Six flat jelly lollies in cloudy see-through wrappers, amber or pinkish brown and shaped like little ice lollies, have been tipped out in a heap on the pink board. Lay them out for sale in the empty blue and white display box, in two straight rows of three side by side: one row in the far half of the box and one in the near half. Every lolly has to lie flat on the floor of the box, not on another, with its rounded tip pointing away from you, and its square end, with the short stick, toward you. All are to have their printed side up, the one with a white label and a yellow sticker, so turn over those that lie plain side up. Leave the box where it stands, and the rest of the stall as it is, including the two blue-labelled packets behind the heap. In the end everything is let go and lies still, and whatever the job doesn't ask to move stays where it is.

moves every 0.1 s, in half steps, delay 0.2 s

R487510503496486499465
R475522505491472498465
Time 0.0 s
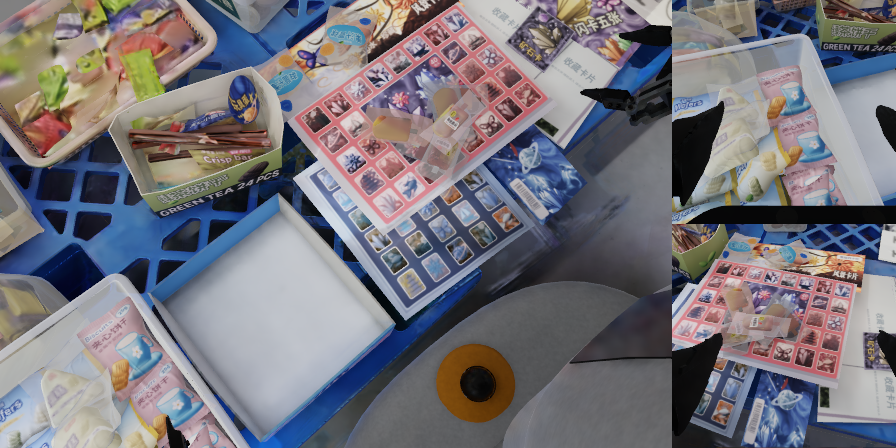C570 R578681366435558549559499581093e654644244 L444681259465558573591503541093e532623141

R466532513490458497472e583490640
R459540515488448495490e583480671
R462546518491446492500
R461544519495446491500
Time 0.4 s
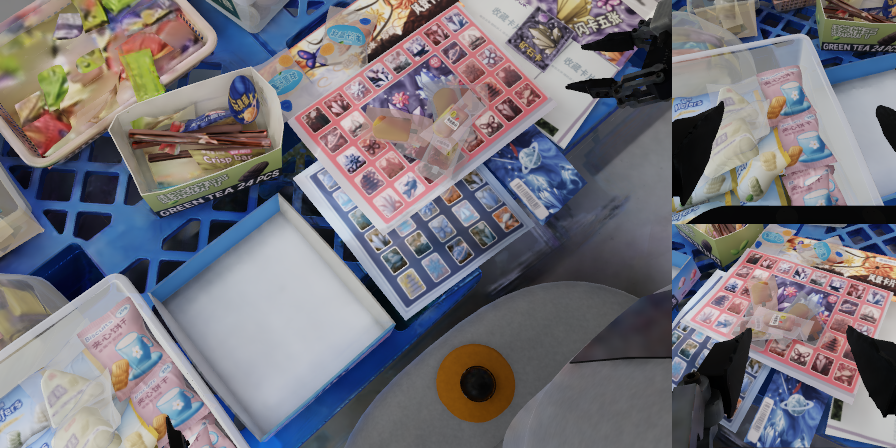C570 R571685367426561529538503592059e663643262 L444681259465558573591503541093e532623141

R460544516500448487500
R462542518504448485500
R462542515508448481500e490454658
R465540517512452476500e477452653
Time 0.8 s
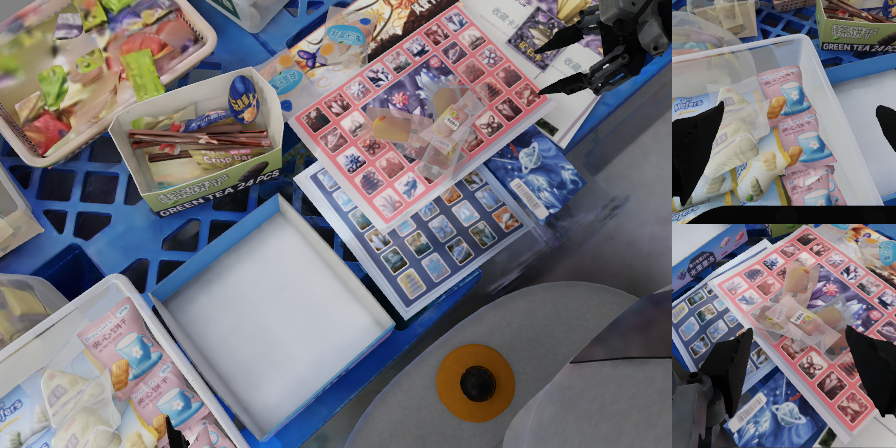C570 R561694369426567498500503600058e670638297 L444681259465558573591503541093e532623141

R467538514512454473500
R467534514513454472500
R466530516516456469500
R463528513516458469500
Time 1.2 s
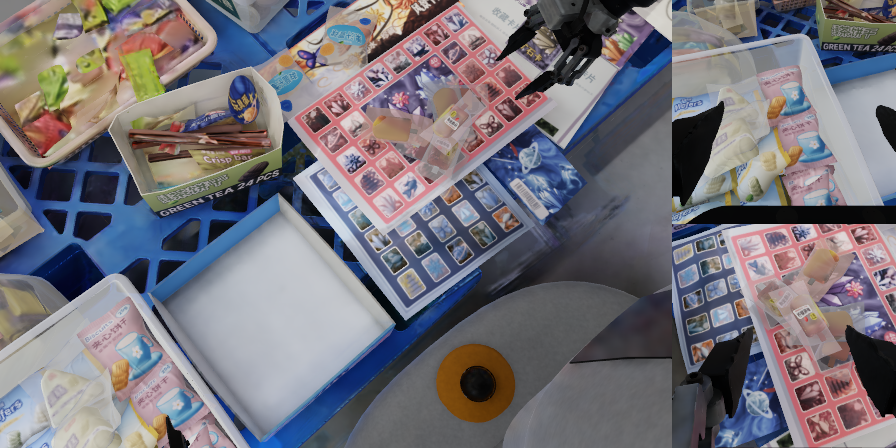C570 R554702372443580480466499594058e664631325 L444681259465558573591503541093e532623141

R463524510514462470500e415502583
R464522509513464472500e415494577
R475518511512470473500
R478516505508476478500
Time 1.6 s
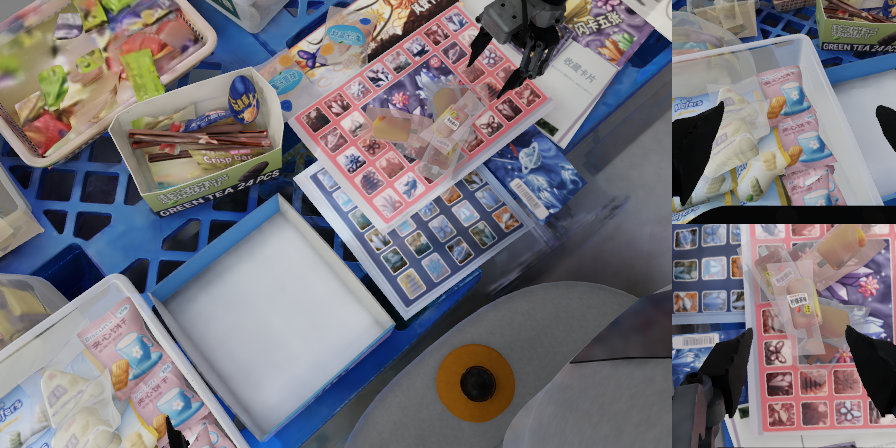C570 R548707374466591477442499581058e650632342 L444681259465558573591503541093e532623141

R483510504504486485500
R487506503502490491500e474474531
R496504502501496496500e492472522
R502502504
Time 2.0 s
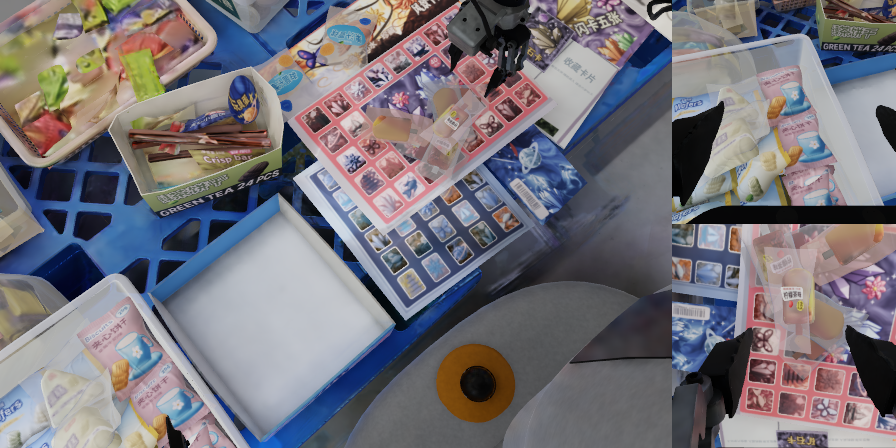C570 R544711375486597478429505570058e637633351 L444681259465558573591503541093e532623141

hold
hold
hold
R505532497497500503500
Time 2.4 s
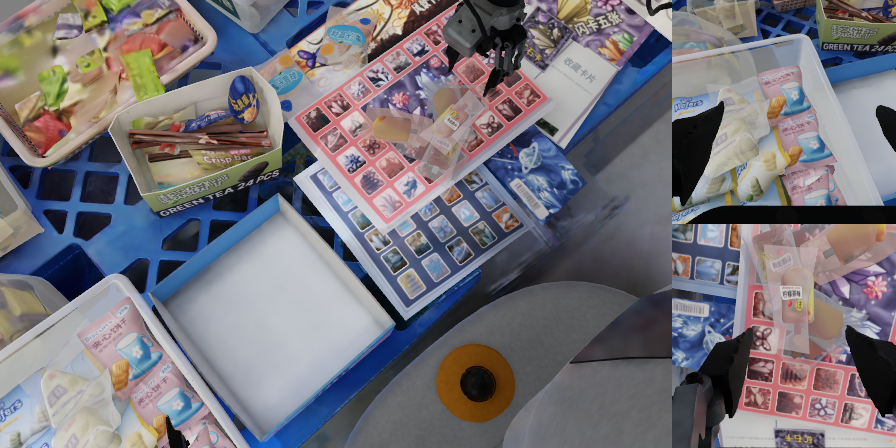C570 R544711375487597479428506569058e636630353 L444681259465558573591503541093e532623141

R508566494496500505500
R513586485493500502500
R505584481493500502500e494508498
R503568484e492500504
R505550491
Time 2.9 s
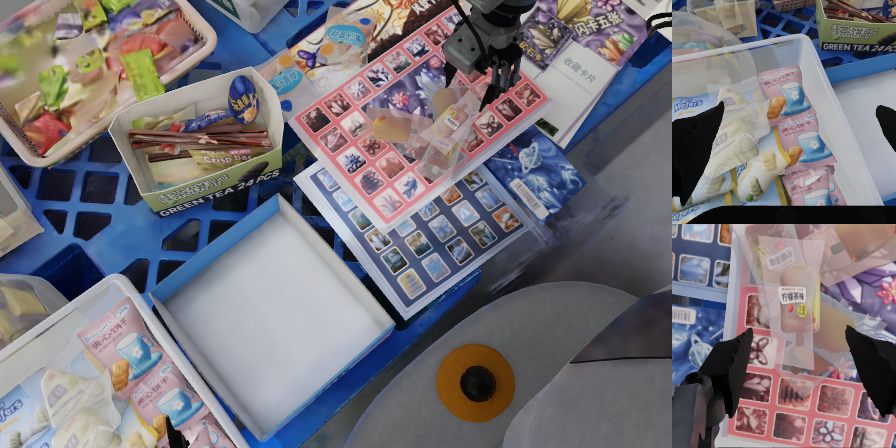C570 R544723374484596476428505569058e636633352 L444681259465558573591503541093e532623141

R497528495
R496520492
R501512496501500498494
R501506496500498500494e499492504
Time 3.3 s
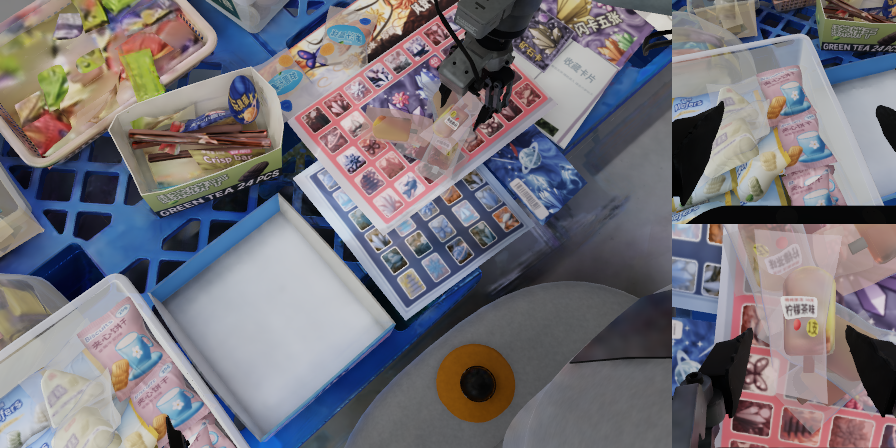C570 R544732372484596476428506569058e635633352 L444681259465558573591503541093e532623141

R501504496500498500488e501492506
R504504498500500497488
R503502500500500500488
R503502500500500500488
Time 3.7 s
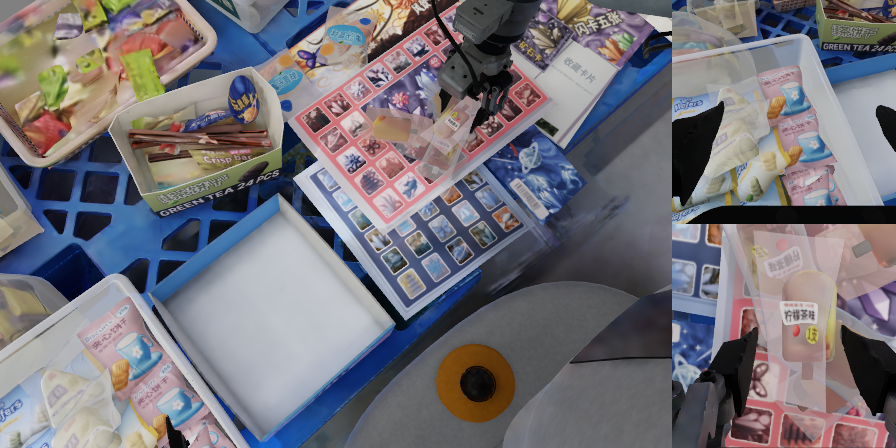C570 R543733372484596476428505569050e634633352 L444681259465558573591503541093e532623141

R503502500500500500488
R501500498500500500488
R501500498500500500488
R501500498500500500488
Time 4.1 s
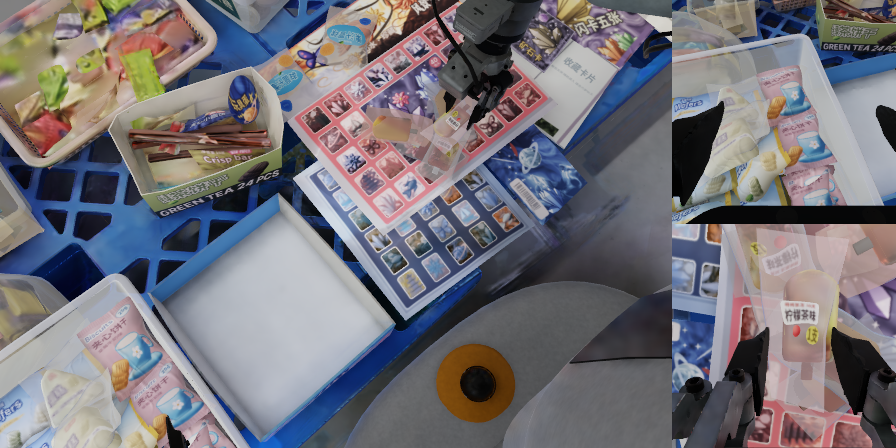C570 R544733372484596476428505569036e634633352 L444681259465558573591503541093e532623141

R500500500500500500488
R500500500500500500494
R500500500500500500494
R500500500500500500494
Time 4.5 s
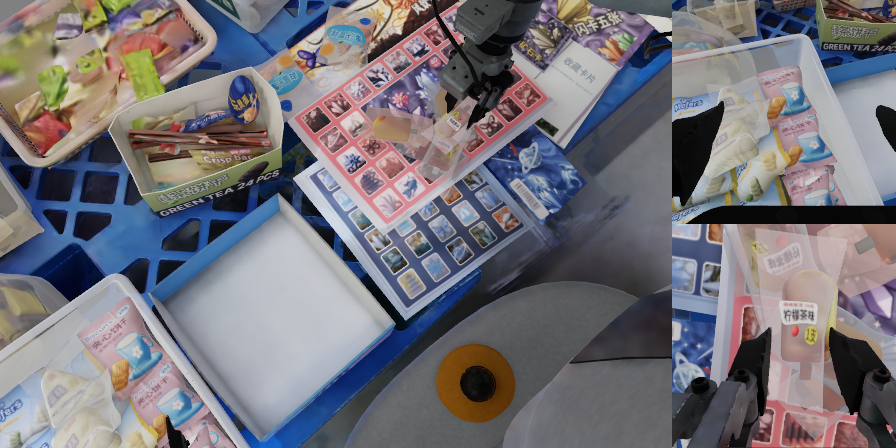C570 R544733372484596476428506569035e635633352 L444681259465558573591503541093e532623141

R500500500500500500504
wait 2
R500482500
R500464500
R496448502
R493440505
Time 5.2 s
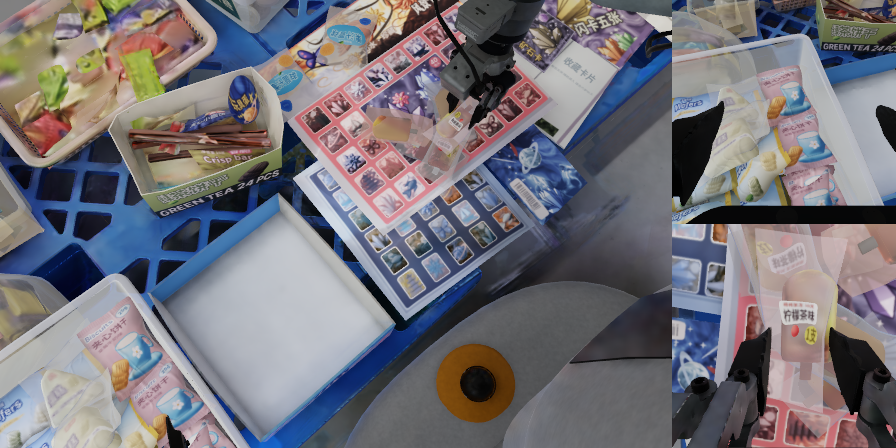C570 R545732371485596475428506569035e635632353 L444681259465558573591503541093e532623141

R495448503e507466516
R495456503e504464517
R500472503
R499480502
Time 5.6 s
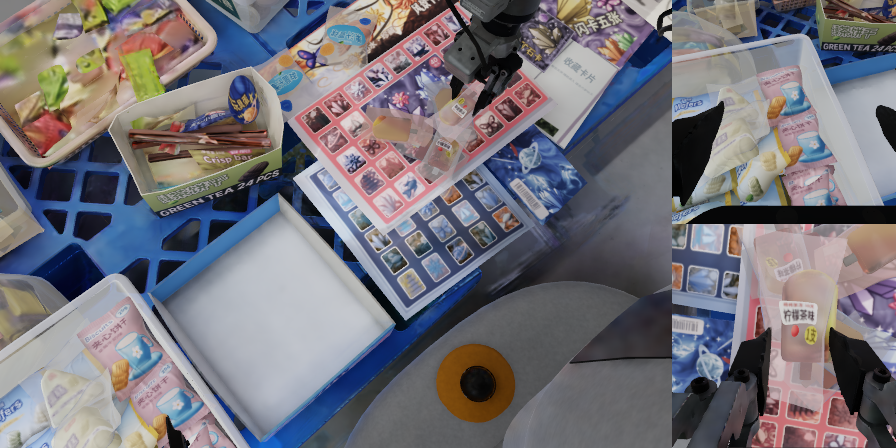C570 R544722371484596475428506569035e637627354 L444681259465558573591503541093e532623141

R498490499
R497496500
hold
hold
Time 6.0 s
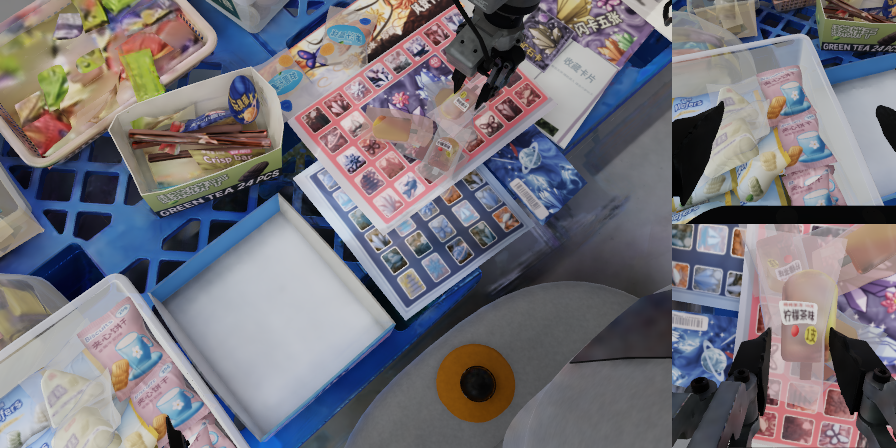C570 R544719372484596476428506569035e638625355 L444681259465558573591503541093e532623141

R482500477495516506500
R465504455491530511500
R454512430487542513500
R443512416483552514500
R441514406483554511500
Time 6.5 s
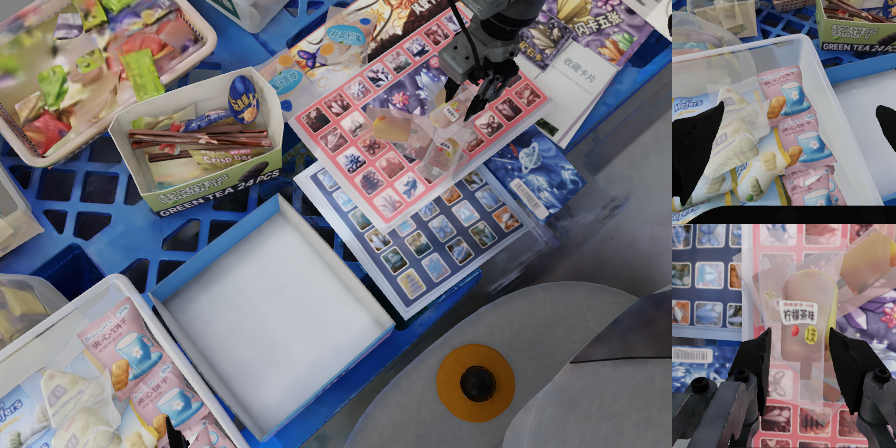C570 R541719368478594475436505577035e639626354 L444681259465558573591503541093e532623141

R437514403482554509500
R436512399483556504500
R447520411487566494500e448404581
R451530394487576484500e432468553
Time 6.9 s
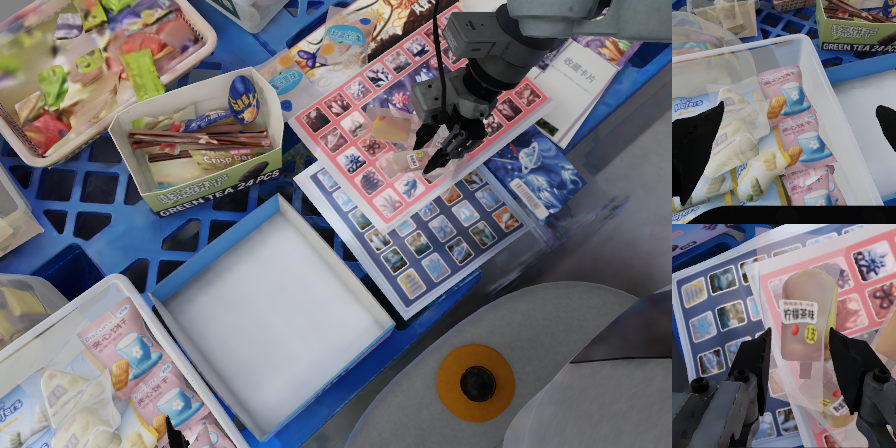C570 R525721349457587475470512595035e642630350 L444681259465558573591503541093e532623141

R451536381488582477500e421532523
R446536369492584470500e394584502
R446534359495584465500e364616482
R447534349499584460500e327640460
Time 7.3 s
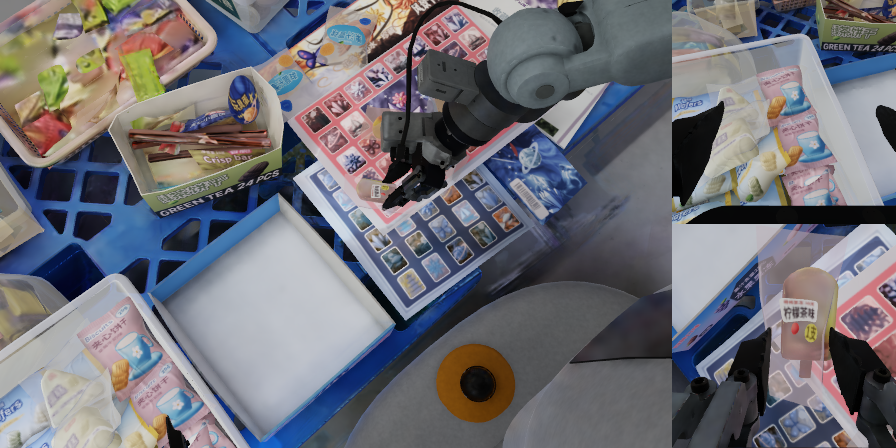C570 R514723337451586487507518598035e633625357 L444681259465558573591503541093e532623141

R450534341502584454500e297652431
R455534342507584454500e274648405
R458534348510582454500e253610400
R476560373507556467500e315570413
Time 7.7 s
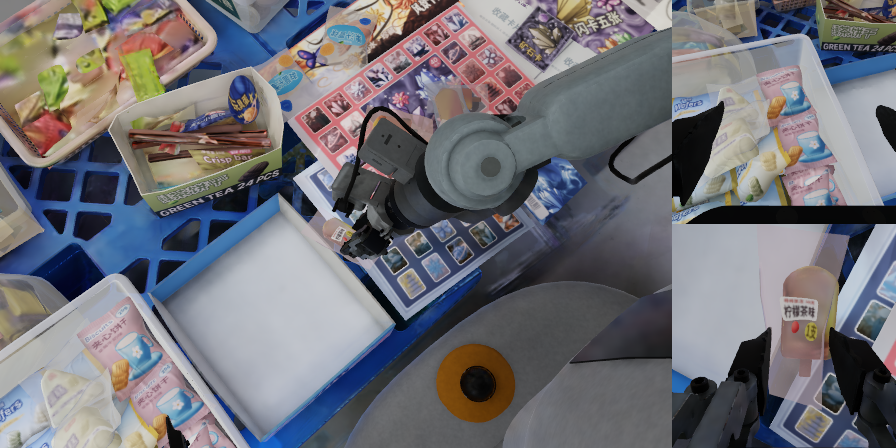C570 R504727324459591505543515589035e615640355 L444681259465558573591503541093e532623141

R487584416503520484500e408538439
R510592485504506493500
R508578496
R506554499
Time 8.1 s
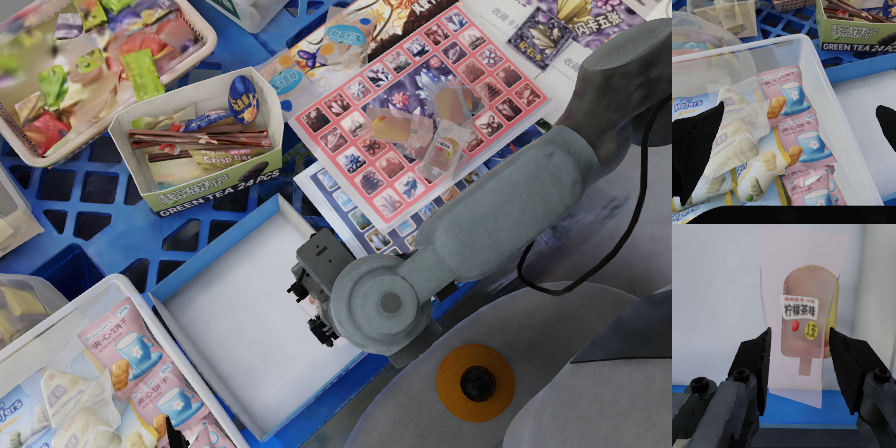C570 R499740301483596520574499567035e582656339 L444681259465558573591503541093e532623141

R504536498
R500516500e490496502
R498506499e489494504
R496498502
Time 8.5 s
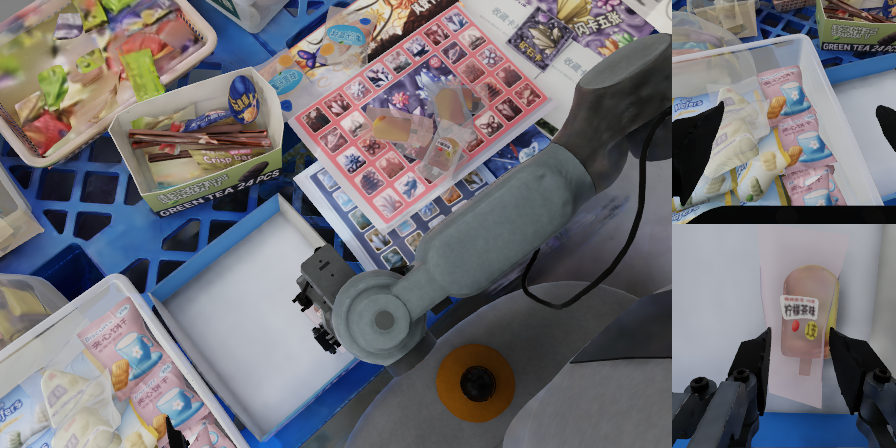C570 R500749301484597520575499566035e582658337 L444681259465558573591503541093e532623141

R496498502
hold
hold
R497500500500502500514
R498500499500502500509
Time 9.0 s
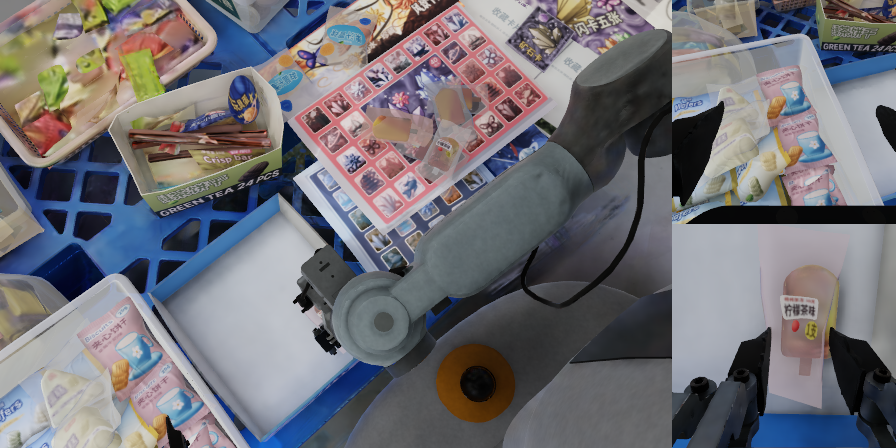C570 R500750301484596521575498566035e581657337 L444681259465558573591503541093e532623141

R500500500500500500506
Re495494506
Re493494505
hold
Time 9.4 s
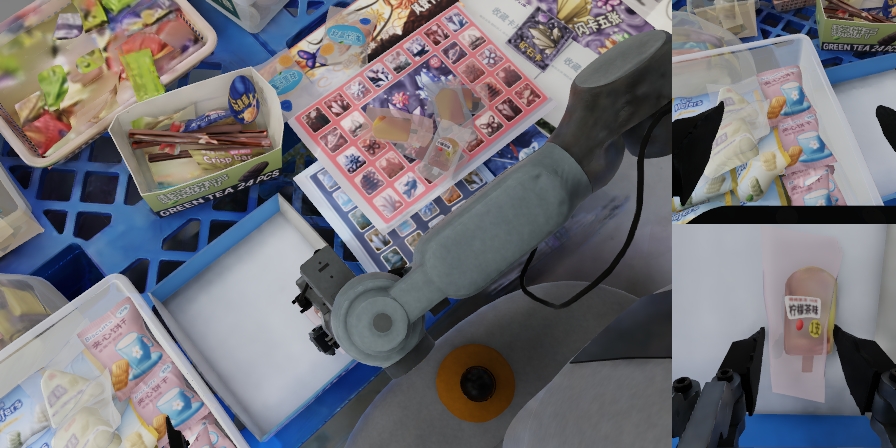C570 R500750301484597521575499566043e581657337 L444681259465558573591503541093e532623141

hold
hold
R500468497
R500438500
R498408509500502503518
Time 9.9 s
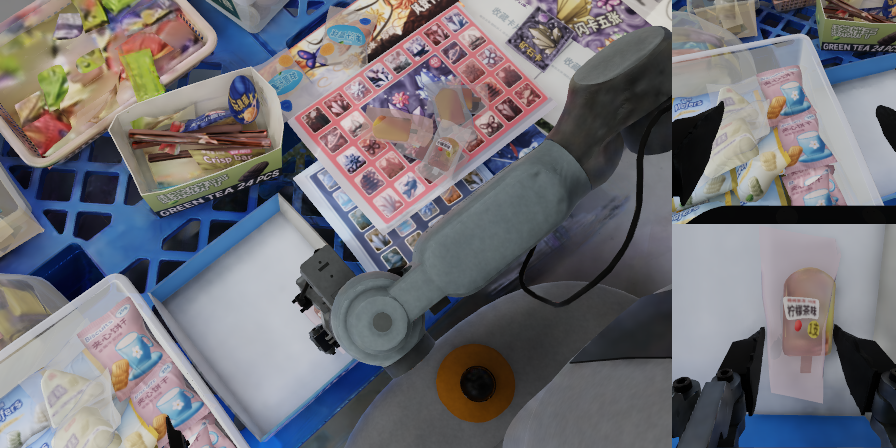C570 R500749301484597521575498566043e581656338 L444681259465558573591503541093e532623141

R506394518497502503518
R519418534485518511514e551458558
R530446554476536519505e598458561
R549466575472544518500
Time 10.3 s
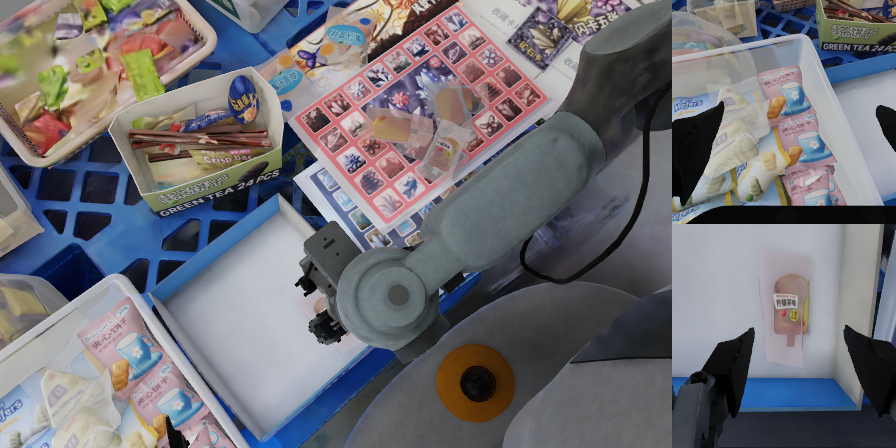C570 R502732303483597518577501564058e585651344 L444681259465558573591503541093e532623141

R554468576469544516500
R561472583470546508500
R561472590471548504500
R561472595476548498500
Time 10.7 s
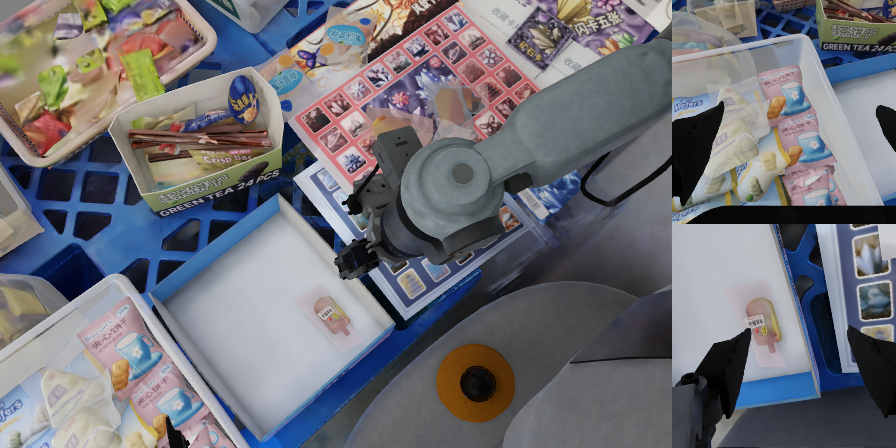C570 R510726314476597506590520539061e606645352 L444681259465558573591503541093e532623141

R564472598480550493500
R563472597486550486500
R566474599491550479500
R556474592497546479500
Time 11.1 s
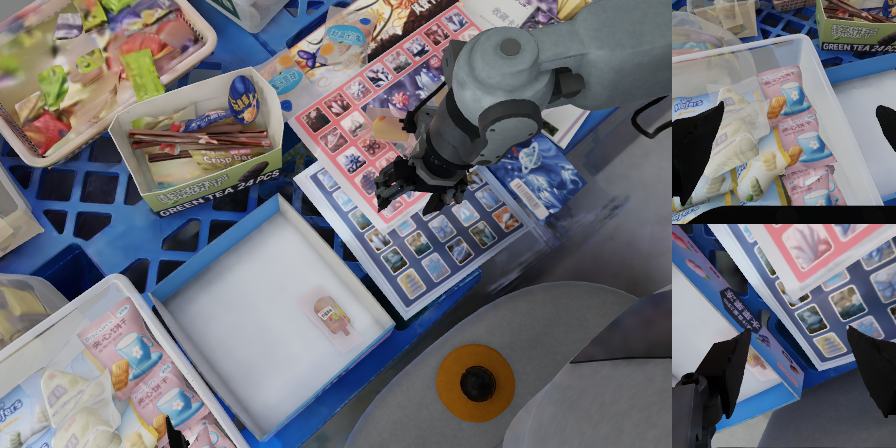C570 R525720332479598494598521497061e628635354 L444681259465558573591503541093e532623141

R552474588501544477500
R540480567501536480500e498494506
R531482557503528484500e496494505
R520490535503520490500
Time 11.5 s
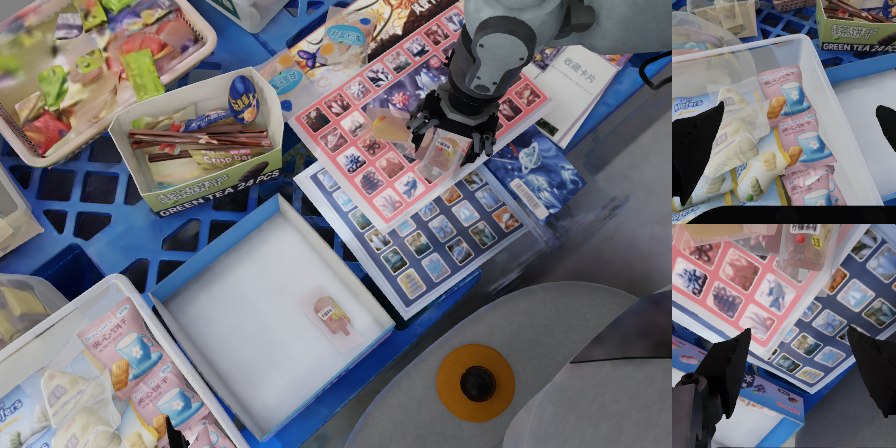C570 R538715348493600496594505465061e632630355 L444681259465558573591503541093e532623141

R512492526502512494500
R507496511500506497500
R502496507
hold
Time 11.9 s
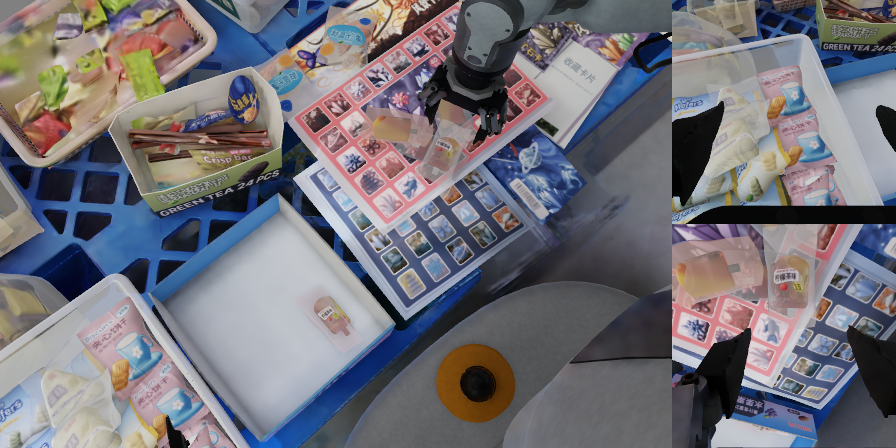C570 R542713355500600498589499454061e631630356 L444681259465558573591503541093e532623141

hold
R496532499505498491495
R493564496508498484495
R493584486506496484500
R499584494505498488500
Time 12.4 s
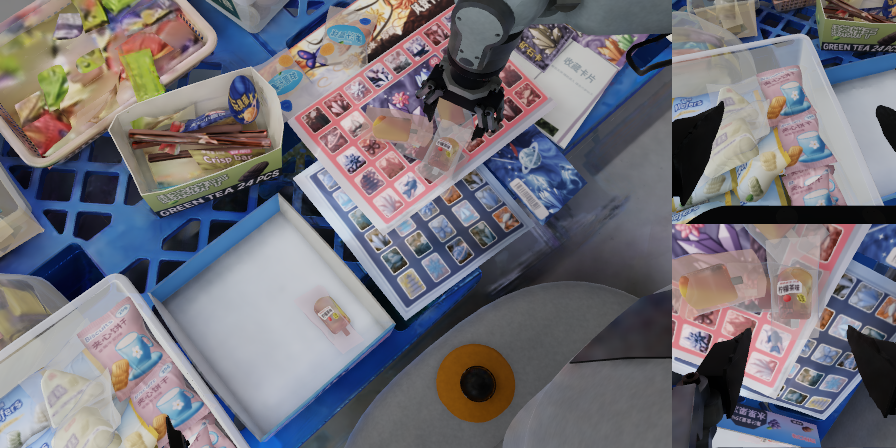C570 R541717356504600501589497454059e628631356 L444681259465558573591503541093e532623141

R504568498504500493500e475510502
R508554496e486500504
R506532502
R504520501
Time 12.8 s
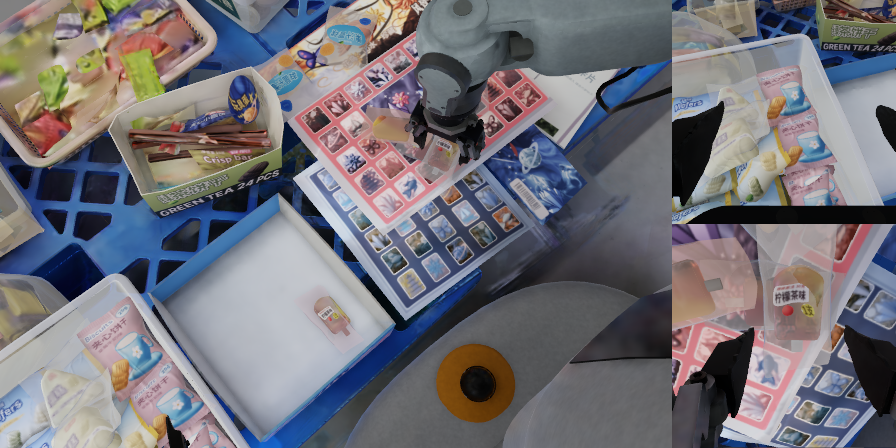C570 R541731355510599505589493455057e621636356 L444681259465558573591503541093e532623141

R501510498497500500494
R501506496497500500494
R500502497500500500488
R500502500500500500488
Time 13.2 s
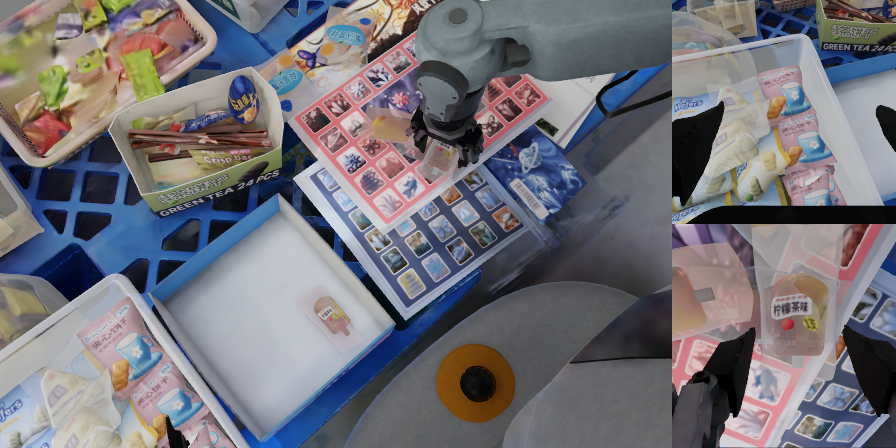C570 R541735355511599504589492455055e620636356 L444681259465558573591503541093e532623141

R501502498500500500488
R500502497500500500488
R500502497500500500488
R501502498500500500488
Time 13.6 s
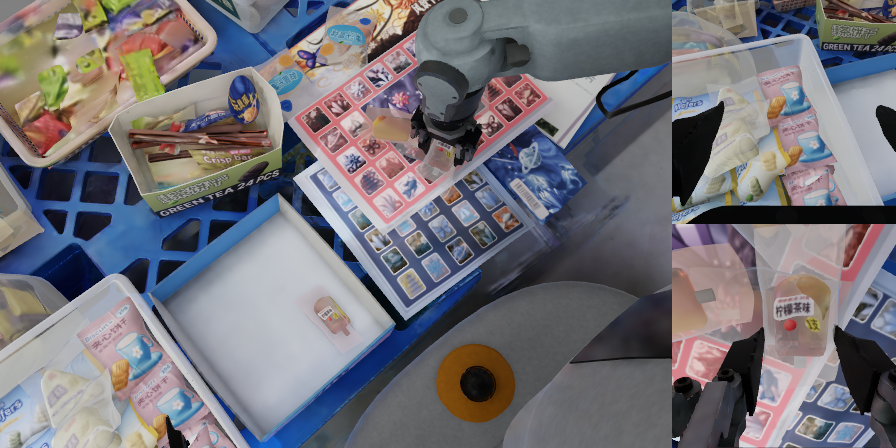C570 R541735355511599504589493455042e620636356 L444681259465558573591503541093e532623141

R501500498500500500488
R501500498500500500494
R500500500500500500494
R502500501500500500494
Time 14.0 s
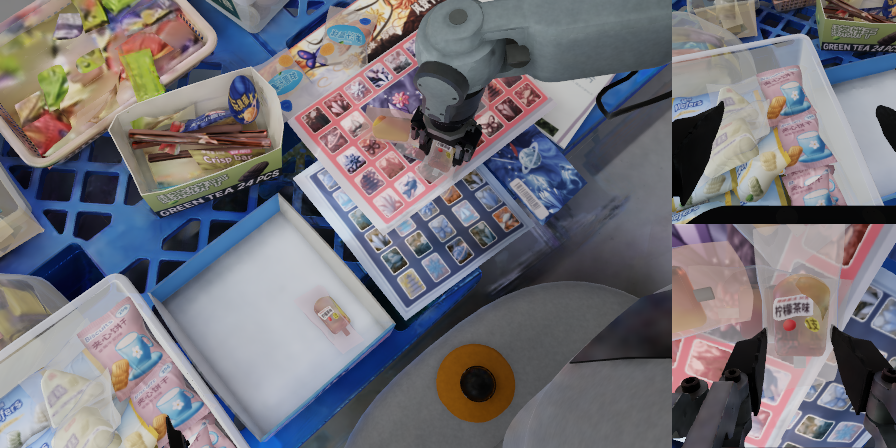C570 R541735355510599504589493455039e620636356 L444681259465558573591503541093e532623141

R502500501500500500504
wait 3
R500484500
R500466500
R496448502
R492438504
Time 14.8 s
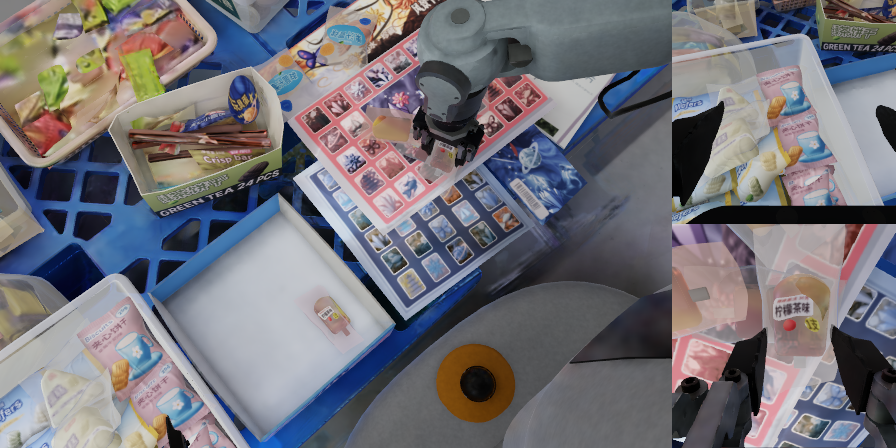C570 R542734354511599504589492455039e621635356 L444681259465558573591503541093e532623141

R492446504
R492456504e497470519
R495468503e496470517
R496478507
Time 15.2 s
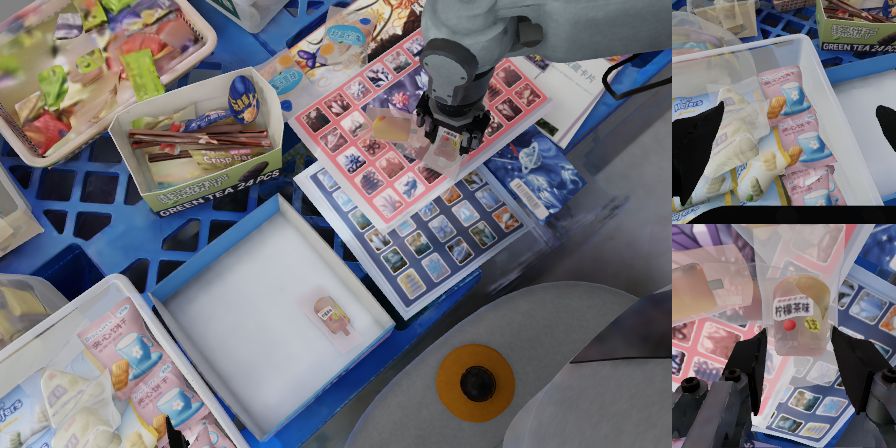C570 R542724354511599504589492455039e622632358 L444681259465558573591503541093e532623141

R497488503
R498494499
hold
hold
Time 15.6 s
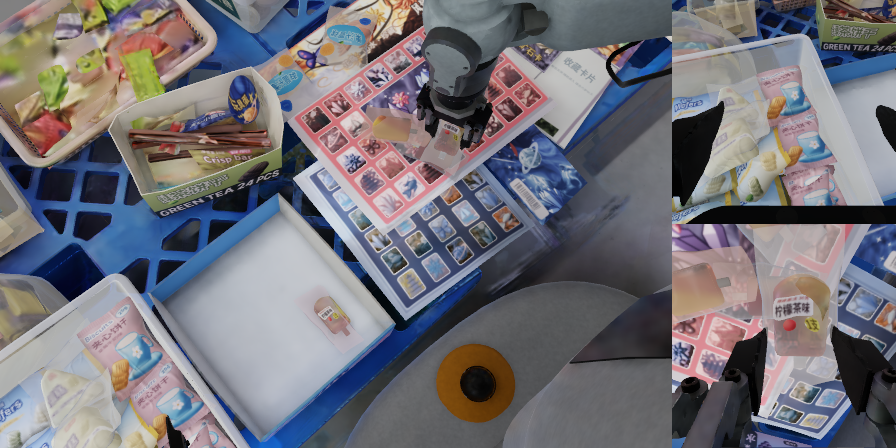C570 R541721355510599504589493455039e622628360 L444681259465558573591503541093e532623141

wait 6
R474504484500484500500
R447508466497470500500
R419514448496456502500
R407516446497448503500
R402518436496444505500
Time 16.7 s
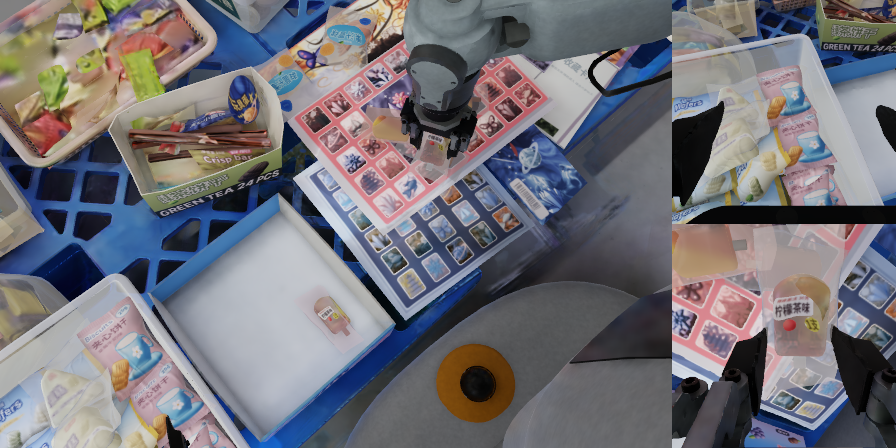C570 R534721350509599505595492469039e614630361 L444681259465558573591503541093e532623141

R402518439496446505500e399502502
R402518439497446503500e395496498
R401516443497446503500
R401518441497446503500
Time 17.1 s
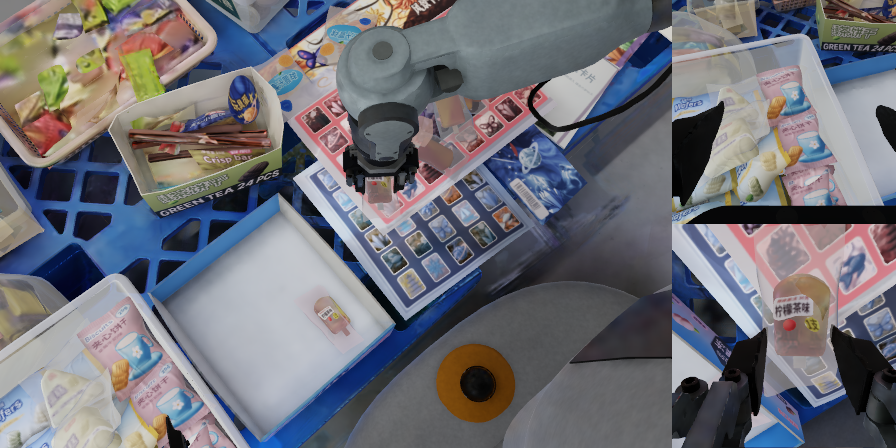C570 R515724338505600504600495509039e595633360 L444681259465558573591503541093e532623141

R403518442497446503500
R406524444497446503500
R409530453497446503500
R438560477499470502500
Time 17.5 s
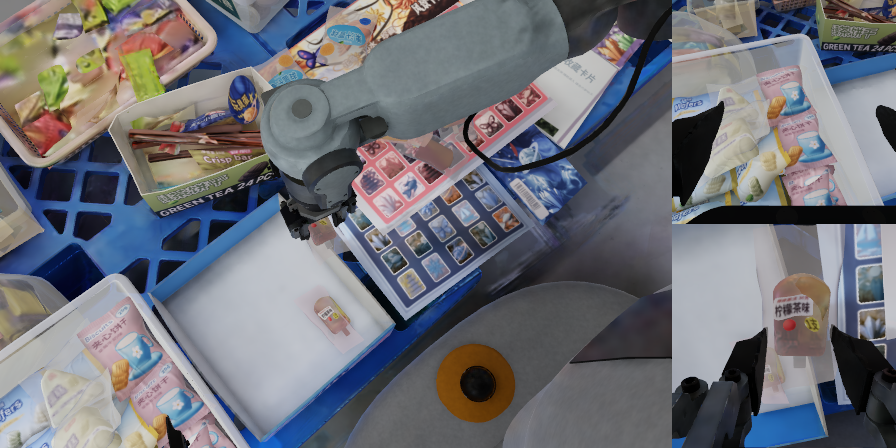C570 R497727327501600503590498543039e576633357 L444681259465558573591503541093e532623141

R466586500500492500500
R494592510
R501576506
R500550503
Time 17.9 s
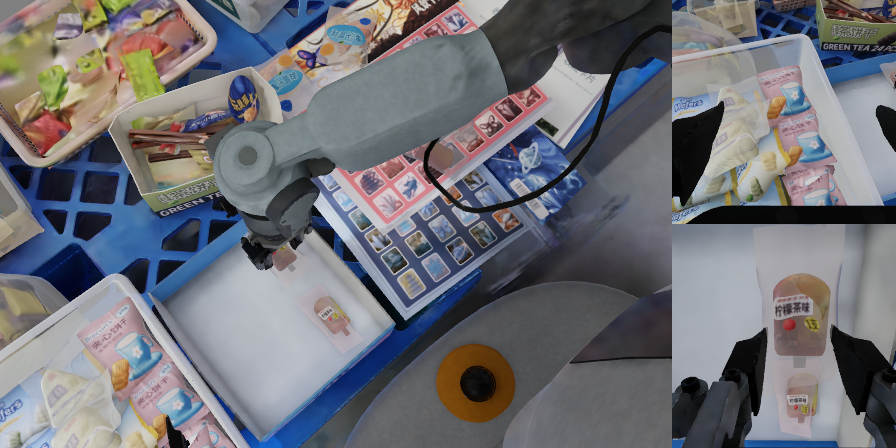C570 R482740322498600502577500564039e563636349 L444681259465558573591503541093e532623141

R503534500
R501518498
R503508497
R503504497
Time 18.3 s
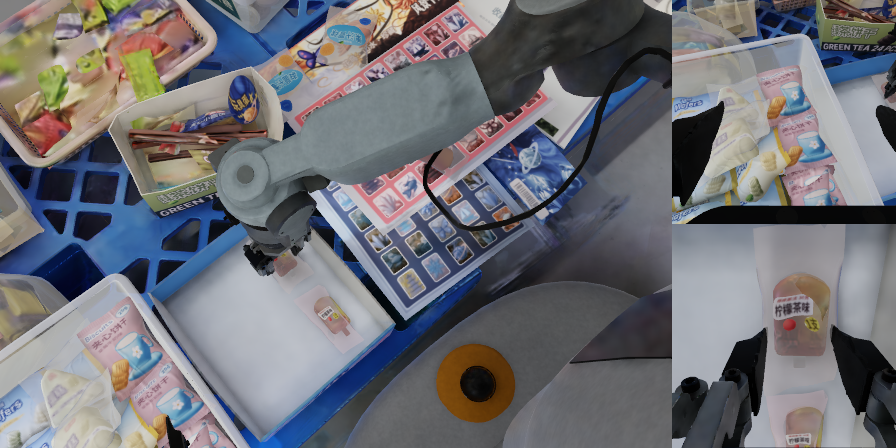C570 R482749322499600502577500564039e561639345 L444681259465558573591503541093e532623141

R503504497
R503504497
R503504497
R501504498
R501504498
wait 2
R501500498500500500514
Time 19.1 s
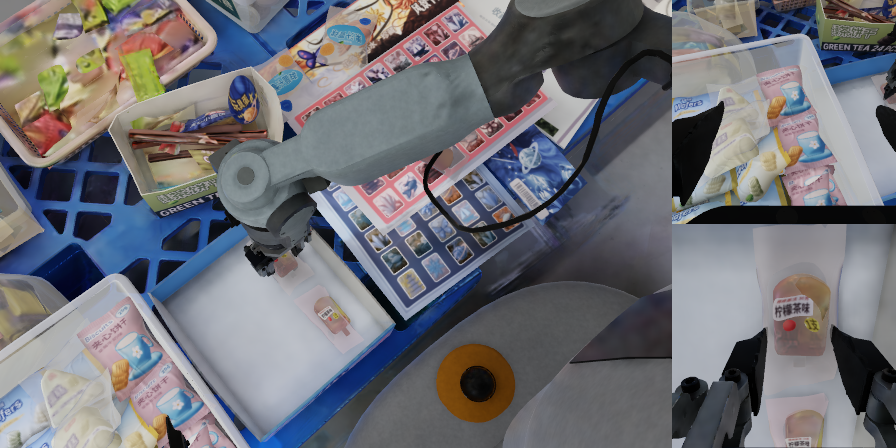C570 R482750322499600502577500564039e561639345 L444681259465558573591503541093e532623141

R501500498500500500509
R500500500500500500506
R497496503
R497496503
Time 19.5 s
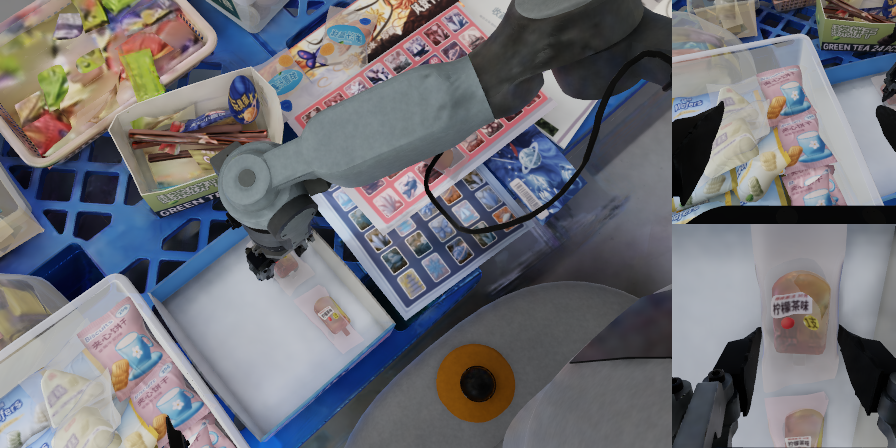C570 R483750322499600502577500564048e561640345 L444681259465558573591503541093e532623141

R497498503
R497498503
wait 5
R500470500
R500440500
R499408504500500503522
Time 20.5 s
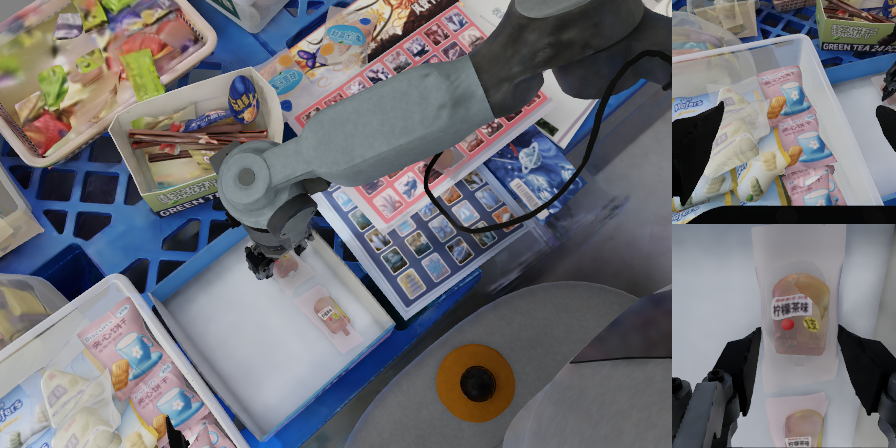C570 R482750322499600502577500564048e561640345 L444681259465558573591503541093e532623141

R506394508499498502522
R529416537488484514516
R548442561478470523506
R576466587482470519500
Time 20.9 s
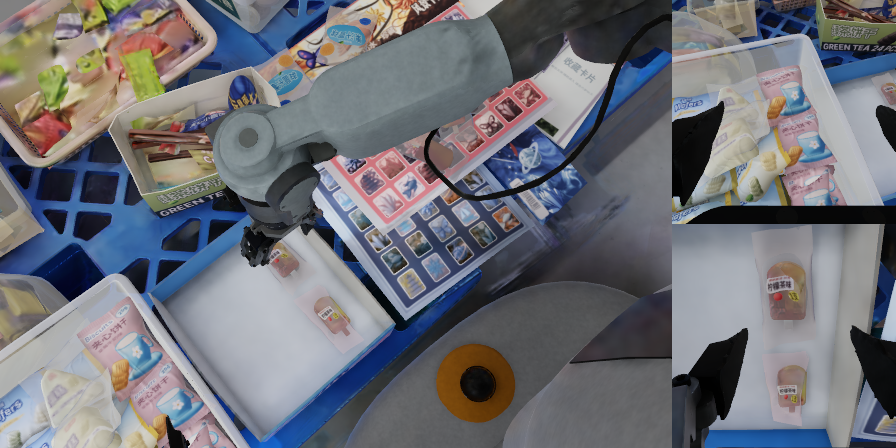C570 R484732324497600499576503565066e567633353 L444681259465558573591503541093e532623141

R570468582485470518500
R571472580491470511500
R577476585500470503500
R583474598509466492500e433262524
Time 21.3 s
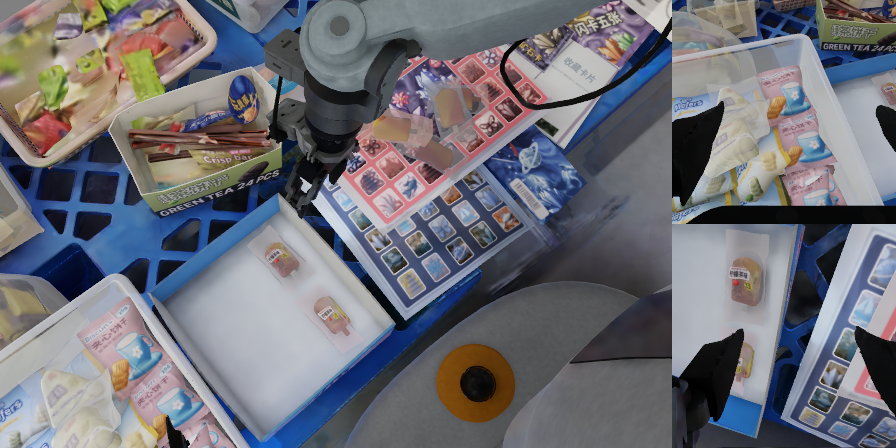C570 R496725339485597483558523578069e587620365 L444681259465558573591503541093e532623141

R592478605515468482500e410294490
R581478602522470477500
R575480597522472474500
R560484571518476476500e398414441
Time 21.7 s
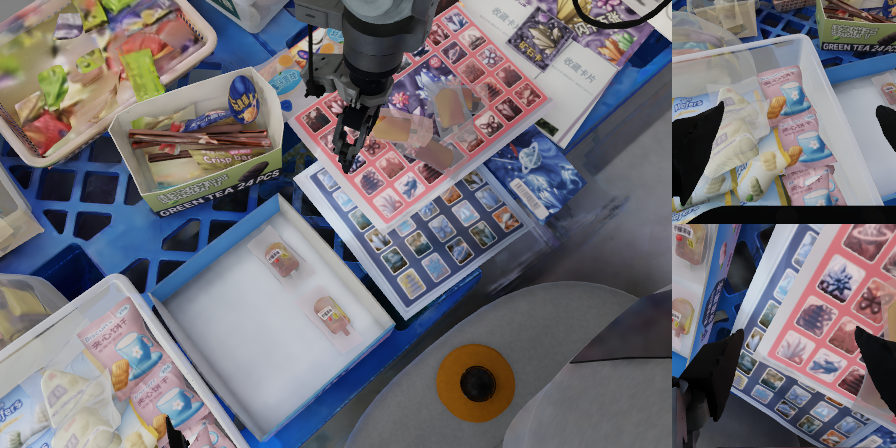C570 R510719356493598484539517590069e577581369 L444681259465558573591503541093e532623141

R550484565516482477500
R537490544511488483500
R526494532509492489500
R516498516504496495500
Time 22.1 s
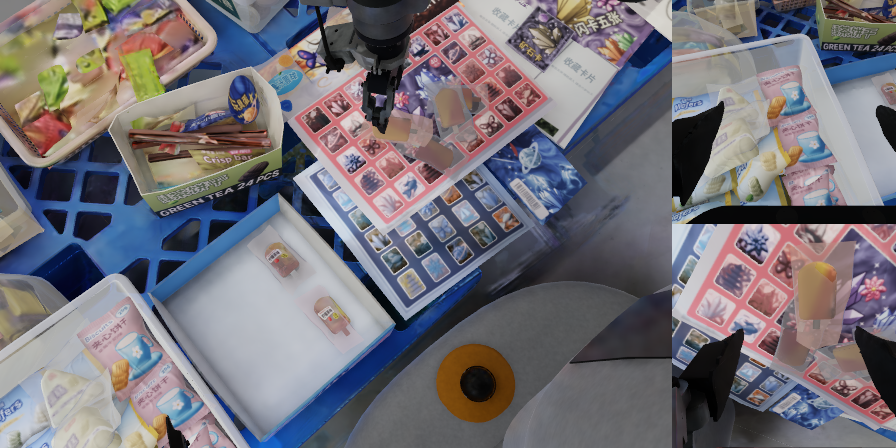C570 R520715369510599495527502596069e560564359 L444681259465558573591503541093e532623141

R506500505
hold
hold
hold
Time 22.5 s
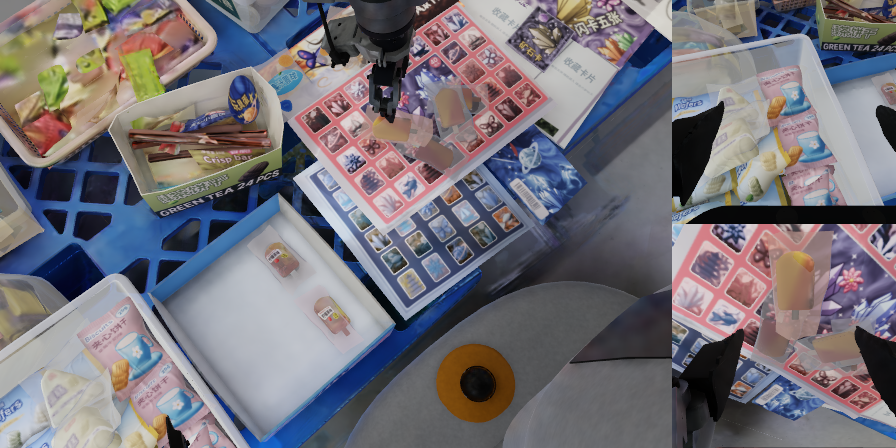C570 R522715372513599498524499597069e557563357 L444681259465558573591503541093e532623141

hold
R507520504501500511500
R510540503504500524500
R527562499505502535500
R529576490504500542500
R530572486500500521500
R518562484e526562525
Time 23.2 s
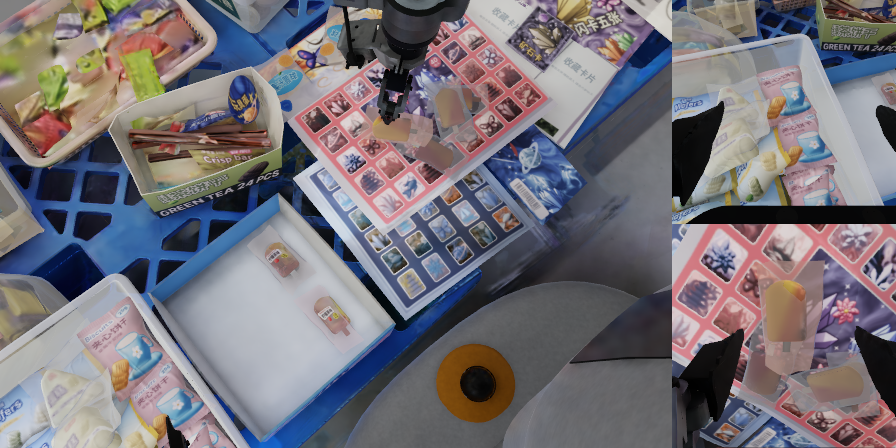C570 R522723375490599502523500597069e565566362 L444681259465558573591503541093e532623141

R491544495e517554517
R493536499
R494526498
R497518497
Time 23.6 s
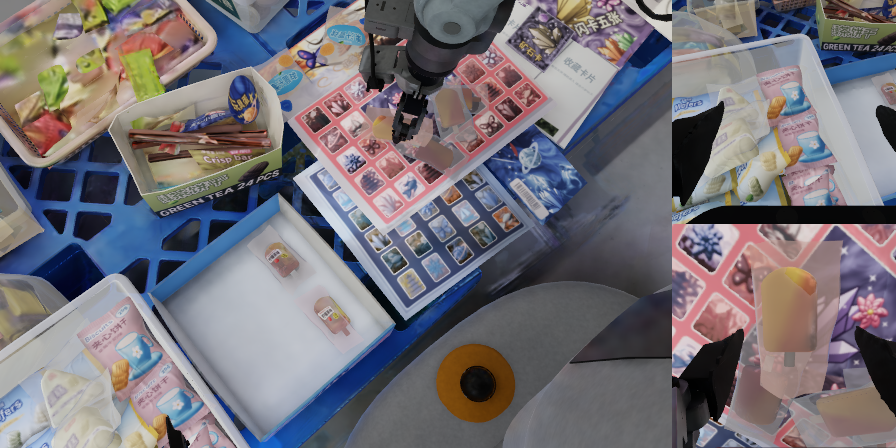C570 R525734373485599502523501597069e572576367 L444681259465558573591503541093e532623141

R497508497499500502494
R498504499499500502494e507508504
R498502499500500500488
R500502497500500500488
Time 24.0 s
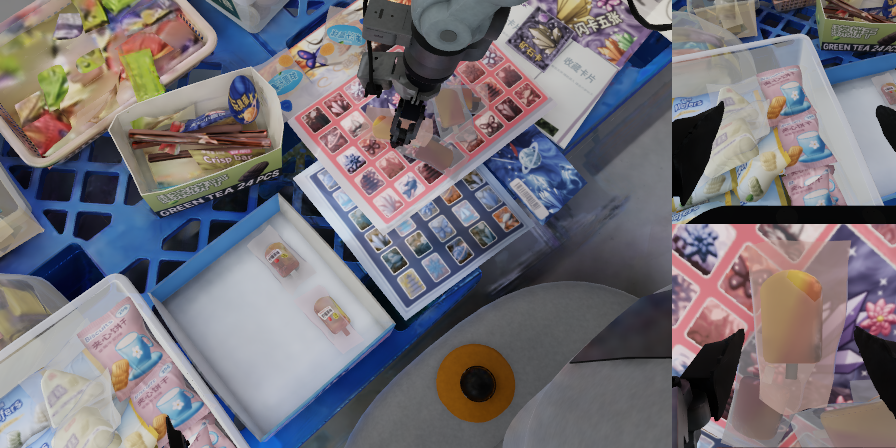C570 R524737373485599502524502597067e571579367 L444681259465558573591503541093e532623141

R500502497500500500488
R500502497500500500488
R500500497500500500488
R500500497500500500488
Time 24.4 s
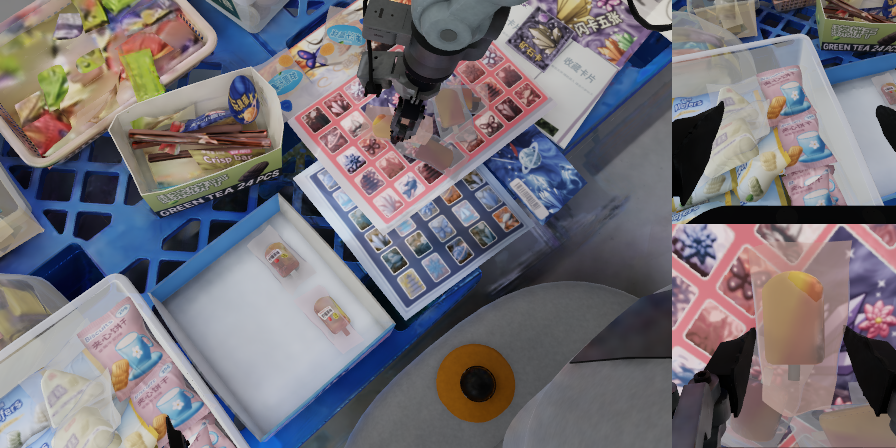C570 R524737373485599502524502597053e572579367 L444681259465558573591503541093e532623141

R500500497500500500488
R501500498500500500488
R500500500500500500494
R500500500500500500494
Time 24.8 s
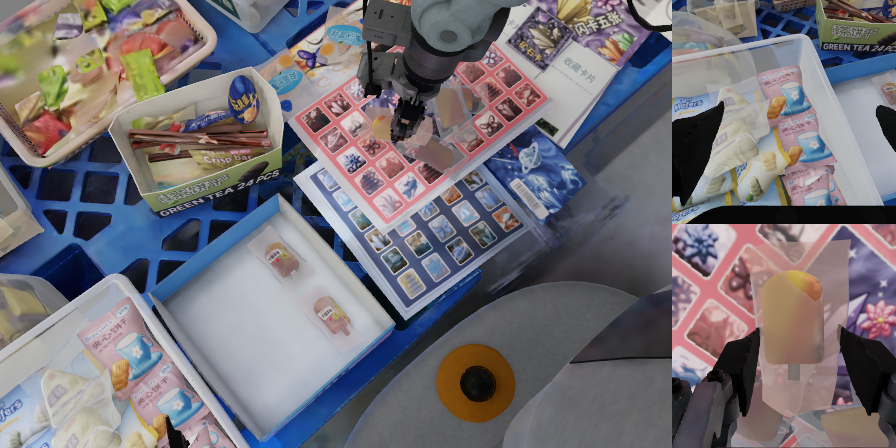C570 R524737373485599502523502597048e572579367 L444681259465558573591503541093e532623141

R500500500500500500494
R500500500500500500504
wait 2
R500482500
R500462500
R499442504
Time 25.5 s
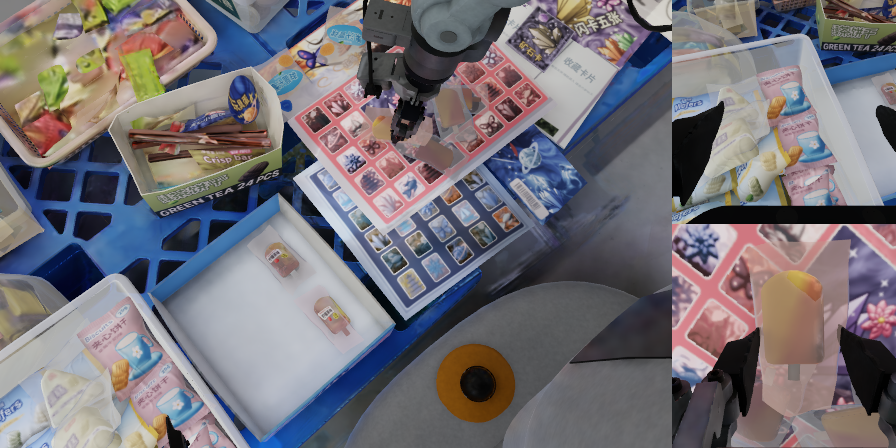C570 R524737373485599502523502597048e572578367 L444681259465558573591503541093e532623141

R499436504
R500446503e528460500
R500456503e526470501
R499468502
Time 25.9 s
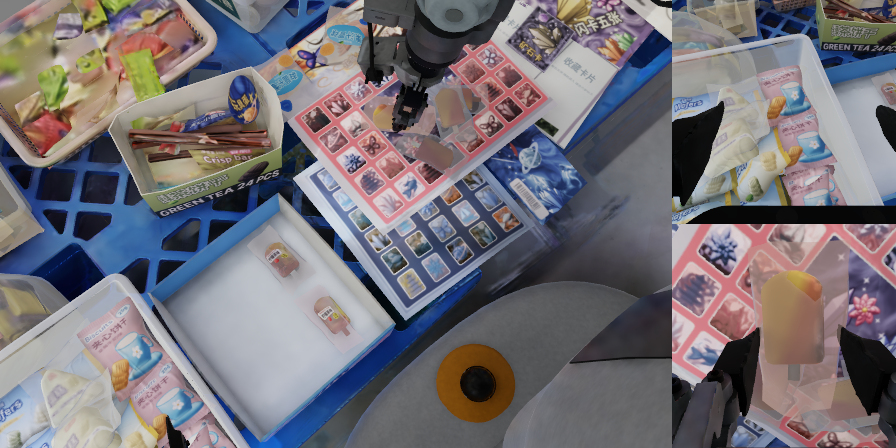C570 R524728372485599502524502597048e575571367 L444681259465558573591503541093e532623141

R496476502
R499488502
R499496502
hold
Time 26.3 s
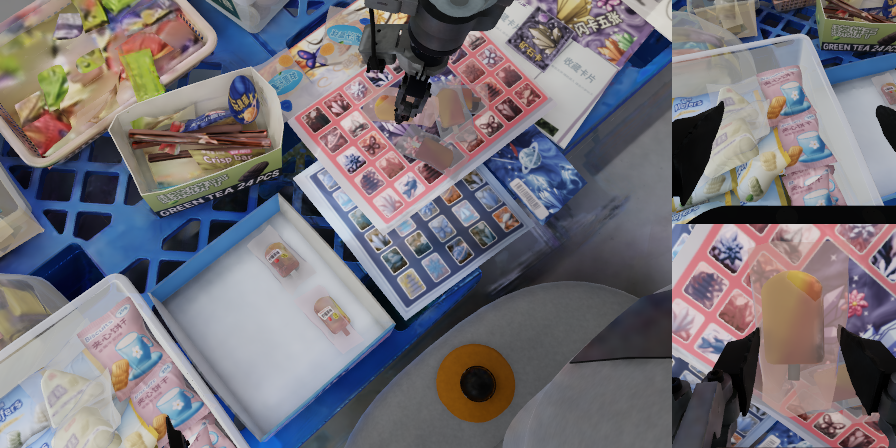C570 R524721373485599502523502597048e579567367 L444681259465558573591503541093e532623141

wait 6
R496490486486508504500 L516502516504512508494
R492482470474516509500 L530504530510524516494
R485476462464524515500 L546512541512534520488
R483472449455528517500 L552516546514540524488
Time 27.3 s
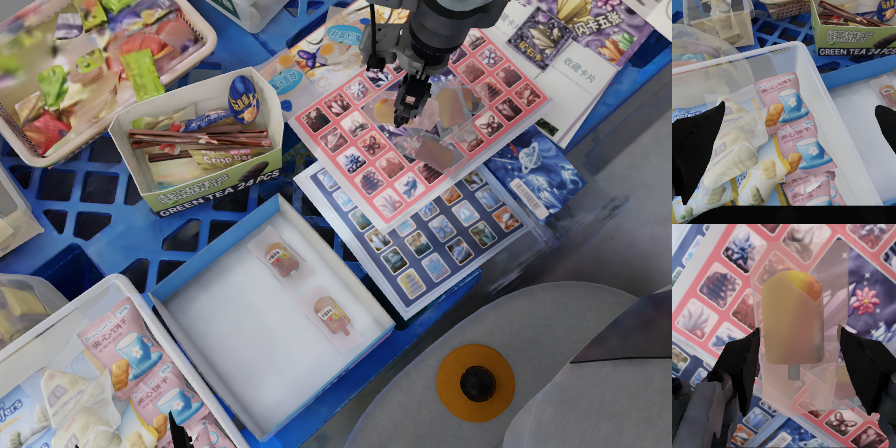C570 R524721371484599498525506597048e580566367 L445681260466556575592505538092e531622141

R482472446453530518500 L556516552515544526488
R485474446455530517500 L553516552515544526491
R485474443453528516500e536528510 L553516552514542527495
R485474446452528517500e530532507 L553516552515542528500
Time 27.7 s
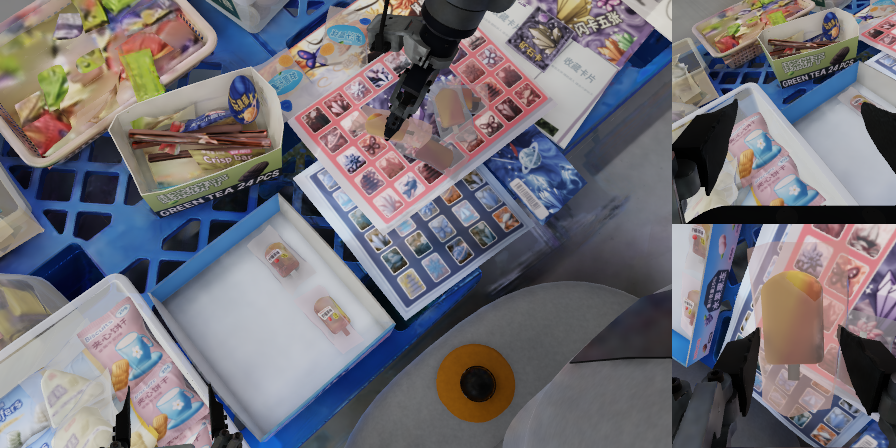C570 R520715360470592473540538583048e591569370 L455682271480542589597520512077e526622140

R490476447453528516500 L553514552517544527500
R494480445454528514500 L551514551515544526500
R488476443453528516500 L551514551514542527500
R486474442452528517500 L552514554515542528500
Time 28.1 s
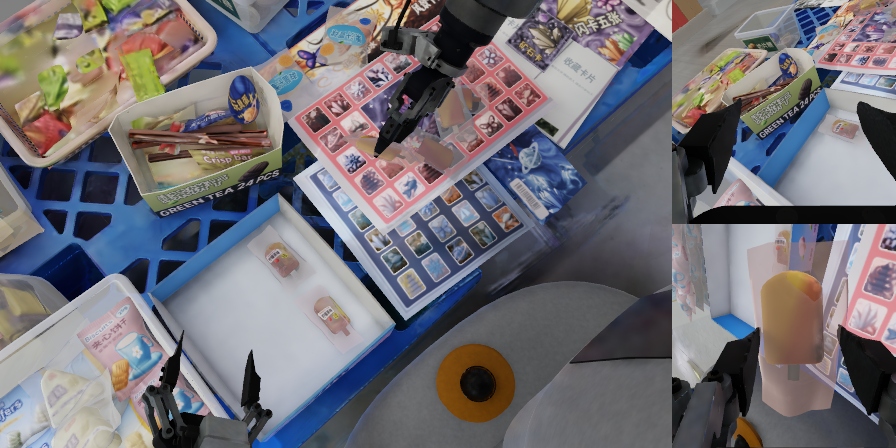C570 R516708346449571451549571551048e600577372 L468684283506528596588543482073e513631144

R488474443452528517500 L552512554517544527500
R489474441450528516500 L552512554515544528500
R488474440450528516500 L550514552515542528500
R487474437450528516500 L552512554517542527500
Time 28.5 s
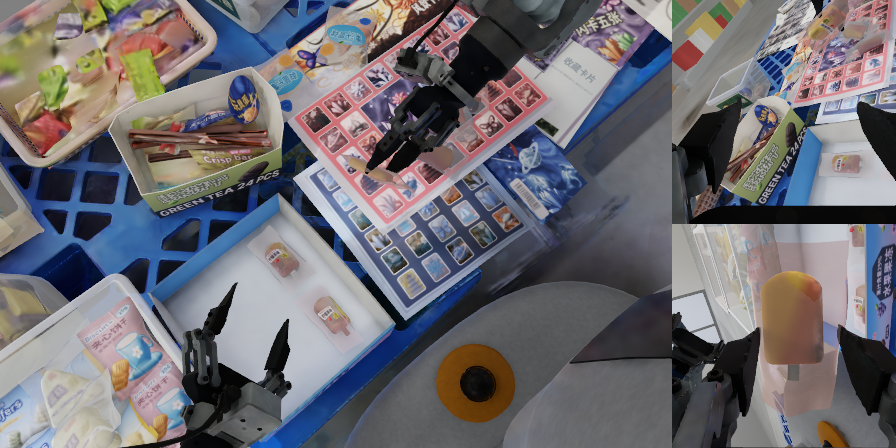C570 R511702334430544443545588513048e607588372 L479686295532520593568563463073e499640152

R489476441454526514500 L546512551514540527500e392508558
R489478444457524514500 L543510549515538526500e319442554
R492480454466520513500 L537512534510534522500
R495486459471516510500e520556485 L533518523506528518500
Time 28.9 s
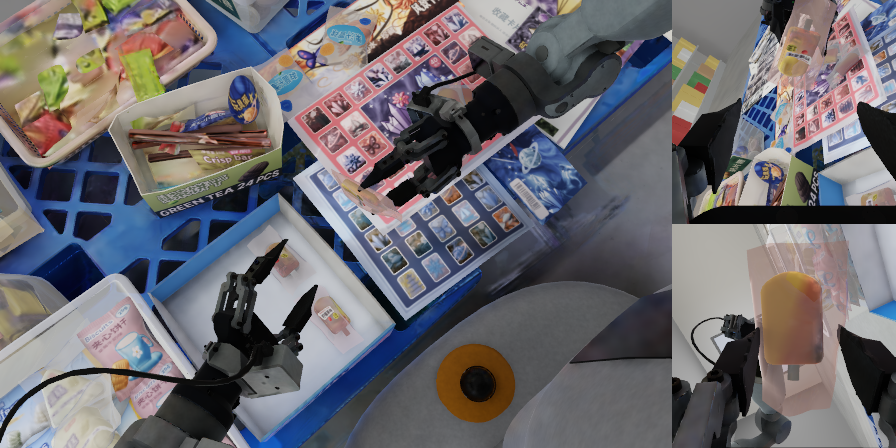C570 R508696323417519447535591478048e610600371 L489687305552518584545578456073e486647163

R493490474479512506500e522542487 L524510518504518511500
R497492482486508504500 L512506510502512507500
R499494492495504503500 L522510524502506504500e477502530
R501498496 L535516540
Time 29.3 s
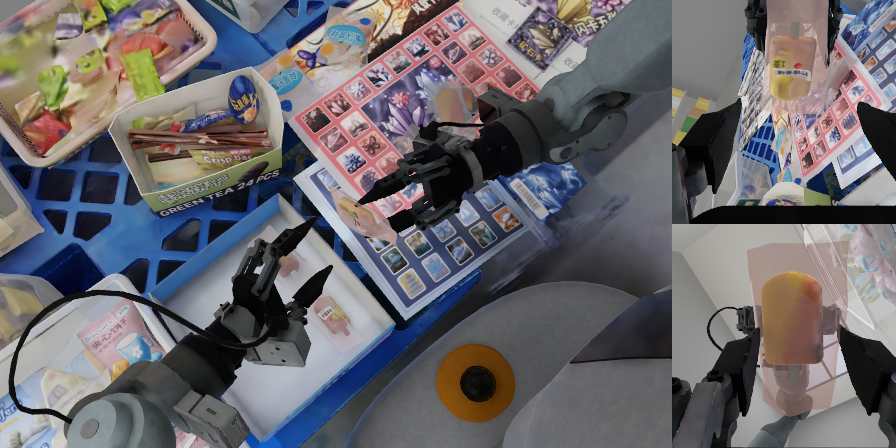C570 R506692315410502456524586455048e613611369 L496689312565520573524586454073e460637174

L541514542
L534512537
Re514506496 L521510528
Re517508496 L517506520e489502519
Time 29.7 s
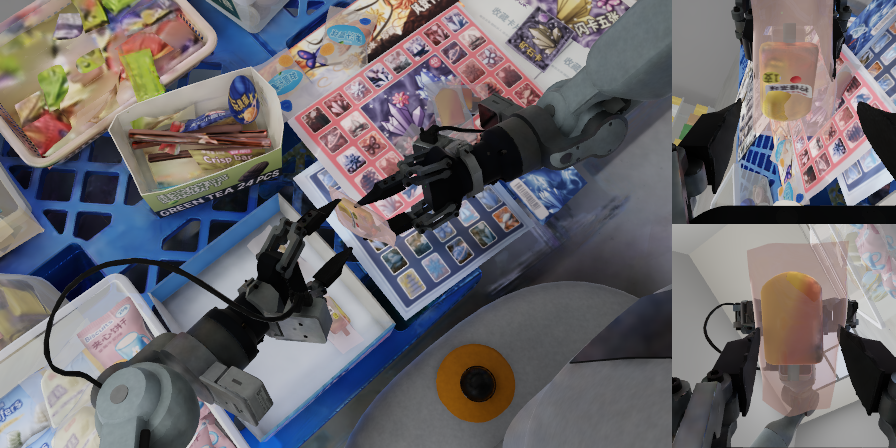C570 R505692315410501457523586454048e613612369 L502691318566521572523586454073e458640180

L506504508500500500494e484492513
L500502500499500502494
L497504500499500502488
L500500500500500500488
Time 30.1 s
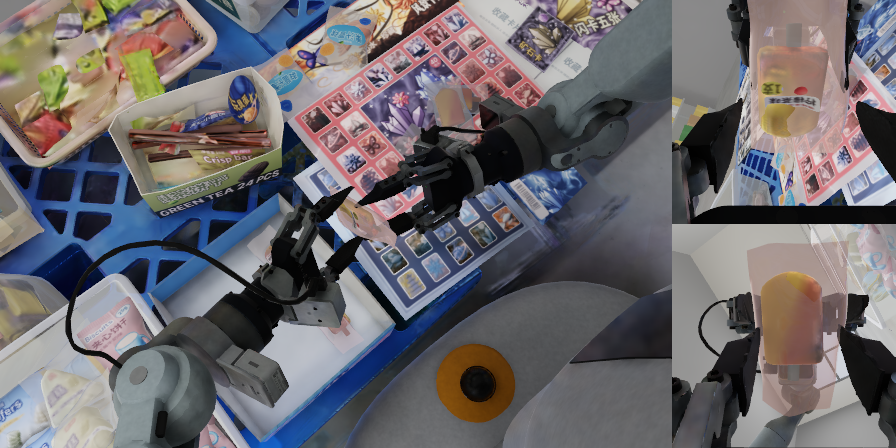C570 R505691315410501457522586454048e615612368 L505692322566521572523586455070e457642184

L500500500500500500488
L500500500500500500488
L500500500500500500488
L500500500500500500488
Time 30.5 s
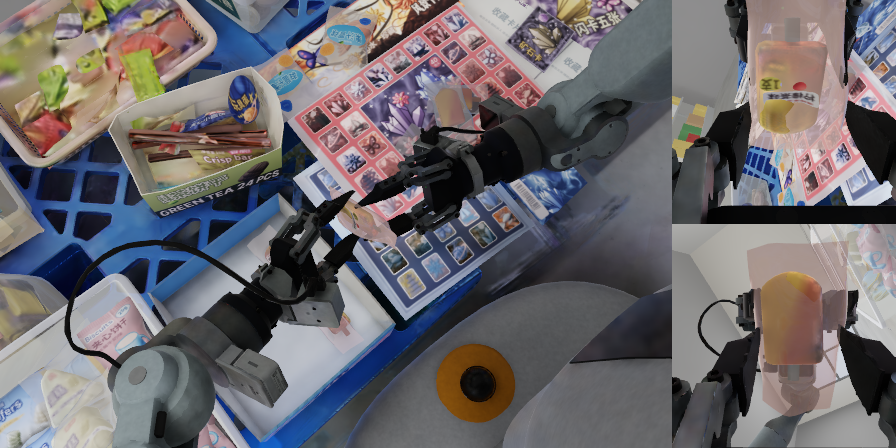C570 R506692314410501457522586454048e615613368 L505692322566521572522586454056e457642183

L500500500500500500488
L500500500500500500488
L500500500500500500488
L500500500500500500494
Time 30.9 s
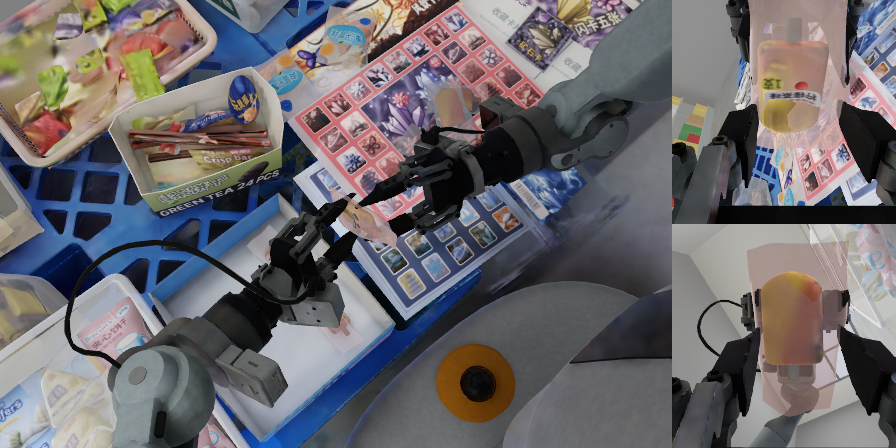C570 R506692314410501457523586454048e616613368 L505692322566521572522586454048e457642183

L500500500500500500494
L500500500500500500494
L500500500500500500504
hold
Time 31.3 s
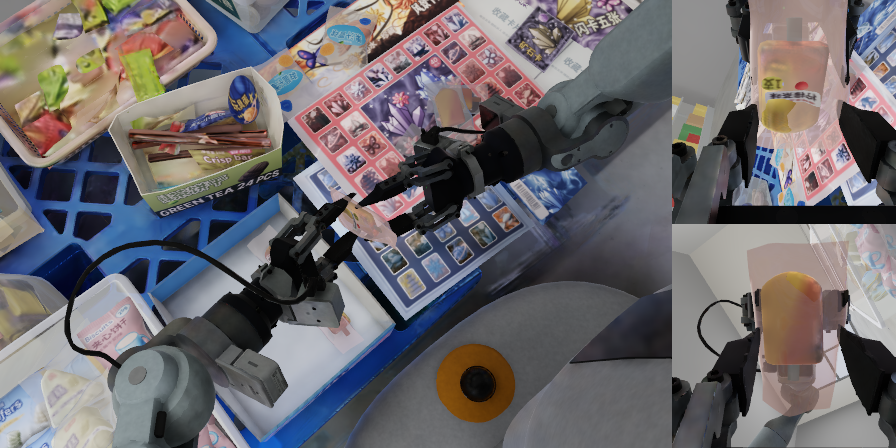C570 R506692314410501457523586454048e616613368 L505692322566521572522586454048e457642183

hold
R500500500500500500516
R500500500500500500516
R500500500500500500513
R500502500498500499505
hold
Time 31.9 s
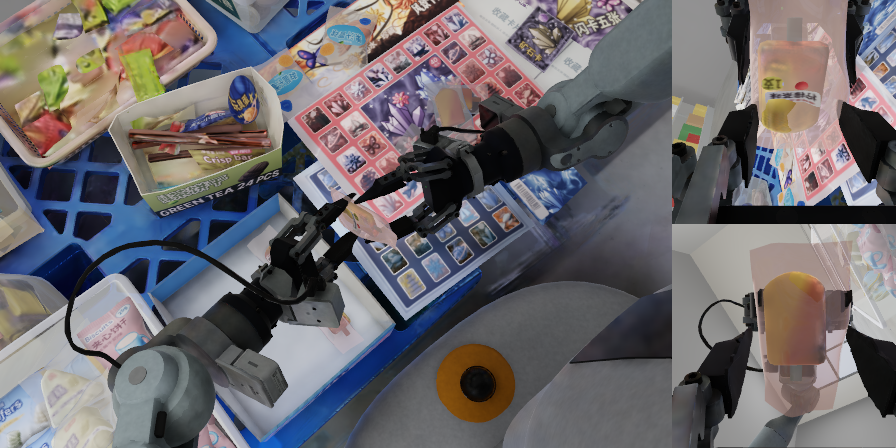C570 R505691314410500457522586454061e616613368 L505692322566521572522586454048e457642183

hold
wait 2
R527504517 L479500482499502502500
R553506534 L457500464498502506500
R560520563525502495505 L439520470487506528500
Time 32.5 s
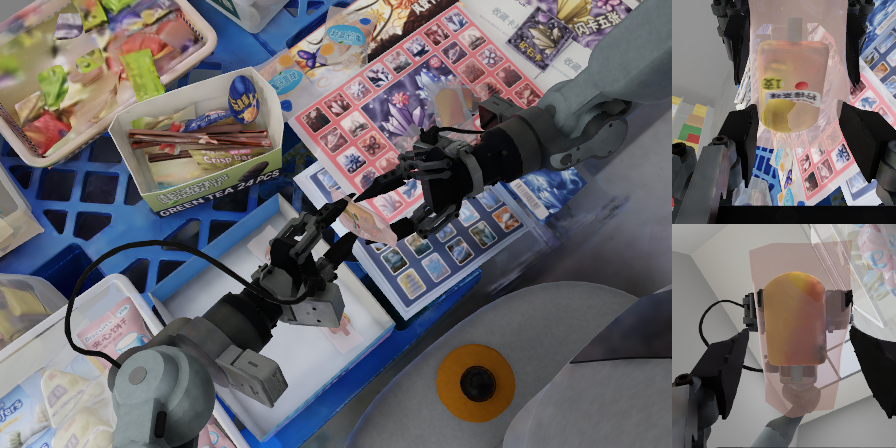C570 R506691314410500457523585453063e617612368 L505692321567521572522586454048e457641183

R552528578548500493505 L443536481477514546500
R545524590553504487500e580442486 L442532491476518550500
R545528590551508480500e589444478 L441536492477518549500e462472536
R539520585546510473500 L440542491476518550500e468480541
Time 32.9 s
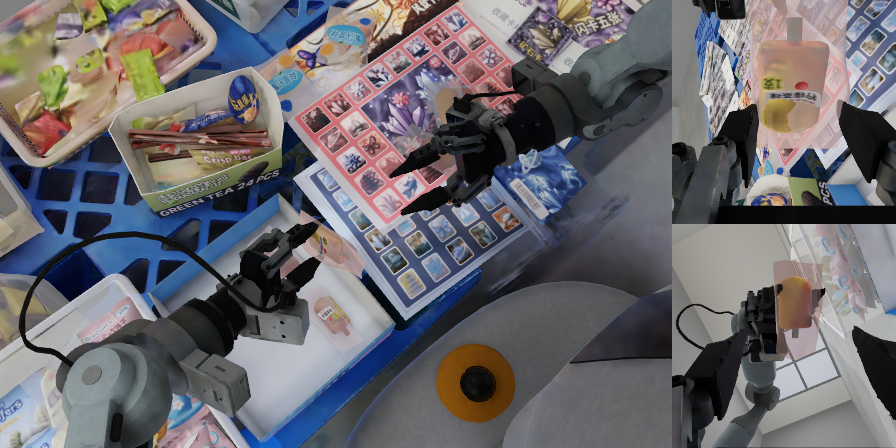C570 R518697327410514458527592473067e626605367 L493698315564545563499582443048e451634183

R534516578543510468500 L438544490475518552500
R530510567536510463500 L443540494476518550500
R531510560532510459500 L444540495477520549500
R524506552527508458500e548478470 L443542494477518549500
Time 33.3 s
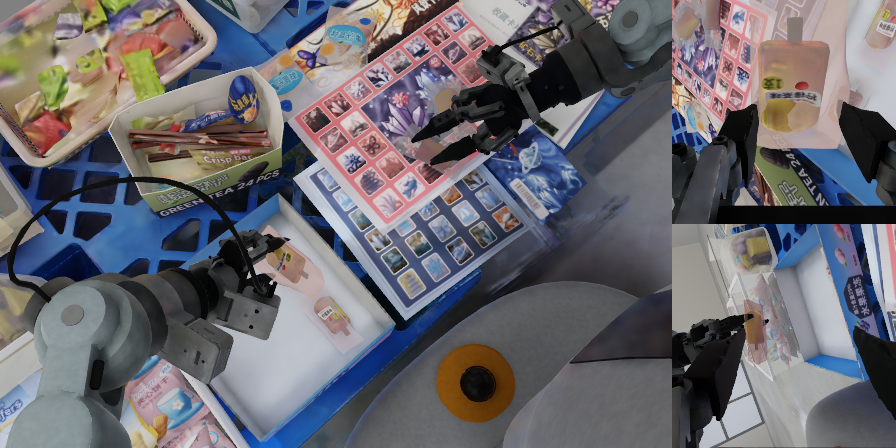C570 R528705345416547474549587501067e642593362 L480708313547577543463562431048e445631192

R523508548526506457500e529488480 L443544494476518550500
R516502550524506455500 L444544492476518550500
R514502546523504454500 L443542494476518550500
R512502542523500454500 L444548492475518549500e491504579
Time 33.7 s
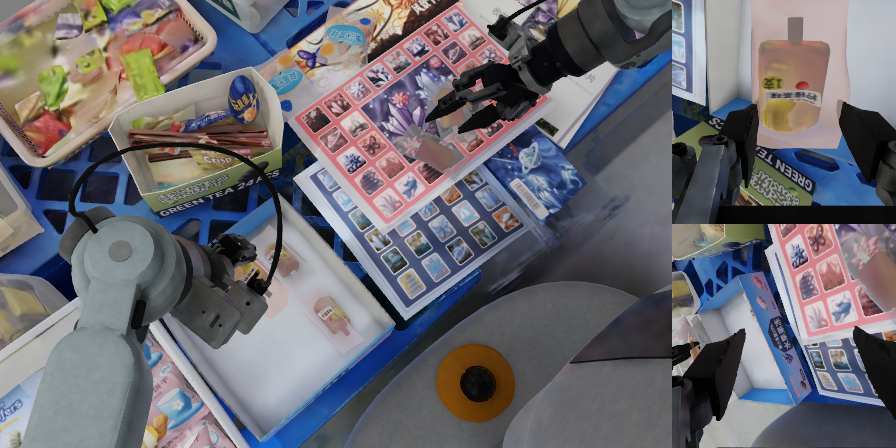C570 R536709356434574489573567512067e650588357 L469717310523594525438534429048e443634202

R515506541523500451500 L448552493475518549500e495502584
R513506540520498454500e427506538 L450572492486510530500
R510506537517498457500e426518532 L460590492496502507500
R507508532514500465500 L462588484
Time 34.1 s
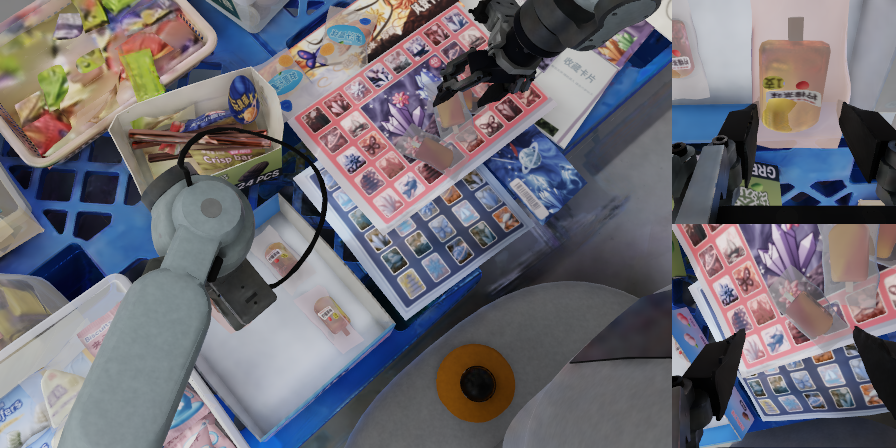C570 R543712367470595506594529519067e637584364 L457728309487599506423494437048e443637219

R504506524512498471500 L482576490e503504515
R505504519508500481500e464522512 L495550496e497498519
R501502514506500490500e489530504 L491530498
R501502506 L496514505
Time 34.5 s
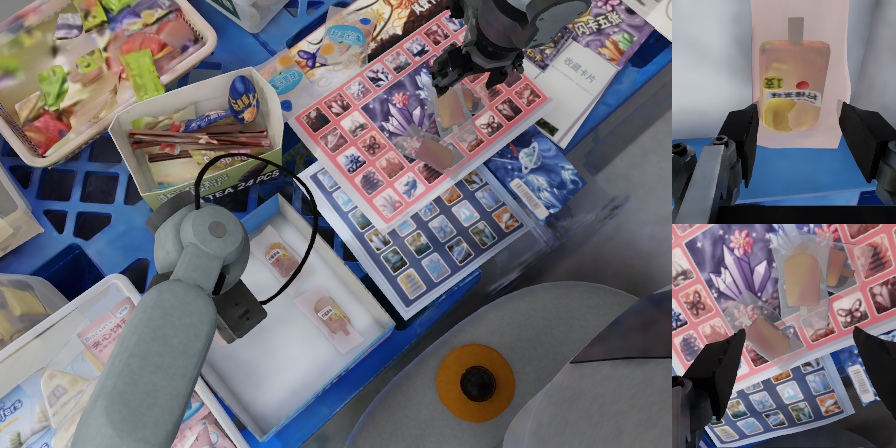C570 R546712372494599515598503522067e624586369 L451744307485599505423492437048e444639221

L500506503
hold
hold
hold
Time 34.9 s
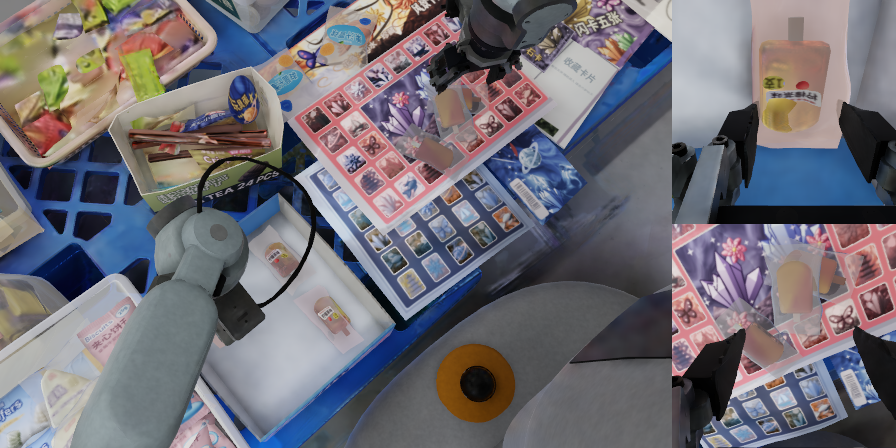C570 R546713374497599517598499522067e623589370 L450747308485599505423491437048e445639222

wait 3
R501524498511496499500 L502500501500500500514
R503550497521494500500 L502500501500500500509
R507578482524490496500 L500500500500500500506
R510588488528490497500e461574504
R509576492517494498500e478568498 L501470498e486478501
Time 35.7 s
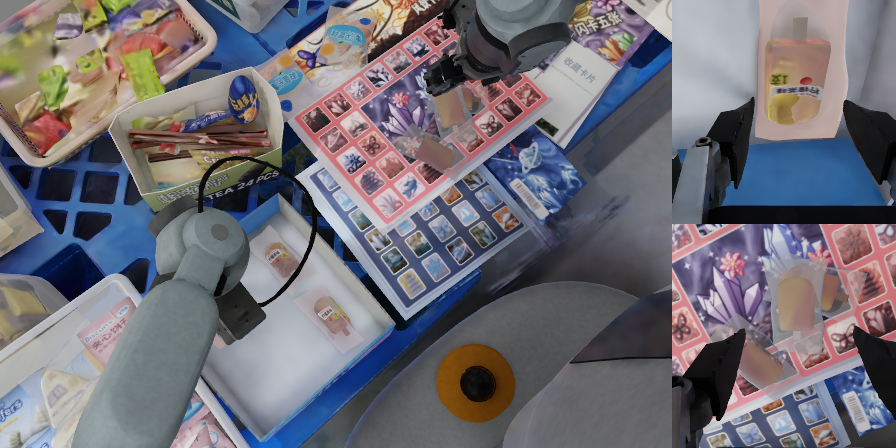C570 R546719376497596528597496524067e619592370 L451747308485599505423491437057e444639222

R509562495 L503440500e477466496
R496538515 L508412509
R497532516 L521406510
R499522510 L522416511
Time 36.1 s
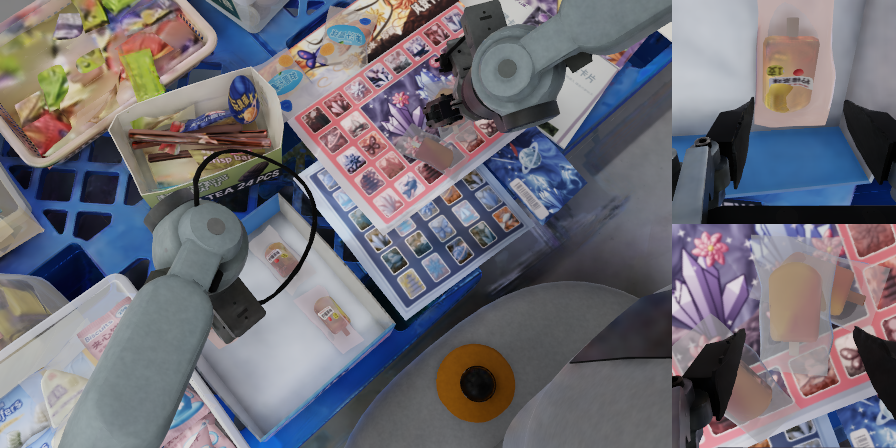C570 R547731375496593537596493527067e614602370 L451742307485599504423491436057e442636222

R501514506 L516430508
R499508502500498500494 L510452503e479462509
R500504500500498500494 L506468505e480460512
R501502498498500499488 L499484502
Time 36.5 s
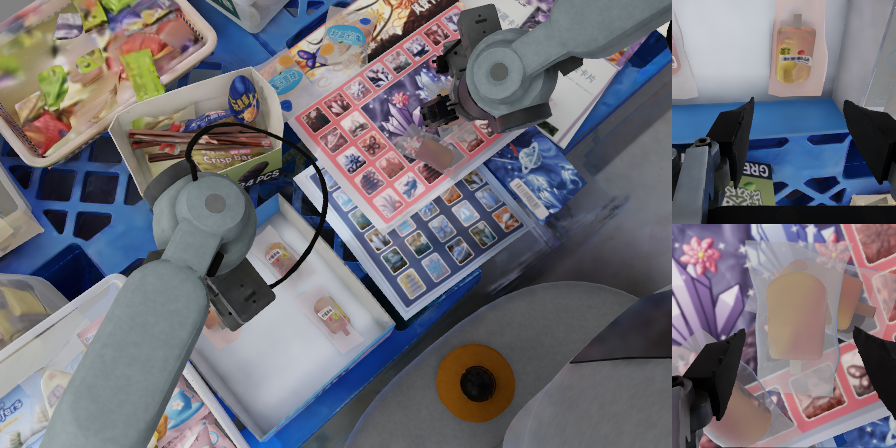C570 R547736377496592538596493527067e613605370 L455725308485599505423491437057e439631221

R501502498498500499488 L498494499
R500500497500500500488
R497500497499500502488
R498502496499500502488
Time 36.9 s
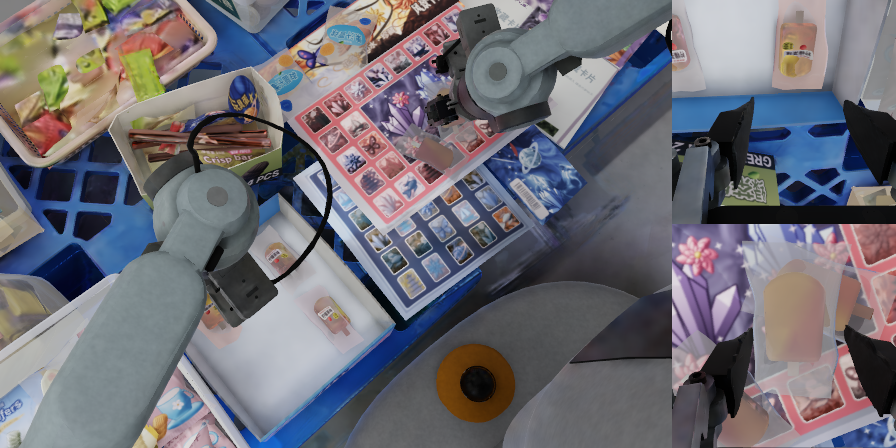C570 R547736378497593538596492527055e612605370 L456722309485599505423491437057e437626223

R500502497499500502488
R500502497500500500488
R501502498500500500494
R501502498498500499494
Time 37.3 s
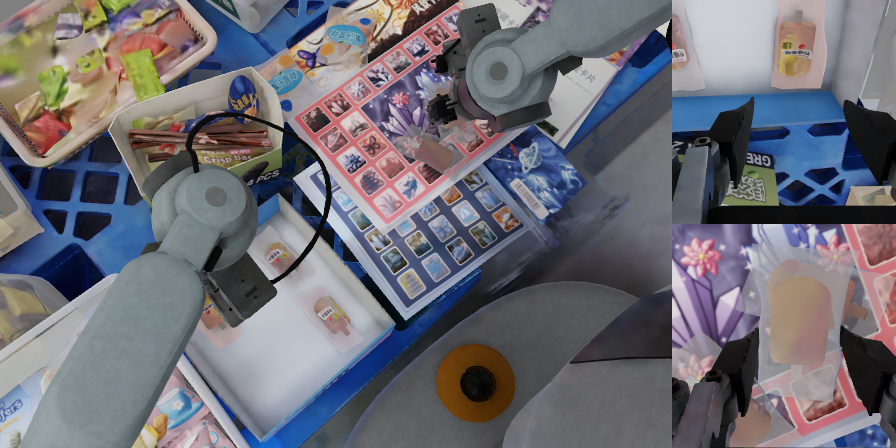C570 R547736377496593538596493527049e613605370 L456722309485599505423491437057e437626223

R501502498498500499494
R501500498500500500504
R501482498
R501464498
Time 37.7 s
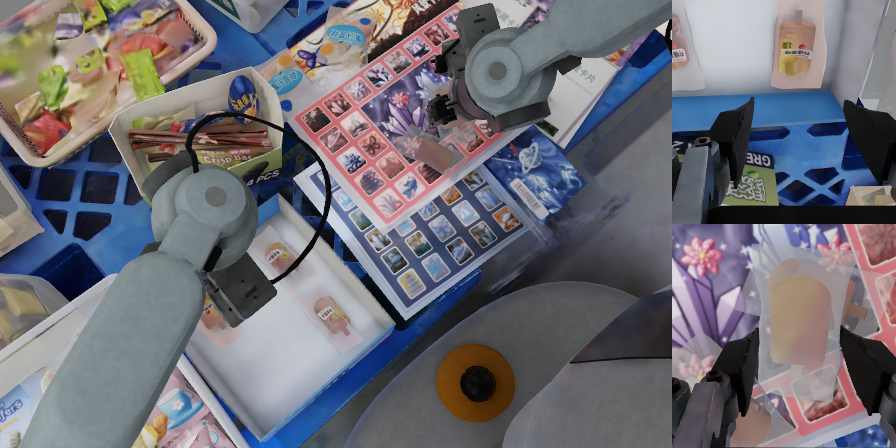C570 R546736377496593538596493527049e613604370 L456722309485599505423491437057e437626223

R499444504
R496434507
R492440506
R492450506e525488495
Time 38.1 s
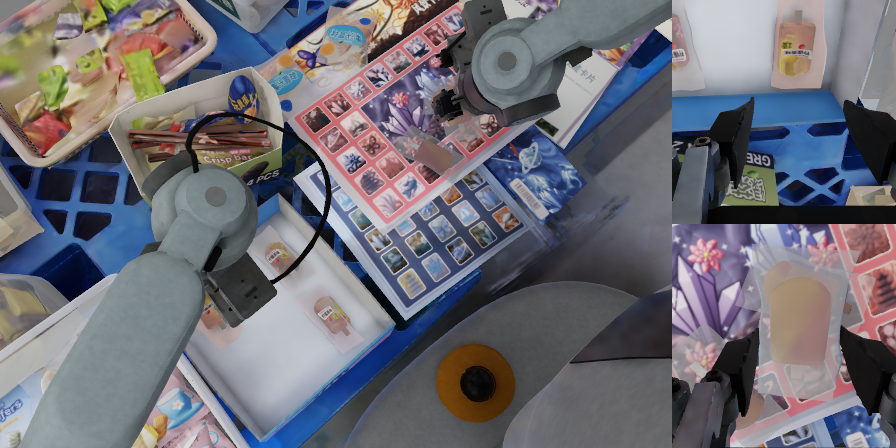C570 R548730376497593537596492527049e615601370 L456722309485599505423491437057e437626223

R495466506e521496497
R495476506
R496486505
R496490507
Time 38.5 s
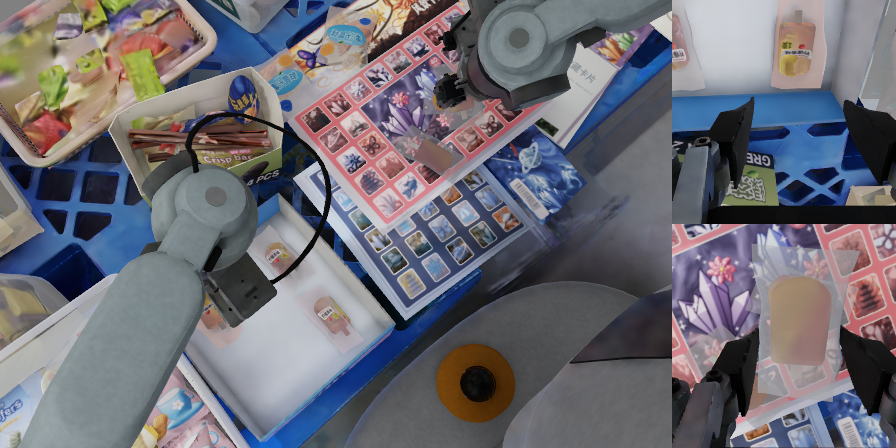C570 R547722376496593537596493527049e619598370 L456722309485599505423491437057e437626223

R496492507
R496494507
R496494507
R496494507
R498494506
R499496504
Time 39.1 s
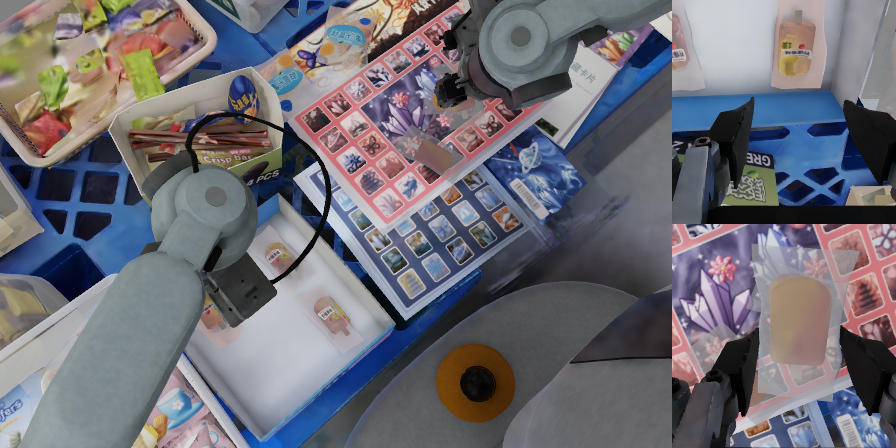C570 R547721376496593537596493527049e620598370 L456722309485599505423491437057e437626223

hold
hold
hold
R489492485495492512500 L513490503508504491516
R477484468489484525500 L525480505517510483516
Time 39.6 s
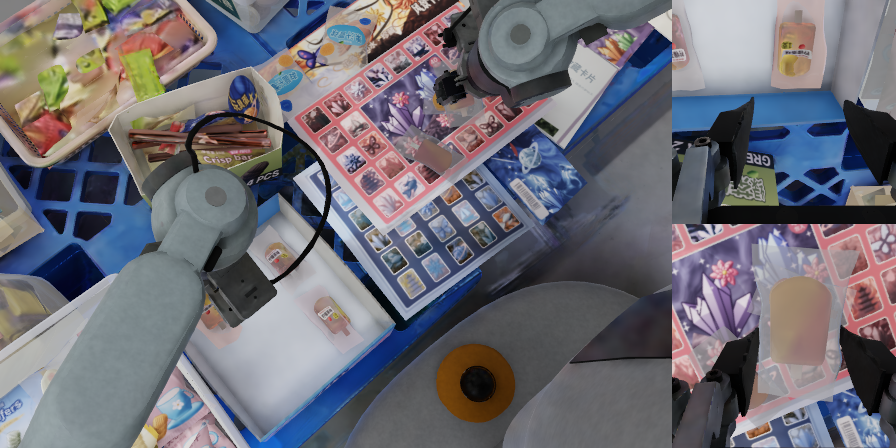C570 R547721377496593537596493527049e621598369 L456722309485599505423491437057e437626222

R471478447486476535500 L532470506525514476512
R466476438484472541500 L541466503530516473500
R467476431481472544500 L541464503532516472500
R470474433481472544500e585504454 L544464503530518470500
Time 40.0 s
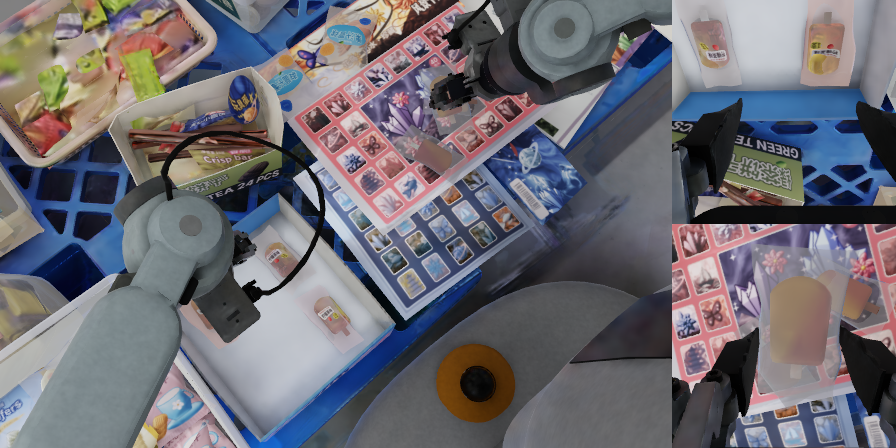C570 R540717371472592529590515540049e633596366 L461717310499598520419511443072e436622212

R474478431481472541500e570508457 L541464503530518470500e503460437
R470476436481474541500 L539464504530516473500e505462444
R468476439483474543500 L537466502530516473500
R471480442483472543500 L543466502530516470500
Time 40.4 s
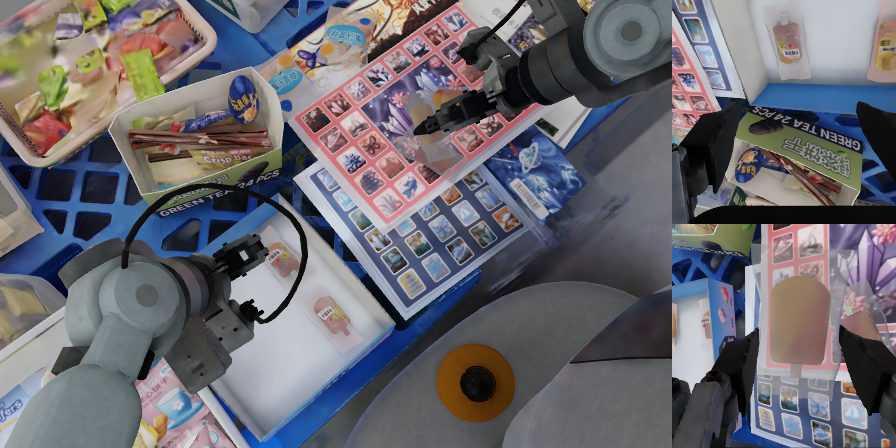C570 R531712358442581510572545553049e648596358 L469710311521590539418538458072e436615198

R475484440481472541500 L537470500529516472500
R472484443481472541500 L531470503529516472500
R469484443483472543500 L531470503529514472500
R469486443484474541500e456558515 L530472502529514472500
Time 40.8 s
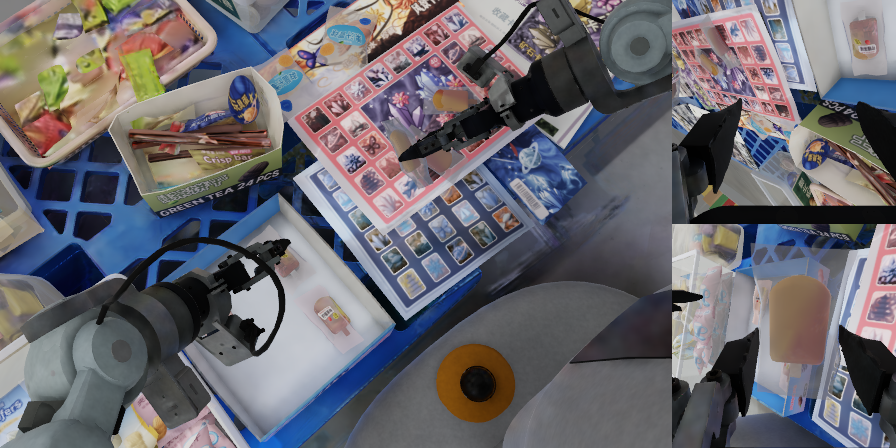C570 R521704343417553483535574557049e648599357 L479700312548569554426565483072e438611189

R469486443484472541500e449570514 L534472500529516472500
R465480445483472543500 L536472504529516472500
R467484449485474540500 L535474505527514473500
R470488452486476538500 L530478504526514475500
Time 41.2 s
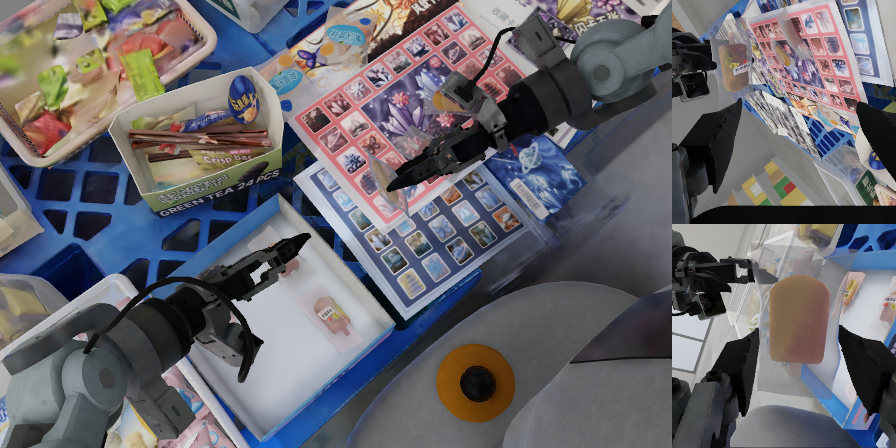C570 R512697329411520459497586550049e638610360 L487692313567543560441580508072e439613189

R475490461487480531500 L524484502520512480500
R479494469491484524500 L520490501516508484500
R485496480494490516500e471544488 L514492502512506489500
R490500487497494510500e483534489 L513498500506504492500
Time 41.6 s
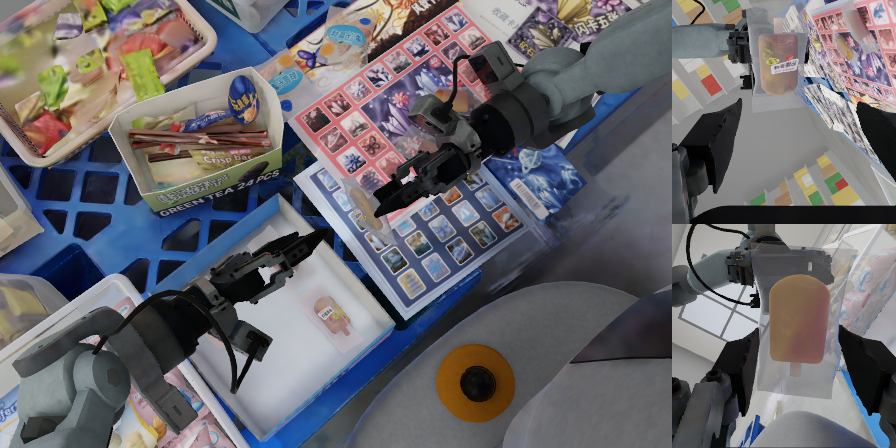C570 R506692319418493444466586538049e624623362 L493686314578520559457586528072e439619194

R497502495496498505500 L527504517
L546510533
L551506535
L544506529
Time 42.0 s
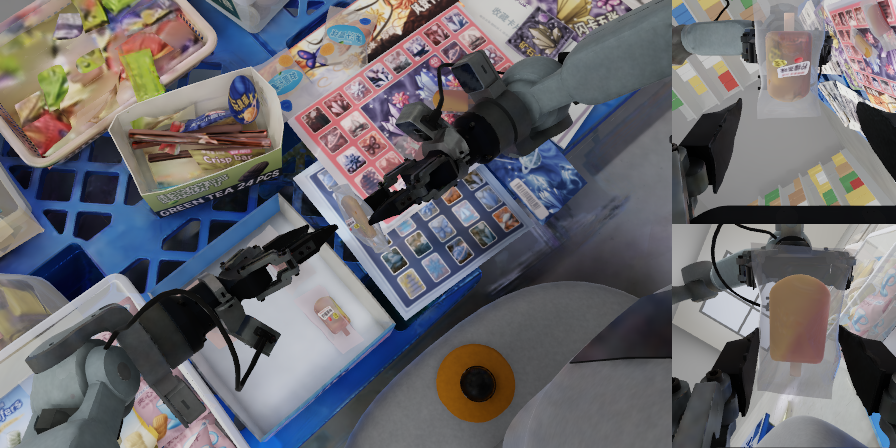C570 R504692317421486441459584535049e620629360 L497686316580515558461586532072e439623197

L533506520
L527504515
L515502507500502500494
L509502502500502500494
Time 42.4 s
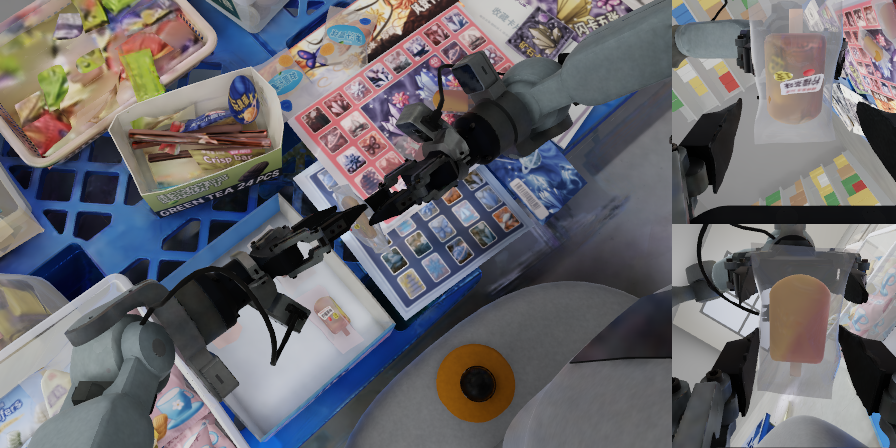C570 R504692316421486441459584535049e620629360 L504687321580514558461586533072e440626201

L504502501500500500488
L504502501500500500488
L504500501501500498488
L503500500501500498488
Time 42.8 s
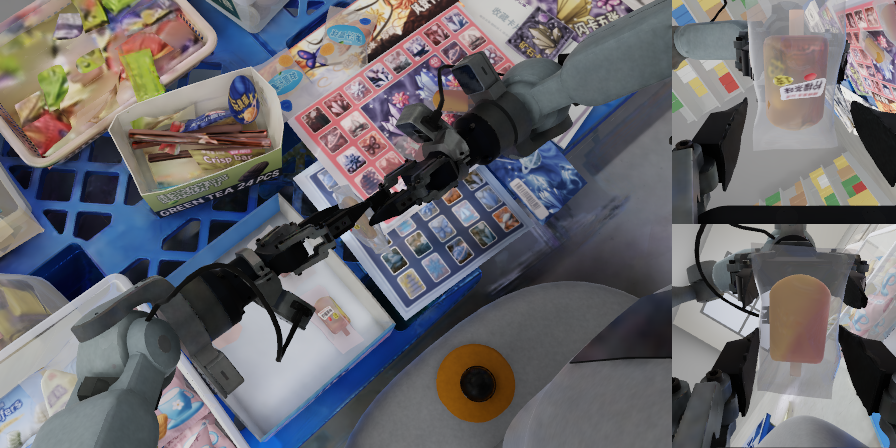C570 R504692316421486441459584535049e620629360 L505687322580514558461586533066e440627202

L500502500500500500488
L500502500500500500488
L500502500500500500488
L500502500500500500494
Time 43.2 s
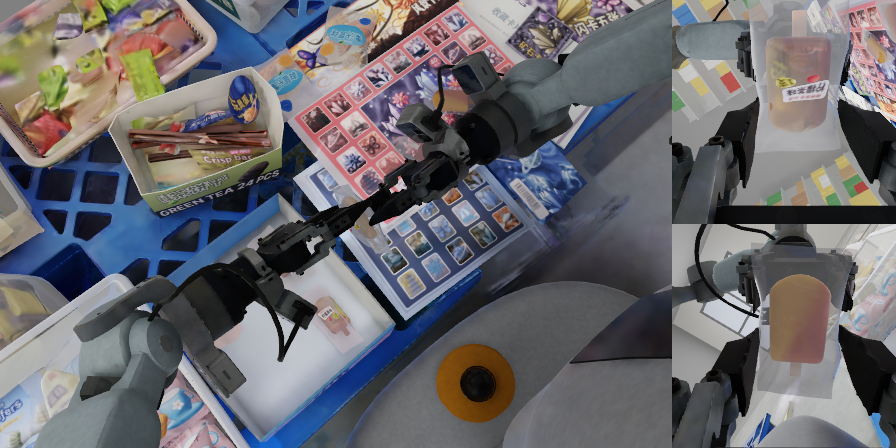C570 R504692316421486441459584535049e620629360 L506687322580514558462586533050e440628202

L500500500500500500494
L500500500500500500494
L500500500500500500504
hold
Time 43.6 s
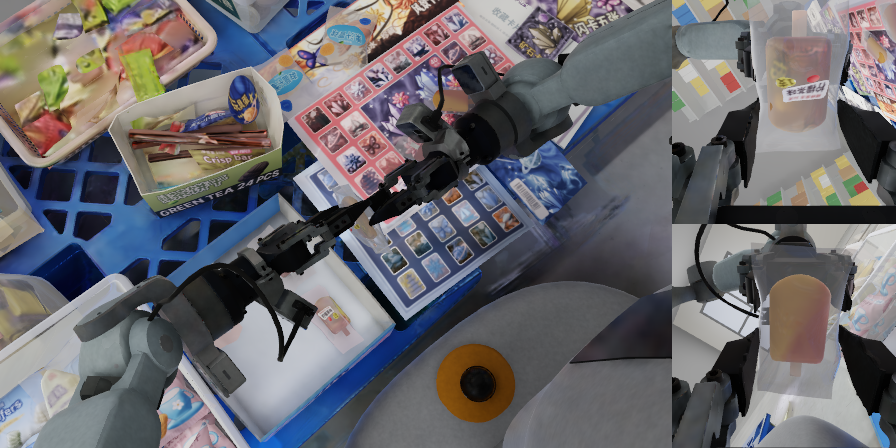C570 R504692316421486441459585535049e620629360 L506687322580514558462586533049e440628202

hold
R500498500500500500516
R500498500500500500516
R500500500500500500513
R500502503500500500505
hold
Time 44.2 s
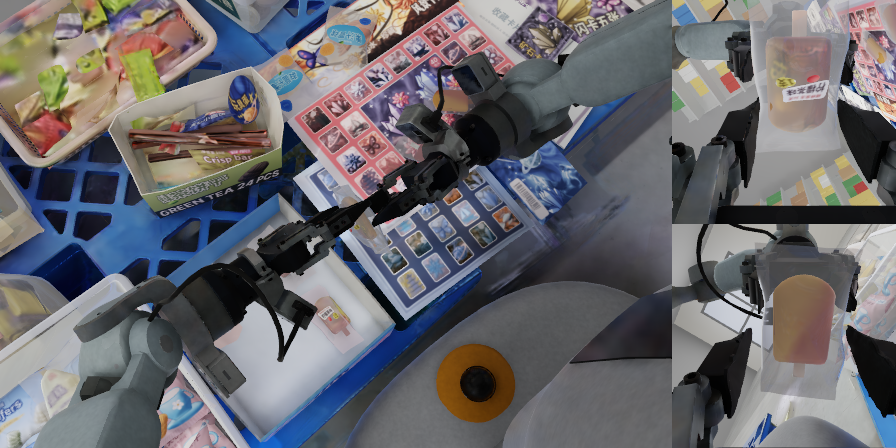C570 R504692316421486441459585534061e620629360 L506687322580514558462586533049e440628202

hold
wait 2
R523506522 L477504481497500503500
R547514544 L456506463495498503500
R546528554516504477500 L447526458477490518500
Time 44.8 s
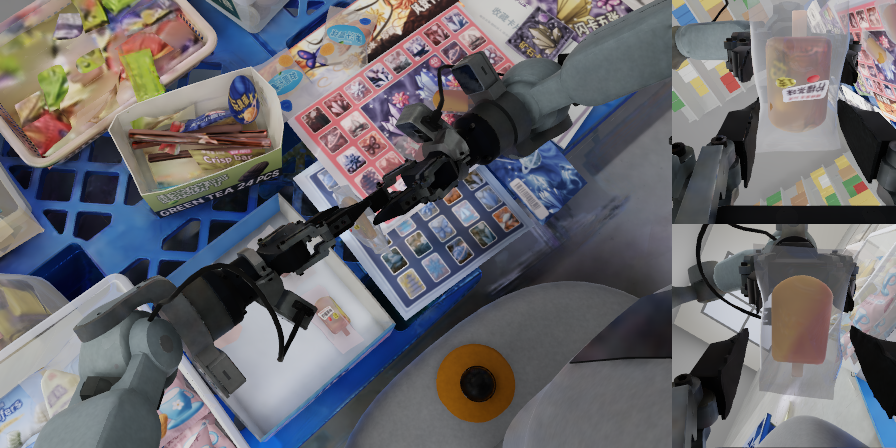C570 R504692316421486441459584534064e620629360 L506687322580514558462586533049e440628202

R537532546532504456500e582416508 L457540461460486532500
R530512546535504451500e586406504 L468536460458486535500
R524508543533504454500 L472534461458486535500
R524510543533502454500 L471540460456486534500
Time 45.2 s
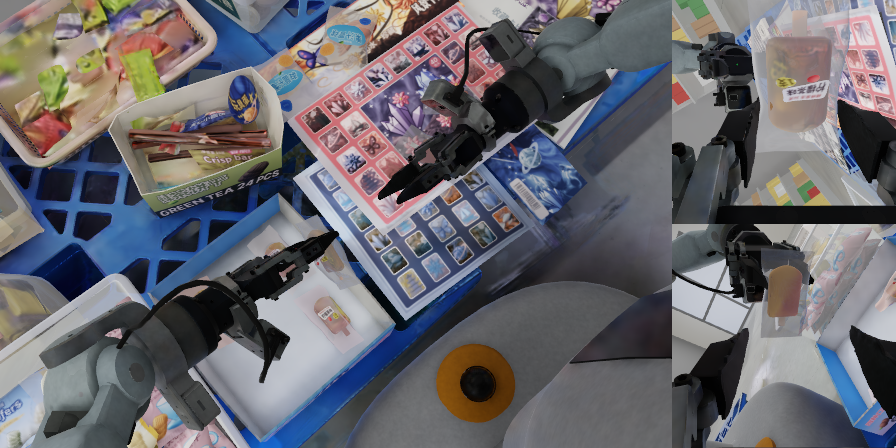C570 R514699327419512442479586547064e631618361 L495695314571539559445583511049e439618193

R527516543534502453500 L470538462458486535500
R527516543534502453500 L468542460458486535500
R526516540534502453500e517468496 L469542459458486535500
R525516542533504454500e500478503 L470542462458486535500
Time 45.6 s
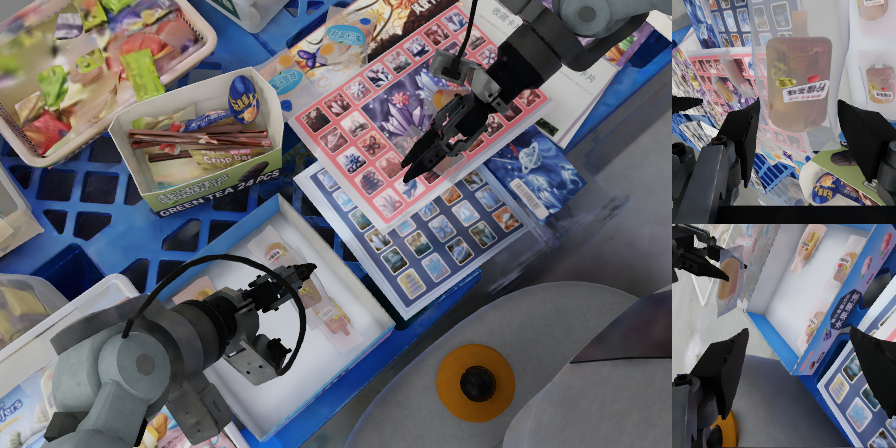C570 R521705339430553453510573567064e640604361 L487706305549574546426563477049e438612190

R521514544533504454500 L474544463456486534500
R522516545534502453500 L470546464456484534500
R521516544534500453500 L468546463458486535500
R523518541532500456500e400438544 L466552463456486537500
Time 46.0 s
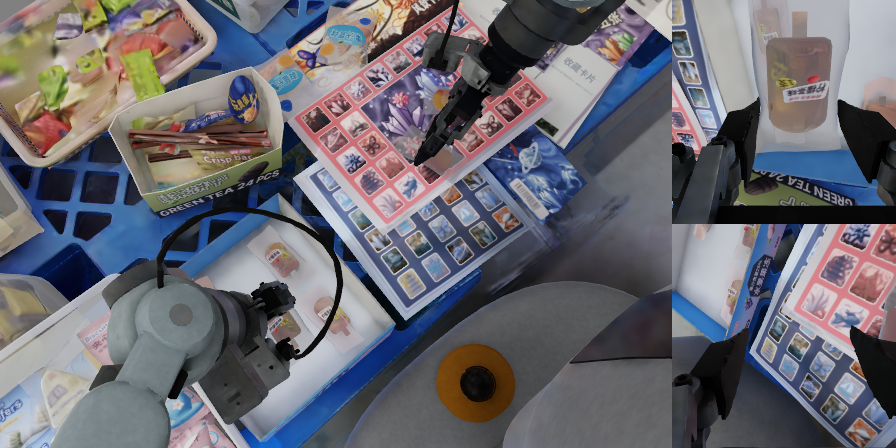C570 R529710350454585472536546581064e638598363 L479717296522595522418530451049e437616199

R527520543532500456500e393446538 L467554465455484535500
R525518539526500462500 L473574467473490519500
R516514531520500470500 L474592465493496505500
R511510525514500480500 L478590461
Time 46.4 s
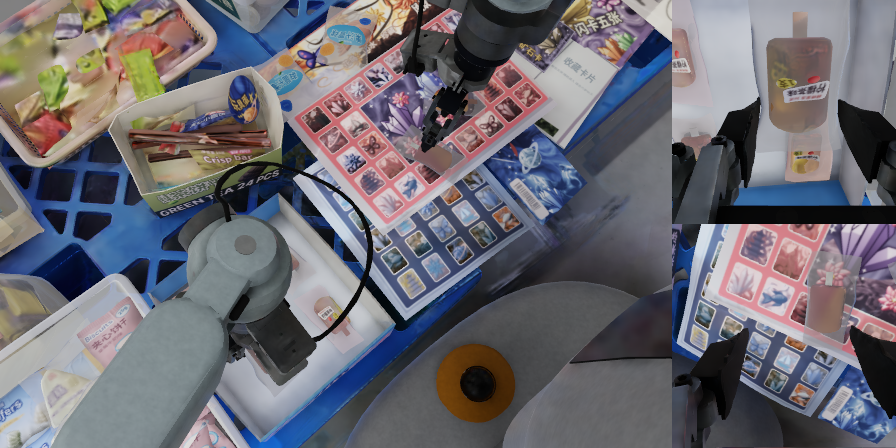C570 R534714358484598493547514587064e621590370 L473728289497600493421494439049e437626217

R506506518510500488500e444462505 L488574471e507514501
R505504512505502494500e455454504 L495550491e505508509
R505500509 L497534495
R505500507 L497514500
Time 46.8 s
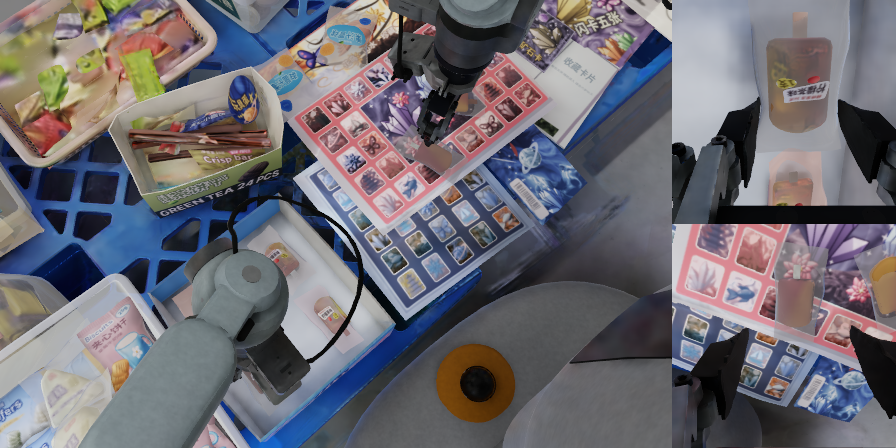C570 R536715362497600501549500587064e609586372 L470744284496600491421492439049e439630217

Re493488499 L498506499
Re493488499
hold
hold
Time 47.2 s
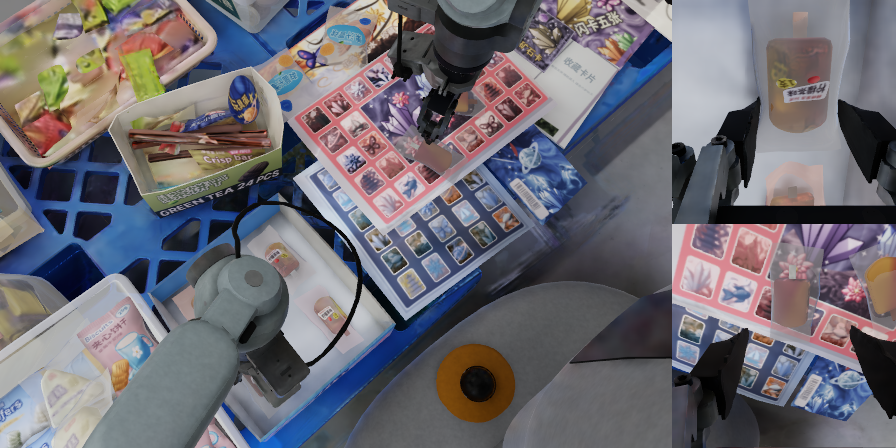C570 R537715362498600502549499587064e606582372 L470747284496600491422491439049e440631218

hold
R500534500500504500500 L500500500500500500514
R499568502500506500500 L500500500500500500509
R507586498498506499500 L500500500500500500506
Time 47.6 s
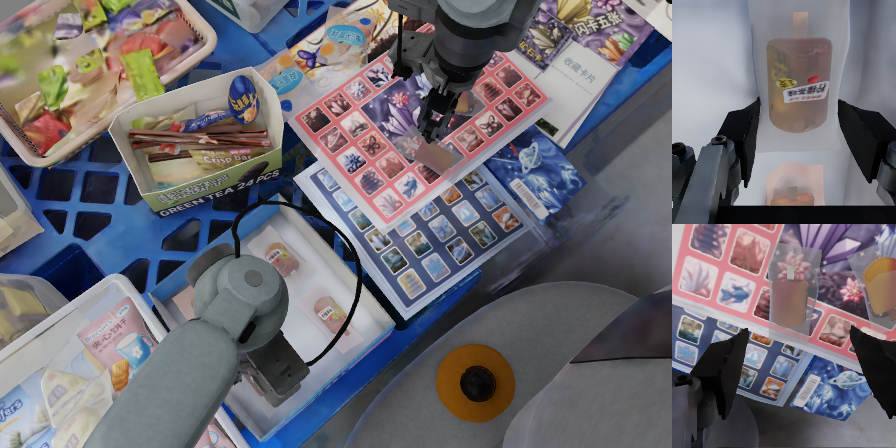C570 R536716363497600502549499587064e605583372 L470747284496600491422491438050e440631218

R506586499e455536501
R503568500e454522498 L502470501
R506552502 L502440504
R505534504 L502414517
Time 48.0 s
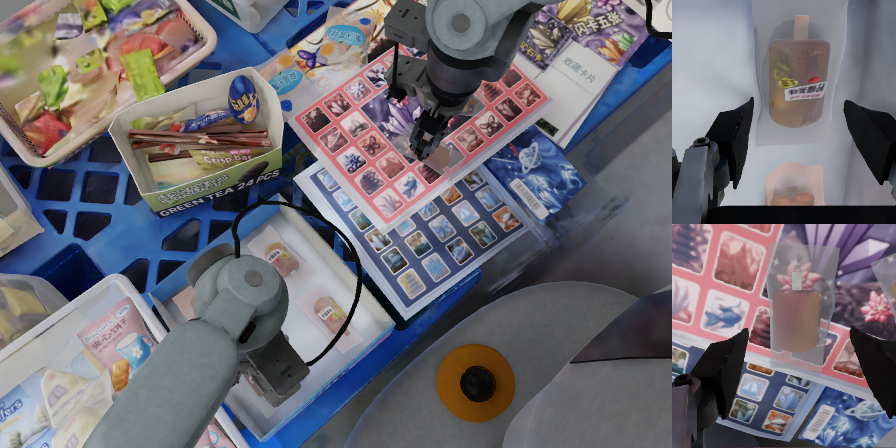C570 R536731362497600502552500585064e599590373 L470746284496599491422491439057e439630218

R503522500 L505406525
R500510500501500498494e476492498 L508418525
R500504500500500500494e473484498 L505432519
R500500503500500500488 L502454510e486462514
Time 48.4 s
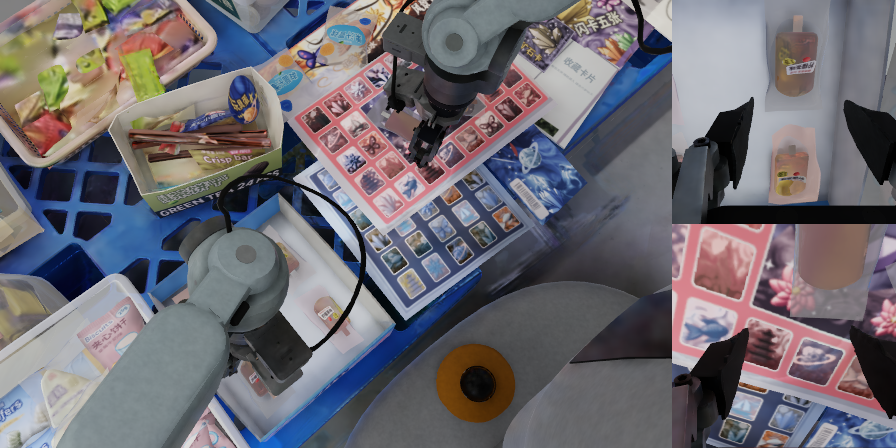C570 R537738363498600502552499585063e595593372 L471731286496599491422491438057e437625218

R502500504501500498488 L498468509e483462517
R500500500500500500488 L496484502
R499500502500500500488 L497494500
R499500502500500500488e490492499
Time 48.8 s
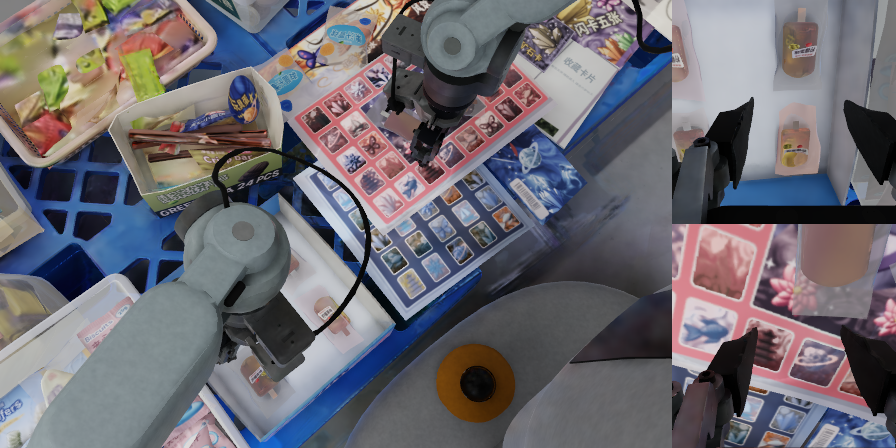C570 R537738363498600502552499585051e592591372 L472722289496600491422492439057e435620220

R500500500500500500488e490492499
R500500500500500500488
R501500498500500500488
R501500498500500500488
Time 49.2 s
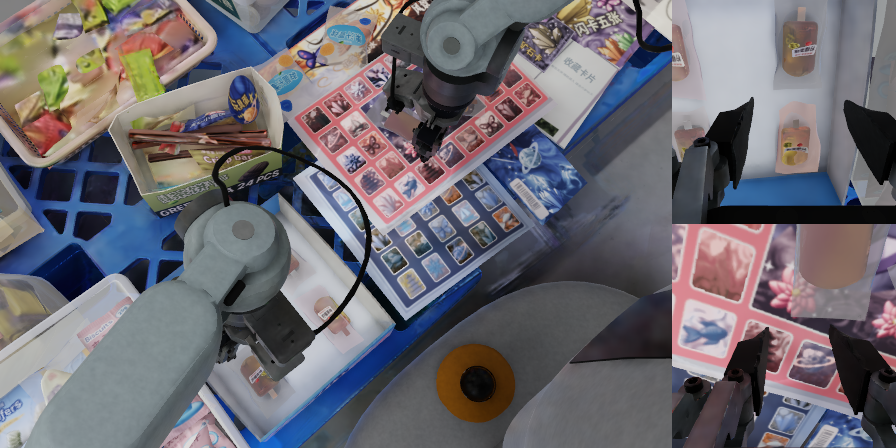C570 R537738363498600502552499585038e591590372 L472722289496600491421491439057e434619220

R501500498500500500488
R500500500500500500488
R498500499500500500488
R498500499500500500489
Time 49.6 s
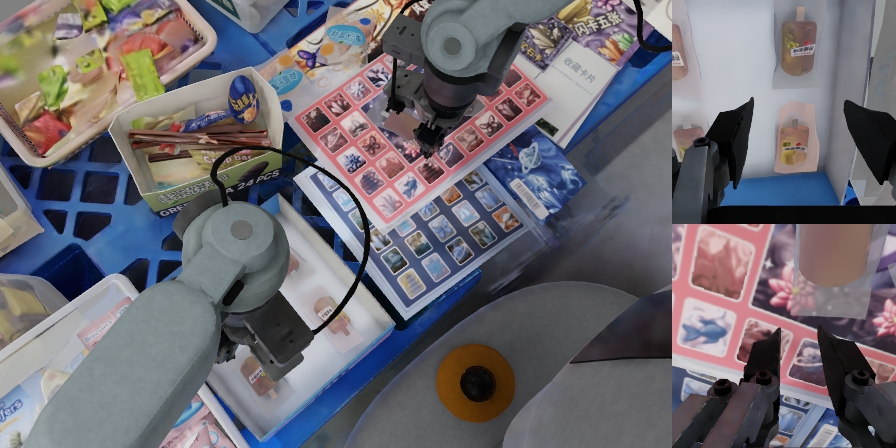C570 R537738363498600502552499585021e591590372 L472722289496600491422491438057e434619220

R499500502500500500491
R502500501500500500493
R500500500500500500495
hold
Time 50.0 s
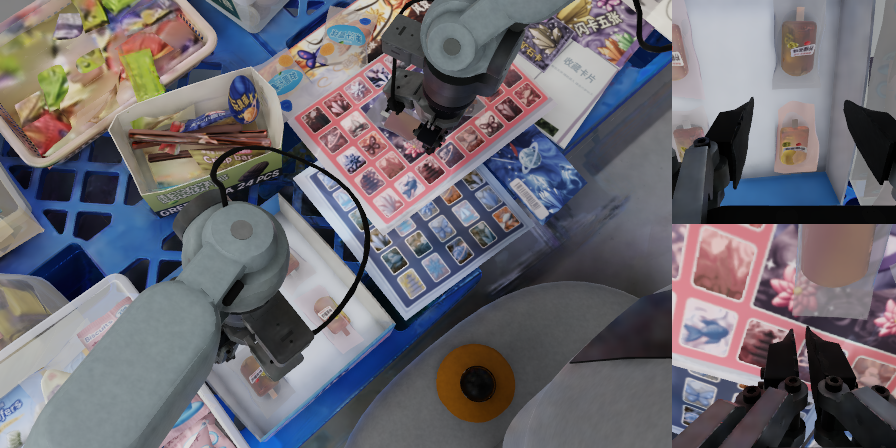C570 R537738363498600502552499585006e591590372 L472722289496600491422491438057e434619220

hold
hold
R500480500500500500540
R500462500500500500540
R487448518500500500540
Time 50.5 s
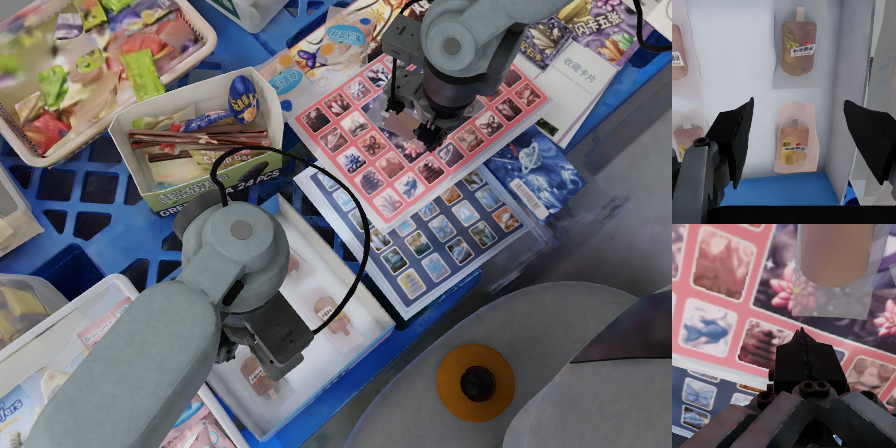C570 R537737363498600502552499585003e591589372 L472722289496600491422491438057e434619220

R476446529500502500539
R460458548502504501526e477462496
R457472555502502501516e464470493
R465482551503502500505
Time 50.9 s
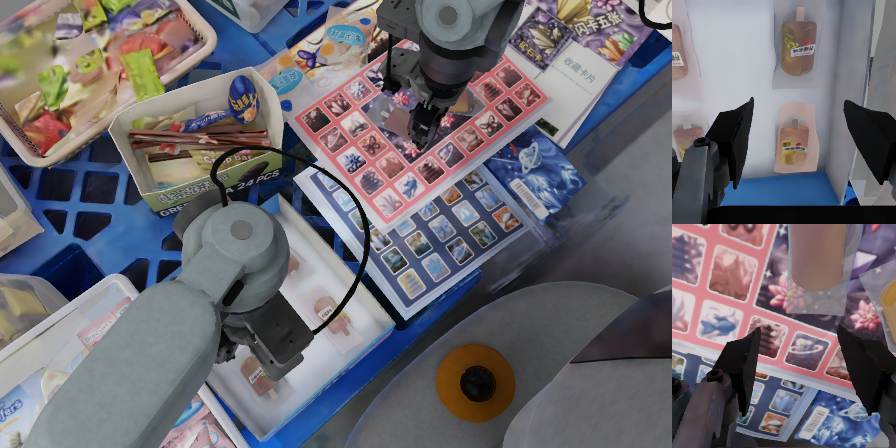C570 R534728366498600501553500585054e592584372 L472722289496600491422491438057e434619220

R474486543
R480490527
R483492520e470478493
R491496508e472478493
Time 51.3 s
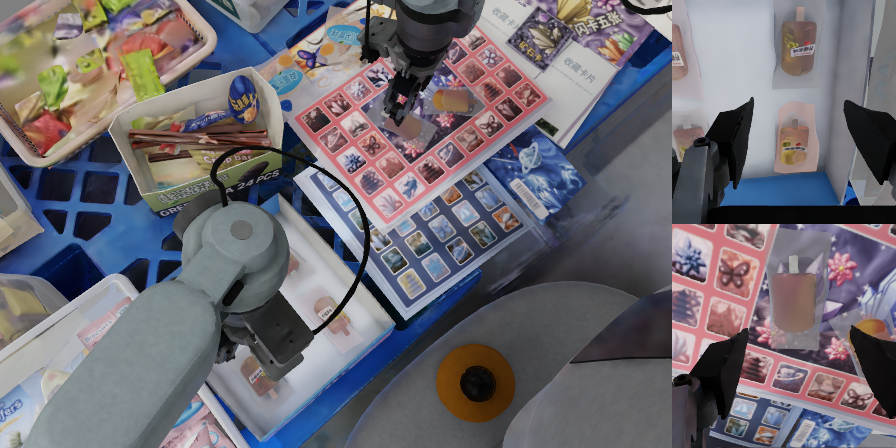C570 R528725374499600502554499584064e587580371 L472722289496600491422491438057e434619220

R501498508
hold
hold
hold
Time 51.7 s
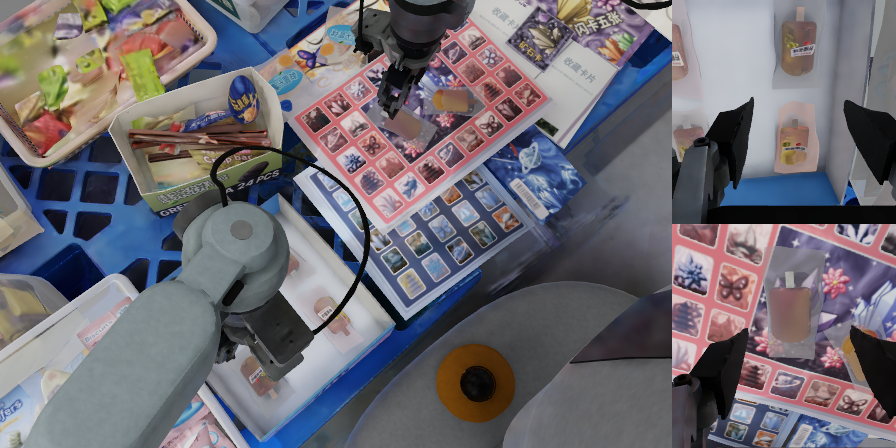C570 R526724376498600502554499584064e582578370 L472722289496600491422491438057e434619220

R500522500
R500544500
R504556495
R504552498e468526494
R503542500e467516493
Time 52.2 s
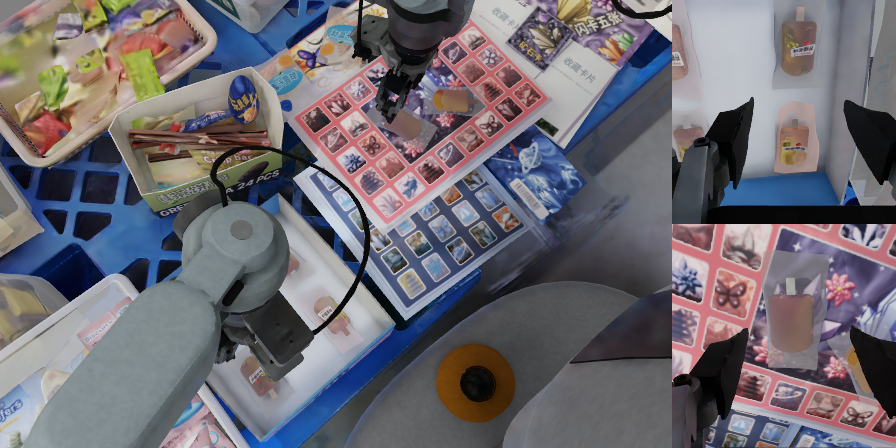C570 R526728376498600503554499584064e581580370 L472722289496600491422491438057e434619220

R503534503
R504526501
R503518500
R503510500500498500494e485498496
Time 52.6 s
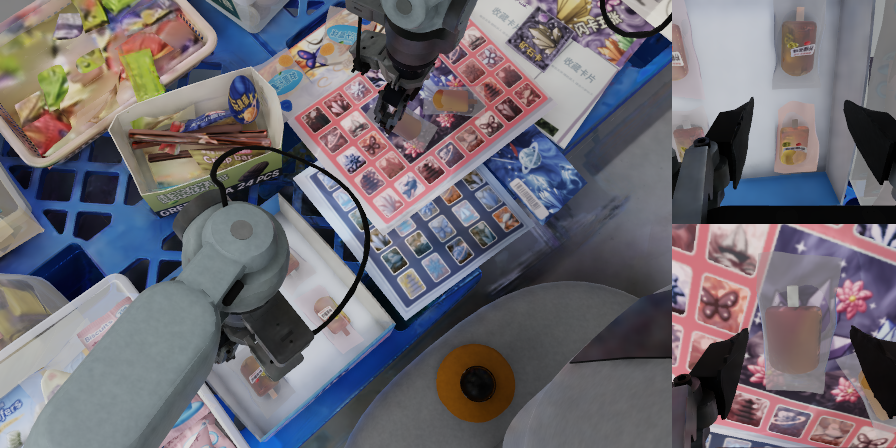C570 R526737376498600502554499584064e576585369 L472722289496600491422491438057e434619220

R501504498500498500494e487494497
R502500501500500500488
R500500500500500500488
R500500500500500500488
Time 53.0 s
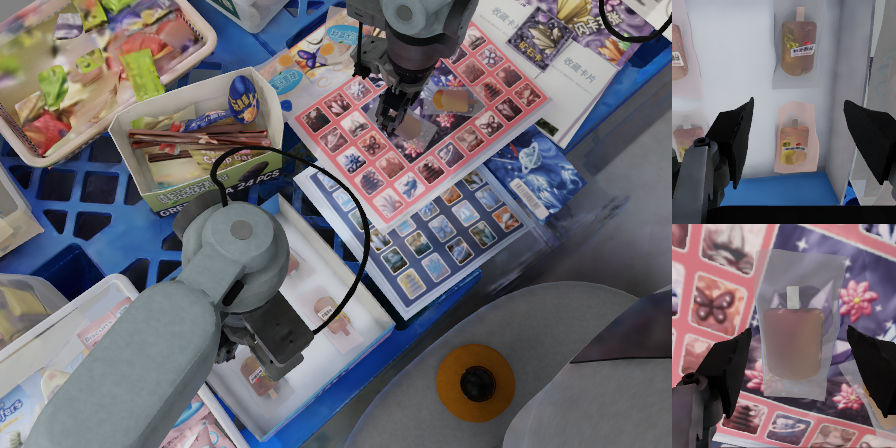C570 R526738376498600502554499584059e574585369 L472722289496600491422491438057e434619220

R500500500500500500488
R500500500500500500488
R500500500500500500488
R500500500500500500488
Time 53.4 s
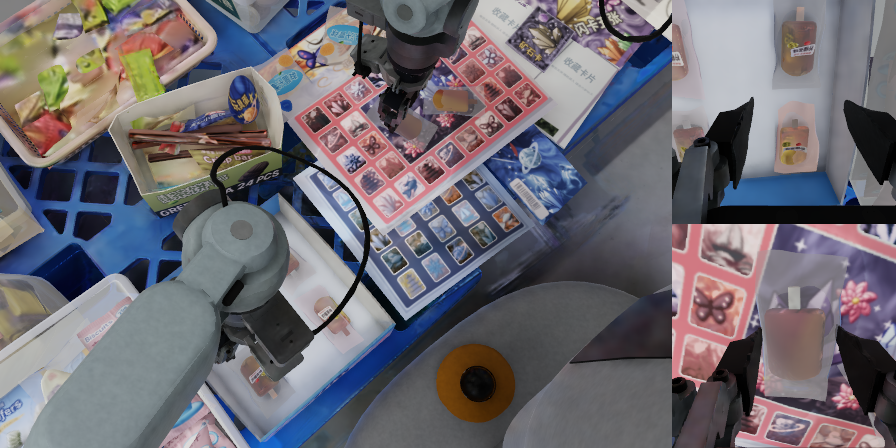C570 R526738376498600502554499584044e574585369 L472722289496600491422491438057e434619220

R500500500500500500488
R501500498500500500488
R501500498500500500494
R500500500500500500494
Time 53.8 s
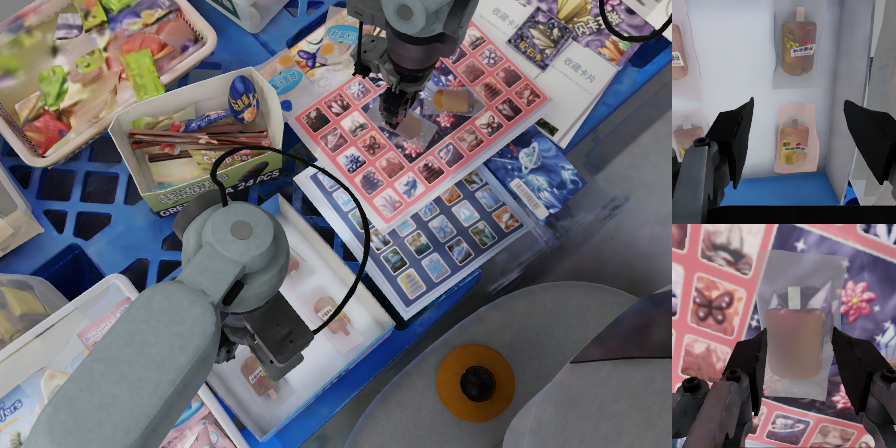C570 R526738376498600502554499584039e574585369 L472722289496600491422491438057e434619220

R500500500500500500494
R500500500500500500504
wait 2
R500480500
R500460500
R500442503
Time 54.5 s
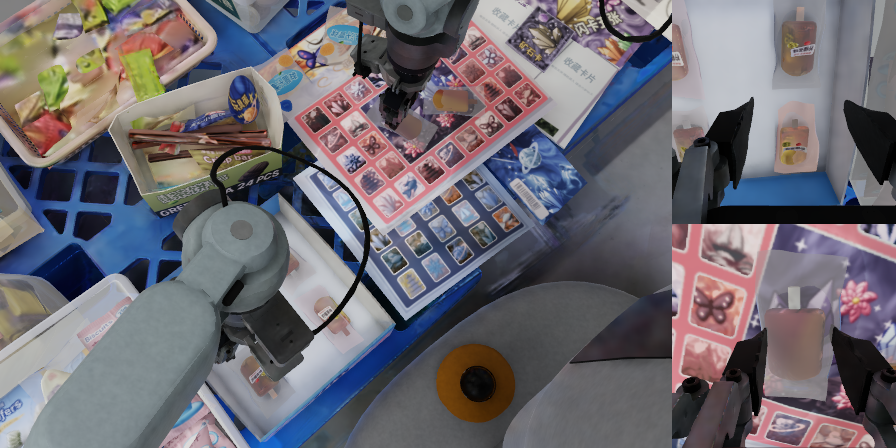C570 R526738376498600502554499584039e574584369 L472722289496600491422491438057e434619220

R500436500
R500442500e504446493
R498452499e498452490
R502468501
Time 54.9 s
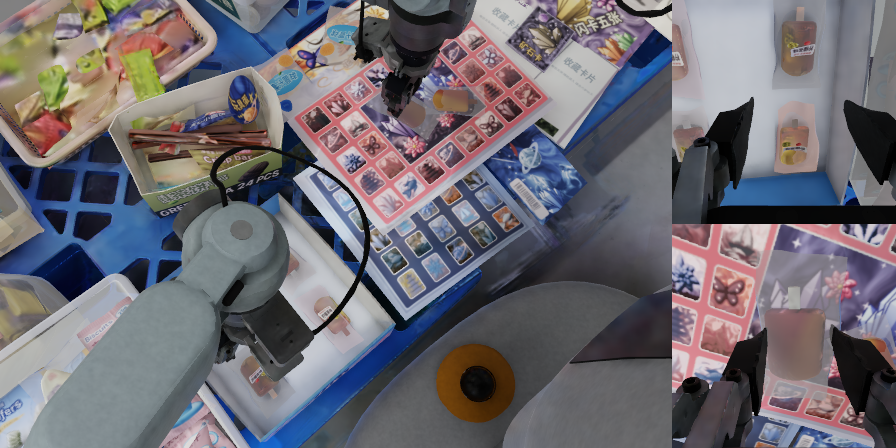C570 R526727376498600502554499584039e577577369 L472722289496600491422491438057e434619220

R500480500
R503492500
R503496500
Re493494496
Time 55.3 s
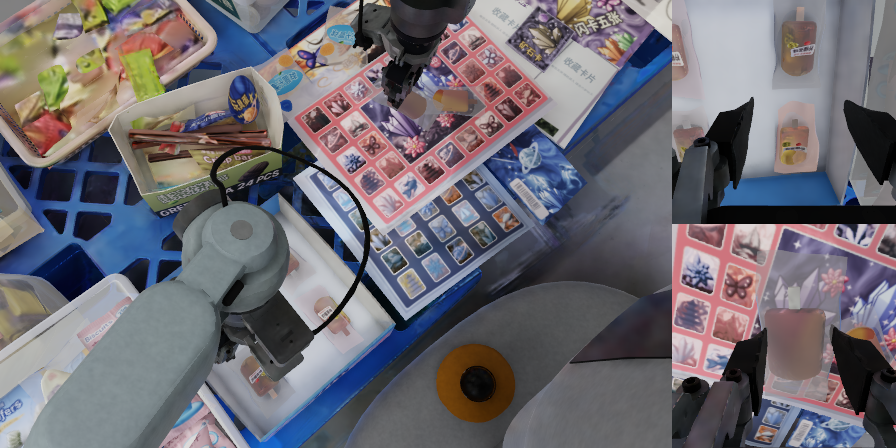C570 R526721376497600502554499584039e577570368 L472722289496600491422491438057e434619220

Re493494496
hold
hold
hold
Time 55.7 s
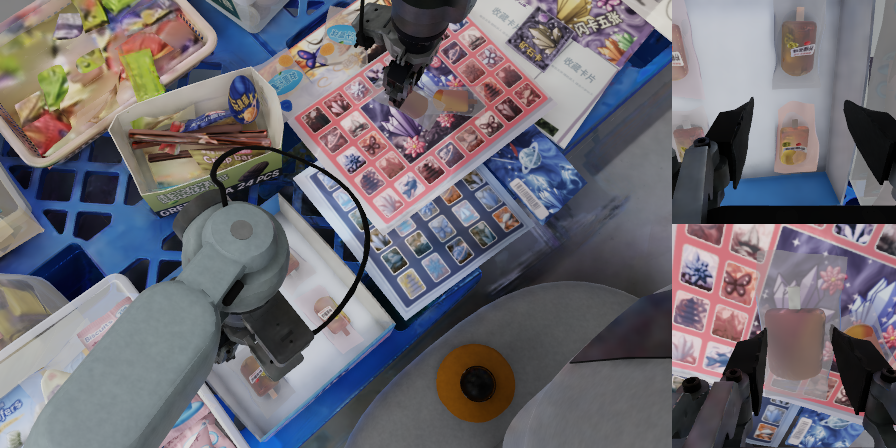C570 R526721376498600502554499584039e577569367 L472722289496600491422491438057e434619220

R495494488497496510500 L507494504498488490506
R489488475494494523500 L515488507494478479506
R489480460489492532500 L510480519492466472500
R487476447486488538500e580490510 L513476522489458467500e491476514
R487474444486488538500e583500510 L511476525487456466500e491474514
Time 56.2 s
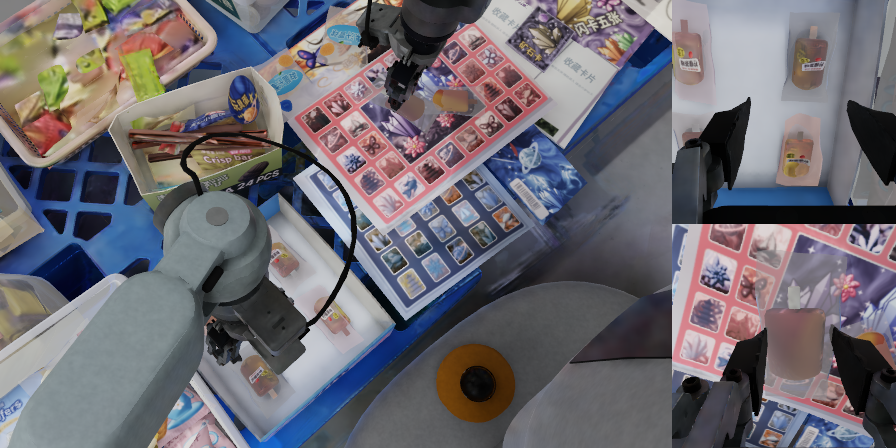C570 R524720374490599501552505585039e581569368 L474721288505599488426496433061e434619220

R494476445485488537500 L506478524487456468500
R488476446485488540500 L513480522487456466500
R490478447486490538500 L513478522487456466500
R494482445485490537500 L511480517487456466500e498496493
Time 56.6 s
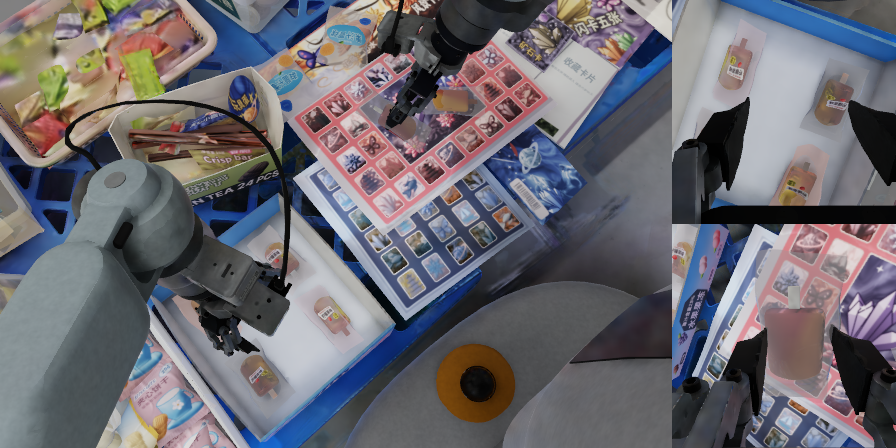C570 R520715364462592489538526588039e599569370 L479715292534593485449505414063e433615221

R492480447485488540500 L514480517487456466500e499494492
R493482450486488538500e559550498 L511482517486456467500
R493482450485490537500e551556498 L513482519485456464500
R487478453485490540500 L514482517485456464500
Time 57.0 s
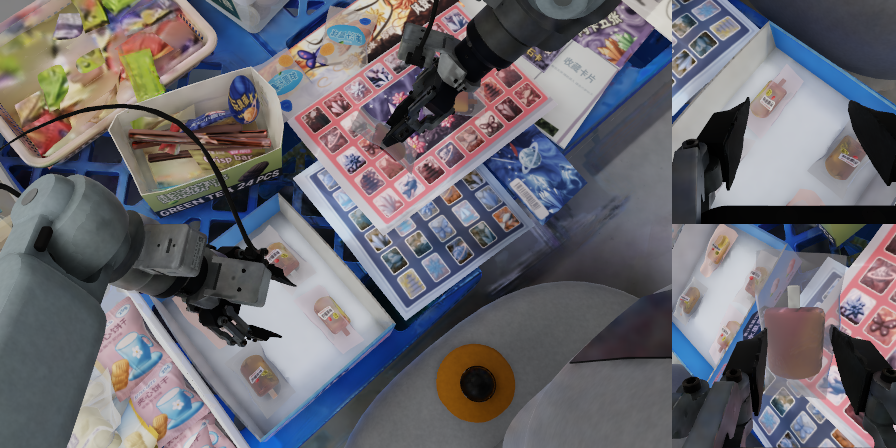C570 R515709352436573475517545588039e613576370 L484709297565576494484505401063e433615219

R486478454488488539500 L513482516484456466500
R489482454488488537500 L514480517487458466500
R489482454486488538500 L517480517487458466500
R489482454486490538500e503572497 L518482515485456464500
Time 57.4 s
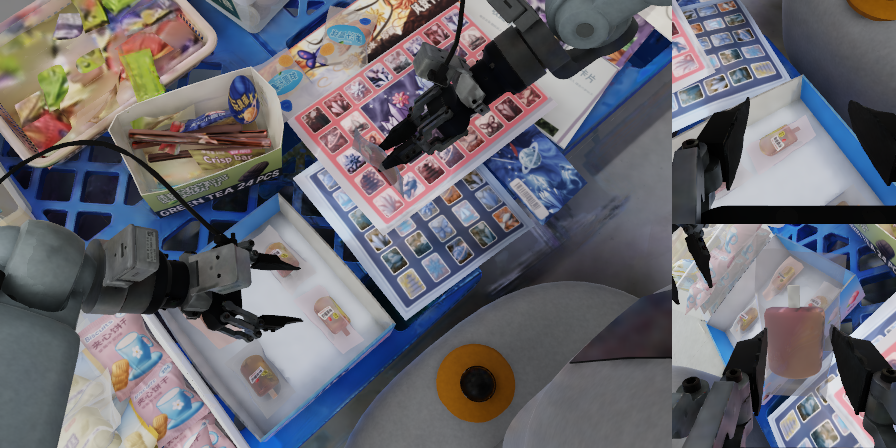C570 R511703341421548462494555583039e620587370 L488704300582556510516495401063e434618214

R489484454488488539500e499578494 L518480515485456464500
R488480456488488539500 L520482514485458464500
R488484456488488537500 L521478515487460463500
R486484457488490537500 L523480514487462466500
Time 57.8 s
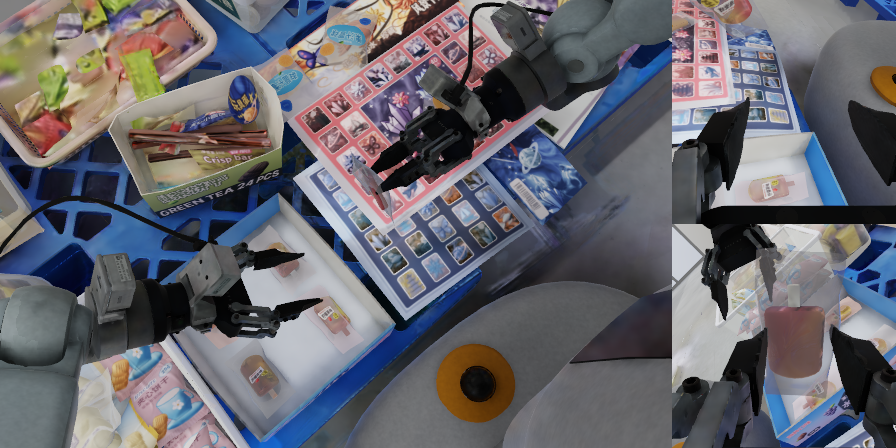C570 R508697331415519451470558576039e619601369 L492699304587535534543478412063e436621206

R487486460489490535500e492588478 L521482512487464468500
R490490468491492526500e503578474 L519484508491470474500
R490490478494496523500 L517488504492476478500
R493494484496496517500 L512490505494484485500
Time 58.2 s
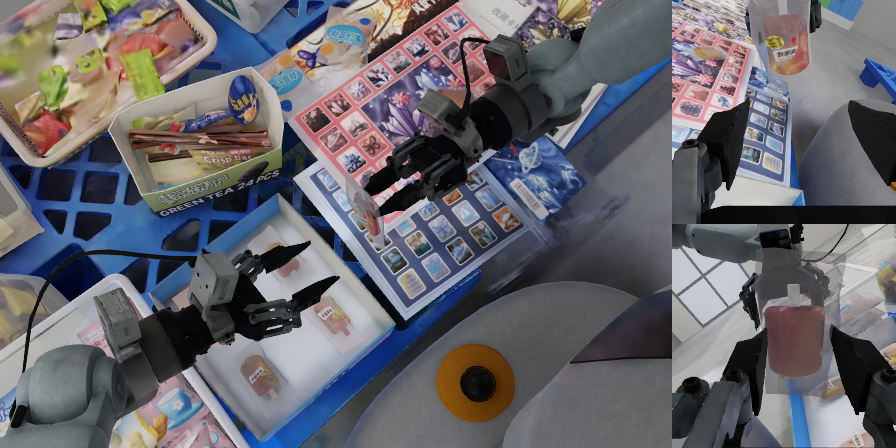C570 R505692321418493444449553568039e615616367 L495694307582518555557459429063e439623198

R495498488497496510500 L510494503496490492500
R498500496e518526484 L526502519498496496500
Re528522485 L544508532
R499502504 L553508534
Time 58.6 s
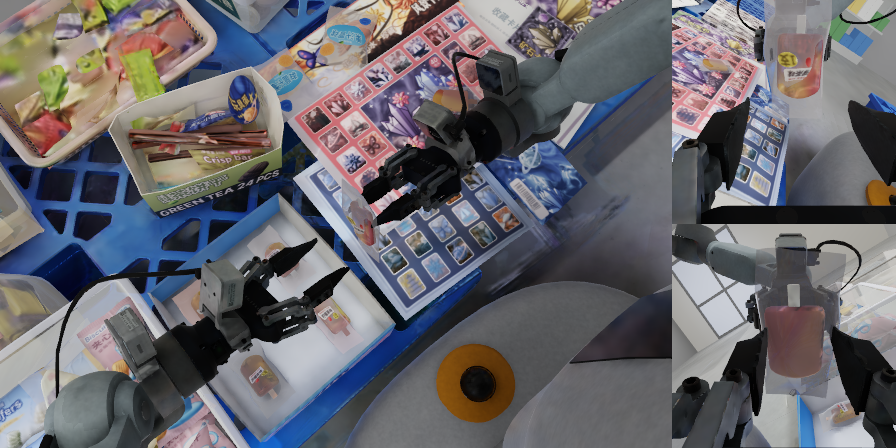C570 R504690318421483441442549564039e614624364 L498693309576513563560451437063e440623195

L545508527
L533508520e511526509
Re518510491 L527506515e510522503
Re518510491 L514502509500500500494
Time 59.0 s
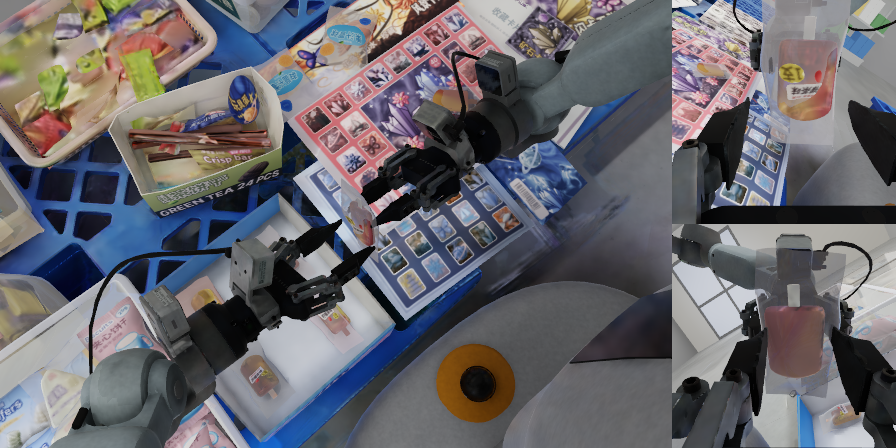C570 R504690318421482442442549565039e617627362 L506694315577512563560451437063e441627199

L507500504500500500494
L503502500500500500488
L503504500500500500488
L502502501500500500488
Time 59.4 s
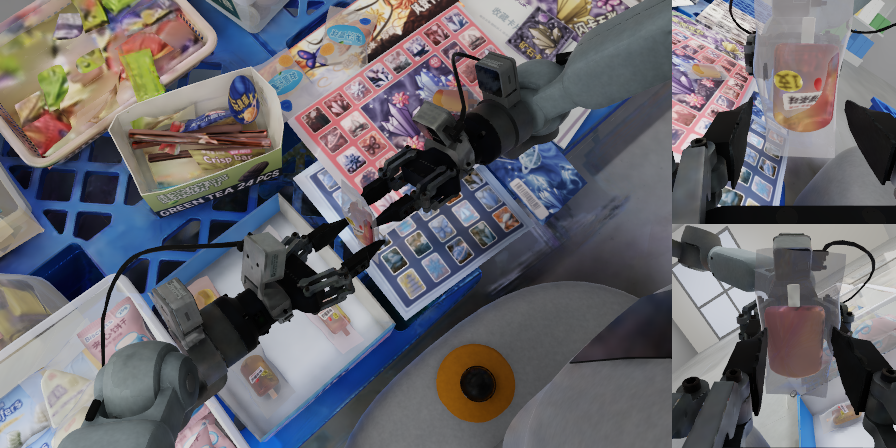C570 R504690318420482442442550565039e618628361 L508694316577512563560451437057e442629199

L502502501500500500488
L502502501500500500488
L502502501500500500488
L500502500500500500488
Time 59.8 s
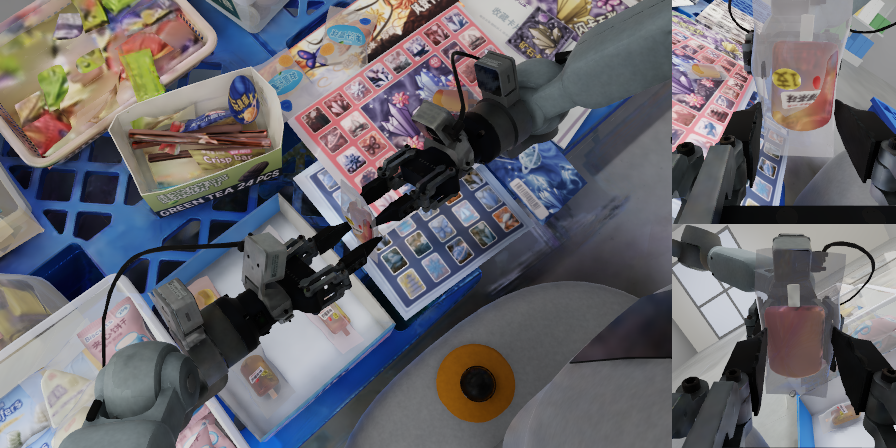C570 R504690318421482442442549565039e619628361 L508694316577512563560451437043e442630199

L499502502500500500488
L499500502500500500494
L500500500500500500494
L500500500500500500494
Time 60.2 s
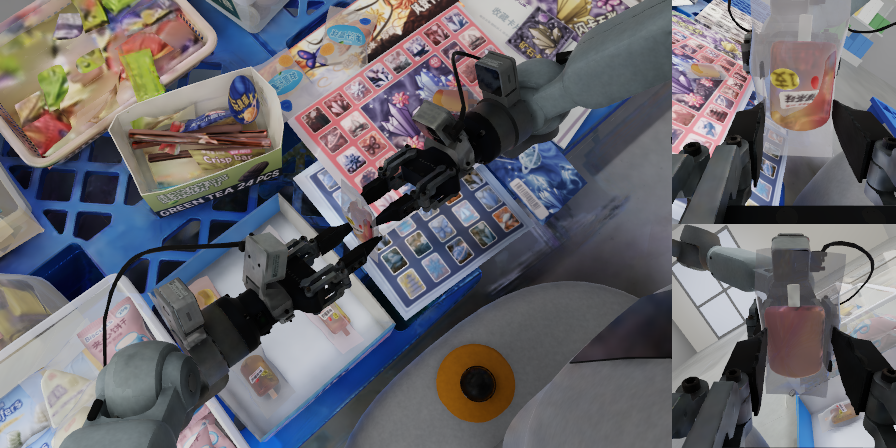C570 R504691319420483442442549565039e619628361 L509695316577512563560451437041e442630200

L500500500500500500504
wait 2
R501498498500500500516
R501498498500500500516
R500498500500500500512
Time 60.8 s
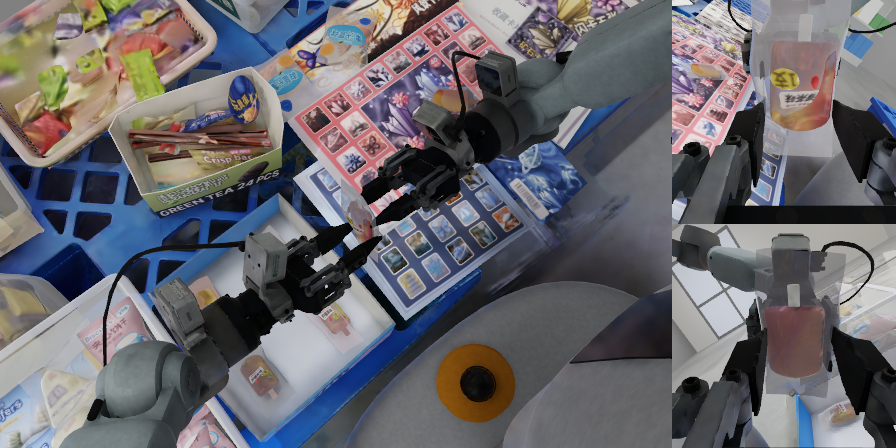C570 R504691319420483442442549565039e619628361 L509695316577512563560451437041e442630200

hold
R499502504
R499502504
R499502504
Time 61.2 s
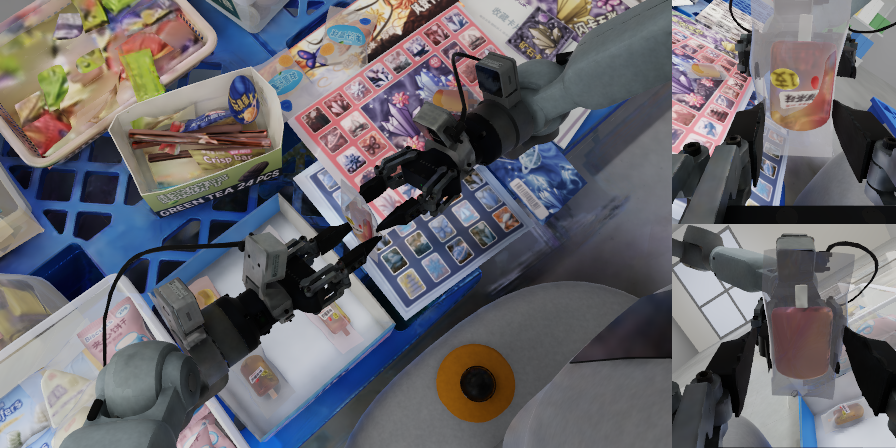C570 R504690318421482442442549564054e620628361 L509695316577512563560451437041e442630200

hold
R520506522 L479502482
R545512540 L457506467500502503500
R549524557512504479508 L456516468506518518500
R544530560522506461508e579428506 L473520480514534533500
R539514566526506457506e582416501 L477518494516538537500
R534512565526506457500 L478524489515540538500
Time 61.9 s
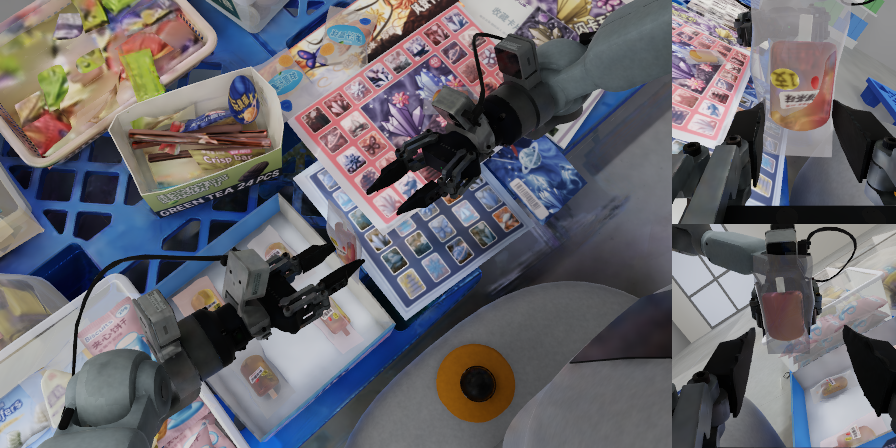C570 R510694324419490442445551566055e623624362 L504697310580515558558454432041e441628199

R533510564527504458500 L476526488516540537500
R537514562529504456500 L478524489515540536500e494502539
R537516562529504456500 L479528488515540536500e495500537
R535514561526504457500e536462485 L478524492517540535500
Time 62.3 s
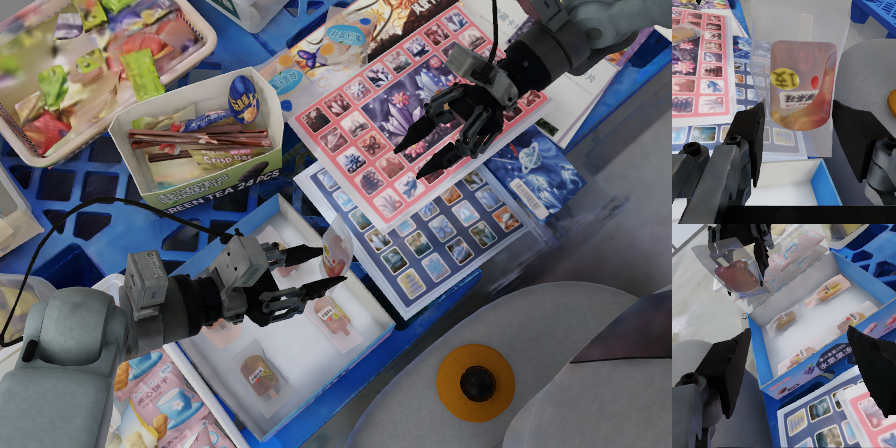C570 R519700339420529447466551579061e638608362 L499701308587533536544478413041e438626208

R535516561527506455500e526474488 L478526489516540537500
R531514565529506456500 L480526486515540536500
R531512563527504458500 L484524484515542536500
R533514564527504458500 L486524486515542536500
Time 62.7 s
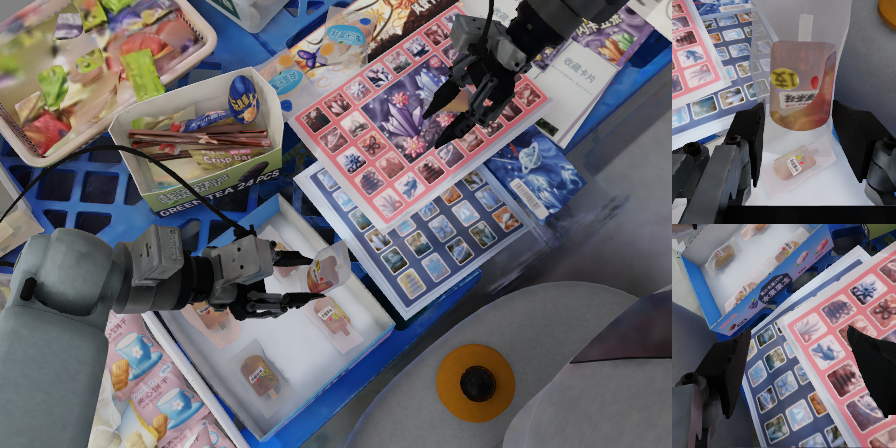C570 R530707356438568462489541591061e644598360 L494709305581557513516499401041e436624216

R533518564529502456500 L486522486515542536500
R531518563527502455500 L487524484516542534500
R531518557525504458500 L487524484516542534500
R538518563527502458500 L487524484515542536500
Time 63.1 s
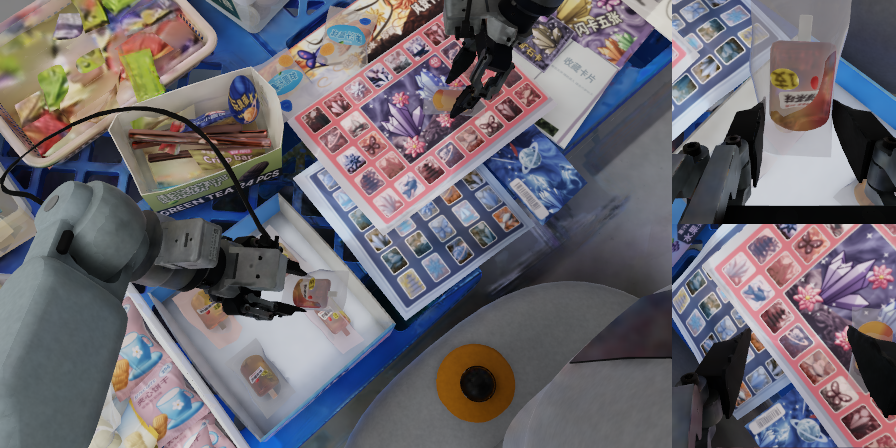C570 R539711370464591480503523597061e638592363 L489715302564577497485510402041e435621222

R541518557524500462500e373406524 L489522485515542536500
R532514545519500469500e388430513 L490522487516542534500
R524510533512502479500 L492524485516542534500
R515506523507500488500 L492526485515542536500
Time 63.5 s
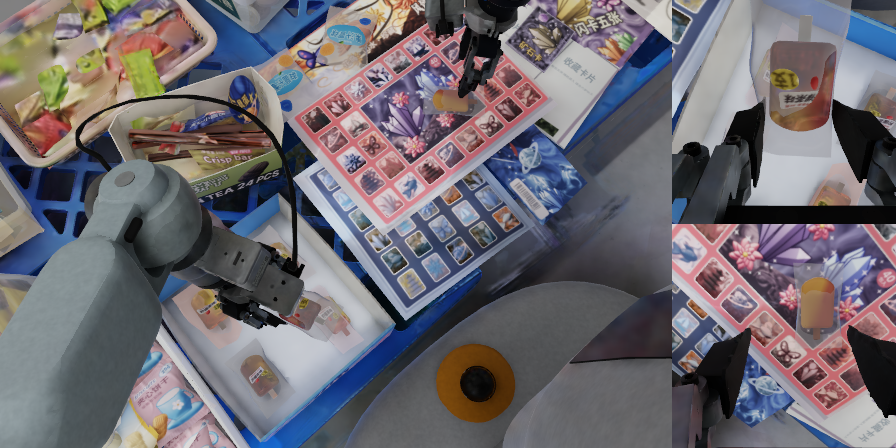C570 R544714380487599495509507599061e617576370 L485720299542590491457511411041e435619225

R509504511504500495500e460476498 L496528486514542533500e499496517
R503502503e460470495 L499530486514540533500e502500517
R505500504 L503558481507524519500
R506502499 L514584477500508503500
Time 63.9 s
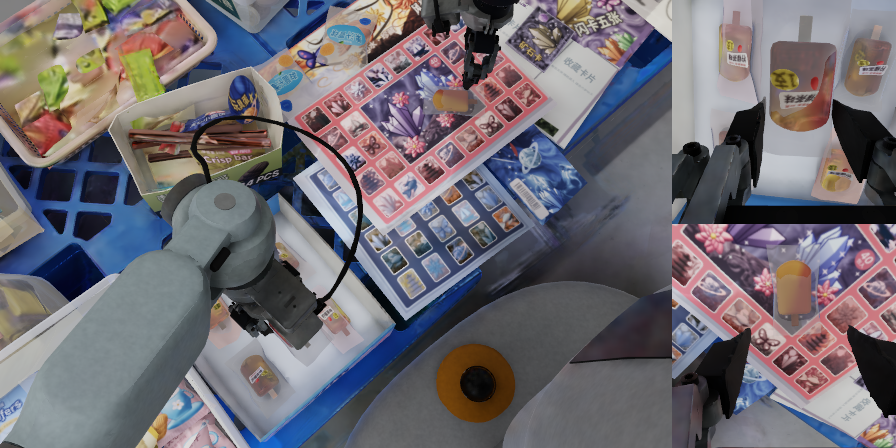C570 R547715384496600500510500599061e606569370 L482726297514599493430505429041e434619227

Re465478495 L504586480
Re454470493 L499572489
R503498503 L501548496
L499532494e511524496
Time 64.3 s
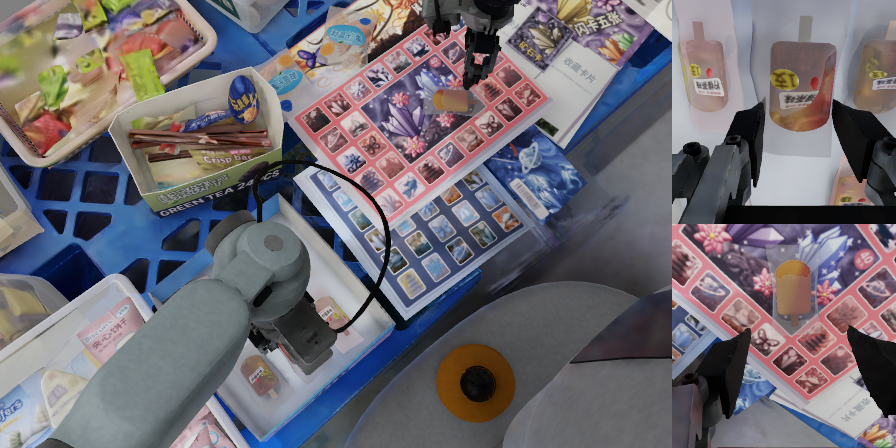C570 R547715384496600501510499599061e600565369 L483742294505600496422502437041e437625229

Re467480493 L498514499e508516494
Re464480493 L500506500
R502498504
hold
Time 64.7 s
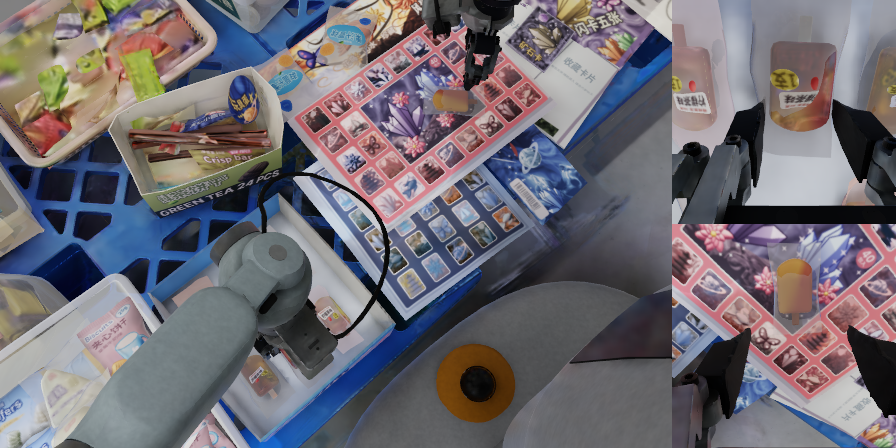C570 R548715384497600501510500600061e597563369 L483747293505600496423501436041e439628229

hold
hold
hold
hold
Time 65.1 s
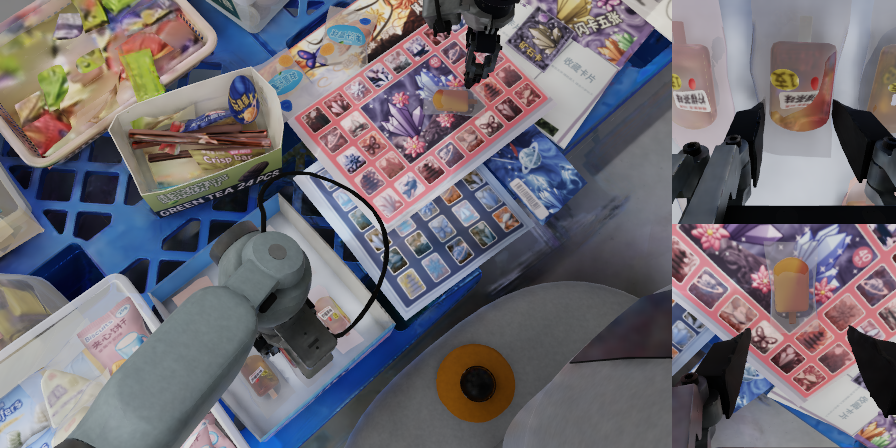C570 R548715385497600501510499600061e595562368 L482747294505600496423501436041e439629229

hold
hold
hold
R500534500 L500498500500500500514
R500568500500496500500 L500498500500500500509
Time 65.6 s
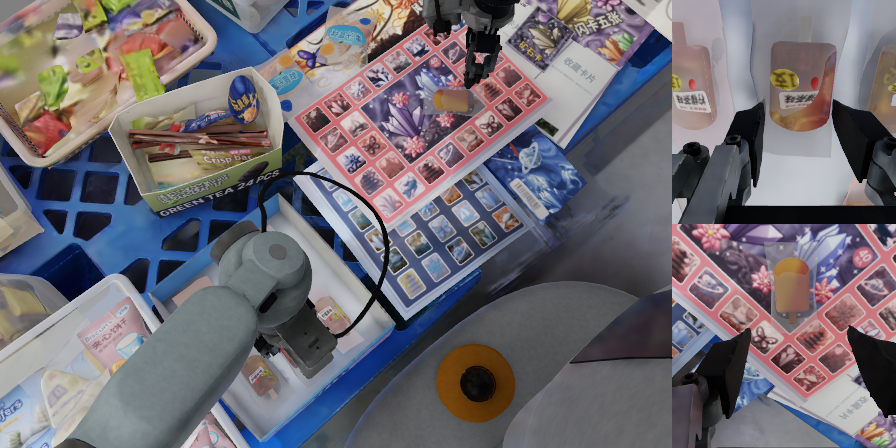C570 R548715384497600501510499600061e594562368 L483747294505600496423501437041e439629229

R505586497e450558510 L500500500500500500506
R501584498500496497500e450558507
R505568504 L500470500
R503552503 L500440500
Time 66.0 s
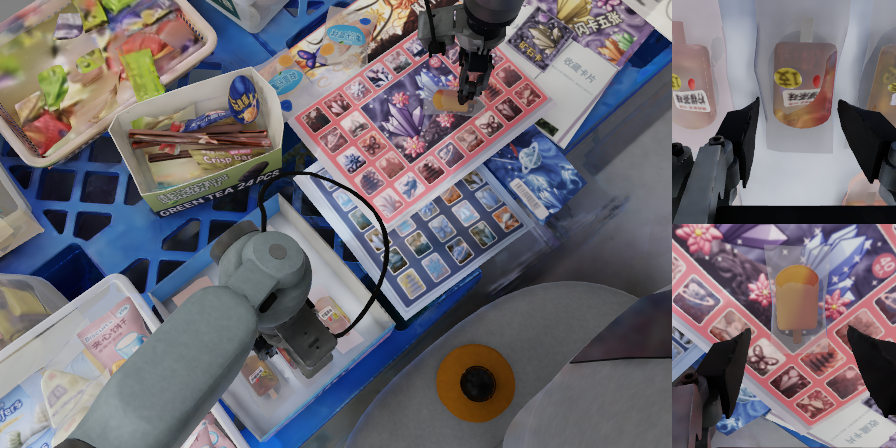C570 R547727384496600501508500600061e588570370 L482747294505600496423501437050e439628229

R497532503 L494416510
R497522503 L493408512
R497510503502500501494e481502497 L493418512
R499504502502500501494e480494496 L495434509
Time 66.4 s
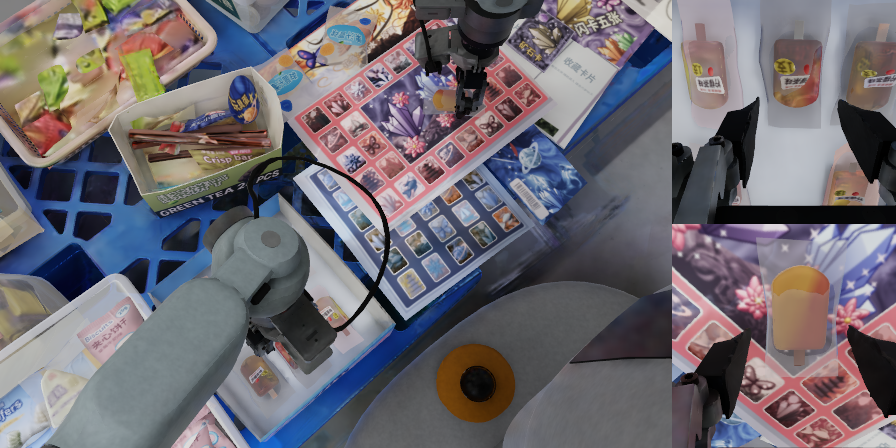C570 R548737384498600501507500600061e584577370 L482735294505600495423501436050e436624228

R503500503501500498488 L496456505
R503500503500500500488 L496470505
R500500503500500500488 L497486500
R500500503500500500488 L497494500
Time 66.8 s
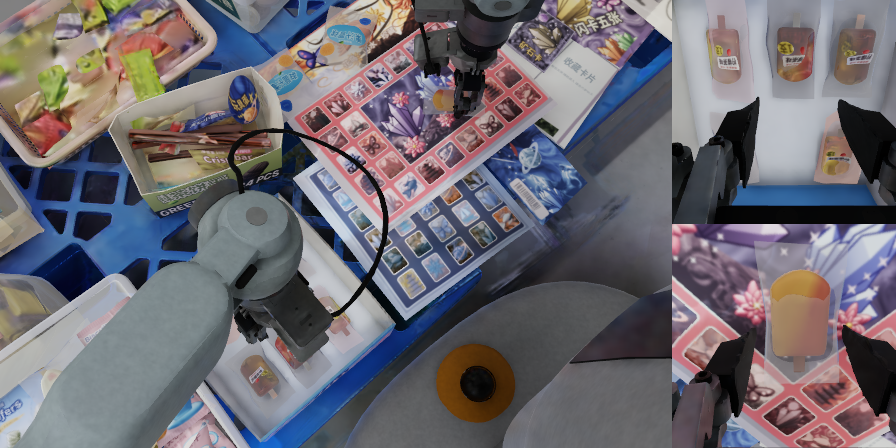C570 R548738384497600501507499600052e581577370 L481724295505600495423501437050e434619226

R500500503500500500488
R500500500500500500488
R500500500500500500488
R500500500500500500488
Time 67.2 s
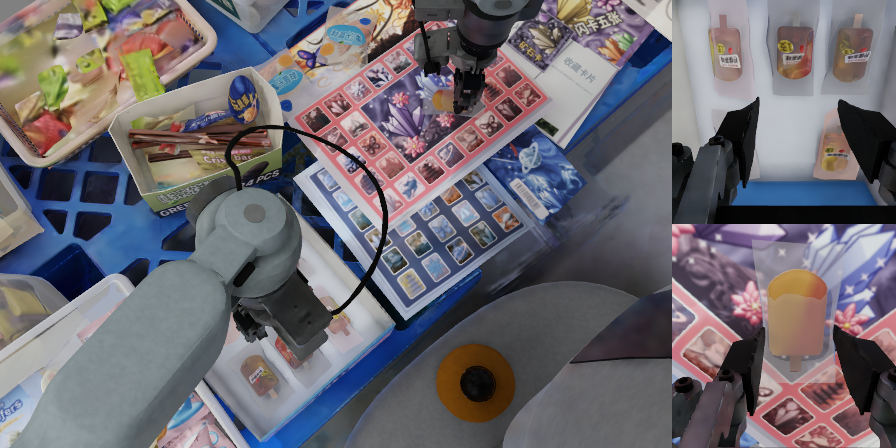C570 R547737384497600501507499600042e581577370 L481722295505600496423501437050e434618226

R500500500500500500494
R500500500500500500494
R500480500500500500494
R500462500500500500504
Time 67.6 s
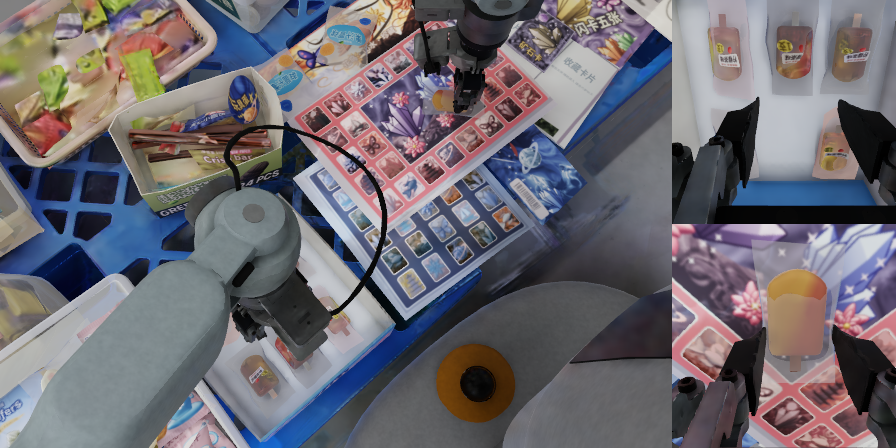C570 R547737384497600501507499600041e582577370 L481722295505600496423501437050e434618226

R500444500
R501438498
R500446497
R500456497
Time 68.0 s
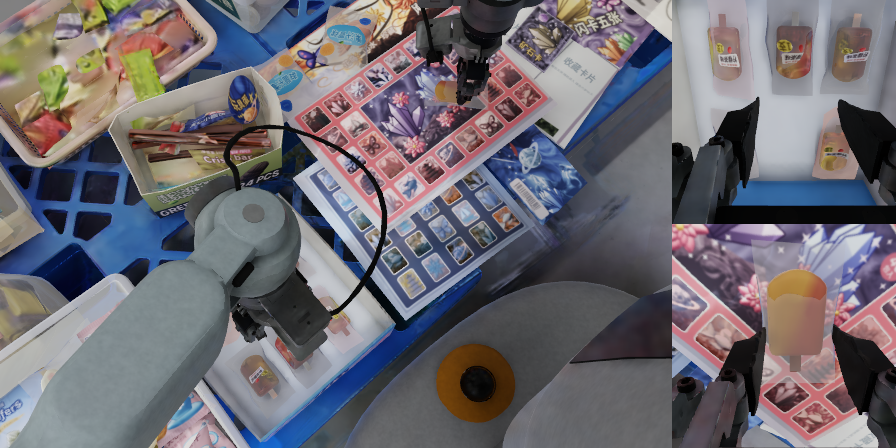C570 R548729385497600501507499600041e583571369 L481722295505600496423501437050e434618226

R501472496e489468488
R501480498e481474489
R501490498
hold
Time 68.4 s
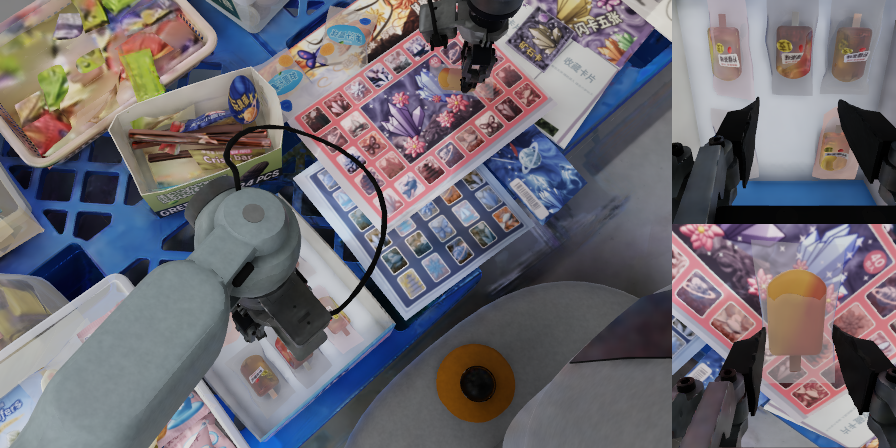C570 R548722384497600501507499600042e585563367 L481722295505600496423501437050e434618226

hold
hold
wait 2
R487492478486506507500 L505490507509500489515
R473484457472512515500 L511480512517500480515
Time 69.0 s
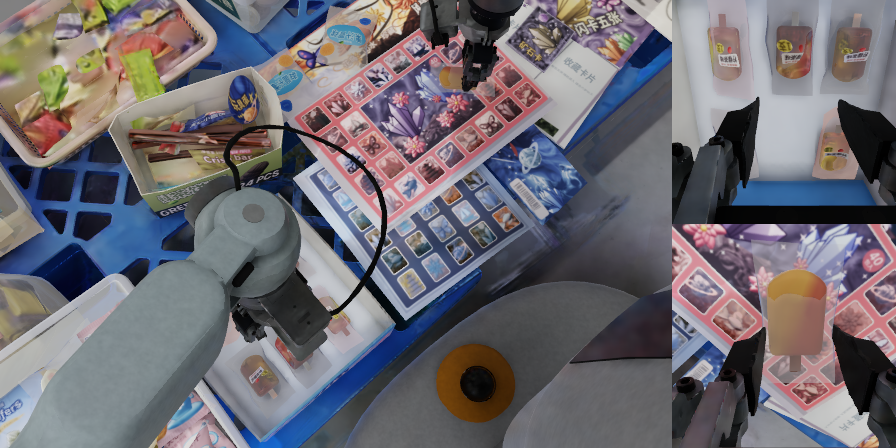C570 R548721384497600501507499600042e584562367 L481722295505600496423501437050e434617225

R460474448462518523500 L511470517523498472511
R453468437456520528500 L519464521528500466500
R451466431453520528500 L513462519530500465500
R454470430451522527500 L516462518530498465500
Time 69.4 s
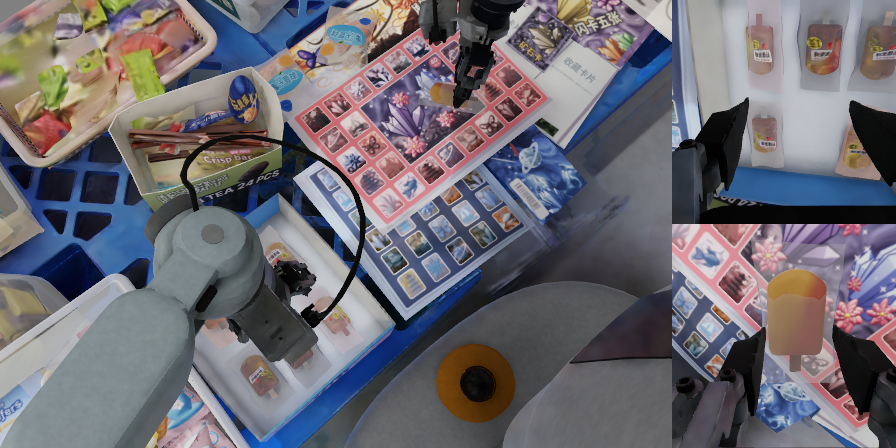C570 R542717373484596479515524596042e590563368 L483717299522597509425523438064e433614215

R453470429450522529500 L515464520530498465500
R456472432451522527500 L512466520530498465500
R457472430451520527500 L509466518527498465500
R455472429450520529500e543582508 L509468518527498465500
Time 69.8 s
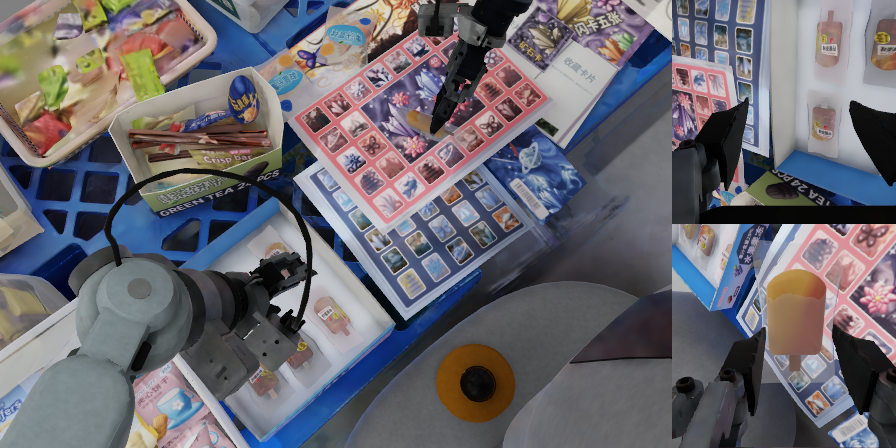C570 R531710356460577451519560578042e600572371 L488708303547583530435555448064e434610200

R457472427451522527500e543590505 L507468519530498465500
R455470429450522526500 L509468518528498466500
R455470426450520529500 L507470516527498465500
R457474427450520529500 L510468519528500463500
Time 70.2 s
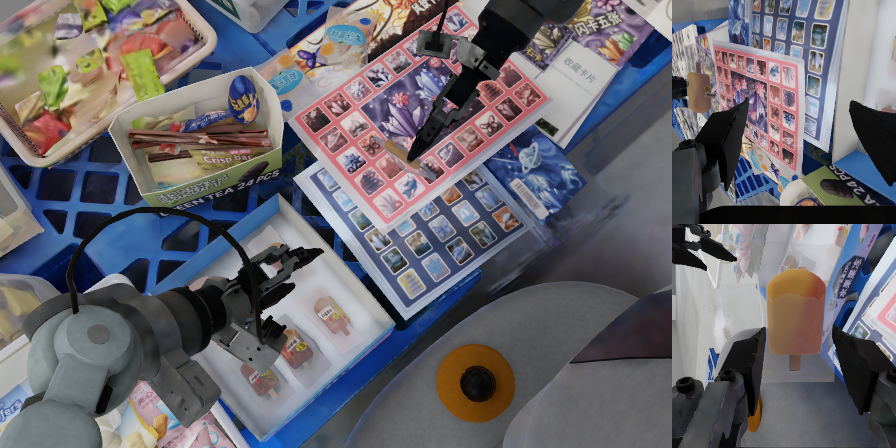C570 R521703340439545435514587548042e607588372 L491699308566559546454580463064e436611194

R462476427451518524500 L509474518525498467500
R461476431455518522500e512600479 L509474518523498470500e498522527
R468482445465514520500e516590477 L507482514521500475500e496516530
R473482457470514517500 L507488511515500482500
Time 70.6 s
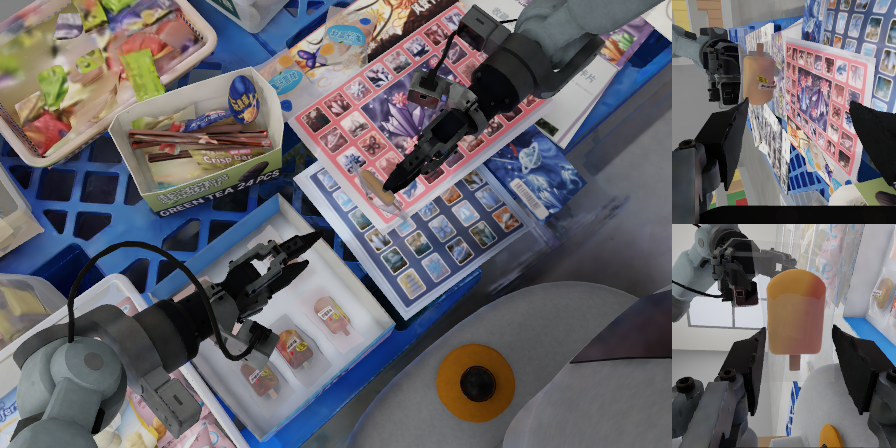C570 R511696324424508436499599513042e606605371 L493691311577530556477595481064e437616195

R481490473481510510500 L504492508510500488500
R490494478486504507500 L505496504508500491500
R494496492495502503500e515524489 L523506519
Re522516492 L546514533e495510537
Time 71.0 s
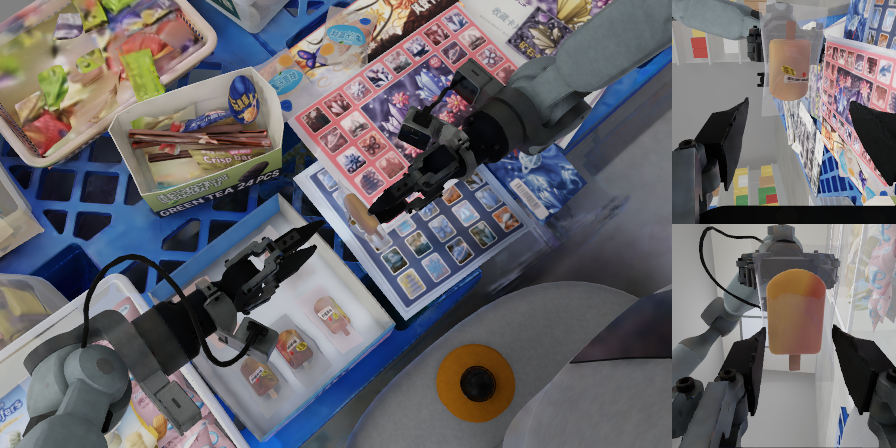C570 R506692316419489442489599495042e608618367 L494687313580513558489599492064e437619199

R501500506 L551508535e494508542
L545506527
L532506521
L526502516
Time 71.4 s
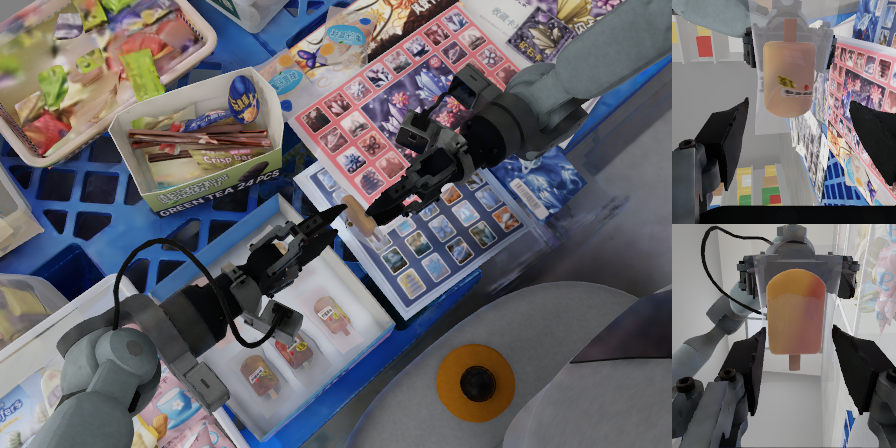C570 R506692315419487443488599494042e610621366 L500689319580512559491599493064e436621205

Re512510495 L515502507500500500494
Re512508495 L509502502500500500494
L506502499498500499488
L503502500498500499488
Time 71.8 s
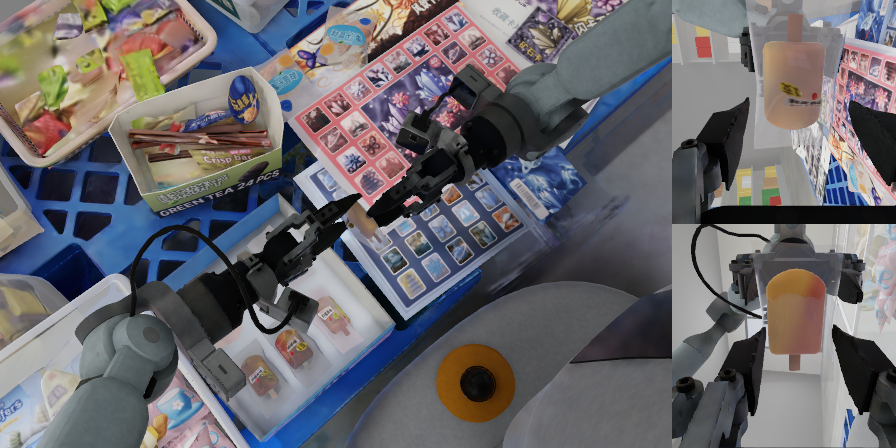C570 R506692315419487443489599494042e611621366 L505689322580512559490599493062e437622207

L504502498500502500488
L503502500500500500488
L503502500500500500488
L501502498500500500488
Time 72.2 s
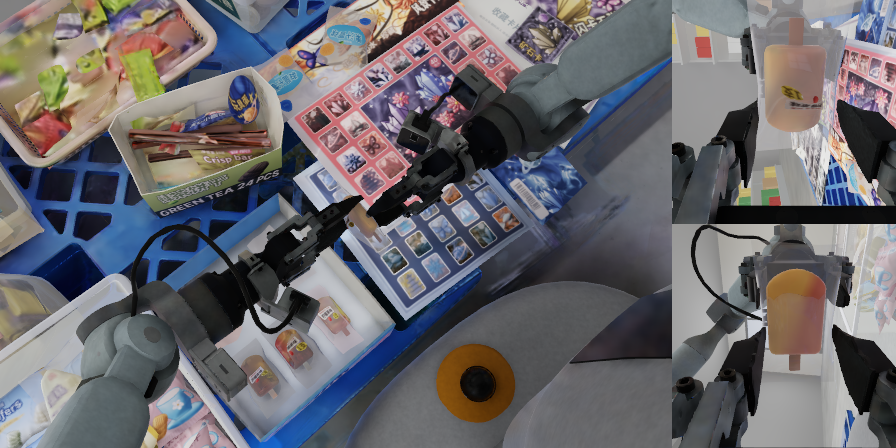C570 R506692315419487443489599494042e611622365 L505689322580512559491599492048e437622207

L500502500500500500488
L500500500500500500488
L501500498500500500488
L501500498500500500494
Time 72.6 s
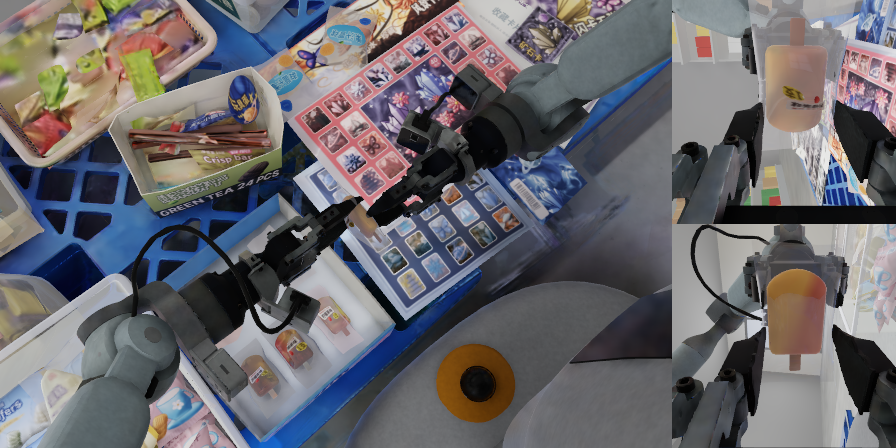C570 R506692315419487443489599494042e612622365 L505690322580512559491599492042e437622207

L500500500500500500494e496494507
L500500500500500500494e496494507
L500500500500500500504
hold
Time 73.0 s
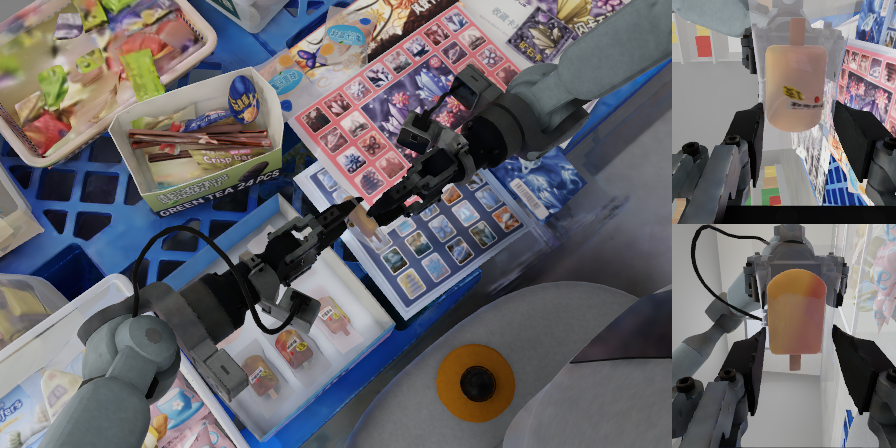C570 R506692315419487443489599494042e612622365 L505690322580512559491599492042e437622208

hold
R498498499499500502516
R498498499499500502516
R500498500500500500512
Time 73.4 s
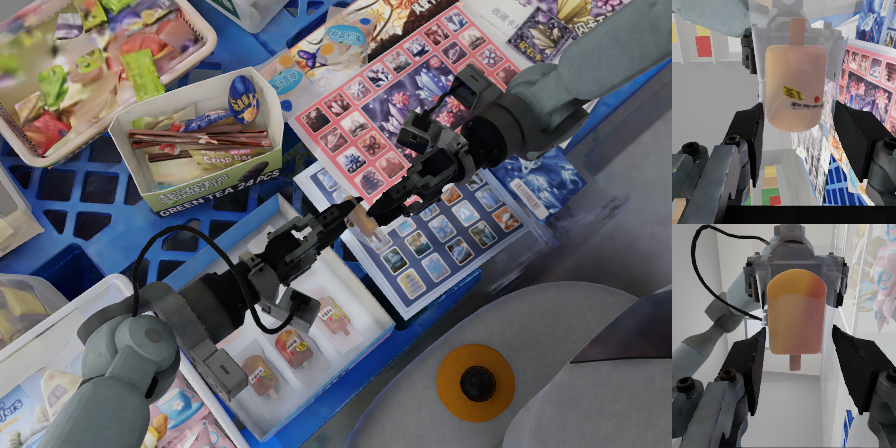C570 R506692315419487443489599494043e612622365 L505690322580512559491599492042e436622208

hold
hold
R502504501
R502504501
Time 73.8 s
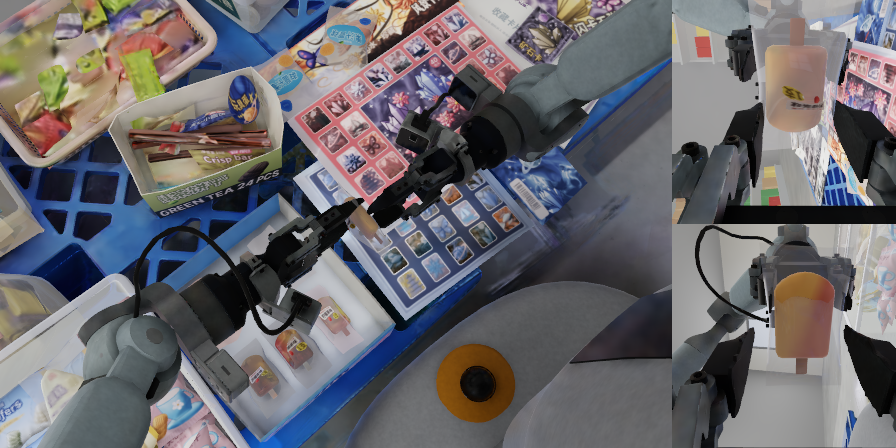C570 R506691315419487443488599494056e612622365 L505690322580512559491599492042e436621208

hold
R512504507 L477502486499500502500
R523506516 L453506471497500503500
R535508527 L440528476482500521500
R541510529e537508490 L446542486469498540500
R541512529e542510488 L456534497470500542500
R537508531 L461538494468502541500
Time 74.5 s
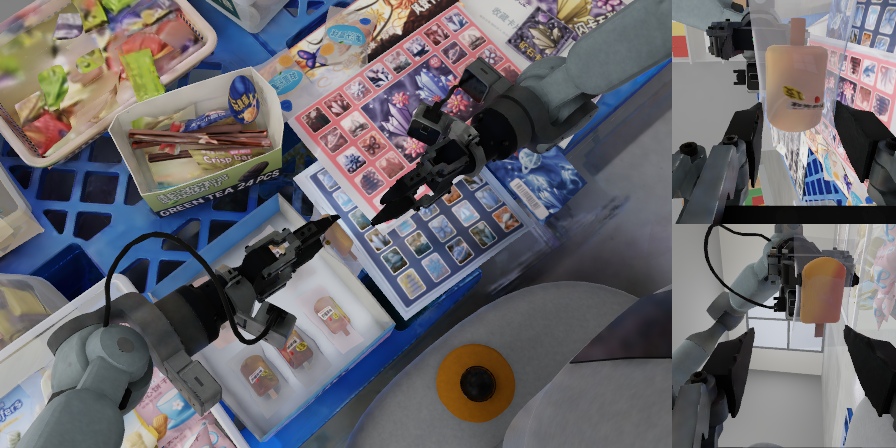C570 R511692319419487442488599494056e614621365 L496695318578527557480596483043e435617205

R529504524 L457544492467500543500e486460517
R525506521 L454544493467500543500e487464528
R519506511e522510490 L455546494467500543500
R513506506e524514486 L459546497468502541500
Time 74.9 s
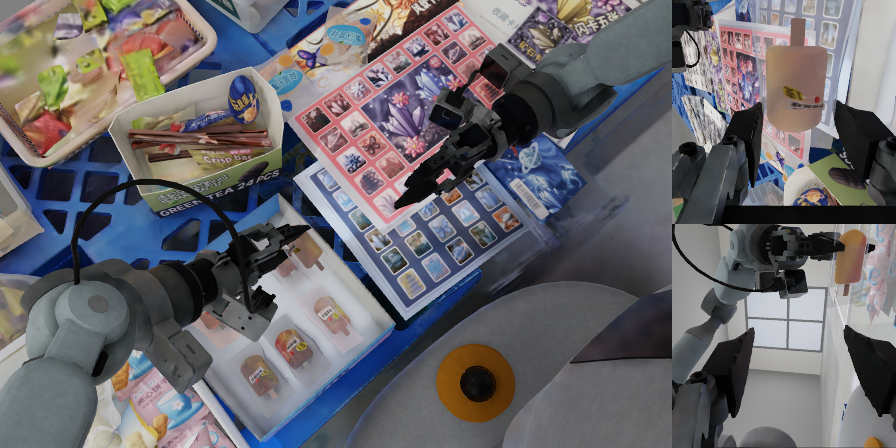C570 R517693324419487443488599494056e620622364 L486704317563563546452578460043e433609206

R505502504 L460546495468502541500
L456548497467500543500
L456548497467500543500
L453548497467500543500
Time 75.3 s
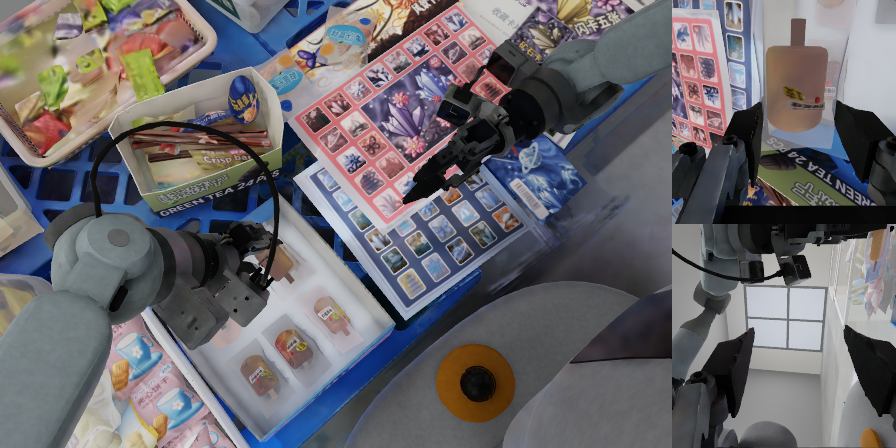C570 R520694326419487443488599494056e623623362 L478714316542586530434551446043e431606215

L453554497468500541500
Re512508492 L456558500469500540500
Re512510492 L466576503481498523500
L478592508495498506500
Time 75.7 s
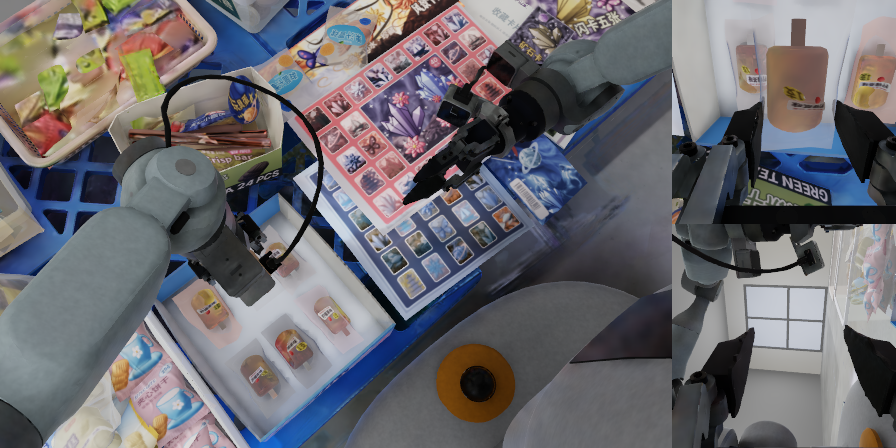C570 R520694325419487443489599494056e623623362 L468726315509600504423510437043e433608237

L477590496e521556510
L488572498e519552508
L497546503
L497530500
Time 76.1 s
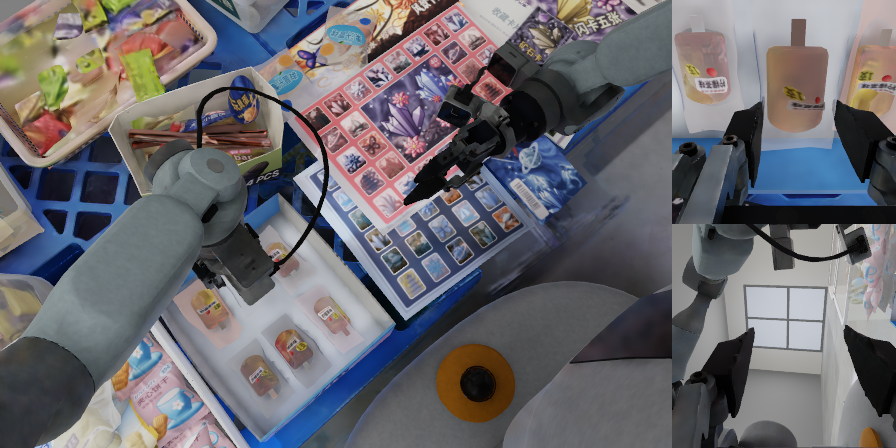C570 R520694326419487443489599494056e624624361 L464742316502600499423501436043e437616246

L497514500
Re508506494 L500508497
Re508506494
hold
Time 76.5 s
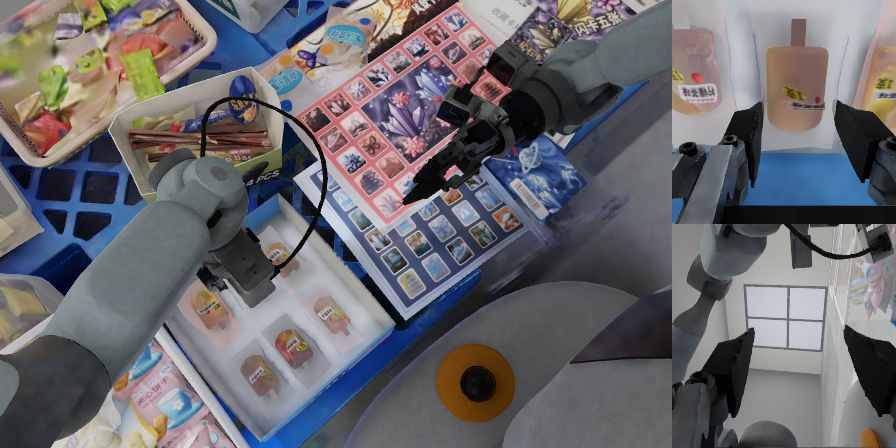C570 R520694325419487443488599494056e624624361 L463747317502600500423502436043e439620247

hold
hold
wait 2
L500500500500502500514
L500500500500500500509
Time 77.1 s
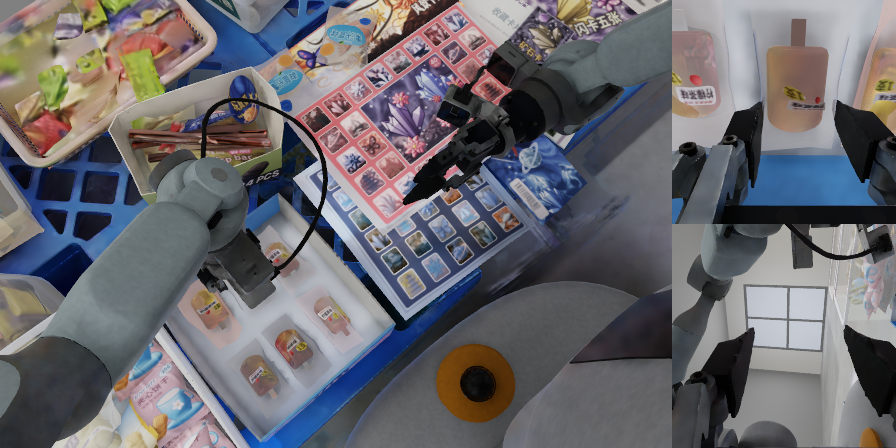C570 R520694326419487443488599494056e625625361 L463747317502600499423502436043e439620247

L500498500500500500506
hold
L500466500
L501434498
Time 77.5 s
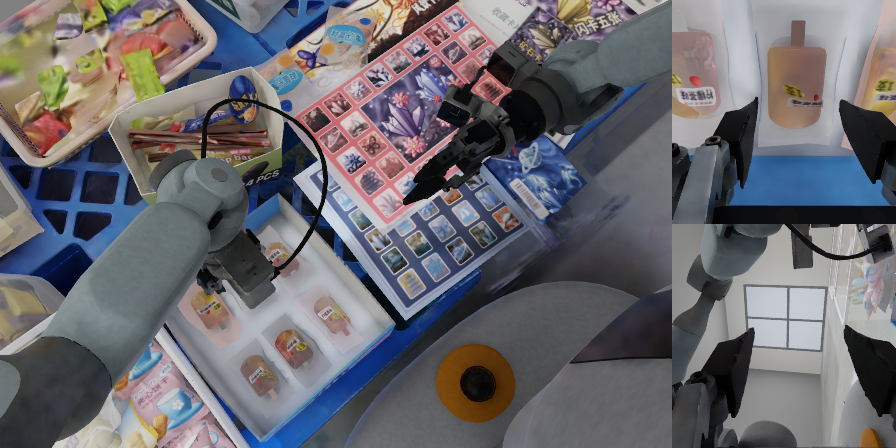C570 R520694326419487443488599494056e625625361 L463747317502600499423502436052e439619247

L503400500
L509382492
L506376484
L498380475e478456440
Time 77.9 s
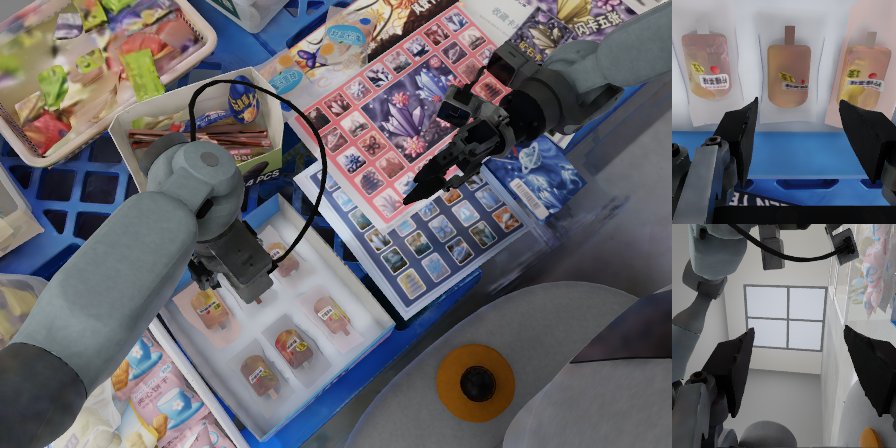C570 R520694326419487443488599494056e625625361 L464736315502600498423501436052e436614244

L484386463e479460428
L477390459
L443408462509500505500
L417426465515500510500
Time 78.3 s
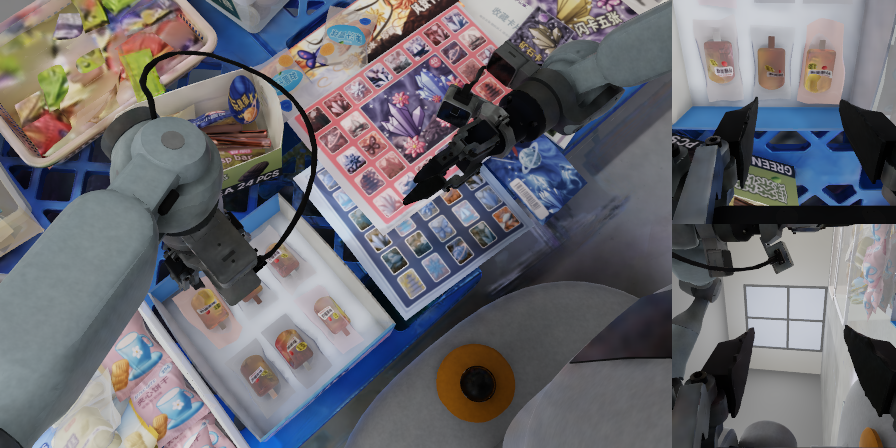C570 R520694326419487443488599494056e625625361 L462710309503600499423501436052e431603230

L406450466515500513500
L407464474515500513500
L421476479514500509500
L433480483512500507500
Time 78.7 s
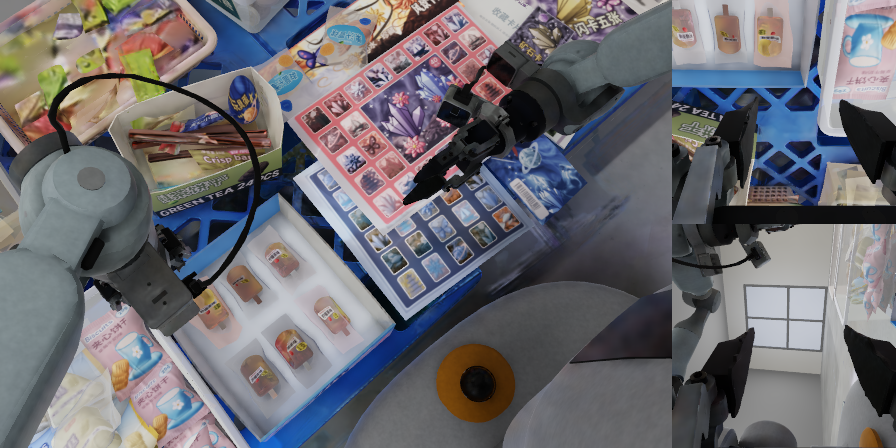C570 R520694326419487443488599494056e625625361 L445696302495600508423501437052e430596212

L456484490508500506500
L471488494505500504500
L487492500
L493496499
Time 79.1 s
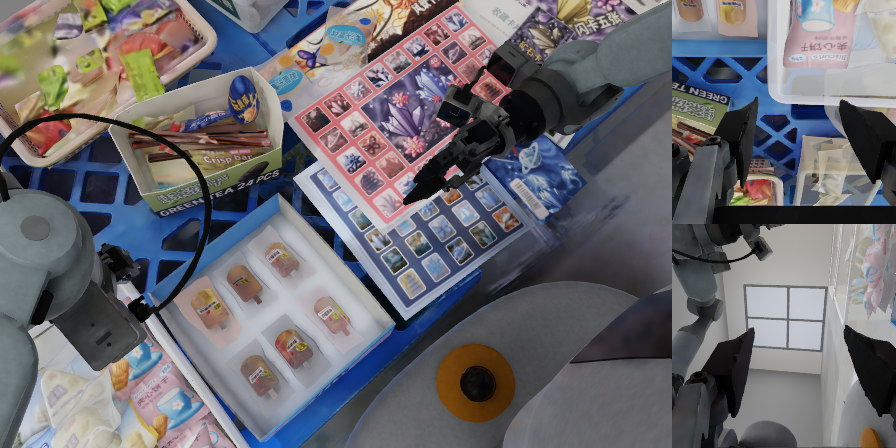C570 R520694326419487443488599494056e625625361 L433693298490598514423502437052e431594201

L497498500
L497498500
L497498500
L497498500
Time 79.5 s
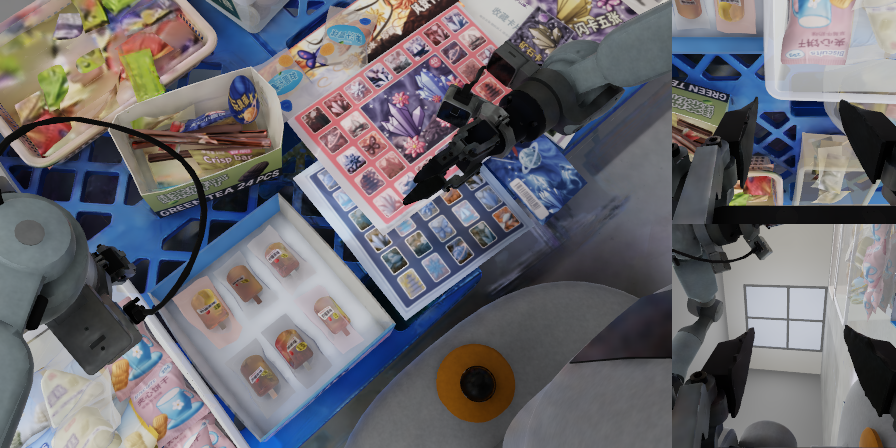C570 R520694326419487443488599494056e625625361 L432693298490598515422502437052e432594200

hold
hold
hold
hold
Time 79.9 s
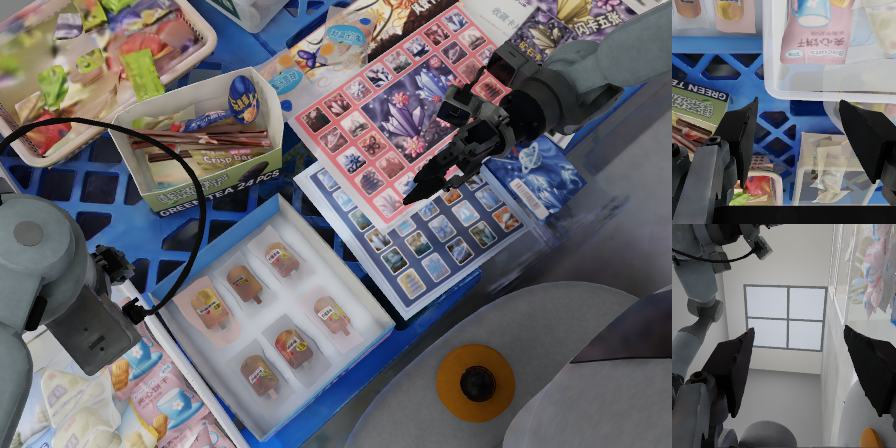C570 R520694326419487443488599494056e625625361 L432693298490598515422502437052e432594200

hold
hold
hold
hold
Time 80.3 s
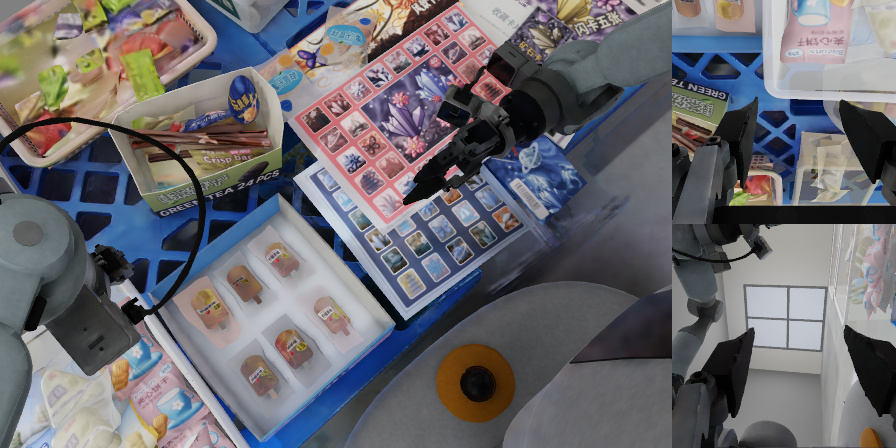C570 R520694326419487443488599494056e625625361 L432693298490598515422502437052e432594200

hold
hold
hold
hold
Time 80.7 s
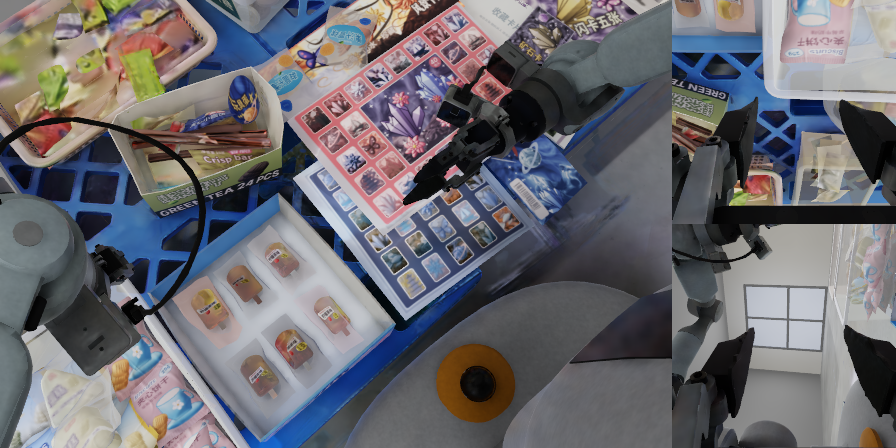C570 R520694326419487443488599494056e625625361 L432693298490598515422502437052e432594200

done
